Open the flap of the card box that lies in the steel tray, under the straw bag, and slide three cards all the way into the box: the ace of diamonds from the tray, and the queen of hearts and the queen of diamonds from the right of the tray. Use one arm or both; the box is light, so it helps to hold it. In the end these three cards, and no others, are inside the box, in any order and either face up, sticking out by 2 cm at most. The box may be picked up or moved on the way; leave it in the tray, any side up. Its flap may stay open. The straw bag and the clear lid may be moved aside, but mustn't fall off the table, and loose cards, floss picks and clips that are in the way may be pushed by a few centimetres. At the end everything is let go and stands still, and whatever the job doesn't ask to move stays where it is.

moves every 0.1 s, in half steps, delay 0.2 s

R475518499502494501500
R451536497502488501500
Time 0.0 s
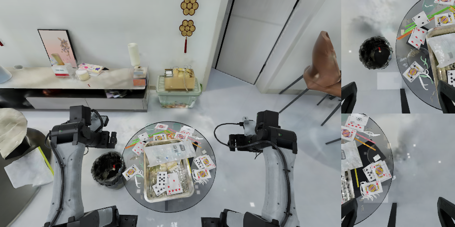C547 R580644338499589545600503497099 L427643340502589546600499498098

R431548495504484499500
R451520499511490499500
R456512502517494498500
R452518508517494498500
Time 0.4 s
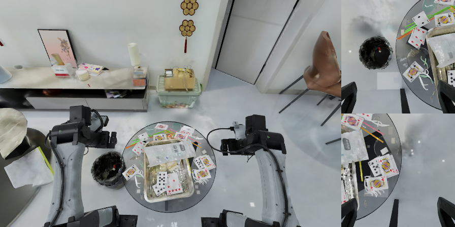C547 R571653337494591540600504506099 L427643340502589546600499498098

R437534503515488500500
R455518506513492499500
R458516509515494500494
R451518511516494500494
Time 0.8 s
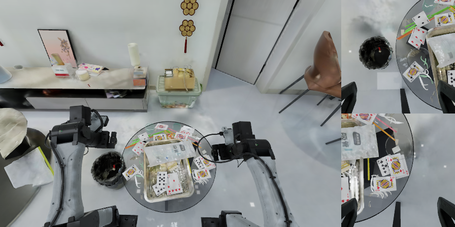C547 R562659336490591541599504514099 L427643340502589546600499498098

R434534505515490500500
R455518506514494502500
R458516511516496502500
R451518511518494503500
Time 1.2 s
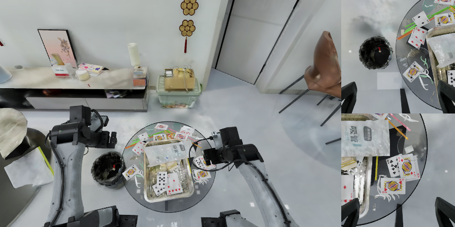C547 R553666335487590541597504523093 L427643340502589546600499498098

R436530507516490502500
R452518508514494502500
R455514514516496502500
R448520515518494503500
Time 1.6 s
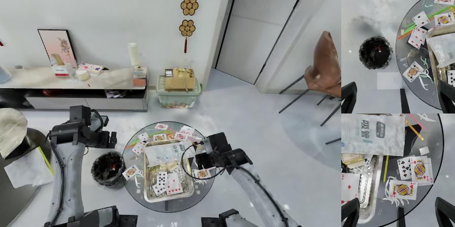C547 R544673334484589542595503530093 L427643340502589546600499498098

R433534510515490504500
R451522511513494504500
R452520518513496504494
R445526518513494504494
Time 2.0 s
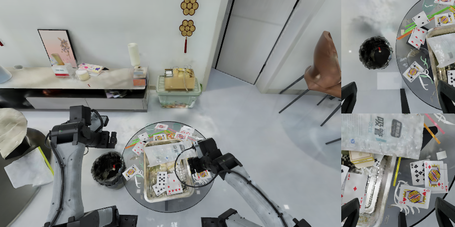C547 R535679333480588543593503537093 L427643340502589546600499498098

R430542512512488503500
R449530513510494503500
R448526517512494503500
R441526519513494506500
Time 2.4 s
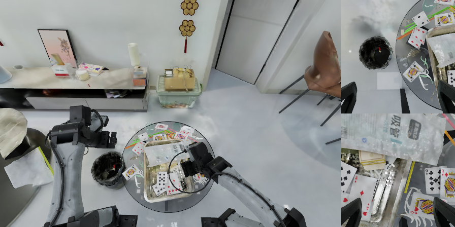C547 R527686333477587543590502544088 L427643340502589546600499498098

R430540514512490503500
R435548517512492503500
R446542522511496505500
R458534526513500506500
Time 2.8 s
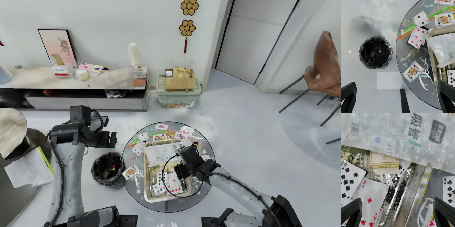C547 R518693333474586543586501550088 L427643340502589546600499498098

R466520524510500507500
R471516523510502507500
R478514521509502505500
R481516517507502504500
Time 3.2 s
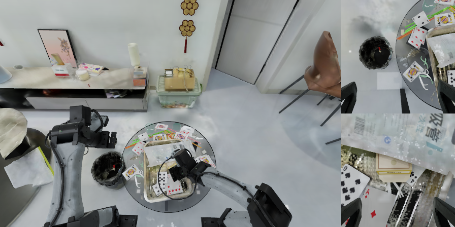C547 R512700335472586543585501553088 L427643340502589546600499498098

R486516515506502502500
R488514513506504502500
R489512511506504502500
R489514511506504502500
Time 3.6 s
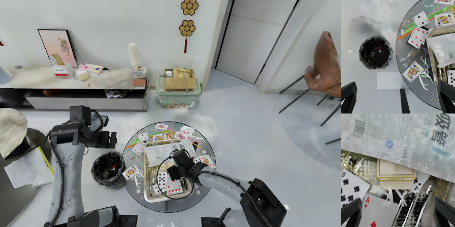C547 R510703336471585544585501553088 L427643340502589546600499498098

R490514512
R493508510
R496502507
R496498507
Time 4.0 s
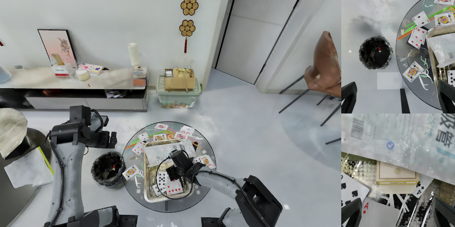C547 R509706337471585545585501553088 L427643340502589546600499498098

R496500505
R497500503
R499500504
hold
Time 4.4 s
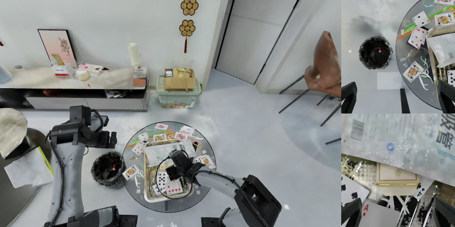C547 R508706337471584545585501553088 L427643340502589546600499498098

hold
hold
hold
hold
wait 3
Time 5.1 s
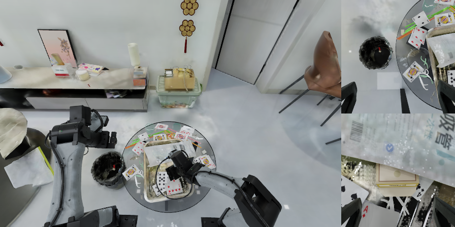C547 R508706338471584547585500552088 L427643340502589546600499498098

hold
hold
R496514507
R491528516500498500500
R488534522
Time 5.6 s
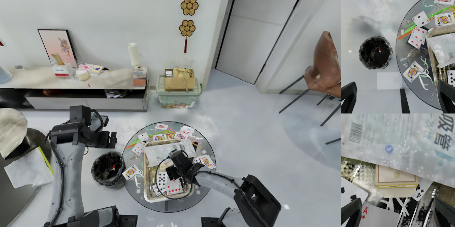C547 R508706338471583547586500552088 L427643340502589546600499498098

R488530528
R484514529
R481504532503496505500
R484492529503496505500
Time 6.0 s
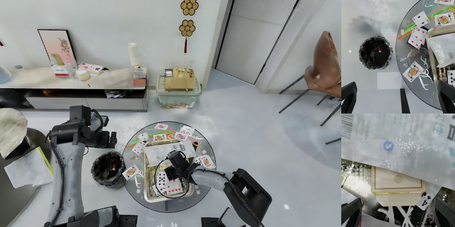C547 R507713340473585546586500552088 L427643340502589546600499498098

R483488531503496505500
R482488526501494502500
R483488524501494502500
R486490519501494502500
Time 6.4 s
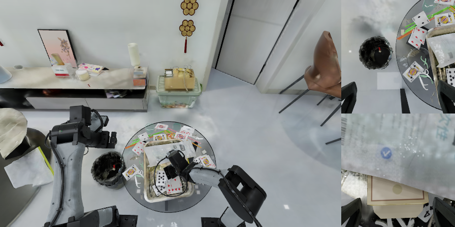C547 R506714342473584547586500551088 L427643340502589546600499498098

R490490514499494504500
R492490512
R492490512
R490488512499496502495
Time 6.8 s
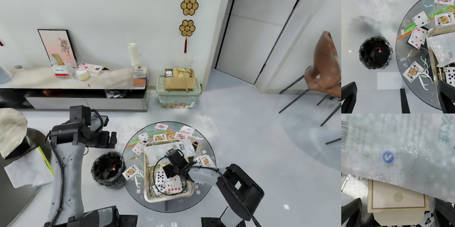C547 R505714343472584547586499552088 L427643340502589546600499498098

R490488512501496502495
R491488510501496502494
R493490510499496502494
R493490510499496502494
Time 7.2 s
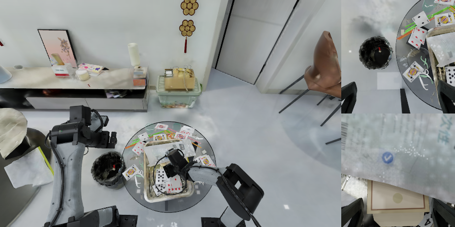C547 R505714344472584547586500552083 L427643340502589546600499498098

R493490510499496502494
R491488510499496502494
R493488510499496502494
R493490509499496502494
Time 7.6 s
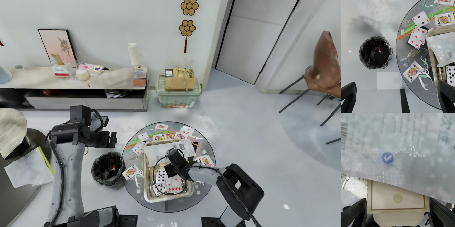C547 R504714344472584547586500552074 L427643340502589546600499498098

R496492505499496502494
R496492505499496502494
R496492505499496502494
R496492505499496502494
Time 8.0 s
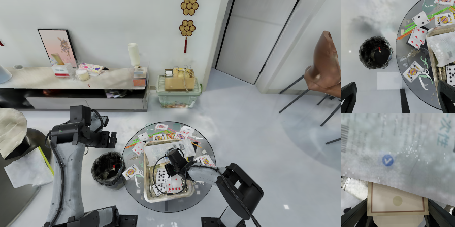C547 R504714344472584547585500552066 L427643340502589546600499498098

R496492505499496502494
R496492505499498502495
R496492505499498502495
R496488505494498498507
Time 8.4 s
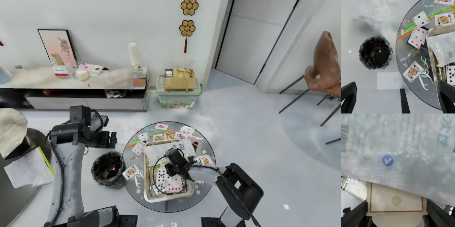C547 R504714344472584547585499552063 L427643340502589546600499498098

R495482505488498497500
R495480505483498493500
R501482498480498490500
R509494490480498490500
R513502485484498491500
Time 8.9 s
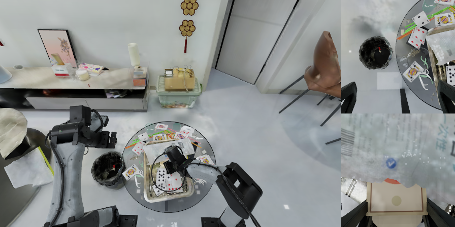C547 R502711347472584546585499552063 L427643340502589546600499498098

R513506485487498494500
R509504490490498497500
R504500493492498498500
R504500493492498498500
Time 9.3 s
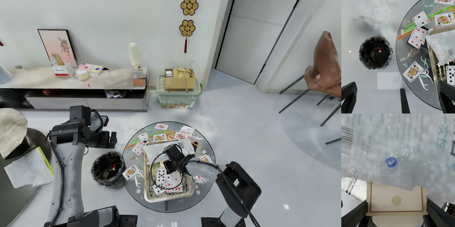C547 R503710346475587542585499552063 L427643340502589546600499498098

R504500493492498498500
R504498495492498498500
R504498495492498498500
R503498497494498500500
R503498497
R503498497
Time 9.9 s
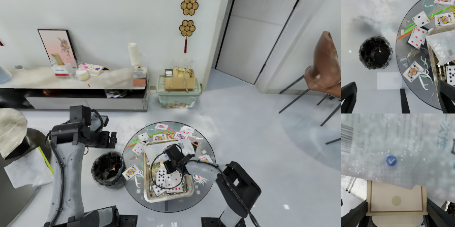C547 R503711346476588541585499552063 L427643340502589546600499498098

R501498496
R501498496
R501498496
R501498496
R501498496
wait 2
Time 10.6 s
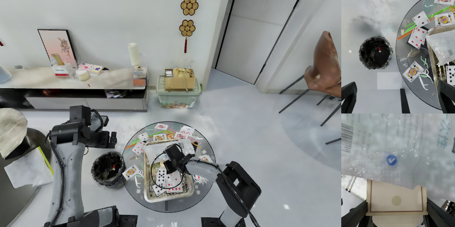C547 R503711345475588540585500552063 L427643340502589546600499498098

hold
hold
hold
hold
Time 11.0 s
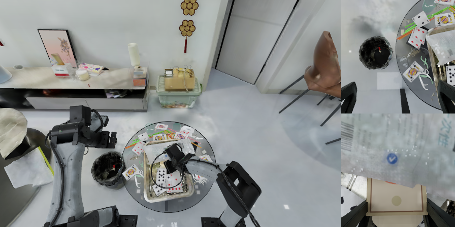C547 R503711345475589539585501553063 L427643340502589546600499498098

hold
R506496493499500498500 L519512505500498484500
R510492486 L537526510498494468500
R517490476495500496500 L554538515498492454493
R521486469495500496500 L566538518501492444493
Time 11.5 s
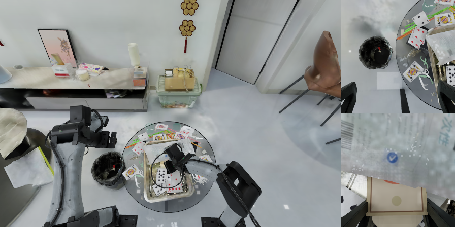C547 R504711345476589538585501553063 L428644340503589546600497499098

R526482459493500496500 L573532522504490439493
R528480450491500495500 L575524523507490438500
R535482441486500492500 L577518523509490436495
R541486433482500489500 L579514522511490437500
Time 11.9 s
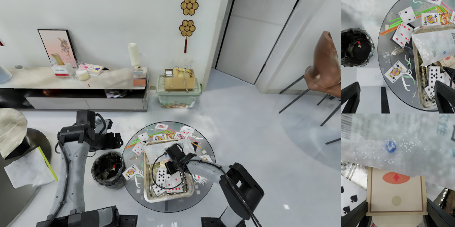C547 R506709342477591536585500553063 L435653342520589542597475505090

R545484427479502486500 L578512524511490437494
R546478425480502488500 L578510524511490437500
R540462430486502492500 L580508526512492435495
R534446437490502497500 L580508526510492434500
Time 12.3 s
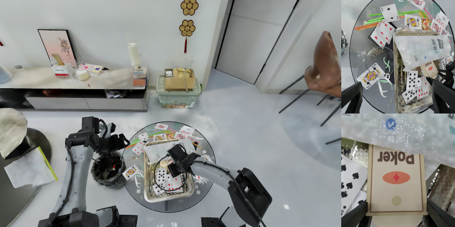C547 R511706336482594530585500553063 L443660344539581544586451512083

R520430458497500503500 L578504526510492434494
R508418477502498509500 L577500528512494435500
R492416508505498514500 L576496527514494435495
R484422529506496516500 L574494527513494437500
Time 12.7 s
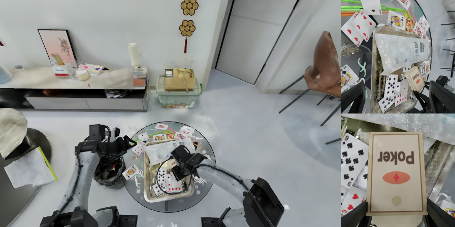C547 R515698329483595526585501553063 L453668347556568547569430519076

R487448523503496511500 L556480522514496450500
R484466535502496509500 L554476523515498452500
R478478544498494506500 L554476523516498450500
R478486544496494505500 L550480514514500456500
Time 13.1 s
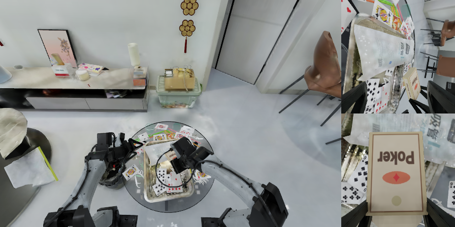C547 R512685335474592531584505554063 L461674349568553551549416523073

R476484549498494506500 L550482514512500456493
R475484545498494506500 L547476517514498456493
R473484546498494506500 L546482515514500458500
R481492530498494506500 L534480512511502468500
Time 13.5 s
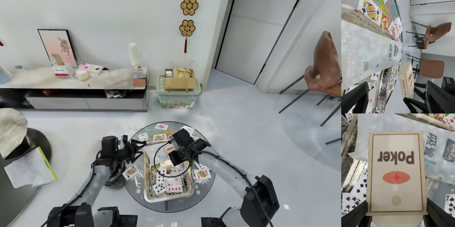C547 R508682343471591531583508555063 L467676351573539555531408523068

R486496521497494503500 L528474512512502472500
R487498517497496503500 L527472507513504475500
R483494522 L529486502510504478500
R486496519499496504500 L525490499508504479500
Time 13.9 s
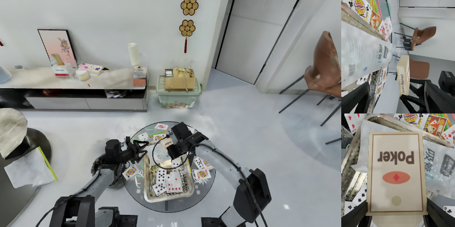C547 R505679349468590530582510557063 L471677354576528559517404523067

R489498516 L523486500509504482500
R490500512 L518484501509502484500
R490500514 L516488500508502486500
R490500512497498503500 L515490500508502488500
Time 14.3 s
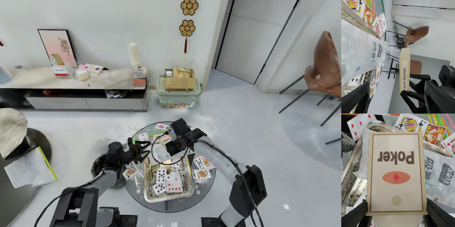C547 R504678353466589531581511558063 L474678354578521559509403522067

R491502510 L514492502507500490500
R495504505 L511492499507500491500
R494504500 L507490498505500495500
R496506499 L502492499505500497500
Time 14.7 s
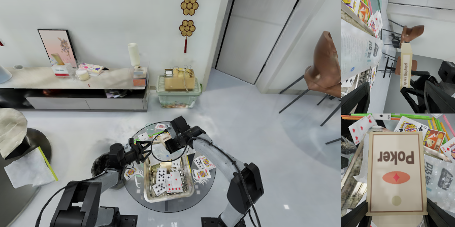C547 R503677355465589530581512558063 L475678355579516559504402521067

R496506499 L502494499
R496506499 L502494499
R496506499 L502494499
R498506499 L502494499
R496506499 L502496499
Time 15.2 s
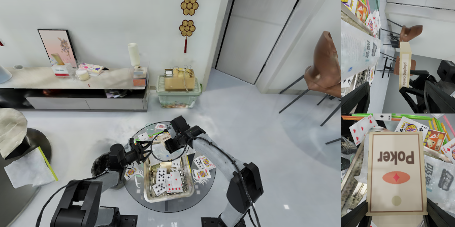C547 R502677356465589530581512558063 L476678355580515559503402521067

R496506499
R496506499
R496506499
R498506499 L501504498
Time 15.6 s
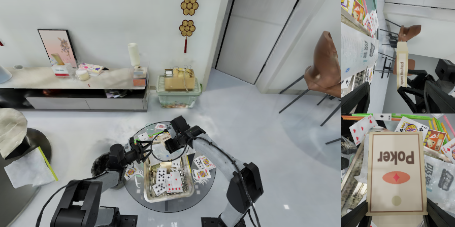C547 R502677356465589530581512558063 L476677355580513559502402519067

R498504499 L501504498
hold
hold
hold
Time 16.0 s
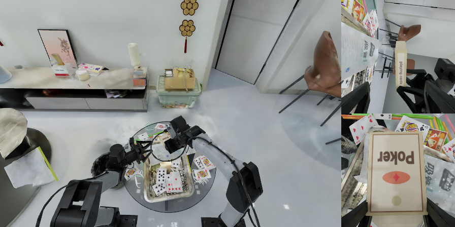C547 R502678355465589529580513558063 L476677354580513559502402519067

L521500514501500498500
L543496531502502499500
L555492542
L550474553509498496500
L528464549513496497500
L523468544513494497500
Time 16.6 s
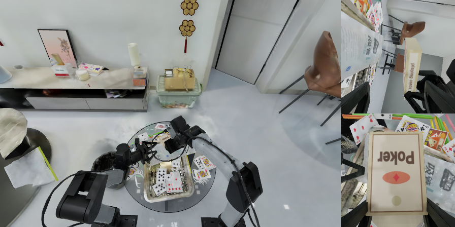C547 R502678355465589529580513558063 L483681356582516555503403523067

L521474537511496499500
L524478534509496498500
L517478530507498498500
L513476528507496498500
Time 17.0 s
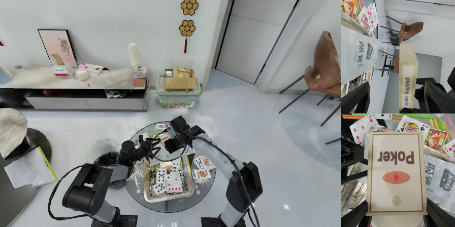C547 R502678355465589529580513558063 L488680361581514556503402520067

L511476528509498498500
L516476525509498498500
L516478525507498498500
L518478526507498498500
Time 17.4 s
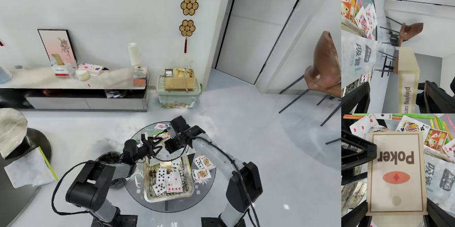C547 R502678355465589529580513558063 L490680363581514557503402520067

L514478525507498498500
L509478521507498498500
L505476518509498498500
L503476518509500498500
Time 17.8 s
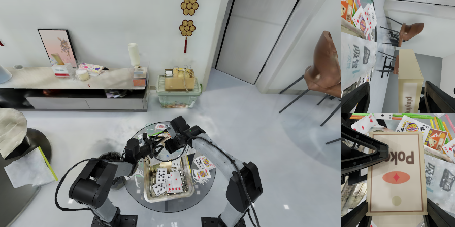C547 R502678355465589529580513558063 L492680364581514557503402521067

L503476518509500498500
L504478516507500498495
L502476515507500498495
L503476513507500498494
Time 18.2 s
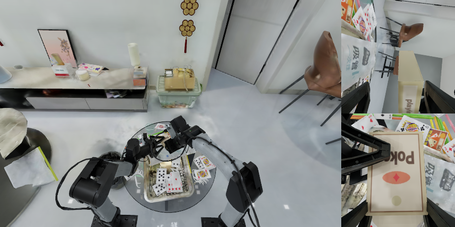C547 R502678355465589529580513558063 L492680365581514557503402520065

L503476513507500498494
L503476513507500498494
L502476515507500498494
L503478513507500498494
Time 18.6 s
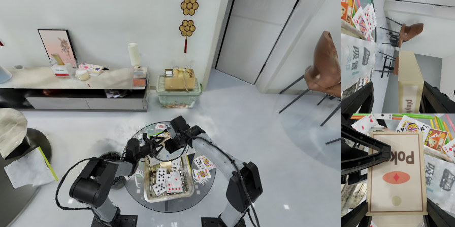C547 R502678355465589529580513558063 L492680365581514557503402520057

L501480513507500498494
L502486509504500499494
L502486509504498499494
L500488508504498499494
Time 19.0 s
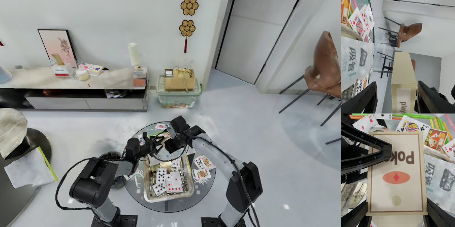C547 R502678355465589529580513558063 L492679365581513558502402519048

L502488509504500499494
L502488509504500499494
L502488509504500499494
L502488509504500499494
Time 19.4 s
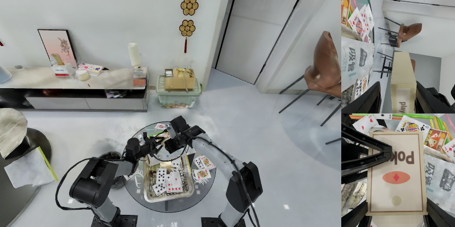C547 R502678355465589529580513558063 L492679365581513558502402519040

L502488509504500499494
L502488509504500499494
L500490506504500499494
L501492504502500501494
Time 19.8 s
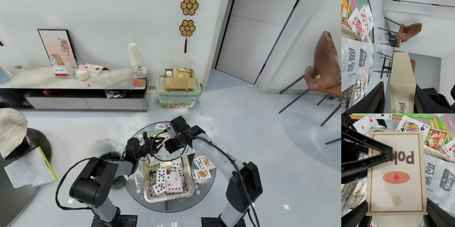C547 R502678355465589529580513558063 L492679366581513558502402519031

L499496502502500501494
L499498502500500500494
L500500500500500500494
L500500500500500500494
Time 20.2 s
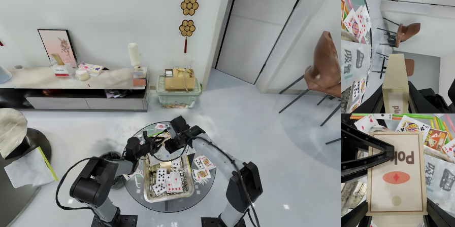C547 R502678355465589529580513558063 L493678366581511558502402517022

L500500500500500500494
L500500500500500500495
L500500500500500500495
L500500500500500500507
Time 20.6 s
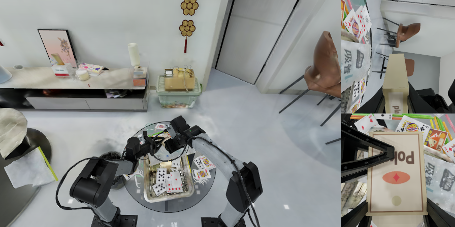C547 R502678355465589529580513558063 L493678366581511558502402517020

hold
hold
hold
R500502500500500500514
R500502500500500500513
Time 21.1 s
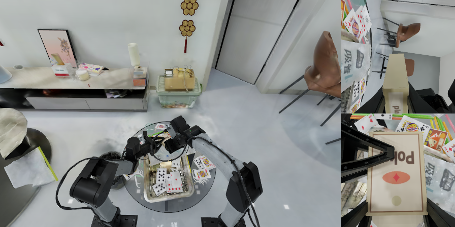C547 R502678355465589529580513558063 L493678366581511558502402517020

R500500500500500500508
hold
hold
hold
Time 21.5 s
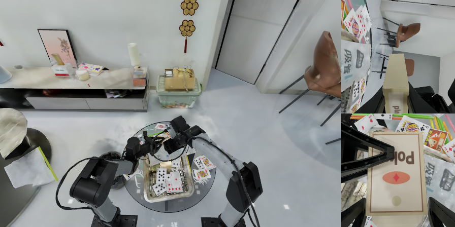C547 R502678355465589529580513558075 L493678366581511558502402517020

R515500477507502504500
R530498459514502508500
R530496459516502509500
R520470472519512520500
R509460490523520531500
R508472494512528539495
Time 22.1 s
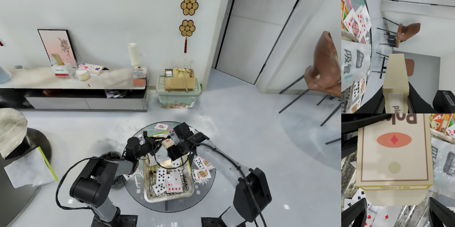C547 R507681348465589528580513558075 L493678366581511558502402517020

R503476497504534545495
R493472509501536548494
R490472508501538550500
R488470505498538551494
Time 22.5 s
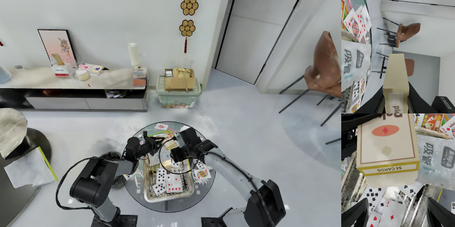C547 R510680346458584535585522548071 L493678366581511558502402517020

R490468506498538553495
R490466508498538553494
R489468509498538553500
R487466509498538553495
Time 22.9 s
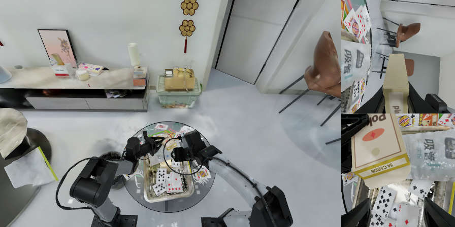C547 R510680345450577539586540531064 L493678366581511558502402517020

R489466509498538553500
R491462510498538553494
R490462512498538553500
R490462512498538553495
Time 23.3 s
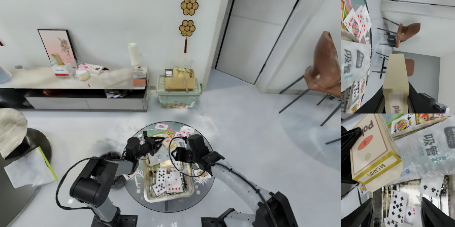C547 R510680345444570544581558512058 L493678366581511558502402517020

R493462510498538553500
R493462510498538553495
R493460510500538552500
R492458512500538552494
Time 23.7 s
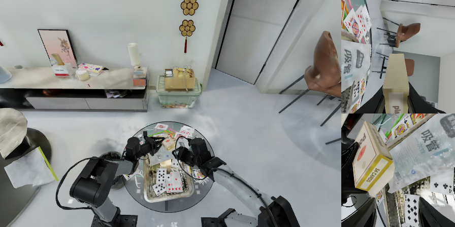C547 R510680345440562550569572493052 L493678366581511558502402517020

R496458513500540552500
R496458513500542552494
R497458512500542552500
R498460514501542550495
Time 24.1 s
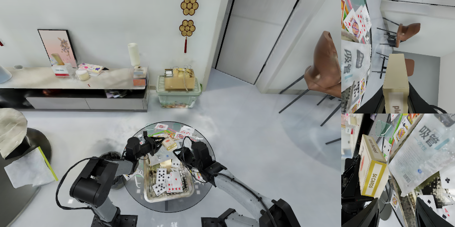C547 R509680345438554557551583476045 L493678366581511558502402517020

R498460516501542550500
R496462522504538545500
R493464525506532537500
R495470526508524529500
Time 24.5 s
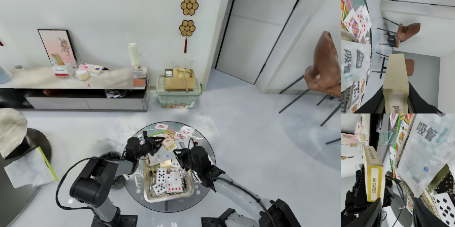C547 R508680346439547564530588464039 L493678366581511558502402517020

R494480523509518521500
R492486521508512515500
R491486518509508511500
R490486520510508509500
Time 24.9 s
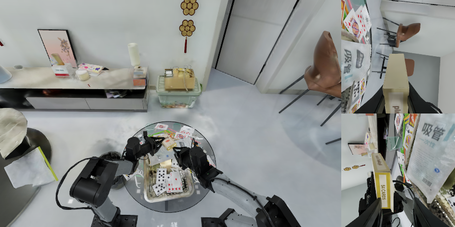C547 R507679349441542569518590460039 L493678366581511558502402517020

R491478518512506510500
R492472514514506510500
R492464512513506512500
R493464510514506510500
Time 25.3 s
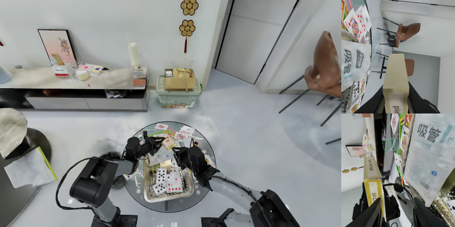C547 R506682350442544569518589458039 L493678366581511558502402517020

R495466511514506510500
R495466511514506510500
R495466511514506510500
R495468509512506510500
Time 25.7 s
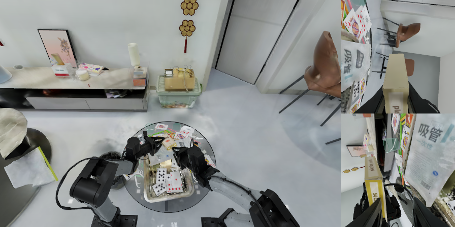C547 R506681350442543569517589459039 L493678366581511558502402517020

R495468509512506510500
R495468509512506510500
R495468509512506510500
R495468509512506510500
R495468509512504510500
R495470509512504508500
R498476508510504507500
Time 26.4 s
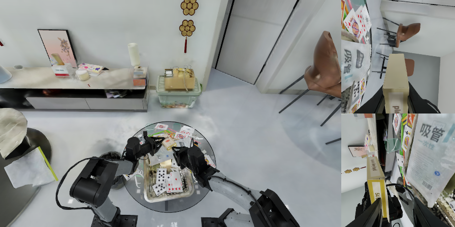C547 R506680350442542570516590460039 L493678366581511558502402517020

R498480506509502505500
R499484504507502504500
R499486502505502504500
R499486502505502504500
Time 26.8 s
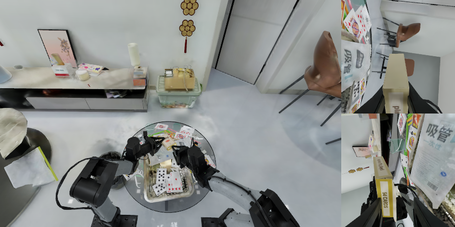C547 R505679351442539572514591462039 L493678366581511558502402517020

R499486502505502504500
R499486502505500504500
R499486502505500504500
R499486502505500504500
R499486502505500504500
R498486501505500504500
R499488502505500504500
R499488502
R500490500
R500492500
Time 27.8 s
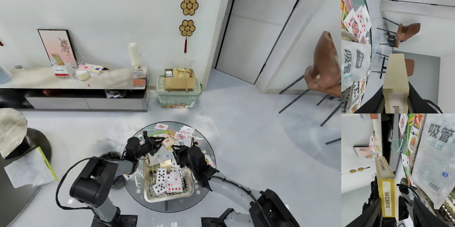C547 R505678351442538572514592462039 L493678366581511558502402517020

R500492500
R500492500503500503495
R500494500503500503495
R500494500503500503494
R500496500502500501494
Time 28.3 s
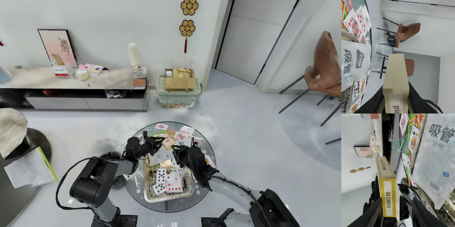C547 R505678351442538572513592463036 L493678366581511558502402517020

R501496498502500501494
R501498498502500501494
R501498498502500501494
R501498498500500500494
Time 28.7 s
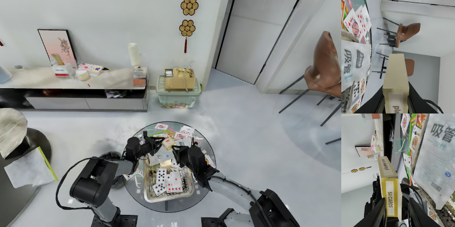C547 R505677352442537572513592463028 L493678366581511558502402517020

R501498498500500500494
R501498498500500500494
R501498498502500501494
R501498498502500501494
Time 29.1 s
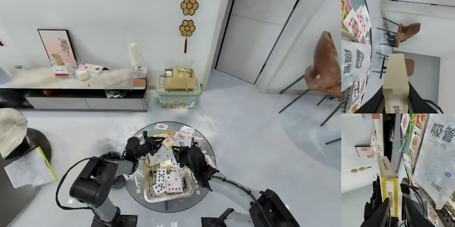C547 R505677352442537572513592463019 L493678366581511558502402517020

R501498498500500500494
R501498498500500500495
R501498498502500501495
R501498498500500500495
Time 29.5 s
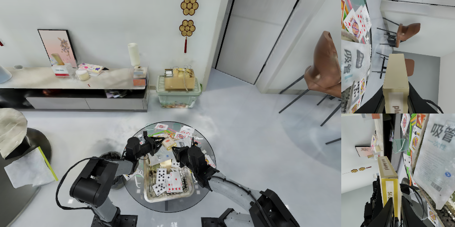C547 R505677352442537572513592463011 L493678366581511558502402517020

R501498498500500500495
hold
hold
hold
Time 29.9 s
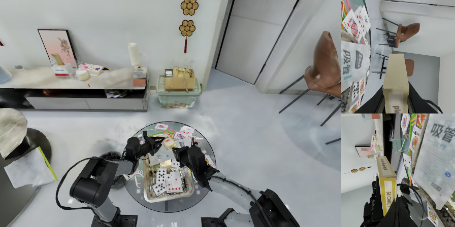C547 R505678352442537572513592463000 L492677366581511558501401517020

hold
R506492493497500497500
R509488490493500494500
R511482489488500492500
R511478489486498490500
R508474492484498489500
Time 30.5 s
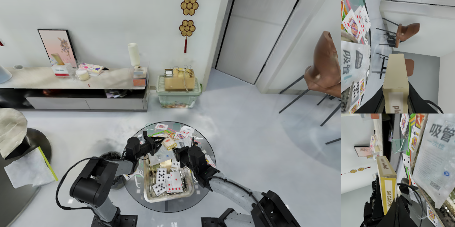C547 R506677351442539572514591462000 L493677366581511558501401517020

R507470496486496490500
R502468499486496490500
R499464502488496490500
R496466507488496492500
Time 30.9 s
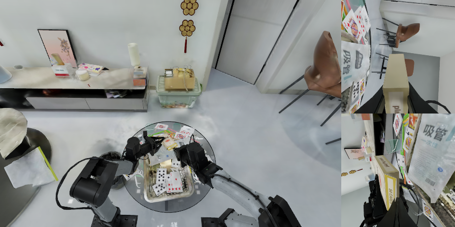C547 R507675350445548568520587454000 L492677367580511558501401517020

R495474511486494490500
R491494510480492488500
R489496511480492488500 L496502501
R492498508488492492500 L495502503
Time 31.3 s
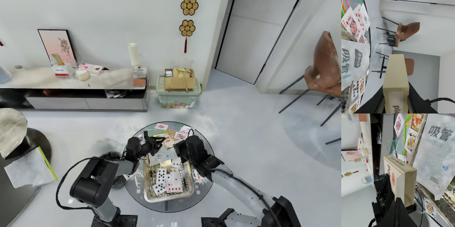C547 R506669352447554566523584450000 L493677366581511557501401516020

R490500506490492493500 L496502501
R490500508490492493500 L496502501
R487500511490492493500 L496502501
R486502513489492495500 L496502501
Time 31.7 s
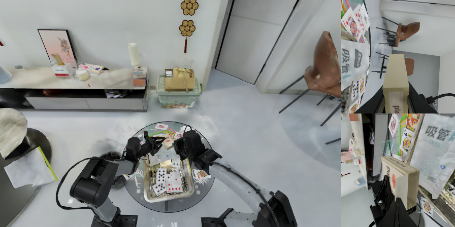C547 R505668353449560562527579445000 L493677366581511558501401516020

R486504513489494495500 L498502501
R487506511489494495500
R490504508493494496500
R493502504494494498500
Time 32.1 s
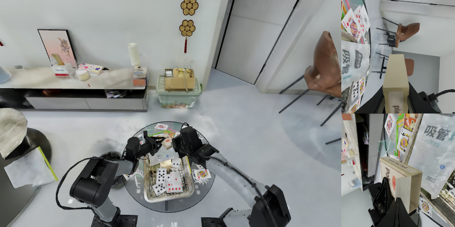C547 R504669355451565558530575441000 L493677366581511558501401516020

R495502503496494499500
R495502503
R495502503
R495500503
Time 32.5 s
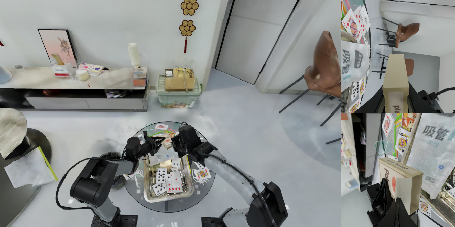C547 R503669355452567557531574440000 L493677366581511558501401517020

R495500503
R493500502
R495500503
R495498503
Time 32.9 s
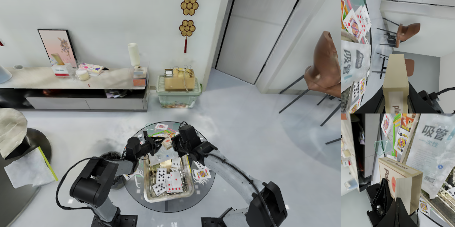C547 R503669356452567556532573439000 L493678366581511558502402517020

R495498503
R493498502
R493498502
R493498502
R493498502
R493498502
R495498503
R496498501
R496498499
R496498499
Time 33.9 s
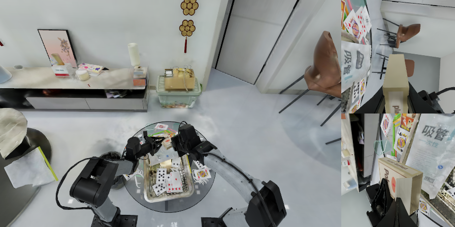C547 R503670356452568555532572439000 L493678367580512558502402517020

R496498499
R496498499
R496498499
R496498499
R496498499
R496498499501498502513
R496498499501498502513
R496498499501500502509
L500496500
R503502503 L500494500
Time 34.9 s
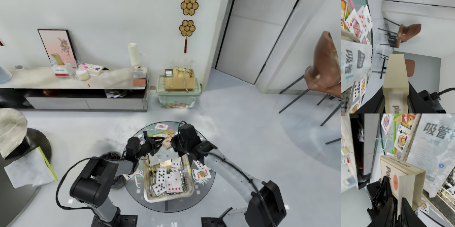C547 R502669356450567554533573440012 L493678366581512558502402518020

R505502504 L500494500
R519484484501502498507 L500494500
R532468467501502496507 L499494502
R535482449502490486511 L500494500
R535502435503478476507 L499494502
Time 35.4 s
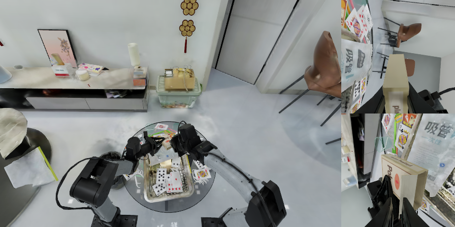C547 R502669355449567554534573441017 L493678366581512558502402519020

R529536431501470465510 L500494500
R526564430497466458506 L499494502
R525582426496464453509 L500494500
R526588422495462451506 L498496501
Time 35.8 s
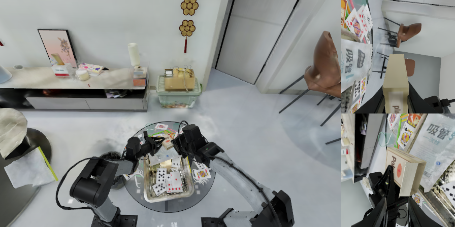C547 R505664350448567553545574450029 L493678366581512558502402519020

R530584421497462449510 L499496502
R531580424499464450507 L500496500
R535578427501464451509 L500496500
R540578430502466449506 L499494502
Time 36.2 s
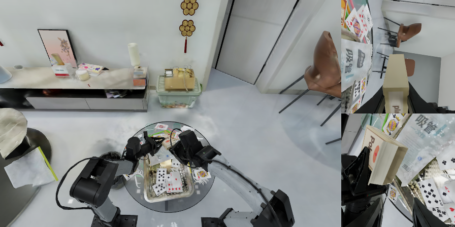C547 R504672342451575543567565463041 L493678366581512558502402519020

R543578433502468447509 L498494501
R544578431505468445506 L498496501
R546578432505468445509 L500496500
R551580435505468445507 L500496500
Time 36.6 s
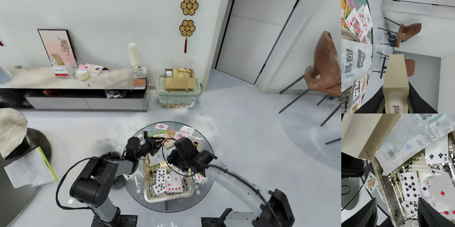C547 R503680333456582536583553482052 L493678366581512558502402519020

R552576438505468445510 L499494502
R554576438505468443506 L498496501
R553584442505470445509 L498496501
R556588449504476449506 L499494502
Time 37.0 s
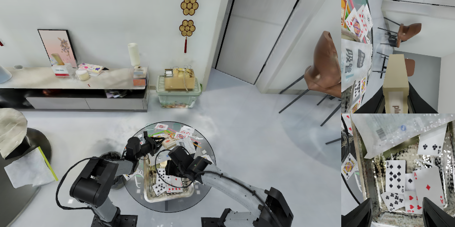C547 R503687325464588532593537503064 L493678366581512558502402519020

R557588458503482453500 L499494502
R553570473502492461500 L499494502
R548562484504498470500 L499496502
R543556493503504476500 L499496502
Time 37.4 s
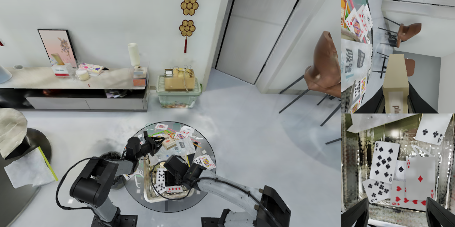C547 R505695318473592529596522519070 L493678366581512558502402519020

R541558493501504480500 L499496502
R537554496503506482500 L499496502
R535550495504506485500 L499496502
R532548496504506485500 L499496502
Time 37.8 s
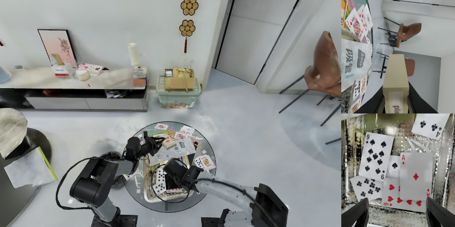C547 R506700317477593528596518522070 L493678366581512558502402519020

R532548496502506484500 L500496500
R534546497502506484500 L499496502
R535542495502506484500 L499496502
R537536494502506484500 L498496501
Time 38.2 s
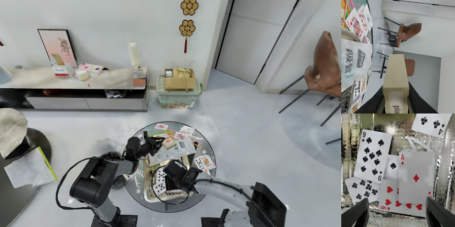C547 R506703317477593528596517522070 L493678366581512558502402519020

R535532495502506484500 L499496502
R537530494502506484500 L500496500
R537530494502506484500 L500496500
R538530492502506484500 L499496502
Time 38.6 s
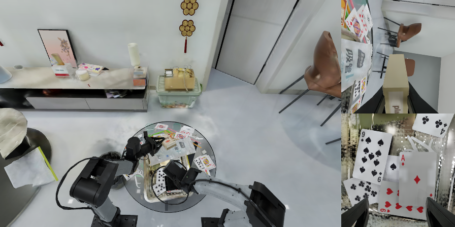C547 R506704317477593529596517522070 L493678366581512558502402519020

R539530492502506484500 L499496502
R539530492502506484500 L498496501
R539530492502506484500 L499496502
R537528494502506484500 L500496500
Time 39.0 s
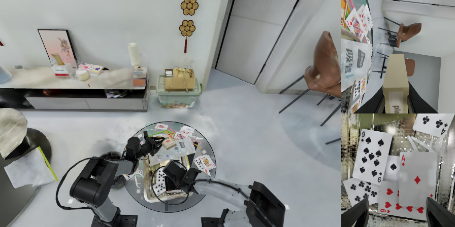C547 R506704317476593529596517522070 L493678366581512558502402519020

R537528494502506484500 L500496500
R537528494502506484500 L500496500
R537528494502508484500 L498496501
R537528494502508484500 L498496501
R537528494502508484500 L499496502
R537528494500508484500
R537528494500508484500
R533524495500506485500
R531522494499506487500
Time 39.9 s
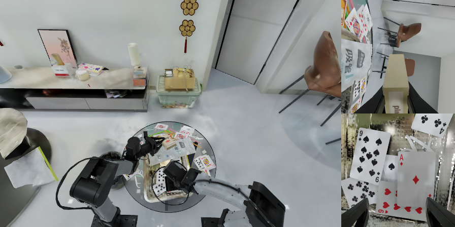C547 R506705317478593529596516523070 L493678366581512558502402518020

R531522492499506487500
R531522492499506487500
R531520494499506487500
R531520494501506488500
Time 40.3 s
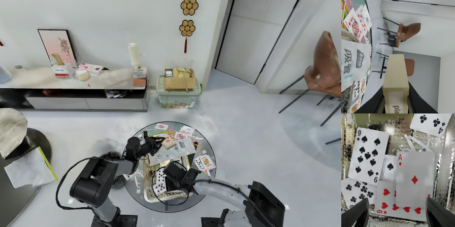C547 R507705317478593529596516523070 L493678366581512558502402518020

R529520493501506488500
R529520493501506488500
R529518493501506490500
R528518495499506489500
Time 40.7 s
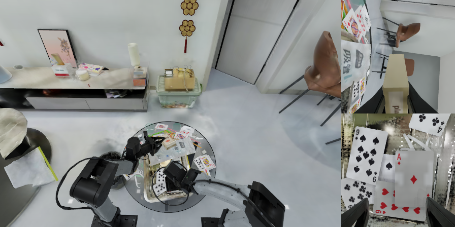C547 R507705317479593529596515523070 L493677366581511558502401517020

R528518495499506489500
R526516495501506490500
R526516495501506490500
R530520498500506492500
R533524501500506494500
R536528504499506496500
R534526503499506498500
R532522505498504499500
R523516500
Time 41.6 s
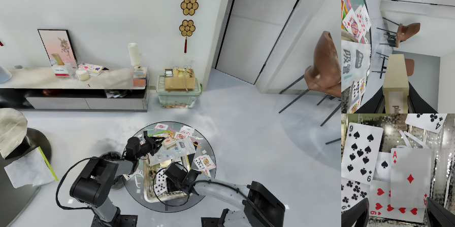C547 R509708317480593529596514522070 L493677366581511558502401517020

R518512497
R516508494
R516508494
R519510493
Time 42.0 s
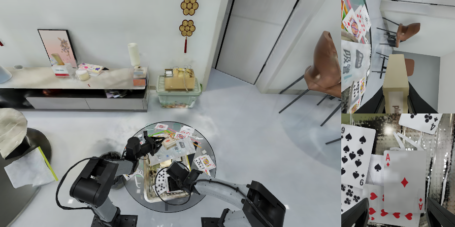C547 R510709318479593529596515522070 L493677366581511558502401517020

R521510493
R521510493
R521510493
R521510493
R521510493
R521510493
R521510493
R516506494
R509500496
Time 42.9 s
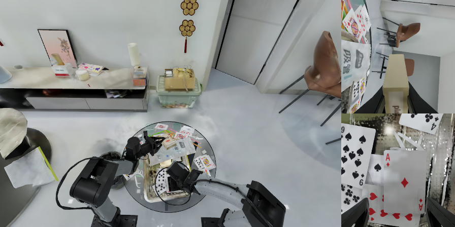C547 R511710318479593529596515522070 L493677366581511558502401517020

R505496497
R505498497
R505500497
R505500497
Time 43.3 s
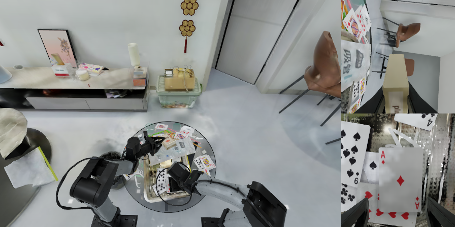C547 R511710317480594529597514522070 L493678366581511558502401517020

R505500497
R507500498
R505500497
R505500497
R505500497
R505500497
R505500497
R505506497
R504512499
R504514499
R499516502
R496518505
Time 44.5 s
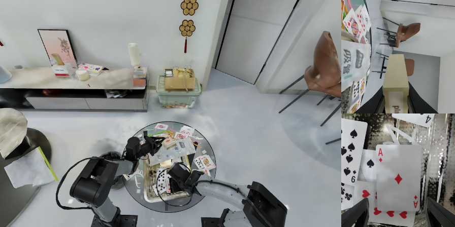C547 R512711317480594528597514522070 L493678366581511558502401517020

R496518507
R496516505
R496514505
R499514504
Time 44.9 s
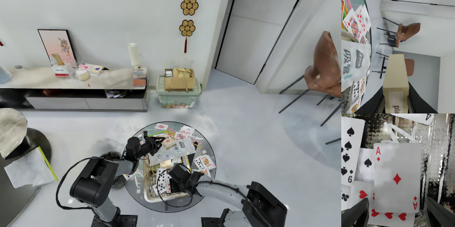C547 R512712317479593529597515522070 L493678366581511558502401517020

R499512502
R499514502
R499514502
R499514502
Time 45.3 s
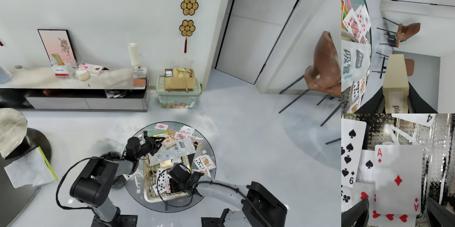C547 R512712317479593529596515522070 L493678366581511558502401517020

R499514502
R501514502
R499510502
R499504502
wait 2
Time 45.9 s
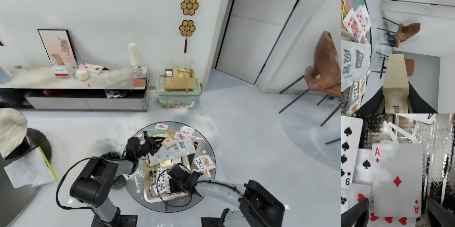C547 R512714317480594529597514522070 L493678366581511558502401517020

R499502502500502500495
R499502502500502500495
R501502502500502500495
R501502502500502500495
R502502501500502500495
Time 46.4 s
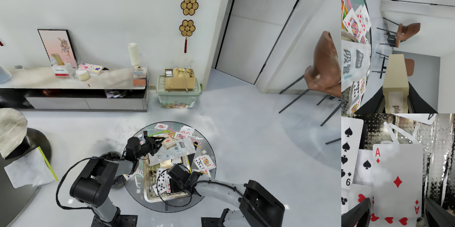C547 R512714317480594529597514521066 L493678366581511558502401517020

R502502501500502500495
R502502501500502500495
R502502501500502500495
R500502500500502500495
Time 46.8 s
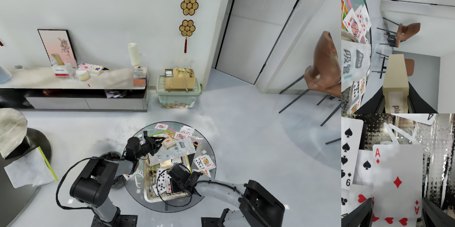C547 R512714317480594529597515521059 L493678366581511558502401517020

R500502500500500500495
R502502501501500498495
R502502501501500498495
R502502501501500498509
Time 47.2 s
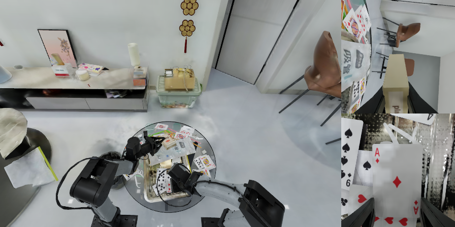C547 R512714317479593529597515521056 L493678366581511558502401517020

R502474501
R504446501
R504404501499496498500
R503364503
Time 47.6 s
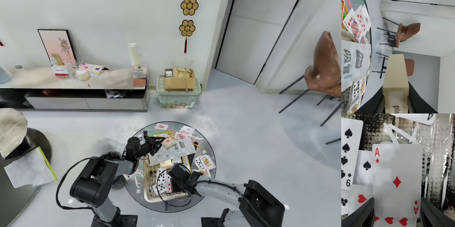C547 R512713317480594529597515521056 L493678366581511558502401517020

R510344503497486497500
R525346492492476492500
R548364491486462484500
R563376490483452481500
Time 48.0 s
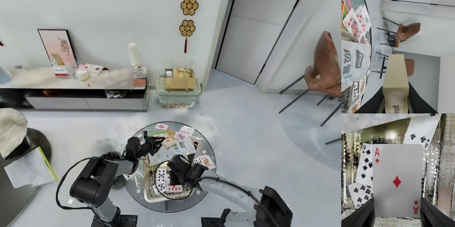C547 R509694321476592532596518522056 L493678366581511558502401517020

R574398494481442480500
R576418494479436480500
R551454504476438481500
R522478510478444483500
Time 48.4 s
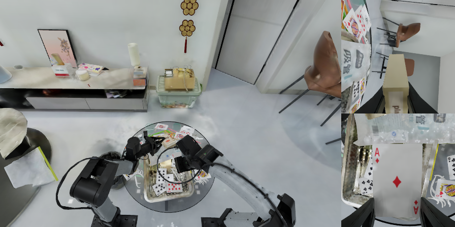C547 R517672328475593527593515535056 L493678366581511558502401517020

R502490501480454490500
R488498499485466494500
R484498498490478497500
R481498503492486500500
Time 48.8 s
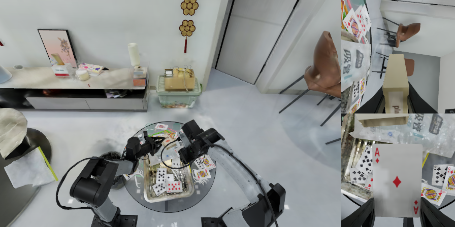C547 R520669335477596516585511552056 L493678366581511558502401517020

R482498503494490500500
R482496503495492503500
R482496503495492503500
R481494503497492503500
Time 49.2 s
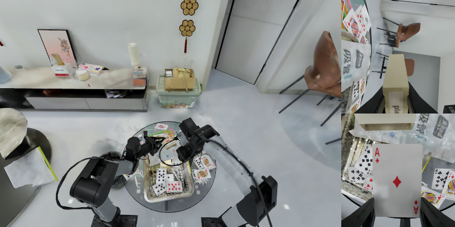C547 R518671337479597513583511555056 L493678366581511558502401517020

R480494505497492503500
R480494505499492504500
R479492507499492504500
R482490503501492504500
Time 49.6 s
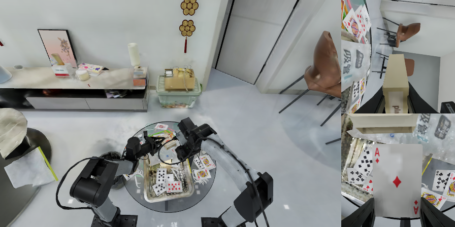C547 R518673338479597511583511555056 L493678366581511558502401517020

R484486504501492504500
R485484500501494504500
R485484500501494504500
R487486501501494504500
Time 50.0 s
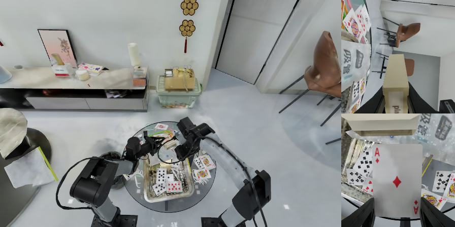C547 R517674339480597510583511555056 L493678366581511558502401517020

R488486499501494504500
R488486499501494504500
R488486499501494504500
R488486499501494504500
R488488499501494504500
R488490499499494504500
R491494495499494502500
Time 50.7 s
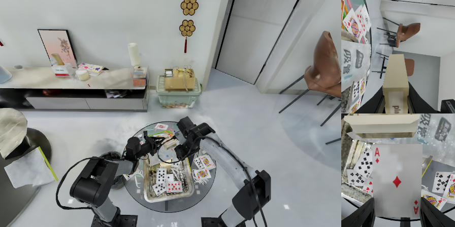C547 R517673339479597511582512555056 L493678366581511558502401517020

R493496496
R495496495
R495496495
R495496495
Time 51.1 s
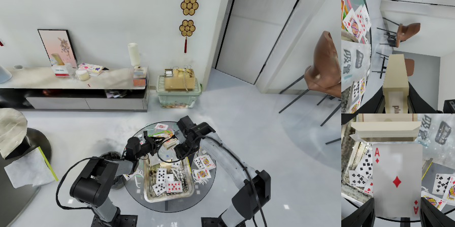C547 R516672340478597511582512556056 L493678366581511558502401517020

R495498495
R495498495
R496500493
R498500493
R497500495
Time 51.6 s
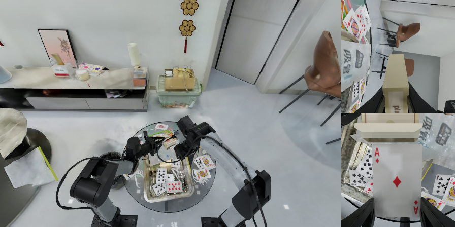C547 R516672340477597511581512557056 L493678366581511558502401517020

R499500496
R499500496
R499500496
R499500496
R498502493
R496506491499498502500
R496508491
R495512488501498504500
R496512491
R498508491
R498496493
R498496493
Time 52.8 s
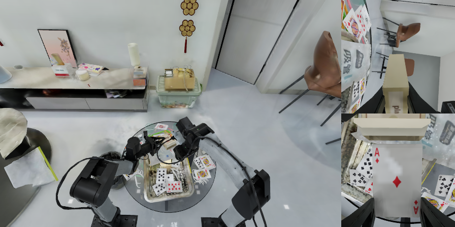C547 R515674339477597510581513558056 L493678366581511558502401517020

R500496492
R500496492
R500496492
R500496492
R500496492
R500496492
R500496492
R500496492
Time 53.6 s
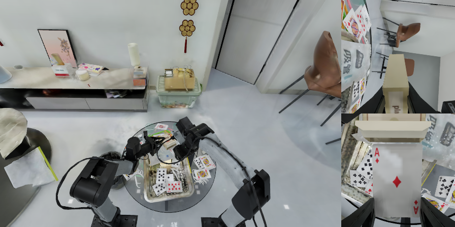C547 R515674339477597510581513558056 L493678366581511558502401517020

R502494494
R501496498
hold
hold
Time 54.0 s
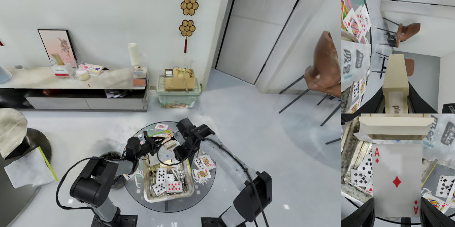C547 R515673338476596511580513558056 L493678366581511558502401517020

hold
R497500503
R493500509
R490500512499502502500
R487500517
R485502523
R482502526
R481504530
R482506526
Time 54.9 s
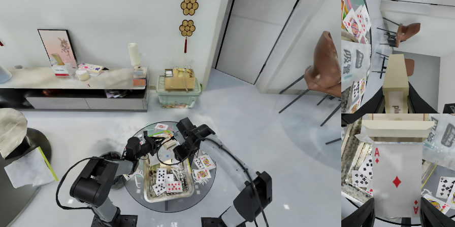C547 R514673339475596512580514558056 L493678366581511558502401517020

R482506526
R482506526
R480504528
R479506530
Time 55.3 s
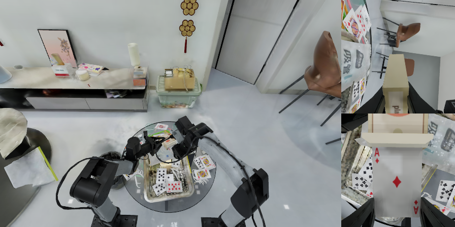C547 R513673341475596512580514558056 L493678366581511558502401517020

R480506528
R482508528
R482508526
R483508522
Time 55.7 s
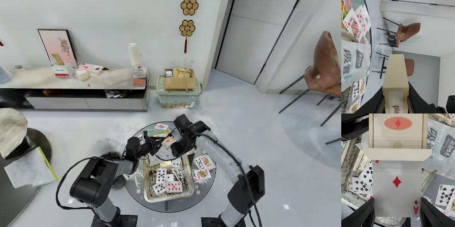C547 R511673344474596512580514559056 L493678366581511558502401517020

R483508522
R483508524
R482508526
R482510526
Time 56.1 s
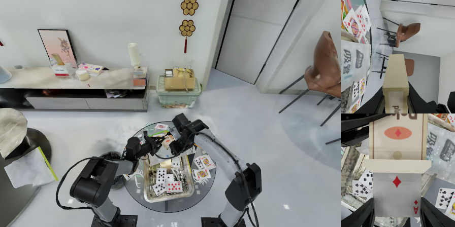C547 R509674346474596512580514559056 L493678366581511558502401517020

R482510526
R483510524
R483510524
R484510519
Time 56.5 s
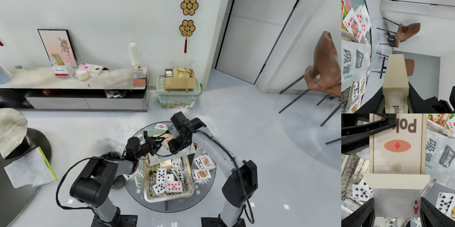C547 R507674349474596513580514559056 L493678366581511558502401517020

R490510514
R493510510
R493510509
R493510509
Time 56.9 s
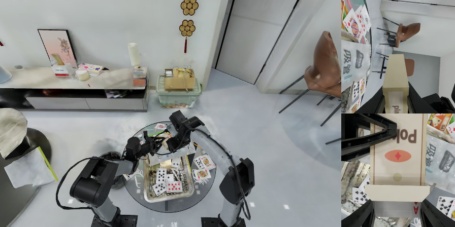C547 R506674351474596513579514559056 L493678366581511558502401517020

R496510507
R496510507
R496510507
R496510507
R496510507
R496510505
R499508502
R502504499
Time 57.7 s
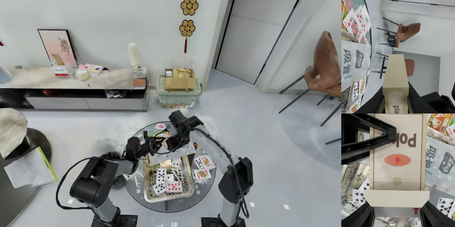C547 R505675352474596513580514559056 L493678366581511558502401517020

R503502497
R503502497
R503502497
R503502497
R503502497
R503502497
R503502497
R503502497
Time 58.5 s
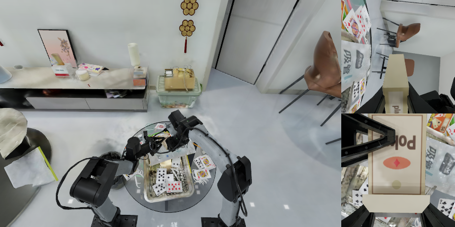C547 R505675352474596512580514558056 L493678366581511558502401517020

hold
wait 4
R501502498500502500515
R501502498500502500515
R501502498500500500509
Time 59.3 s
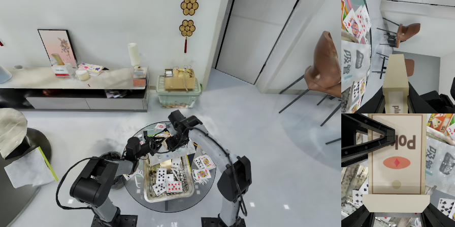C547 R505675352474596512580514558059 L493678366581511558502401517020

hold
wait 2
R519494476
R539486455500496500500
R545482448
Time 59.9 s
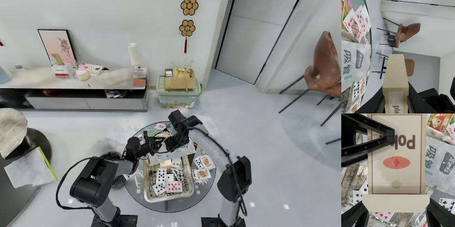C547 R505675352474596512581514557070 L493678366581511558502401517020

R559478452509480505500
R570488457515464506500
R558500470511468505500
R551508487515460506500
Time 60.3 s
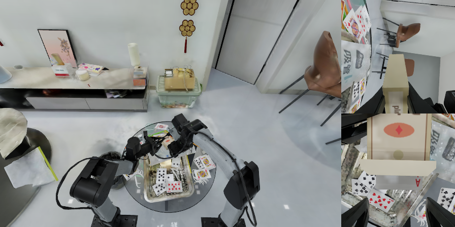C547 R511676344475596509578515561070 L493678366581511558502401517020

R545514496520452510500
R557524491521444508500
R562522492524440511500
R557518495528436512500
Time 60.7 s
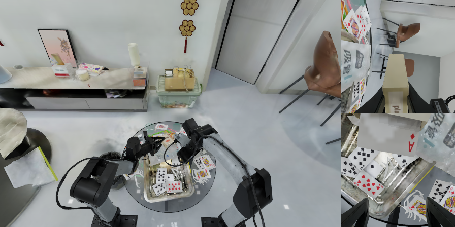C547 R522680339474597504567515573070 L493678366581511558502401517020

R555520495528434512500
R556522493526432511500
R556524493526432511500
R557526489526432511505
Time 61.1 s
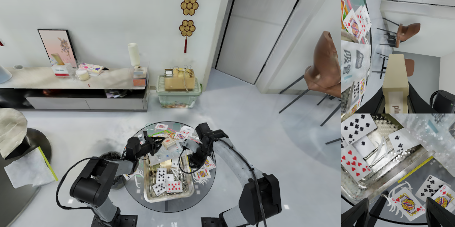C547 R533686337470596502546513588070 L493678366581511558502401517020

R556526486526432509505
R556524484528432510500
R556526484526432509500
R552532485525436509500
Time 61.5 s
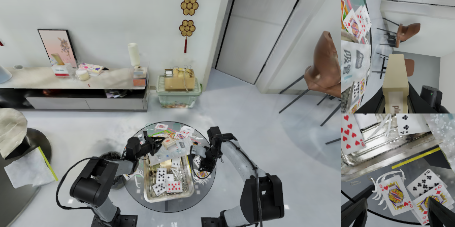C547 R543692335467594499520508598074 L493678366581511558502401517020

R543536487523442508500
R533540486518450509500
R520532489512464508500
R508534494509476507500
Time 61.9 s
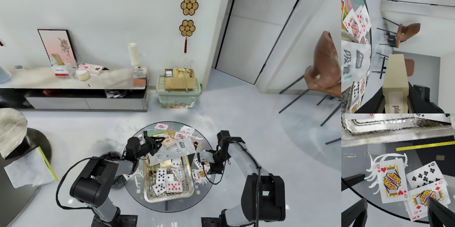C547 R552696334465594498493500600074 L493678366581511558502401517020

R501534496507484506500
R499536496503490505500
R499532496503494505500
R501528496503496505500
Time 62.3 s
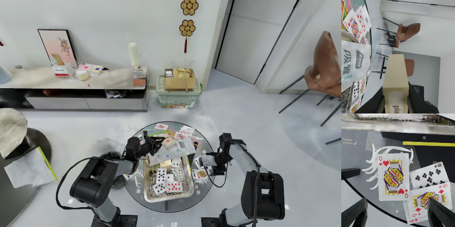C547 R554701333465594497482496598074 L493678366581511558502401517020

R501526496
R502526494
R500528494
R500522494
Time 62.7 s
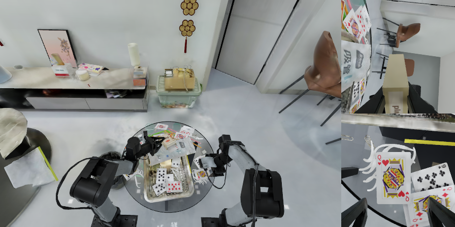C547 R555704333465594497480495598074 L493678366581511558502401517020

R500516494
R500510494
R500510492
R499510489
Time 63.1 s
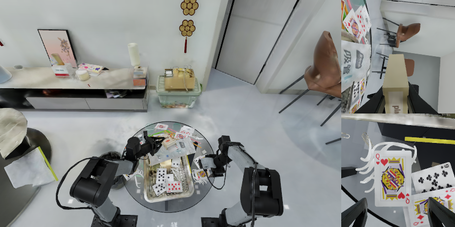C547 R555706333465594498479495598074 L493678366581511558502401517020

R499510489
R499510489
R499508489
R499508489
R500506492
R500506494
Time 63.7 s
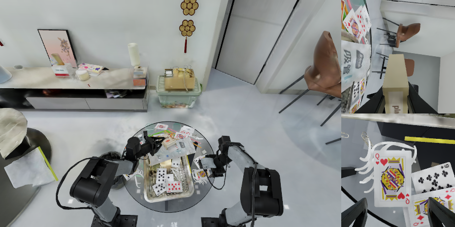C547 R555706333464593498479494598074 L493678366581511558502401517020

R500506494
R498506493
R498506493
R498506491
R498506491
R498506491
R500504494
R500504494
R499502496
R499502496
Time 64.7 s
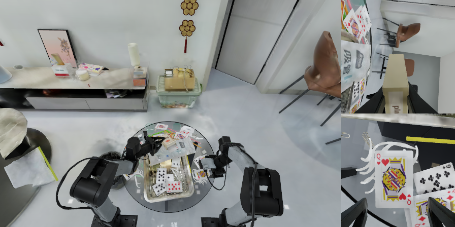C547 R555707333464593498479494598074 L493678366581511558502401517020

R499504496
R499504496
R499502496
R499504496
R499504496
R504514493
R508522492
R510526492
R507524498
R504522501
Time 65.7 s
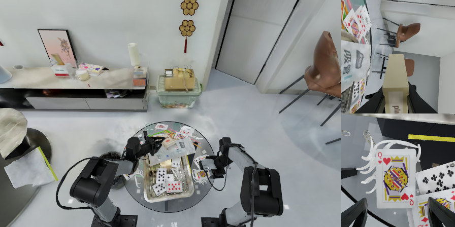C547 R556709332463593497480495598074 L493678366581511558502401517020

R502518501
R502518499
R500518500
R501518498
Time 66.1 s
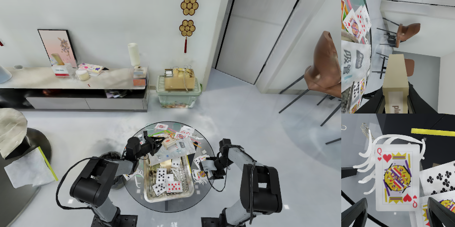C547 R556712332463593497479495598074 L493678366581511558502401517020

R501512498
R501508498
R501504498
R499504498
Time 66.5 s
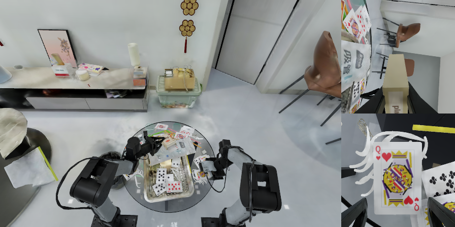C547 R556713332463593497479495598074 L493678366581511558502401517020

R499504496
R499504496
R499504496
R500504494
R500504494
R500504494
R499502496
R499502496
R499502496
R499502496
R499502496
R501502496
hold
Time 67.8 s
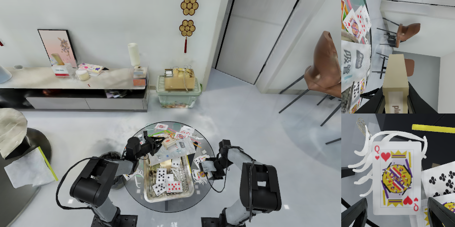C547 R556714332463593498479494598074 L493678366581511558502401517019

hold
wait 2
R498500499500500500495
R498500499500500500495
R500500500500500500495
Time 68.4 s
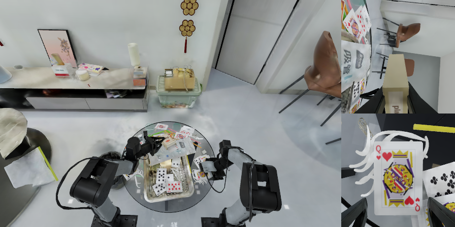C547 R556714332463593497479494598074 L493678366581511558502401517019

R500500500500500500495
R500500500500500500495
R500500500500500500495
R500500500500500500495
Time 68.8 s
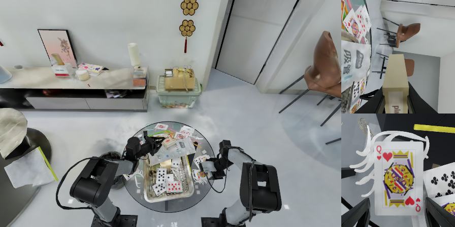C547 R556714332463593497479495598067 L493678366581511558502401517019

R500500500500500500495
R500500500500500500495
R500500500500500500495
R500500500500500500495
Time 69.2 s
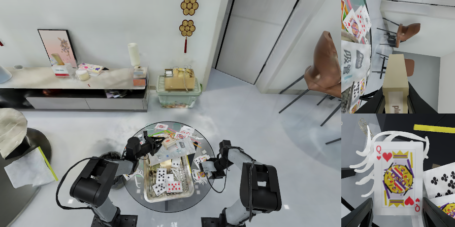C547 R556714332463593497479494598060 L493678366581511558502401517019

R500500500500500500495
R500500500500500500495
R500500500500500500495
R500500500500500500495
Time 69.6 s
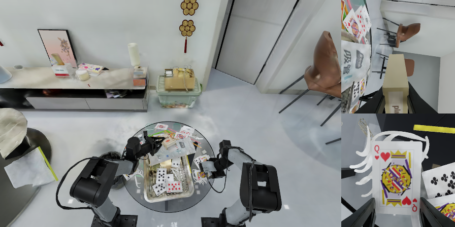C547 R556714332462593497479494598053 L493678366581511558502401517019

R500500500500500500495
R500500500500500500495
hold
hold
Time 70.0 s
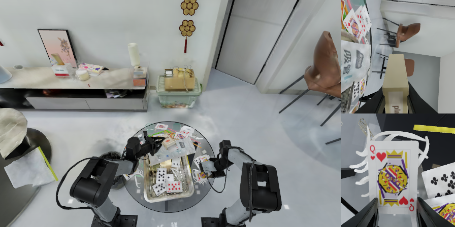C547 R556714332462593497479494598047 L493678366581511558502401517019

hold
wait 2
R500474500
R500448500
R498408499498506499500
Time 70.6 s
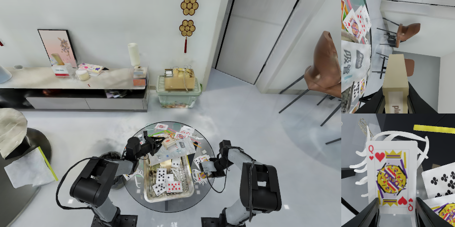C547 R556714332462593497479494598045 L493678366581511558502401517019

R494370500498512499500
R488352492496526499500
R479352480487540501500
R472368465481550501500
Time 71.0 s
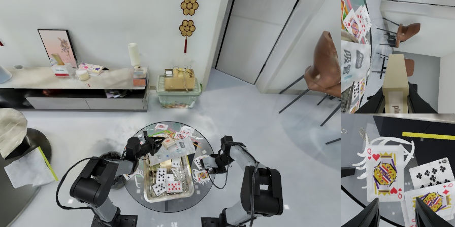C547 R557703335463593501482492598045 L493678366581511558502401517019

R463378463477554502500
R456396463479556502500
R456410465479558500500
R452426464481560501500
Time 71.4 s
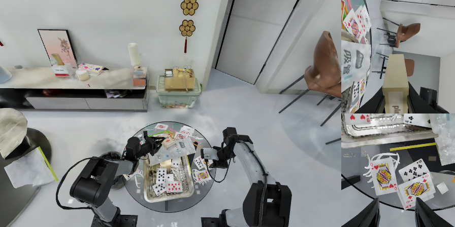C547 R553685335463593506502495600045 L493678366581511558502401517019

R453436468484562498500
R454442473487564496500
R456446479489566495500
R457448484491566493500
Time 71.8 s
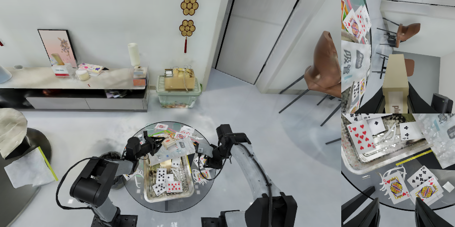C547 R544677331463593506525504597045 L493678366581511558502401517019

R458450486491568493500
R460448489495568495500
R461446491497568495500
R457448497498568493500
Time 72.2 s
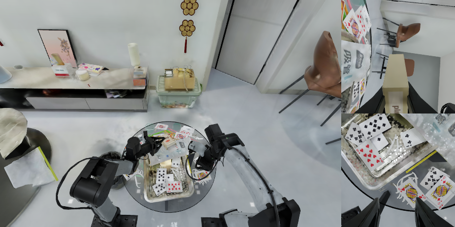C547 R534673328466594507549511587045 L493678366581511558502401517019

R453448504500570494500
R456468525500558494500
R462488541500548494500
R475498545502536494500
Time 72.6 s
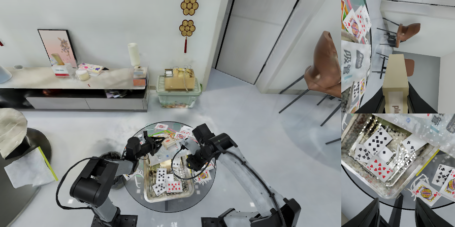C547 R524667326469595511569514571045 L493678366581511558502401517019

R479498544507524496500
R479490546515516500500
R476486549518510501500
R476484549518506501500
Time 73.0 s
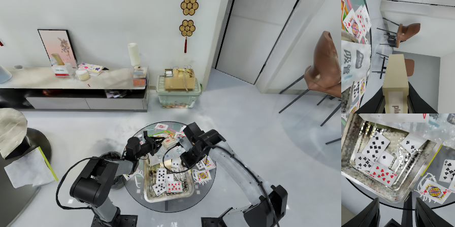C547 R520671329474596507579516559045 L493678366581511558502401517019

R477482546520506501500
R479482544520504501500
R481482540520504501500
R481486540518504501500
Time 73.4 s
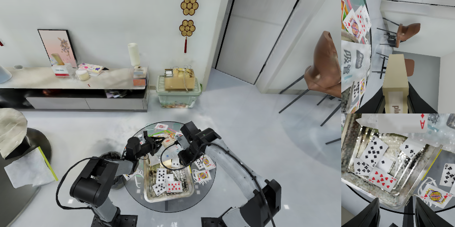C547 R518673331475597508580516558045 L493678366581511558502401517019

R478486542518504501500
R481484540518504501500
R484478537518504501500
R487474532518504501500
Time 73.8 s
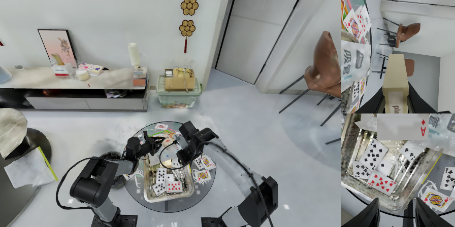C547 R517675333475597508580516558045 L493678366581511558502401517019

R488472530520504501500
R490474528518504501500
R490474528518504501500
R490474528518504501500
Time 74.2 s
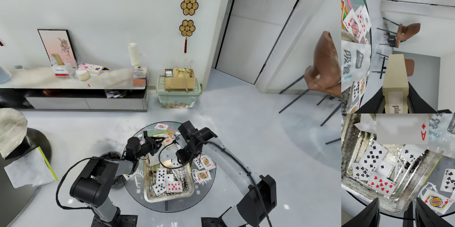C547 R516675334475597508580516558045 L493678366581511558502401517019

R490474528518504501500
R490474528518504501500
R490474528518504501500
R490474528518504501500
R491478525516504502500
R495484517510504501500
R500492508506502502500
R499492504
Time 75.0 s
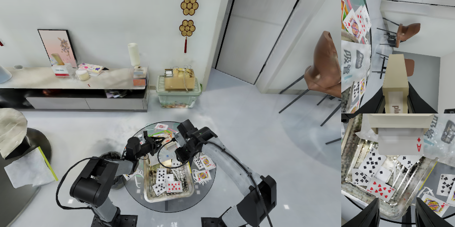C547 R515673337475596514581513558045 L493678366581511558502401517019

R499494502
R499494502
R499494502
R499494502
R499494502
R499494502
R500494500
R500494500
R500496500
R500496500
R500496500
R520508495504486499500
R539520492506470500500
R558532487508456500507
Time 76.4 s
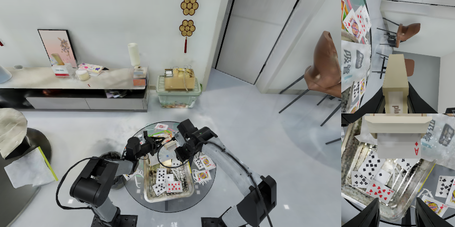C547 R515672338475595515581512558045 L493678366581511558502401517019

R567536481508448500507
R558534479509442505508
R550532476509436507505
R548534476509434507507
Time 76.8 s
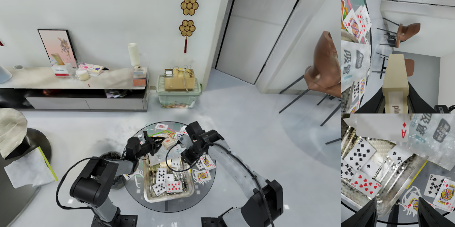C547 R524677337475596515571508570052 L493678366581511558502401517019

R549536474509434507505
R547536472510432509506
R546536469510432509500
R546534469510432509506
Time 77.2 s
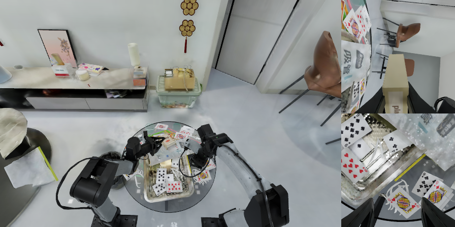C547 R534683336472595511552505586060 L493678366581511558502401517019

R544536469508432510505
R544536467508432510507
R545538465506432510500
R544544460504432509506
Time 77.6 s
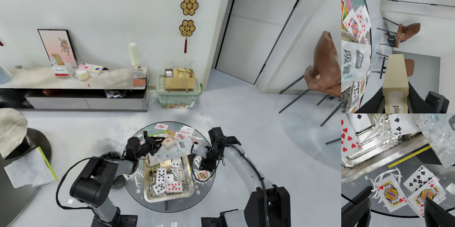C547 R544688335469595508527500596067 L493678366581511558502401517019

R542550460501434511500
R532560459497442510505
R518560459495452511500
R506556462495462511500
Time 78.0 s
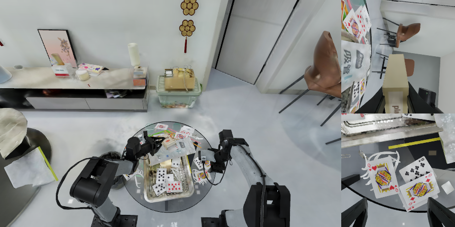C547 R554692335468595506500494600074 L493678366581511558502401517019

R498544468494472513500
R493538473492482512500
R489536474490490512500
R487534472490494512500
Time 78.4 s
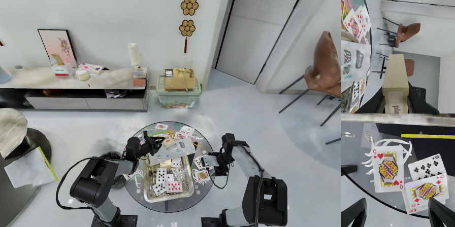C547 R557699333468595502483492598076 L493678366581511558502401517019

R488534470489496511500
R488532470488496513500
R487532472488498513500
R488532470486498513500
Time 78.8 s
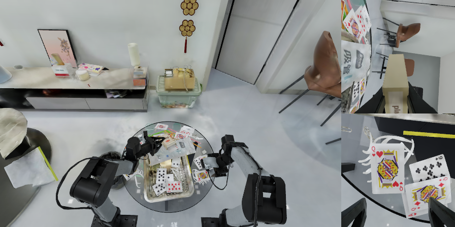C547 R558702333468595502480491598076 L493678366581511558502401517019

R486524469486498513500
R486518469486498513500
R486516467486500513500
R487514465486500513500
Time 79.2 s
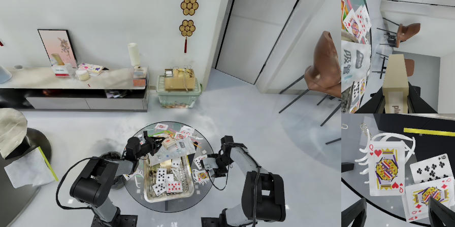C547 R558705334468595502480491598076 L493678366581511558502401517019

R487514465486500513500
R485514465486500513500
R485514465486498513500
R485514465486498513500
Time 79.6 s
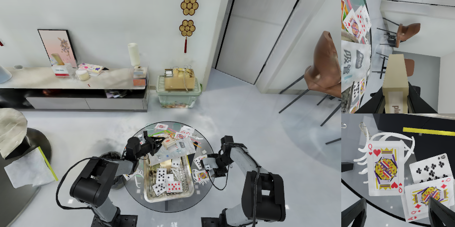C547 R558705334468595503480490598076 L493678366581511558502401517019

R485512465486500513500
R485512465486500513500
R485512463486500513500
R485512463486500513500
R485512465486500513500
R487510465486500513500
R487510465486500513500
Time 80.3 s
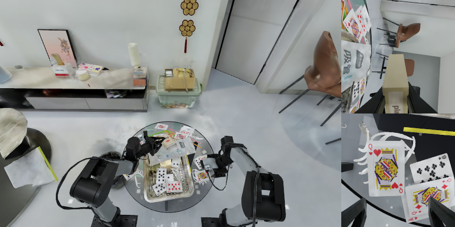C547 R558705334468595503480490598076 L493678366581511558502401517019

R487510465486500513500
R487510465486500513500
R485510465486498513500
R486510469487498511500
R489506474490498508500
R492506477490498506500
R492506477490498506500
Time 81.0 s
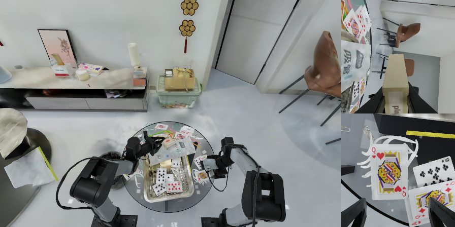C547 R557706333465594501480491598076 L493678366581511558502401517019

R494504478490500506500
R494504478490500506500
R494504478489500503500
R494506478489500503500
R494506478489500503500
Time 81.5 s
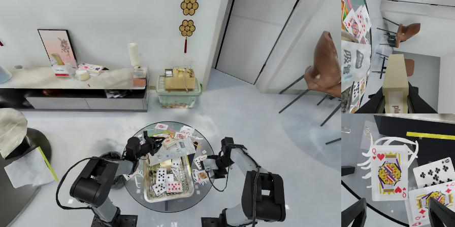C547 R557706332464593501480491598076 L493678366581511558502401517019

R490512476489500503500
R486516477489500503500
R482520476491500504500
R483522481491500504500
R479520486493500502500
R480520490495500503500
R482516491495502503500
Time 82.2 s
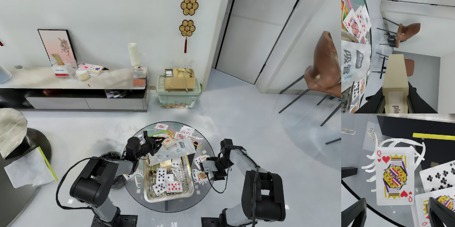C547 R556708330464593499480493598076 L493678366581511558502402517019

R488512490495502503500
R490508491495502503500
R490508491495502503500
R491508489493502504500
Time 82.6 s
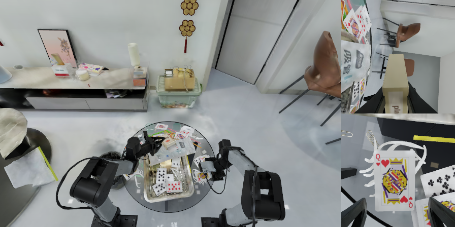C547 R555709330464593500480493598076 L493678366581511558502402517019

R491506489493500504500
R491506489493500504500
R491504489493500502500
R491504489495500503500
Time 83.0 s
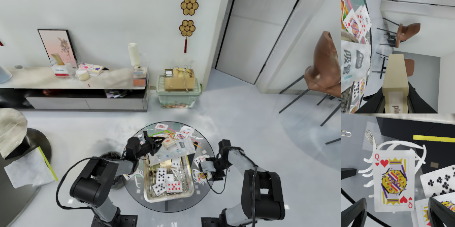C547 R555710331464593499480493598076 L493678366581511558502401517019

R491504489495500503500
R491504489495500503500
R491504489495500503500
R491504489495500503500
R492504492495502503500
R494502492
R497500495
R497500495
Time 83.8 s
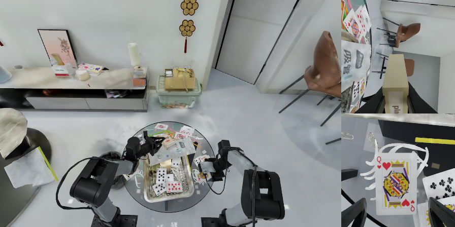C547 R554710330463593498480494598076 L493678366581511558502402517019

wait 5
R499506498
R499512498
R498516499
R497518503
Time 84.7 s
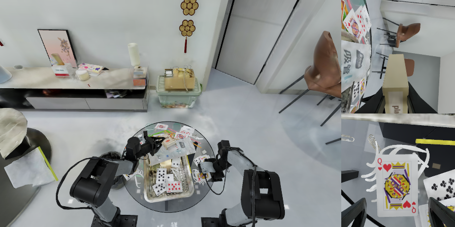C547 R553710329463593498481495598076 L493678366581511558502402517019

R496520507
R498518508
R500512508
R502506509
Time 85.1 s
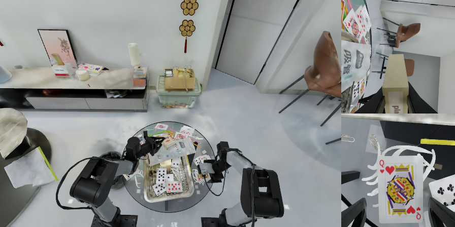C547 R553713328463593496481496598076 L493678366581511558502402517019

R500502508
R500502506
R501502504
R501502504
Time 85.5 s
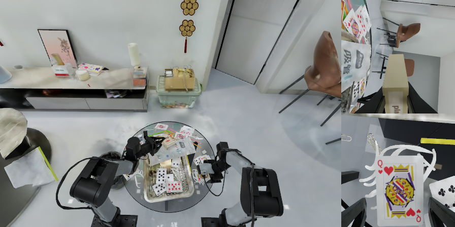C547 R553714329463593497481496598076 L493678366581511558502402517019

R501502504
R501502504
R501502504
R501502504
R501502504
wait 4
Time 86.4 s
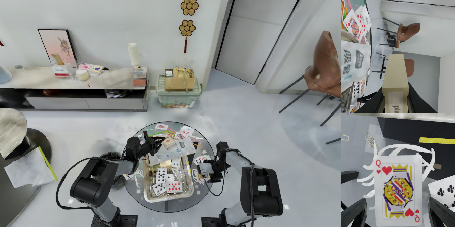C547 R553714329463593497481495598076 L493678366581511558502402517019

hold
R500502500
R500504500
R500504500
R500504500
R501504498498500499495
R501502498500498500495
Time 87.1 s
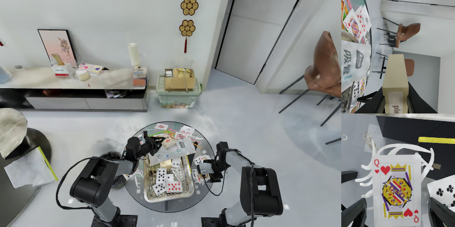C547 R553714330463593498481495598076 L493678366581511558502402517019

R501502498500498500495
R501500498500500500495
R501500498500500500495
R501500498500498500495
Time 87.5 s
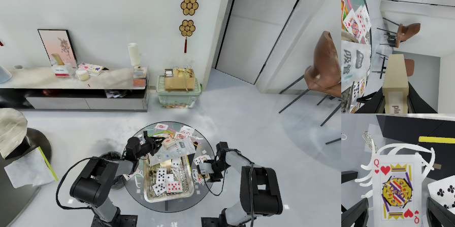C547 R553715330463593497481495598071 L493678366581511558502402517019

R501500498500500500495
R501500498500498500495
R501500498500498500495
R501500498500500500495
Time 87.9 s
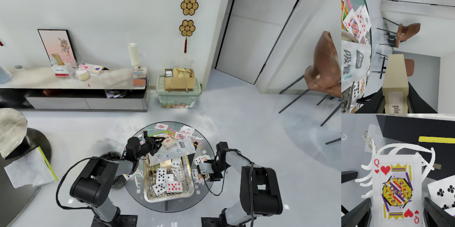C547 R553715330463593497481495598063 L493678366581511558502402517019

R501500498500500500495
R501500498500498500495
R501500498500498500495
R501500498500500500495
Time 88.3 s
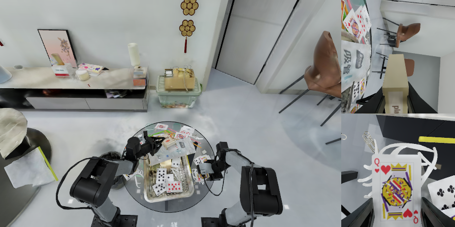C547 R553715330463593497481495598057 L493678366581511558502402517019

R501500498500500500495
R501500498500498500495
R501490498500498500509
R501480498
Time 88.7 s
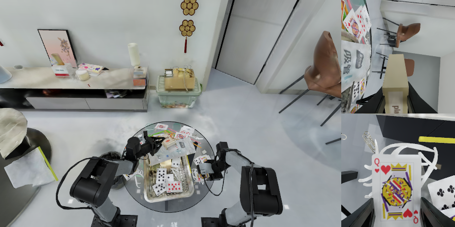C547 R553715330463593497481495598056 L493678366581511558502402517019

R501470496
R501462496
R501462496
R501466498
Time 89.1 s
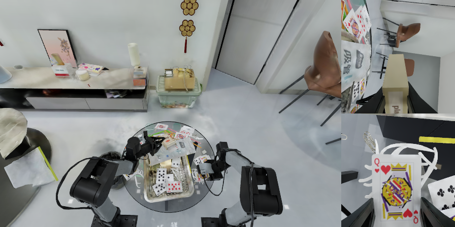C547 R553714329463593497481496598056 L493678366581511558502402517019

R501470496
R501474496
R501474498
R501474498
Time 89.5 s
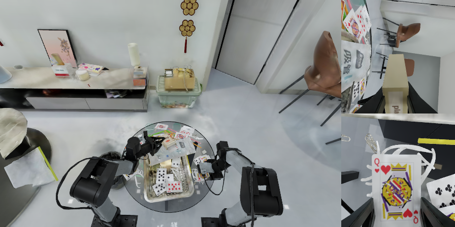C547 R553713329463593497481496598056 L493678366581511558502402517019

R502474499
R501474498
R501474498
R501474498
R501474498
R502474499
R502478501
R501488498
R501494496
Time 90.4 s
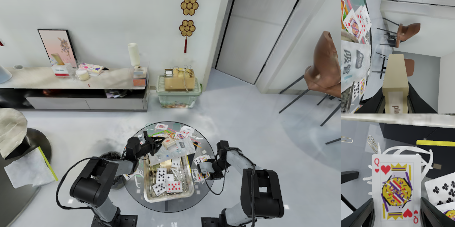C547 R553711329463593497481495598056 L493678366581511558502402517019

R501494496
R501494498
R501496498
R501496498
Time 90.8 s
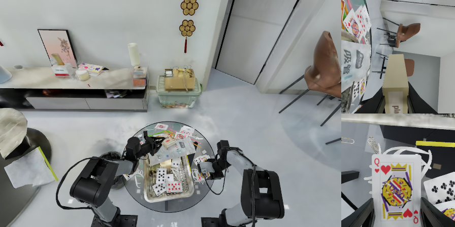C547 R553710329463593497481495598056 L493678366581511558502402517019

R502496499
R502494501
R500494500
R500494500
R502496501
R502496501
R500456500500502500500
R498418499500504500500
R492384500498520499500
R486372490494534500500
R477382477485546500500
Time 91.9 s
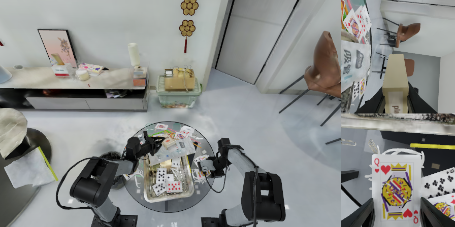C547 R553703331463593500482493598056 L493678366581511558502402517019

R474392472479552500500
R468412474477556500500
R467426478479560500500
R464446482480562499500
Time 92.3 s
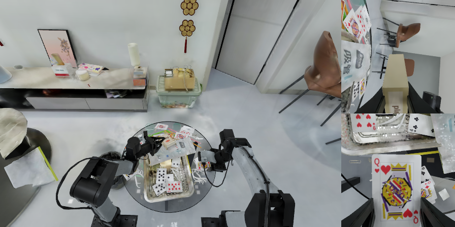C547 R549684332463593507500492600056 L493678366581511558502402517019

R466456488483564495500
R466464495485564494500
R466468501490566493500
R465470505492568492500
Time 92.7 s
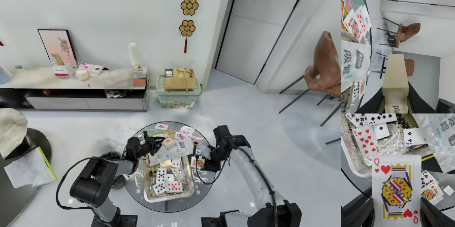C547 R541674329463593508524501597056 L493678366581511558502402517019

R464468509494568492500
R465468513496568493500
R467468516498570493500
R461474522498570491500
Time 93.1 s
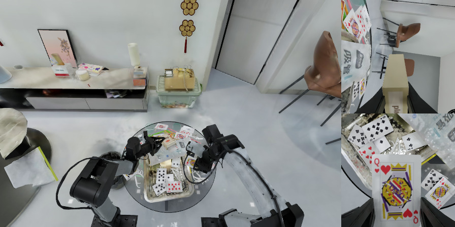C547 R532670326467594510547507588056 L493678366581511558502402517019

R457478529498570491500
R455496550498560491500
R462512564500548492500
R474518563502536492500
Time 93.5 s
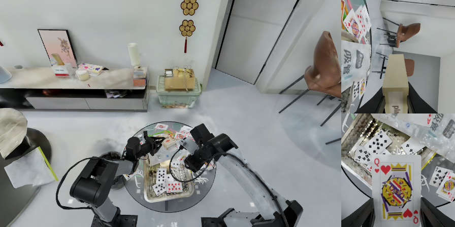C547 R523665326471595515568510572056 L493678366581511558502402517019

R479518561506524493500
R477512560511516497500
R475510561515510498500
R475508560517506498500
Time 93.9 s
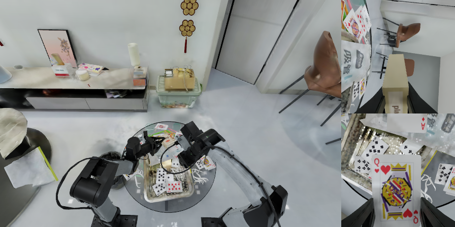C547 R519668330477596512579511561056 L493678366581511558502402517019

R476508558517506498500
R478506556516506500500
R478506556516506500500
R478506556518504501500
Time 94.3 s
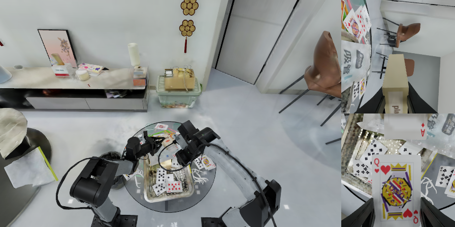C547 R517670332478597511580511559056 L493678366581511558502402517019

R478508556518504501500
R479506554518504501500
R482504551516504500500
R485502546517504498500
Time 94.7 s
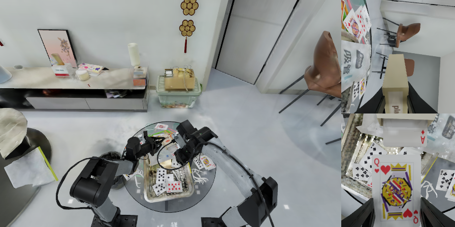C547 R516671334477597512580511559056 L493678366581511558502402517019

R486500544517504498500
R486498542516504500500
R488498542516504500500
R488498542516504500500
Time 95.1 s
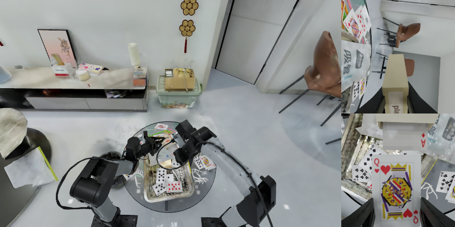C547 R515672335477597512580511559056 L493678366581511558502402517019

R488498542516504500500
R488498542516504500500
R488498542515504500500
R489498539515504500500
R492498529511504499500
R494498521510504501500
R495498519508502500500
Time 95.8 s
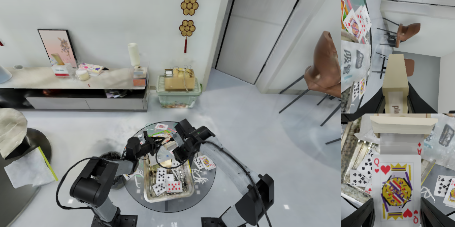C547 R514672337478596515580509559056 L493678366581511558502402517019

R493498519508502500500
R495498517506502500500
R495498517506502500500
R494498515506502500500
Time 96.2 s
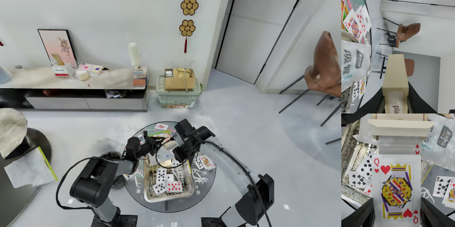C547 R514672338478596516580508559056 L493678366581511558502402517019

R494500515506502500500
R496500515506502500500
R496500515506502500500
R496500515506500500500
R496498515506500500500
R496500515506502500500
R496500515506500500500
R496500515506500500500
R496500515506502500500
R495502517506502500500
R495504517508502500500
R495506517509502498500
R495506519507502498500
R493508519506502500500
R492508521
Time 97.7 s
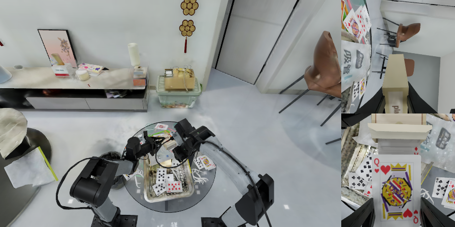C547 R514672339478596518581508559056 L493678366581511558502402517019

R490506522
R489506526
R486504529
R483500533506500500500
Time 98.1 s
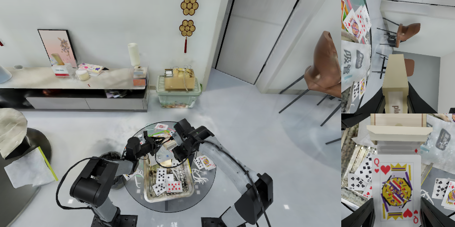C547 R514673339479596517581507559056 L493678366581511558502402517019

R483498533506500500500
R483500531506502500500
R486502529506502500500
R486504527
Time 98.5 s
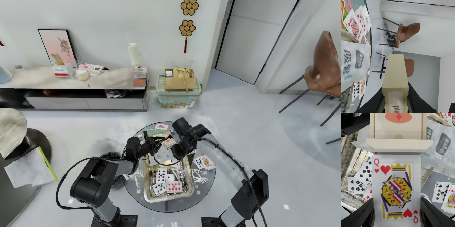C547 R512673342479596517581507559056 L493678366581511558502402517019

R486504529506500500500
R484504529506500500500
R486502527506500500500
R486502527506500500500
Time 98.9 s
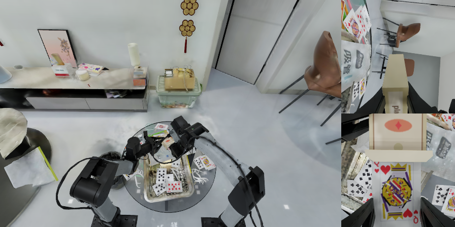C547 R510674344479596517581507558056 L493678366581511558502402517019

R484502527506500500500
R484502529506500500500
R484504529506500500500
R484504529506500500500
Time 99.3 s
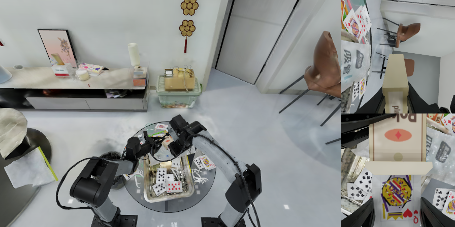C547 R509674346479596517581507559056 L493678366581511558502402517019

R484504529506500500500
R484504529506500500500
R484504527506500500500
R488504522506500500500
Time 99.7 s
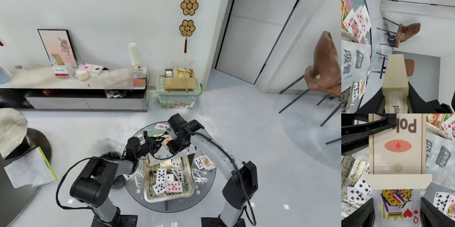C547 R507674349479596517581507559056 L493678366581511558502402517019

R491502518506500500500
R491502516506500500500
R493502517506502500500
R493502517506502500500
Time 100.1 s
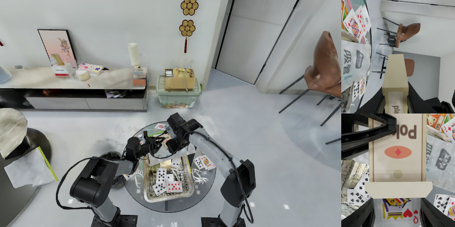C547 R506675350479596517581507559056 L493678366581511558502402517019

R493502517506500500500
R493502517
R493502517
R493502517506500500500
R493502517506500500500
R494502515
R495500509
R496498505
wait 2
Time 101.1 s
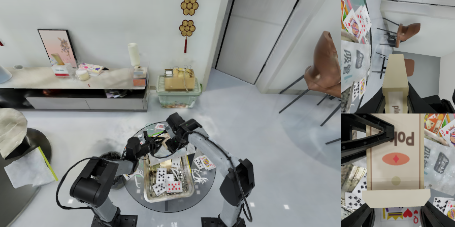C547 R506675351479596519581506558056 L493678366581511558502402517019

hold
hold
R500500500500500500515
R500500500500500500515
R500500500500500500509
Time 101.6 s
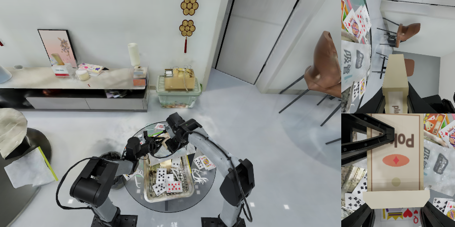C547 R505675352479596520581506558059 L493678366581511558502402517019

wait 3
R517490476
R534480453
R536480452
R557476445501502502500
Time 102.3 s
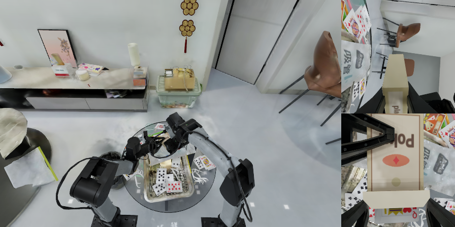C547 R506675351479596520581506558070 L493678366581511558502402517019

R572482443501504502500
R571494447
R573508470502508501500
R576524488501510502500
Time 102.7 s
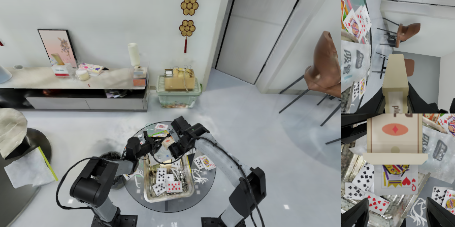C547 R512673344479596520581505558070 L493678366581511558502402517019

R583540492501510502500
R584538496503510503500
R579534499507508506500
R573530499509506507500
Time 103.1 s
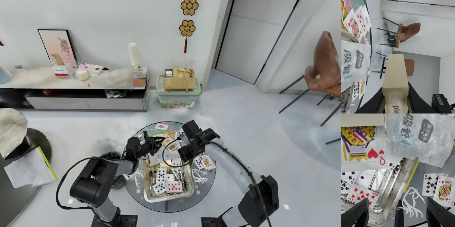C547 R525678342482596521585504552070 L493678366581511558502402517019

R573534499508506508500
R571534499508506508500
R569534498508506508500
R567534498510504509500
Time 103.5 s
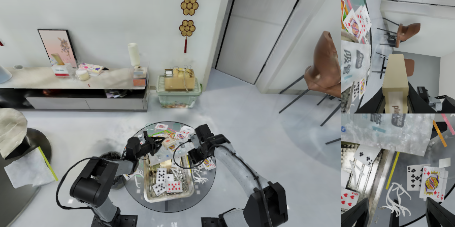C547 R538685343485596524589503545070 L493678366581511558502402517019

R565536497510504509500
R565536499510504509500
R554540500508502508500
R542540499508500508500
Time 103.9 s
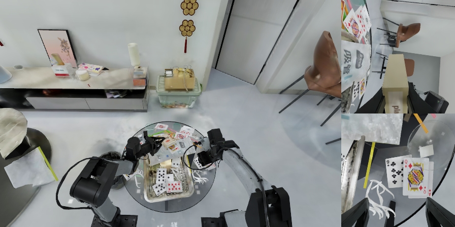C547 R551692344486595526592503538070 L493678366581511558502402517019

R528538497508498508500
R520534495506496510500
R507532496506496510500
R500532494504496509500
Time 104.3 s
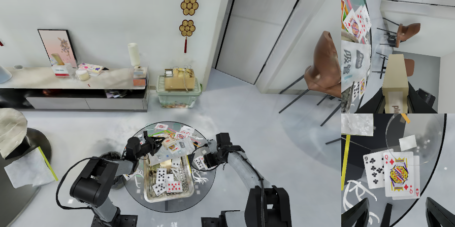C547 R560699345487595529594503534070 L493678366581511558502402517019

R492534490502496509500
R492532490500496508500
R493530488498496508500
R493530488498496506500
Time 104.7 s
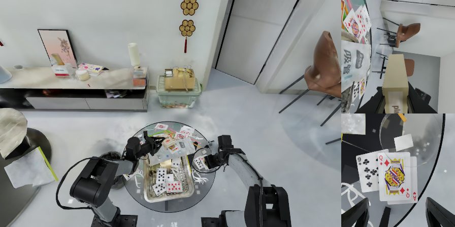C547 R561702345486594532594502535070 L493678366581511558502402517019

R494532486498498508500
R494530484496498507500
R494524484496498507500
R494518486496498507500
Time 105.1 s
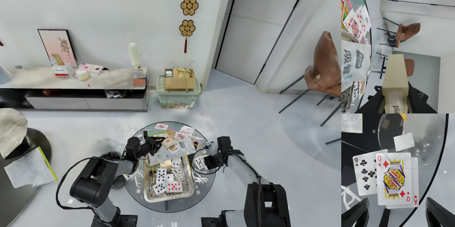C547 R561705346486594532594502535070 L493678366581511558502402517019

R494514484498498508500
R495516482496498507500
R495516480496498507500
R495514480496498507500
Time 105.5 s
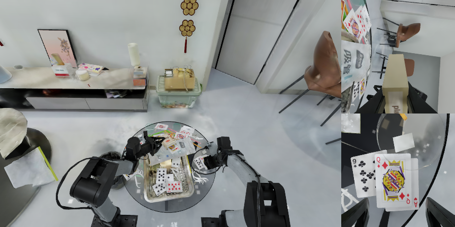C547 R561705346486593533594502535070 L493678366581511558502402517019

R495514480496498507500
R495514480496498507500
R495514480496498507500
R495514480496498507500
R495514480496498507500
R495514480496498507500
R494508484496498505500
R494500492
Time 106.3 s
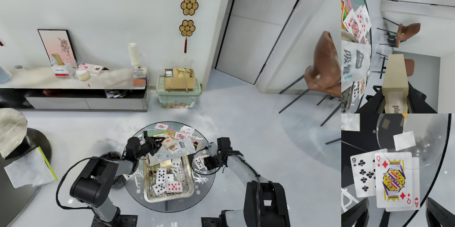C547 R561707345485594532594503535070 L493678366581511558502402517019

R496496499
R498496499
R499496498
R499496498
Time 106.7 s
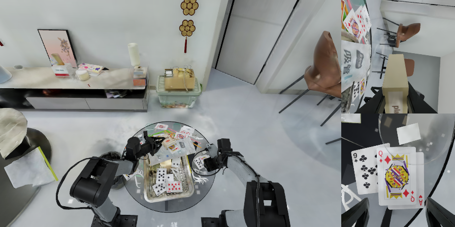C547 R561708344483594531593505536070 L493678366581511558502402517019

R499496498
R499496498
R499496498
R499496498
hold
R500496500
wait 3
R499508502
R498518501
R497522503
R498524506
R498524508
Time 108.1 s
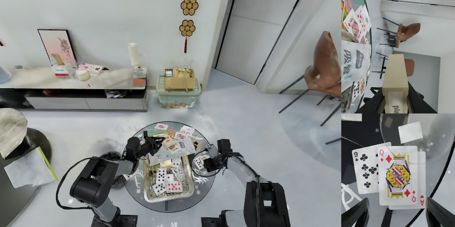C547 R560709343483594531593505536070 L493678366581511558502402517019

R498524508
R497528503
R497530503
R497528503
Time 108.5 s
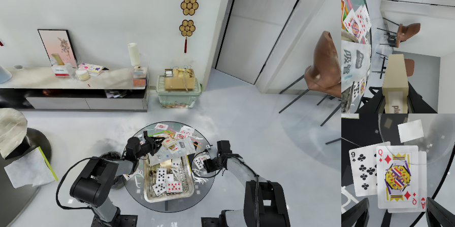C547 R560710344483593532593505536070 L493678366581511558502402517019

R497524503
R499518504
R499516502
R498514501
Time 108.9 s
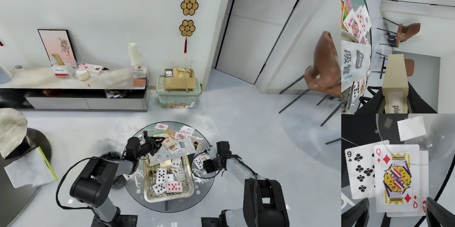C547 R560712344483593532593505536070 L493678366581511558502402517019

R498514499
R498516499
R498516499
R498516499
R498516499
R498516499
R498516499
R498516499
R498512499
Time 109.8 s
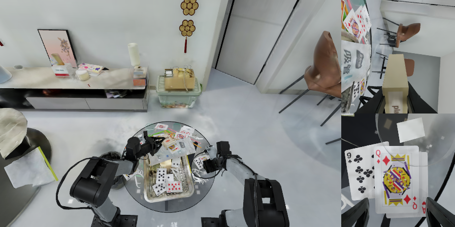C547 R560712344483593533593505536070 L493678366581511558502402517019

R500506500
hold
hold
R500502500
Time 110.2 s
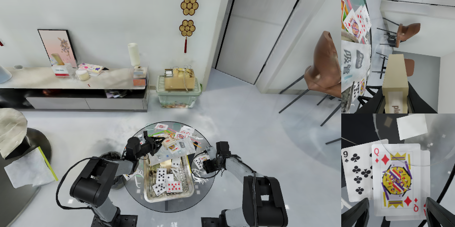C547 R560714344483593531593505536070 L493678366581511558502402517019

R500504500
R500506500
R501508498
R501506498
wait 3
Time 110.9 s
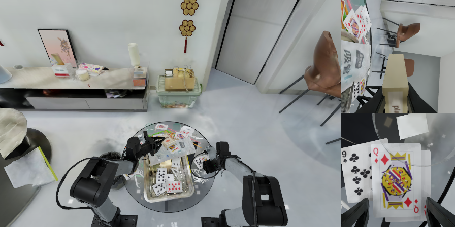C547 R560715344483593531593505536070 L493678366581511558502402517019

R500502500498500499495
R500502500498500499495
R500502500498500499495
R501502498498500499495
R501502498498500499495
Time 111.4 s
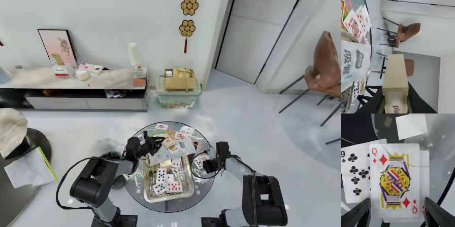C547 R560715345483593532593505536066 L493678366581511558502402517019

R501500498498500499495
R501502498498500499495
R501502496498500499495
R501500496498500499495
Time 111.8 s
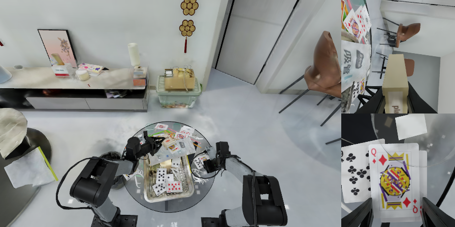C547 R560715345483593532593505536059 L493678366581511558502402517019

R501500496498500499495
R501502496498500499495
R501502496498500499495
R502494486498500499509
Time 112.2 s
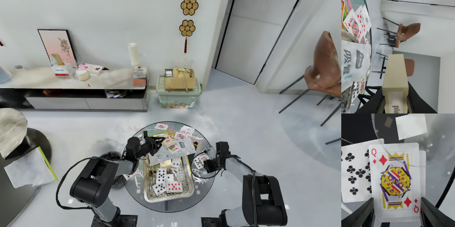C547 R560715345483593532593505536056 L493678366581511558502402517019

R504486476
R506478456
R507472436
R504434439
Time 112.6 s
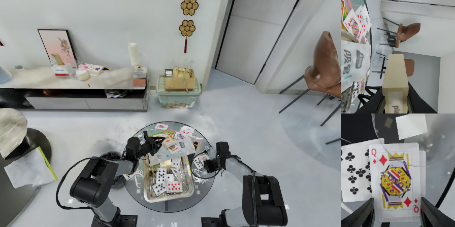C547 R560714344483593532593505536056 L493678366581511558502402517019

R504402449
R494374463494494500500
R485354473492492500500
R469352469487488501500
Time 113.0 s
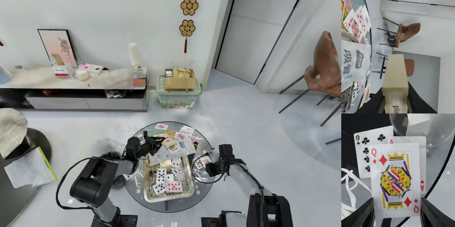C547 R561705338483593533593504536056 L493678366581511558502402517019

R459360453483484502500
R432382440479482500500
R411402430477482500500
R408432429476484497500
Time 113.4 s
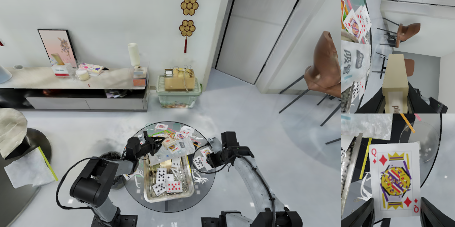C547 R556682340481592534591504542056 L493678366581511558502402517019

R422454437476492496500
R438466448479498494500
R467476462484504491500
R465472470490502493500
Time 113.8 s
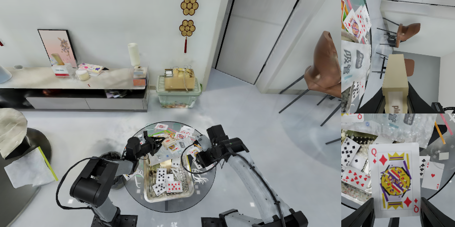C547 R538671333474594524584509554056 L493678366581511558502402517019

R457468474492500492500
R441464473491496493500
R443480497493498494500
R458496515494504492500
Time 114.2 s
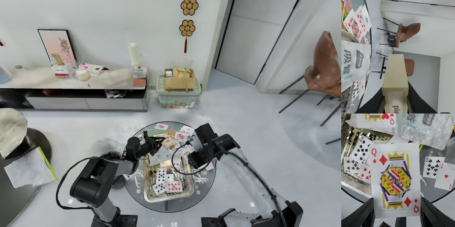C547 R528667330474595519581511557056 L493678366581511558502402517019

R478506519496506491500
R485506523500506492500
R487500523504504495500
R486496529507504498500
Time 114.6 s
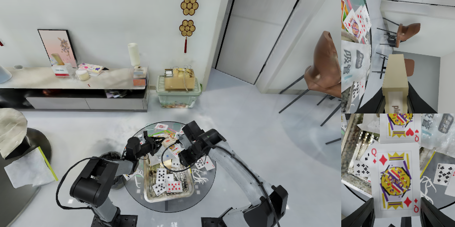C547 R520669331475596513581513558056 L493678366581511558502402517019

R486494529507504498500
R488492528509502498500
R489490526510502501500
R489490526510502501500
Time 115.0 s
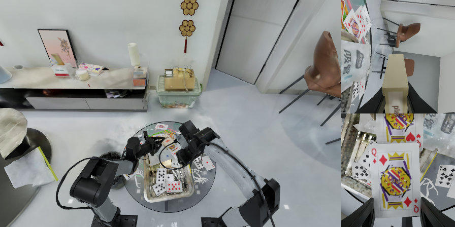C547 R518672333477597511581513557056 L493678366581511558502402517019

R489492524511502499500
R487494523509502498500
R490494522509502498500
R492488521509502498500
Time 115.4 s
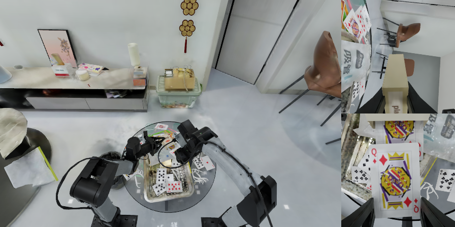C547 R516673336476596512581513557056 L493678366581511558502402517019

R495484517509502498500
R498482514509502498500
R499482512508502500500
R499482512508502500500
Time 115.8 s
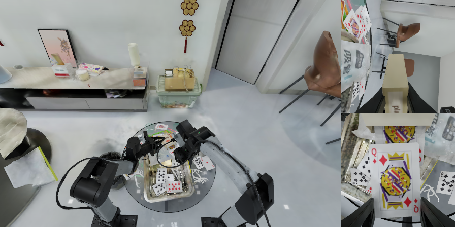C547 R515674337477597511581513557056 L493678366581511558502402517019

R499482512509502498500
R499482512509502498500
R499482512509502498500
R499482512509502498500
R499482512509502498500
R499482512509502498500
R500484508506502500500
R503492505
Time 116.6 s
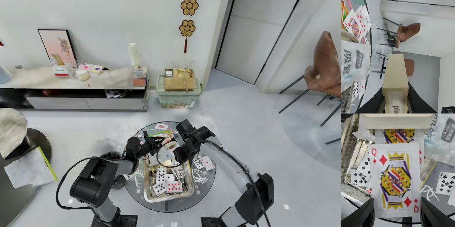C547 R515674337477596513582512557056 L493678366581511558502402517019

R503496503
R502498501
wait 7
R502498501
R501498502500504500500
R501498502
R501496502500506500500
R501498504
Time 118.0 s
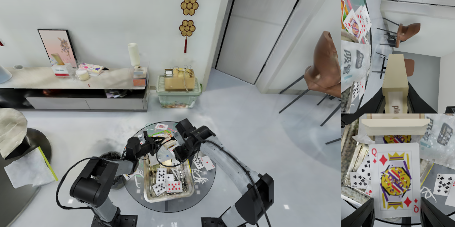C547 R515672338477596515582511556056 L493678366581511558502402517019

R498500506
R495502509
R492504512
R492506512
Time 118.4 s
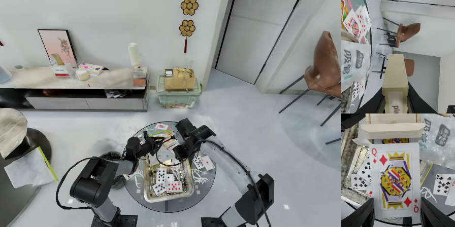C547 R514672339477596516583511554056 L493678366581511558502402517019

R492506512
R492506512
R489508516
R489510516
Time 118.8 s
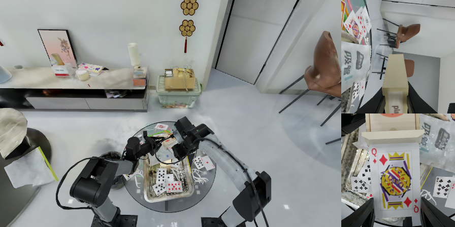C547 R513671341477596516583511554056 L492678367580511559502402517019

R490510514
R490510512
R490510514
R490512514
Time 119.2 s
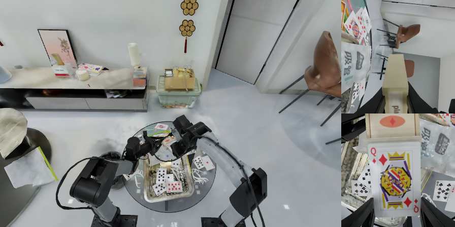C547 R511672343477596516583511554056 L492678367580512559502402517019

R489512516 L501500496
R486512519 L504500495
R500500500 L506500493
R500500500 L507498491
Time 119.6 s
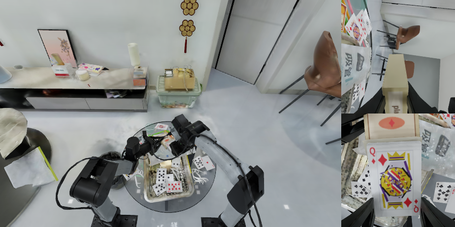C547 R511672345478596515583511554056 L491678367579512560501402517019

L508500492
L508500492
R508500488 L508500492
R514500479 L508500492
R517500476 L508500492
R520500472 L506500493
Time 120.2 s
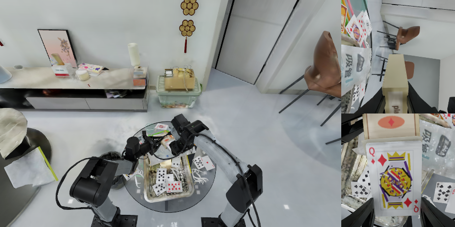C547 R510673345478596515584511554056 L491678368579512560501402517019

R518500474
R518498474
R517496476 L495500503
R514496479 L495500503
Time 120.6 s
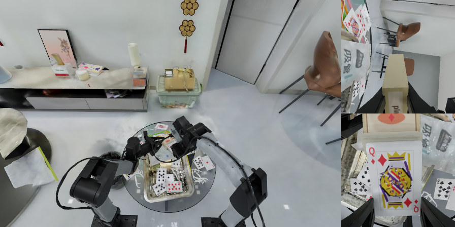C547 R512673342478596515584511554056 L493678366581511557502402517019

R514498479490498497500 L495500503
R514502479481496493500 L495500503
R514502481479496492500 L495500503
R512508480476496489500 L495500503
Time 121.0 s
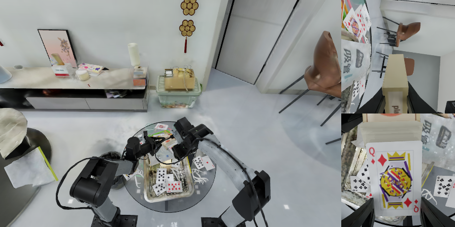C547 R513672340478596515584511554056 L493678366581511557502402517019

R513516475474494489500 L497500503
R515514475474494491500 L497500503
R515512475477494494500 L497500503
R513508475481496495500 L497500503
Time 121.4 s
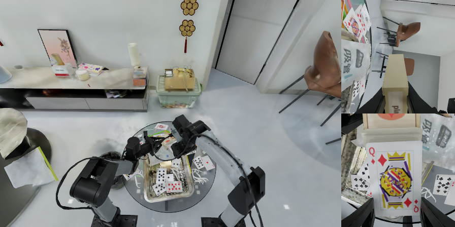C547 R513672341481597511584510554056 L493678366581511557502402517019

R511508474482496497500 L497500503
R511506476484496498500 L497500503
R508508477486496498500 L497500503
R508508477486496498500 L497500503
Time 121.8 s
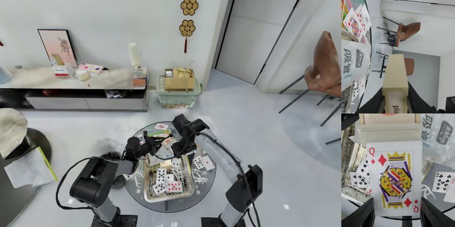C547 R513672341482598508584511554056 L493678366581511557502402517019

R508508477486496498500
R508508477486496498500
R508508477486496498500
R508508477486496498500
R507508481488496499500
R506506487490498499500
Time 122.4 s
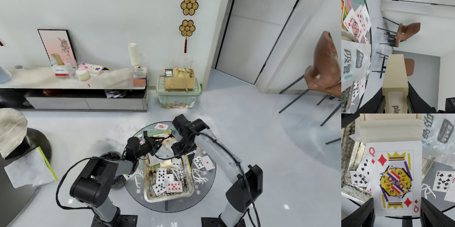C547 R514672340482598507583511554056 L493678366581511558502402517019

R504504493494498498500
R503502497
hold
hold
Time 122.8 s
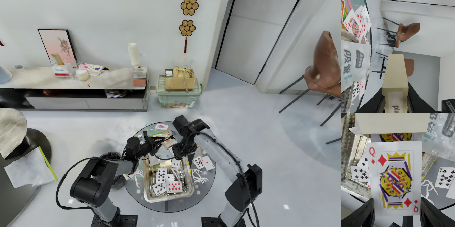C547 R514673338483599503583513554056 L493678366581511558502402517019

hold
R501502498
R500504500
R500506500498502499500
R500508500
R498508501
R496508505
R493506509
R490504514
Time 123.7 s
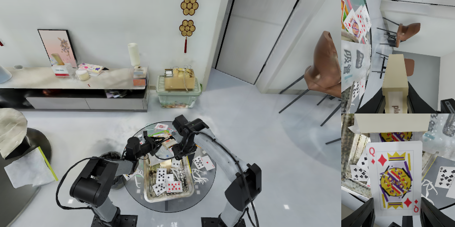C547 R514673338484599502583513555056 L493678366581511558502402517019

R490502514
R490500514
R490502514
R487500515
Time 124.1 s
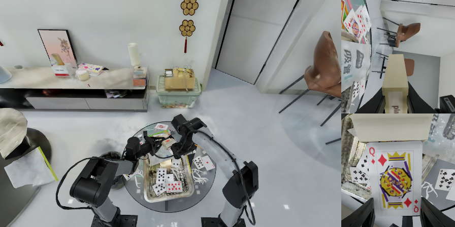C547 R513674340484599501583513555056 L493678366581511558502402517019

R487502515
R490502512
R491502510
R491502510
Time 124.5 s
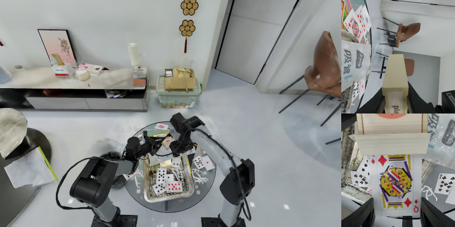C547 R511674343483599502583513555056 L493678366581511558502402517019

R490502512
R488504513
R489504511
R489504511
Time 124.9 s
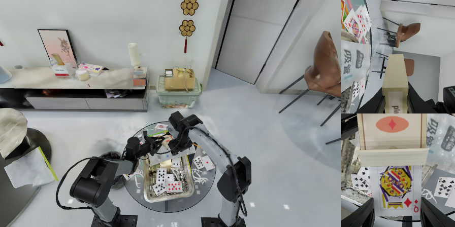C547 R510675345483599502583513555056 L493678366581511558502402517019

R491502510
R491502510
R489504509
R489504511
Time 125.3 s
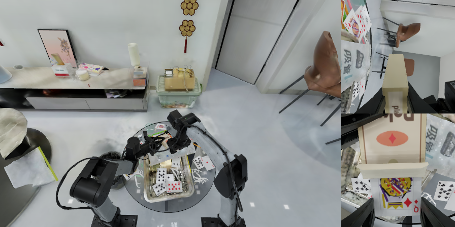C547 R508675348483599502583513555056 L493678366581511558502402517019

R489504511
R489504511
R489504509
R490504508
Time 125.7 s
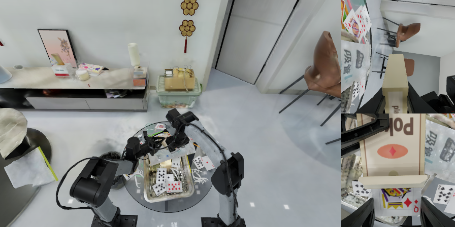C547 R507675350483599502583513555056 L493678366581511558502402517019

R493504504
R496504501
R499504498
R499502496
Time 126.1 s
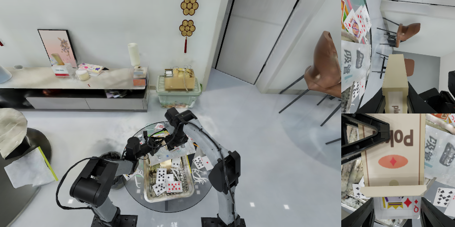C547 R505675352483599502583513555056 L493678366581511558502402517019

R499502498
R499502498
R499502498
R497504497
R499504498
R499504498
R499504498
R497504497
R499504498
R499504498
hold
R499502498
R499504498
R498502499
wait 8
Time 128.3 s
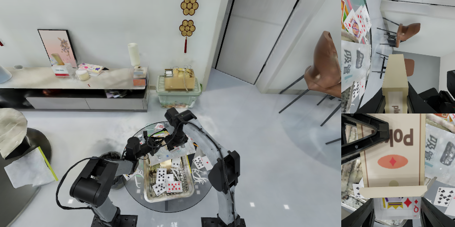C547 R505676352483599501583513554056 L493678366581511558502402517019

R500500500500502500514
R502500501500500500512
R502500501500500500507
hold
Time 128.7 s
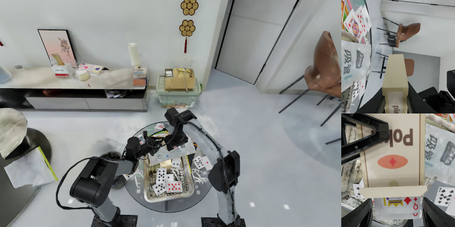C547 R505676352483599501583513554065 L493678366581511558502402517019

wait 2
R515502477509498505500
R529502454518498511500
R539498440527498516500
R529472454541498526500
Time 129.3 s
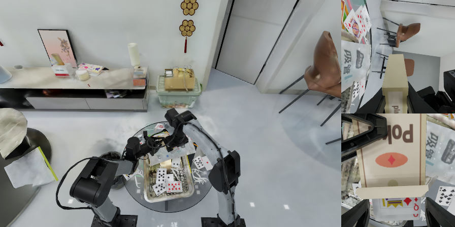C547 R507678349485599499584513553068 L493678366581511558502402517019

R505466491541498526500
R492480514530498519500
R482494528522498512495
R486506521516498509495
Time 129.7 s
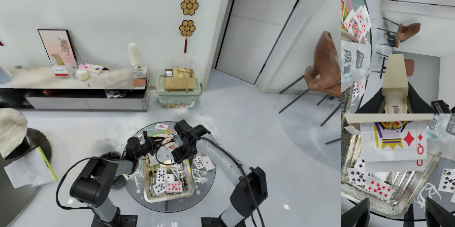C547 R515678338480598507583513554068 L493678366581511558502402517019

R490506514513498506494
R492502512511498505494
R489498516513498506494
R487502517513498506494
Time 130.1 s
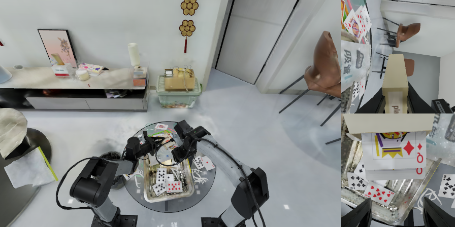C547 R514679339478597509583514554062 L493678366581511558502402517019

R479504530511500505494
R472506542511498505494
R466506549509498505494
R462498554513498506494
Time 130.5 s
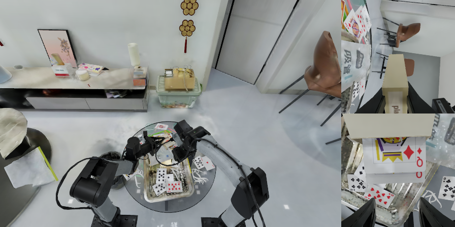C547 R513680340478597510583514555053 L493678366581511558502402517019

R466490549514498508494
R473486538514498508494
R474488534512498508500
R474490532513498506500
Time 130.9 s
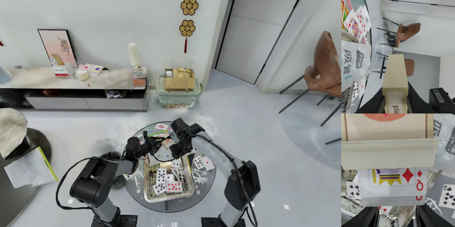C547 R510682345478597509583514554045 L493678366581511558502402517019

R474492534511498505500
R474492532511498505500
R474492532511498505500
R478492527511498505500
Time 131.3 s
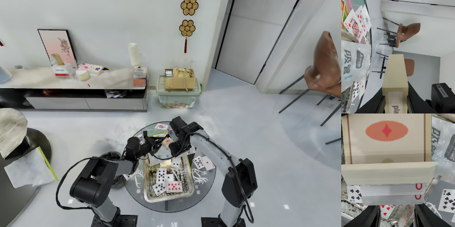C547 R508682347478597510583514555042 L493678366581511558502402517019

R482492522511498505500
R484492519509498505500
R485490517511498505500
R485490517511498505500
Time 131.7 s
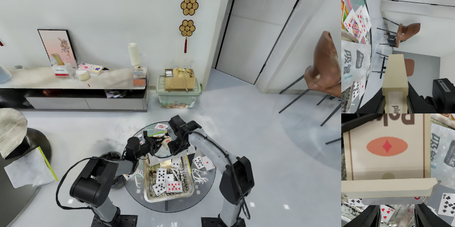C547 R507682349477597510583514555042 L493678366581511558502402517019

R487492515509498505500
R486492515509498505500
R486492515509498505500
R487492515509498505500
R487492515509498505500
R486492515509498505500
R486492515509498505500
R487492515509498505500
R487492515509498505500
R486492515509498505500
R486492515509498505500
R487492515509498505500
R487492515509498505500
R486492515509498505500
R486492515509498505500
R487492515509498505500
R487492515509498505500
R486492515509498505500
R486492515509498505500
R487492515509498505500
R487492515509498505500
R485490517509498505500
R484490519509498505500
R484490520509498505500
R484492519509498505500
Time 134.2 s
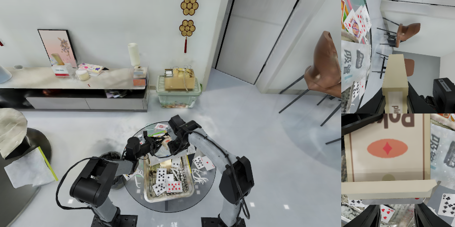C547 R507682350477597511583514555042 L493678366581511558502402517019

R487494515509498505500
R488494513509498505500
R488494513509498505500
R488494513509498505500
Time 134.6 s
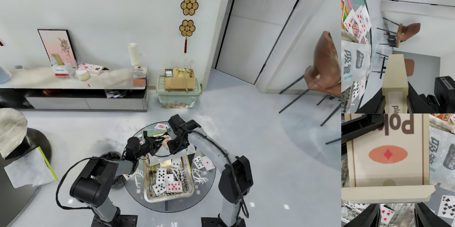C547 R506681350477597511583514555042 L493678366581511558502402517019

R488494513509498505500
R488494513509498505500
R488494513507498504500
R491494510506498502500
R494496507
R495496505
R496496505
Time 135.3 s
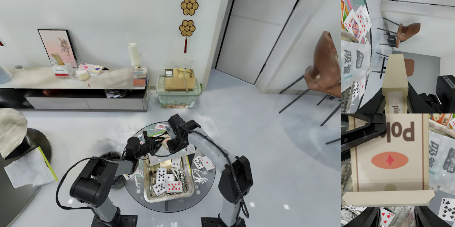C547 R505681351476596513582514555042 L493678366581511558502402517019

R496496507
R496496505
R496496507
R496496507
R496496507
R496496505
R496496507
R496496505
R496496505
R498498506
R498498506
R498498506
R498498506
R498498506
R516494481
R533492457
R542490445
R559476437506500502500
R567464444512500503500
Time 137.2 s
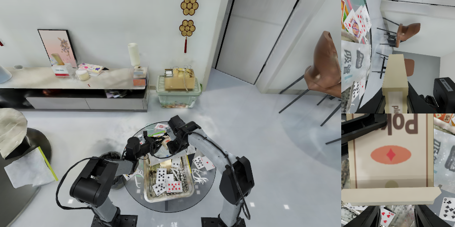C547 R507682349476596512582514555042 L493678366581511558502402517019

R570470449510500501500
R578472457511500499500 L502502492495504509500
R587476462512502495500 L504504485489510518500
R590482461510500494500 L505504481487512523500
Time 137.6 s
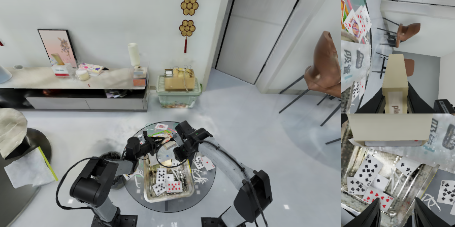C547 R514678340474595515582513556042 L493678366581512558502402518019

R593480457510500492500 L507504481486516527500
R594480453510498492500 L511512476483520531500
R591486448507498491500 L512520472481522530500
R595488443505498489500 L513522466479524531500
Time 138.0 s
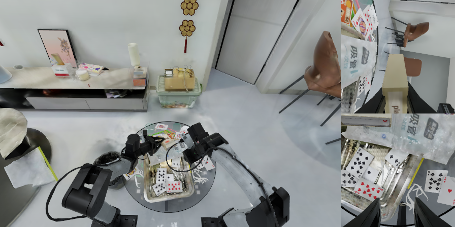C547 R526674337474594523583509555042 L492677365580523555512403522019

R596490439503498488500 L515522463477524531500
R591494440501498490500 L515518461477524529500
R564502447498496491500 L514516456476526533500
R535510458494494492500 L513516454475528537500
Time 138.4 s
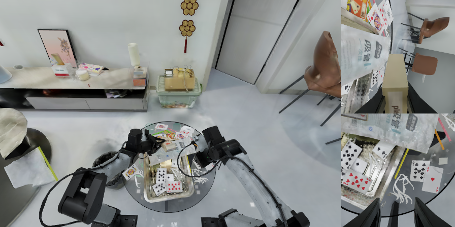C547 R538669333476592531584503554042 L493679362579539547528409530019

R516518465491494493500 L511518451476528541500
R513518468489496495500 L508528450475528547500
R512518470491498495500 L502542449472526550500
R512516470490498497500 L499552450471524554500
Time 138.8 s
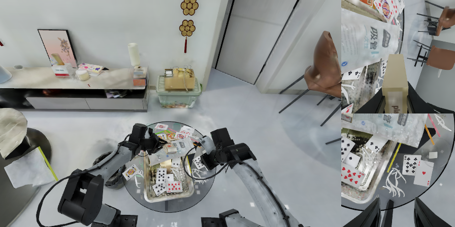C547 R544668331478592533584500555042 L496677358577554535545416532019

R512516470490498497500 L495558449470524556500
R512516470490498497500 L494556448472524557500
R510516470490498497500 L491552450476524558500
R510516470490498497500 L489550449478524556500
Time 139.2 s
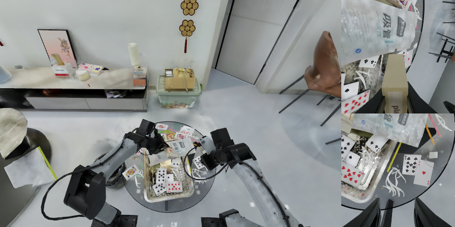C547 R544668331478592533583500555042 L498679353565573521566432532019

R510516472490500497500 L487548451480524557500
R510516472490500497500 L486548453480524559500
R510516470490500497500 L486546455482524559500
R510516472490500497500 L483546456482524559500
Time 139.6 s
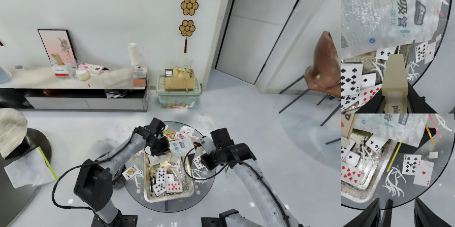C547 R544668331478592533583500556042 L500682348548587510583451526019

R510516472490500497500 L480546453483522560500
R512516472490500497500 L477546454483522562500
R512516472490500497500 L474556458484520558500
R512516472490500497500 L473560463486518552500
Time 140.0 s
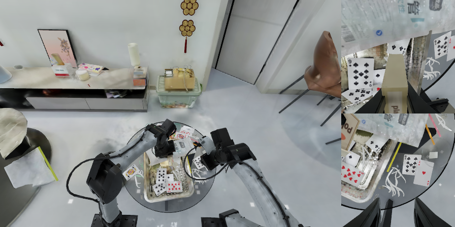C547 R544668331478592533583500556042 L502685343528596503595472517019

R510516470490500497500 L469560469486514544500
R510516470490500497500 L473550478488508534500
R510516472490500497500 L478544483489506524500
R510516472490500497500 L480540484491504518500
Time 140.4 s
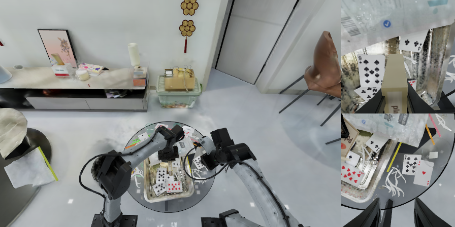C547 R544668331478592533583500556042 L502692340510600500599490509019

R510516472490500497500 L480542484489502516500
R512516472490500497500 L482548483487502515500
R512516472490500497500 L487548486490504514500
R512516472490500497500 L489548489490504512500
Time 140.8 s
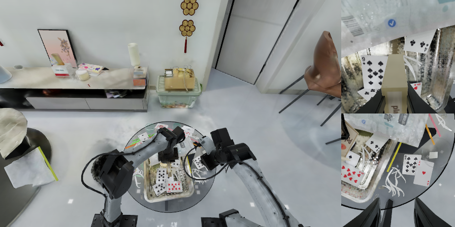C547 R544668331478592533583500556042 L500694339506600499599494509019

R510516472490500497500 L489544489490502512500
R510516470490500497500 L489540489490502512500
R509512474492500498500 L490534491490502512500
R508508477 L489534489490502512500
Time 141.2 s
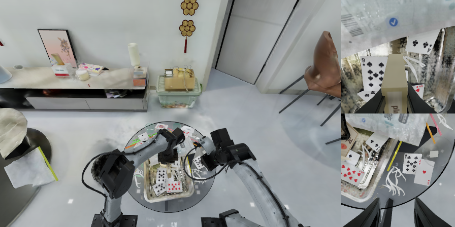C547 R544668331479592532583500556042 L500696339505600499599495508019

R508508479 L489534489490502512500
R508506479 L489532489490502512500
R507504483 L487532488490502512500
R506502487 L487532488490502512500
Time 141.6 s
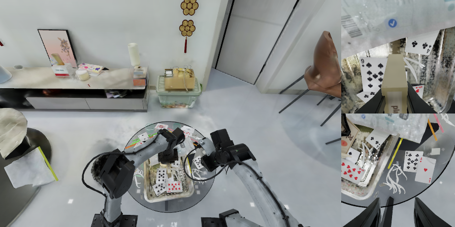C547 R544669329479593530583500556042 L500696339506600499599494508019

R505502489 L487532488490502512500
R505502489 L487532488490502512500
R505502489 L487532486490502514500
R505504491 L489528489490502512500
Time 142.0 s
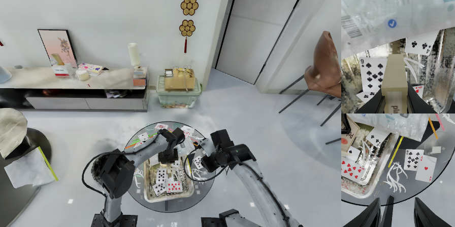C547 R544669329479593530583501556042 L500697339506600499599495508019

R505504491 L491518489493502509500
R504504493 L491508489494502507500
R504502493 L492508490496502505500
R504502493 L492506490496502505500
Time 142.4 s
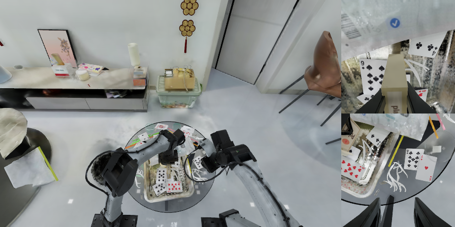C547 R544669328479593530583501556042 L500700339503600497600498508019

R504502493 L492506490496502505500
R504502493 L494504492496502505500
R504502493 L494504492496502505500
R504502493 L494504492496502505500
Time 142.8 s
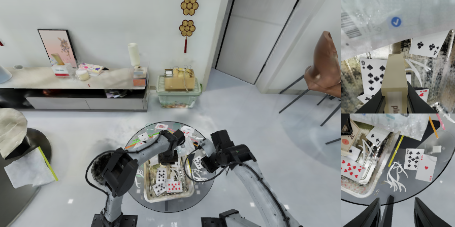C547 R545669328479593530583501556042 L500700339502600497600498508019

R502502494 L494504492496502505500
R501502496 L494504492496502505500
L494504492
L494504492
L494502492
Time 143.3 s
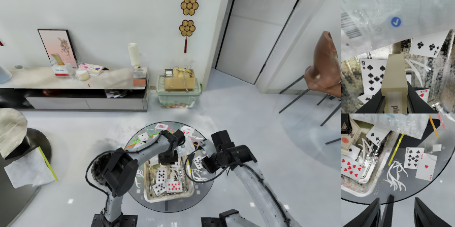C547 R545670328480593529583501556042 L500700339502600497600499508019

L495500495
L495500495
L497500497
L497498497
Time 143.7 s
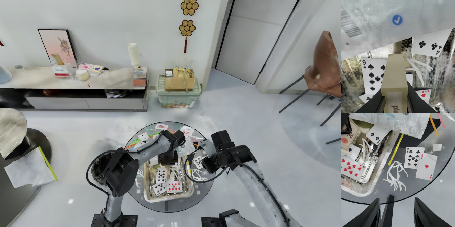C547 R545670328480593529583501556042 L499701338500600496600500507019

L497498497
L502502501
L505506504
L505506505
L510504509
L513500514
L514496516
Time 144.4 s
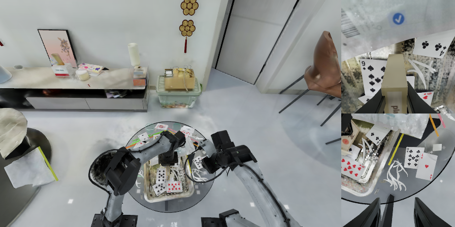C547 R545670328480593529583501556042 L499703338499600494600502507019

L514498516
L514500516
L513502514504500495500
L513504514504500495500
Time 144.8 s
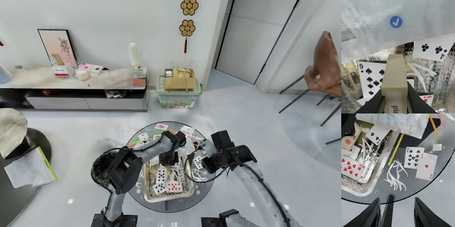C547 R545670328480593529583501556042 L500704338498600493600503507019

L514504516506500493500
L515506514506498493500
L513510514506498493500
L511514513504498495500
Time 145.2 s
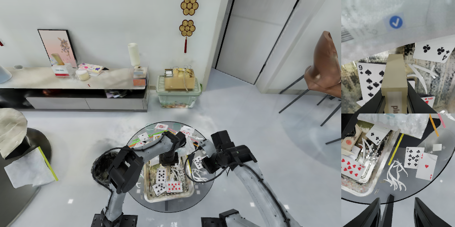C547 R545670328480593529583501556042 L500705338497600493600503507019

L509514511
L508512508
L500500500500500500500
hold
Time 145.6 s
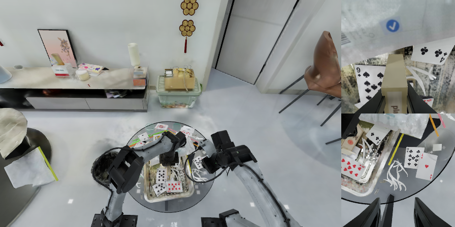C547 R545670328480593529583501556042 L500706339498600494600502507019

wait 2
L502500501
L504502501
L506502502
L508502502
L508502502
L508502502
L508502502
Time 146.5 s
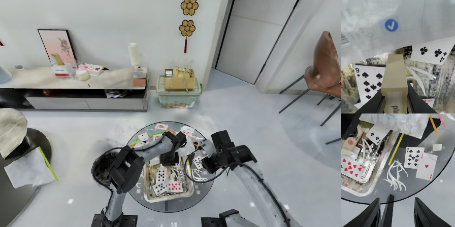C547 R545670328480593529583501556042 L500706339498600494600502506019

L508502502
L508502502499498498535
L508502502501498498535
L507498504501498498520
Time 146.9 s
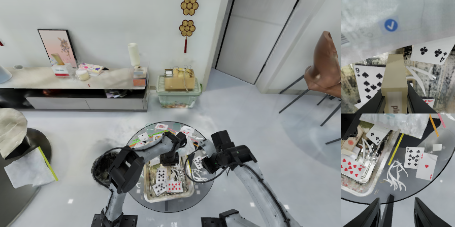C547 R545670328480593529583501556042 L500706339497600494600503506026

L507490504
L507490506
L507490506
L507462506
L507436506
L501402502
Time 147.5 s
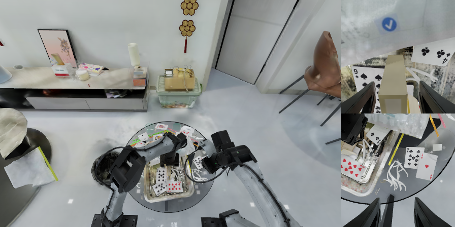C547 R545670328480593529583501556042 L501707338496600493600504506053

L491384493
L469374479
L449366467
L449394467
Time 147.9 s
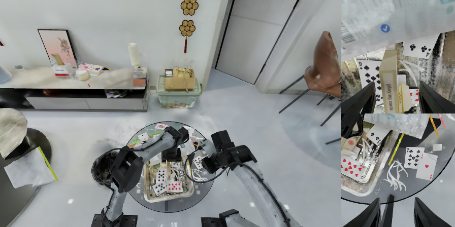C547 R545670328479593529583501556042 L503696341498600494600502506053

L461420477
L473448486
L481464495
L486466498504498495500
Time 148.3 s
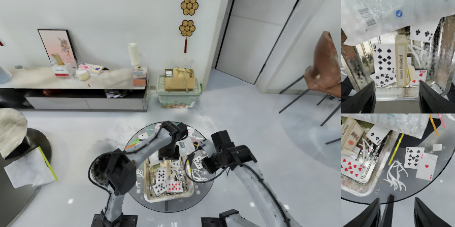C547 R545670328479593529583501556042 L499685337496600492600504506053

L489468501504498493500
L489468501506498493500
L489468501506498493500
L489468501506498493500
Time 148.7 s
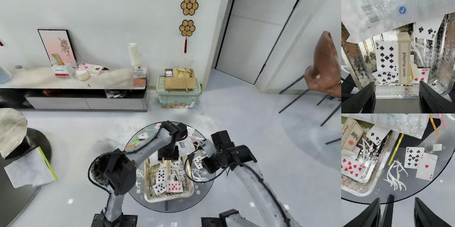C547 R545670328479593529583501556042 L498685336495600491600505505053

L489468501506498493500
L489468501506498493500
L491470502504498493500
L494478500
L497490497
L502496499
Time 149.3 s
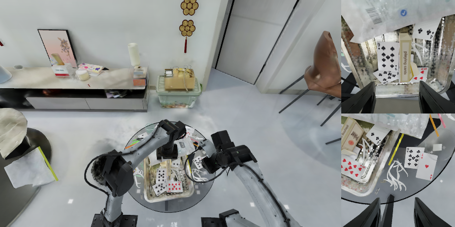C547 R545670328479593529583501556042 L497682337498600494600503506053

L502496499
L502496499
L502498499
L504496499
L504496499
L504496499
L504496499
L504496499
L504498499
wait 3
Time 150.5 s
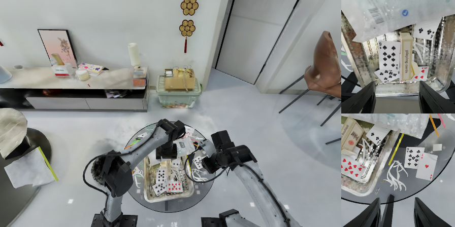C547 R545670328479593529583501556042 L496681337498600494600503506053

hold
hold
hold
hold
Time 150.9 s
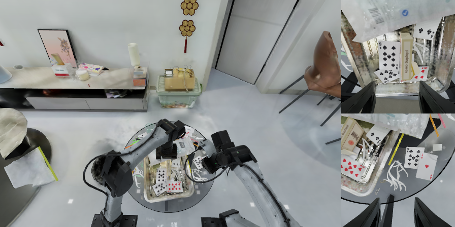C547 R545670328479593529583501556042 L496681337498600494600503506053

hold
hold
hold
hold
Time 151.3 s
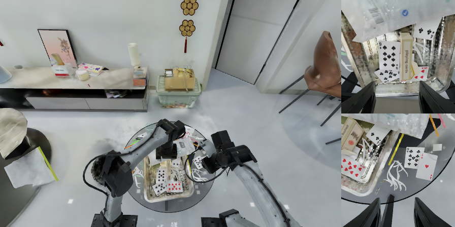C547 R545670327479593529583501556042 L496681337498600494600503506053

hold
hold
hold
hold
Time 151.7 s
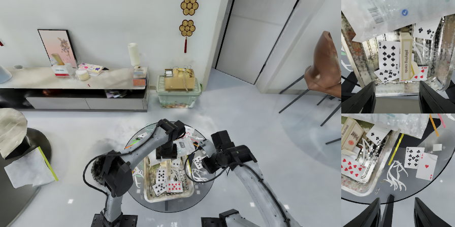C547 R545670328479593529583501556042 L496681337498600494600503506053

done
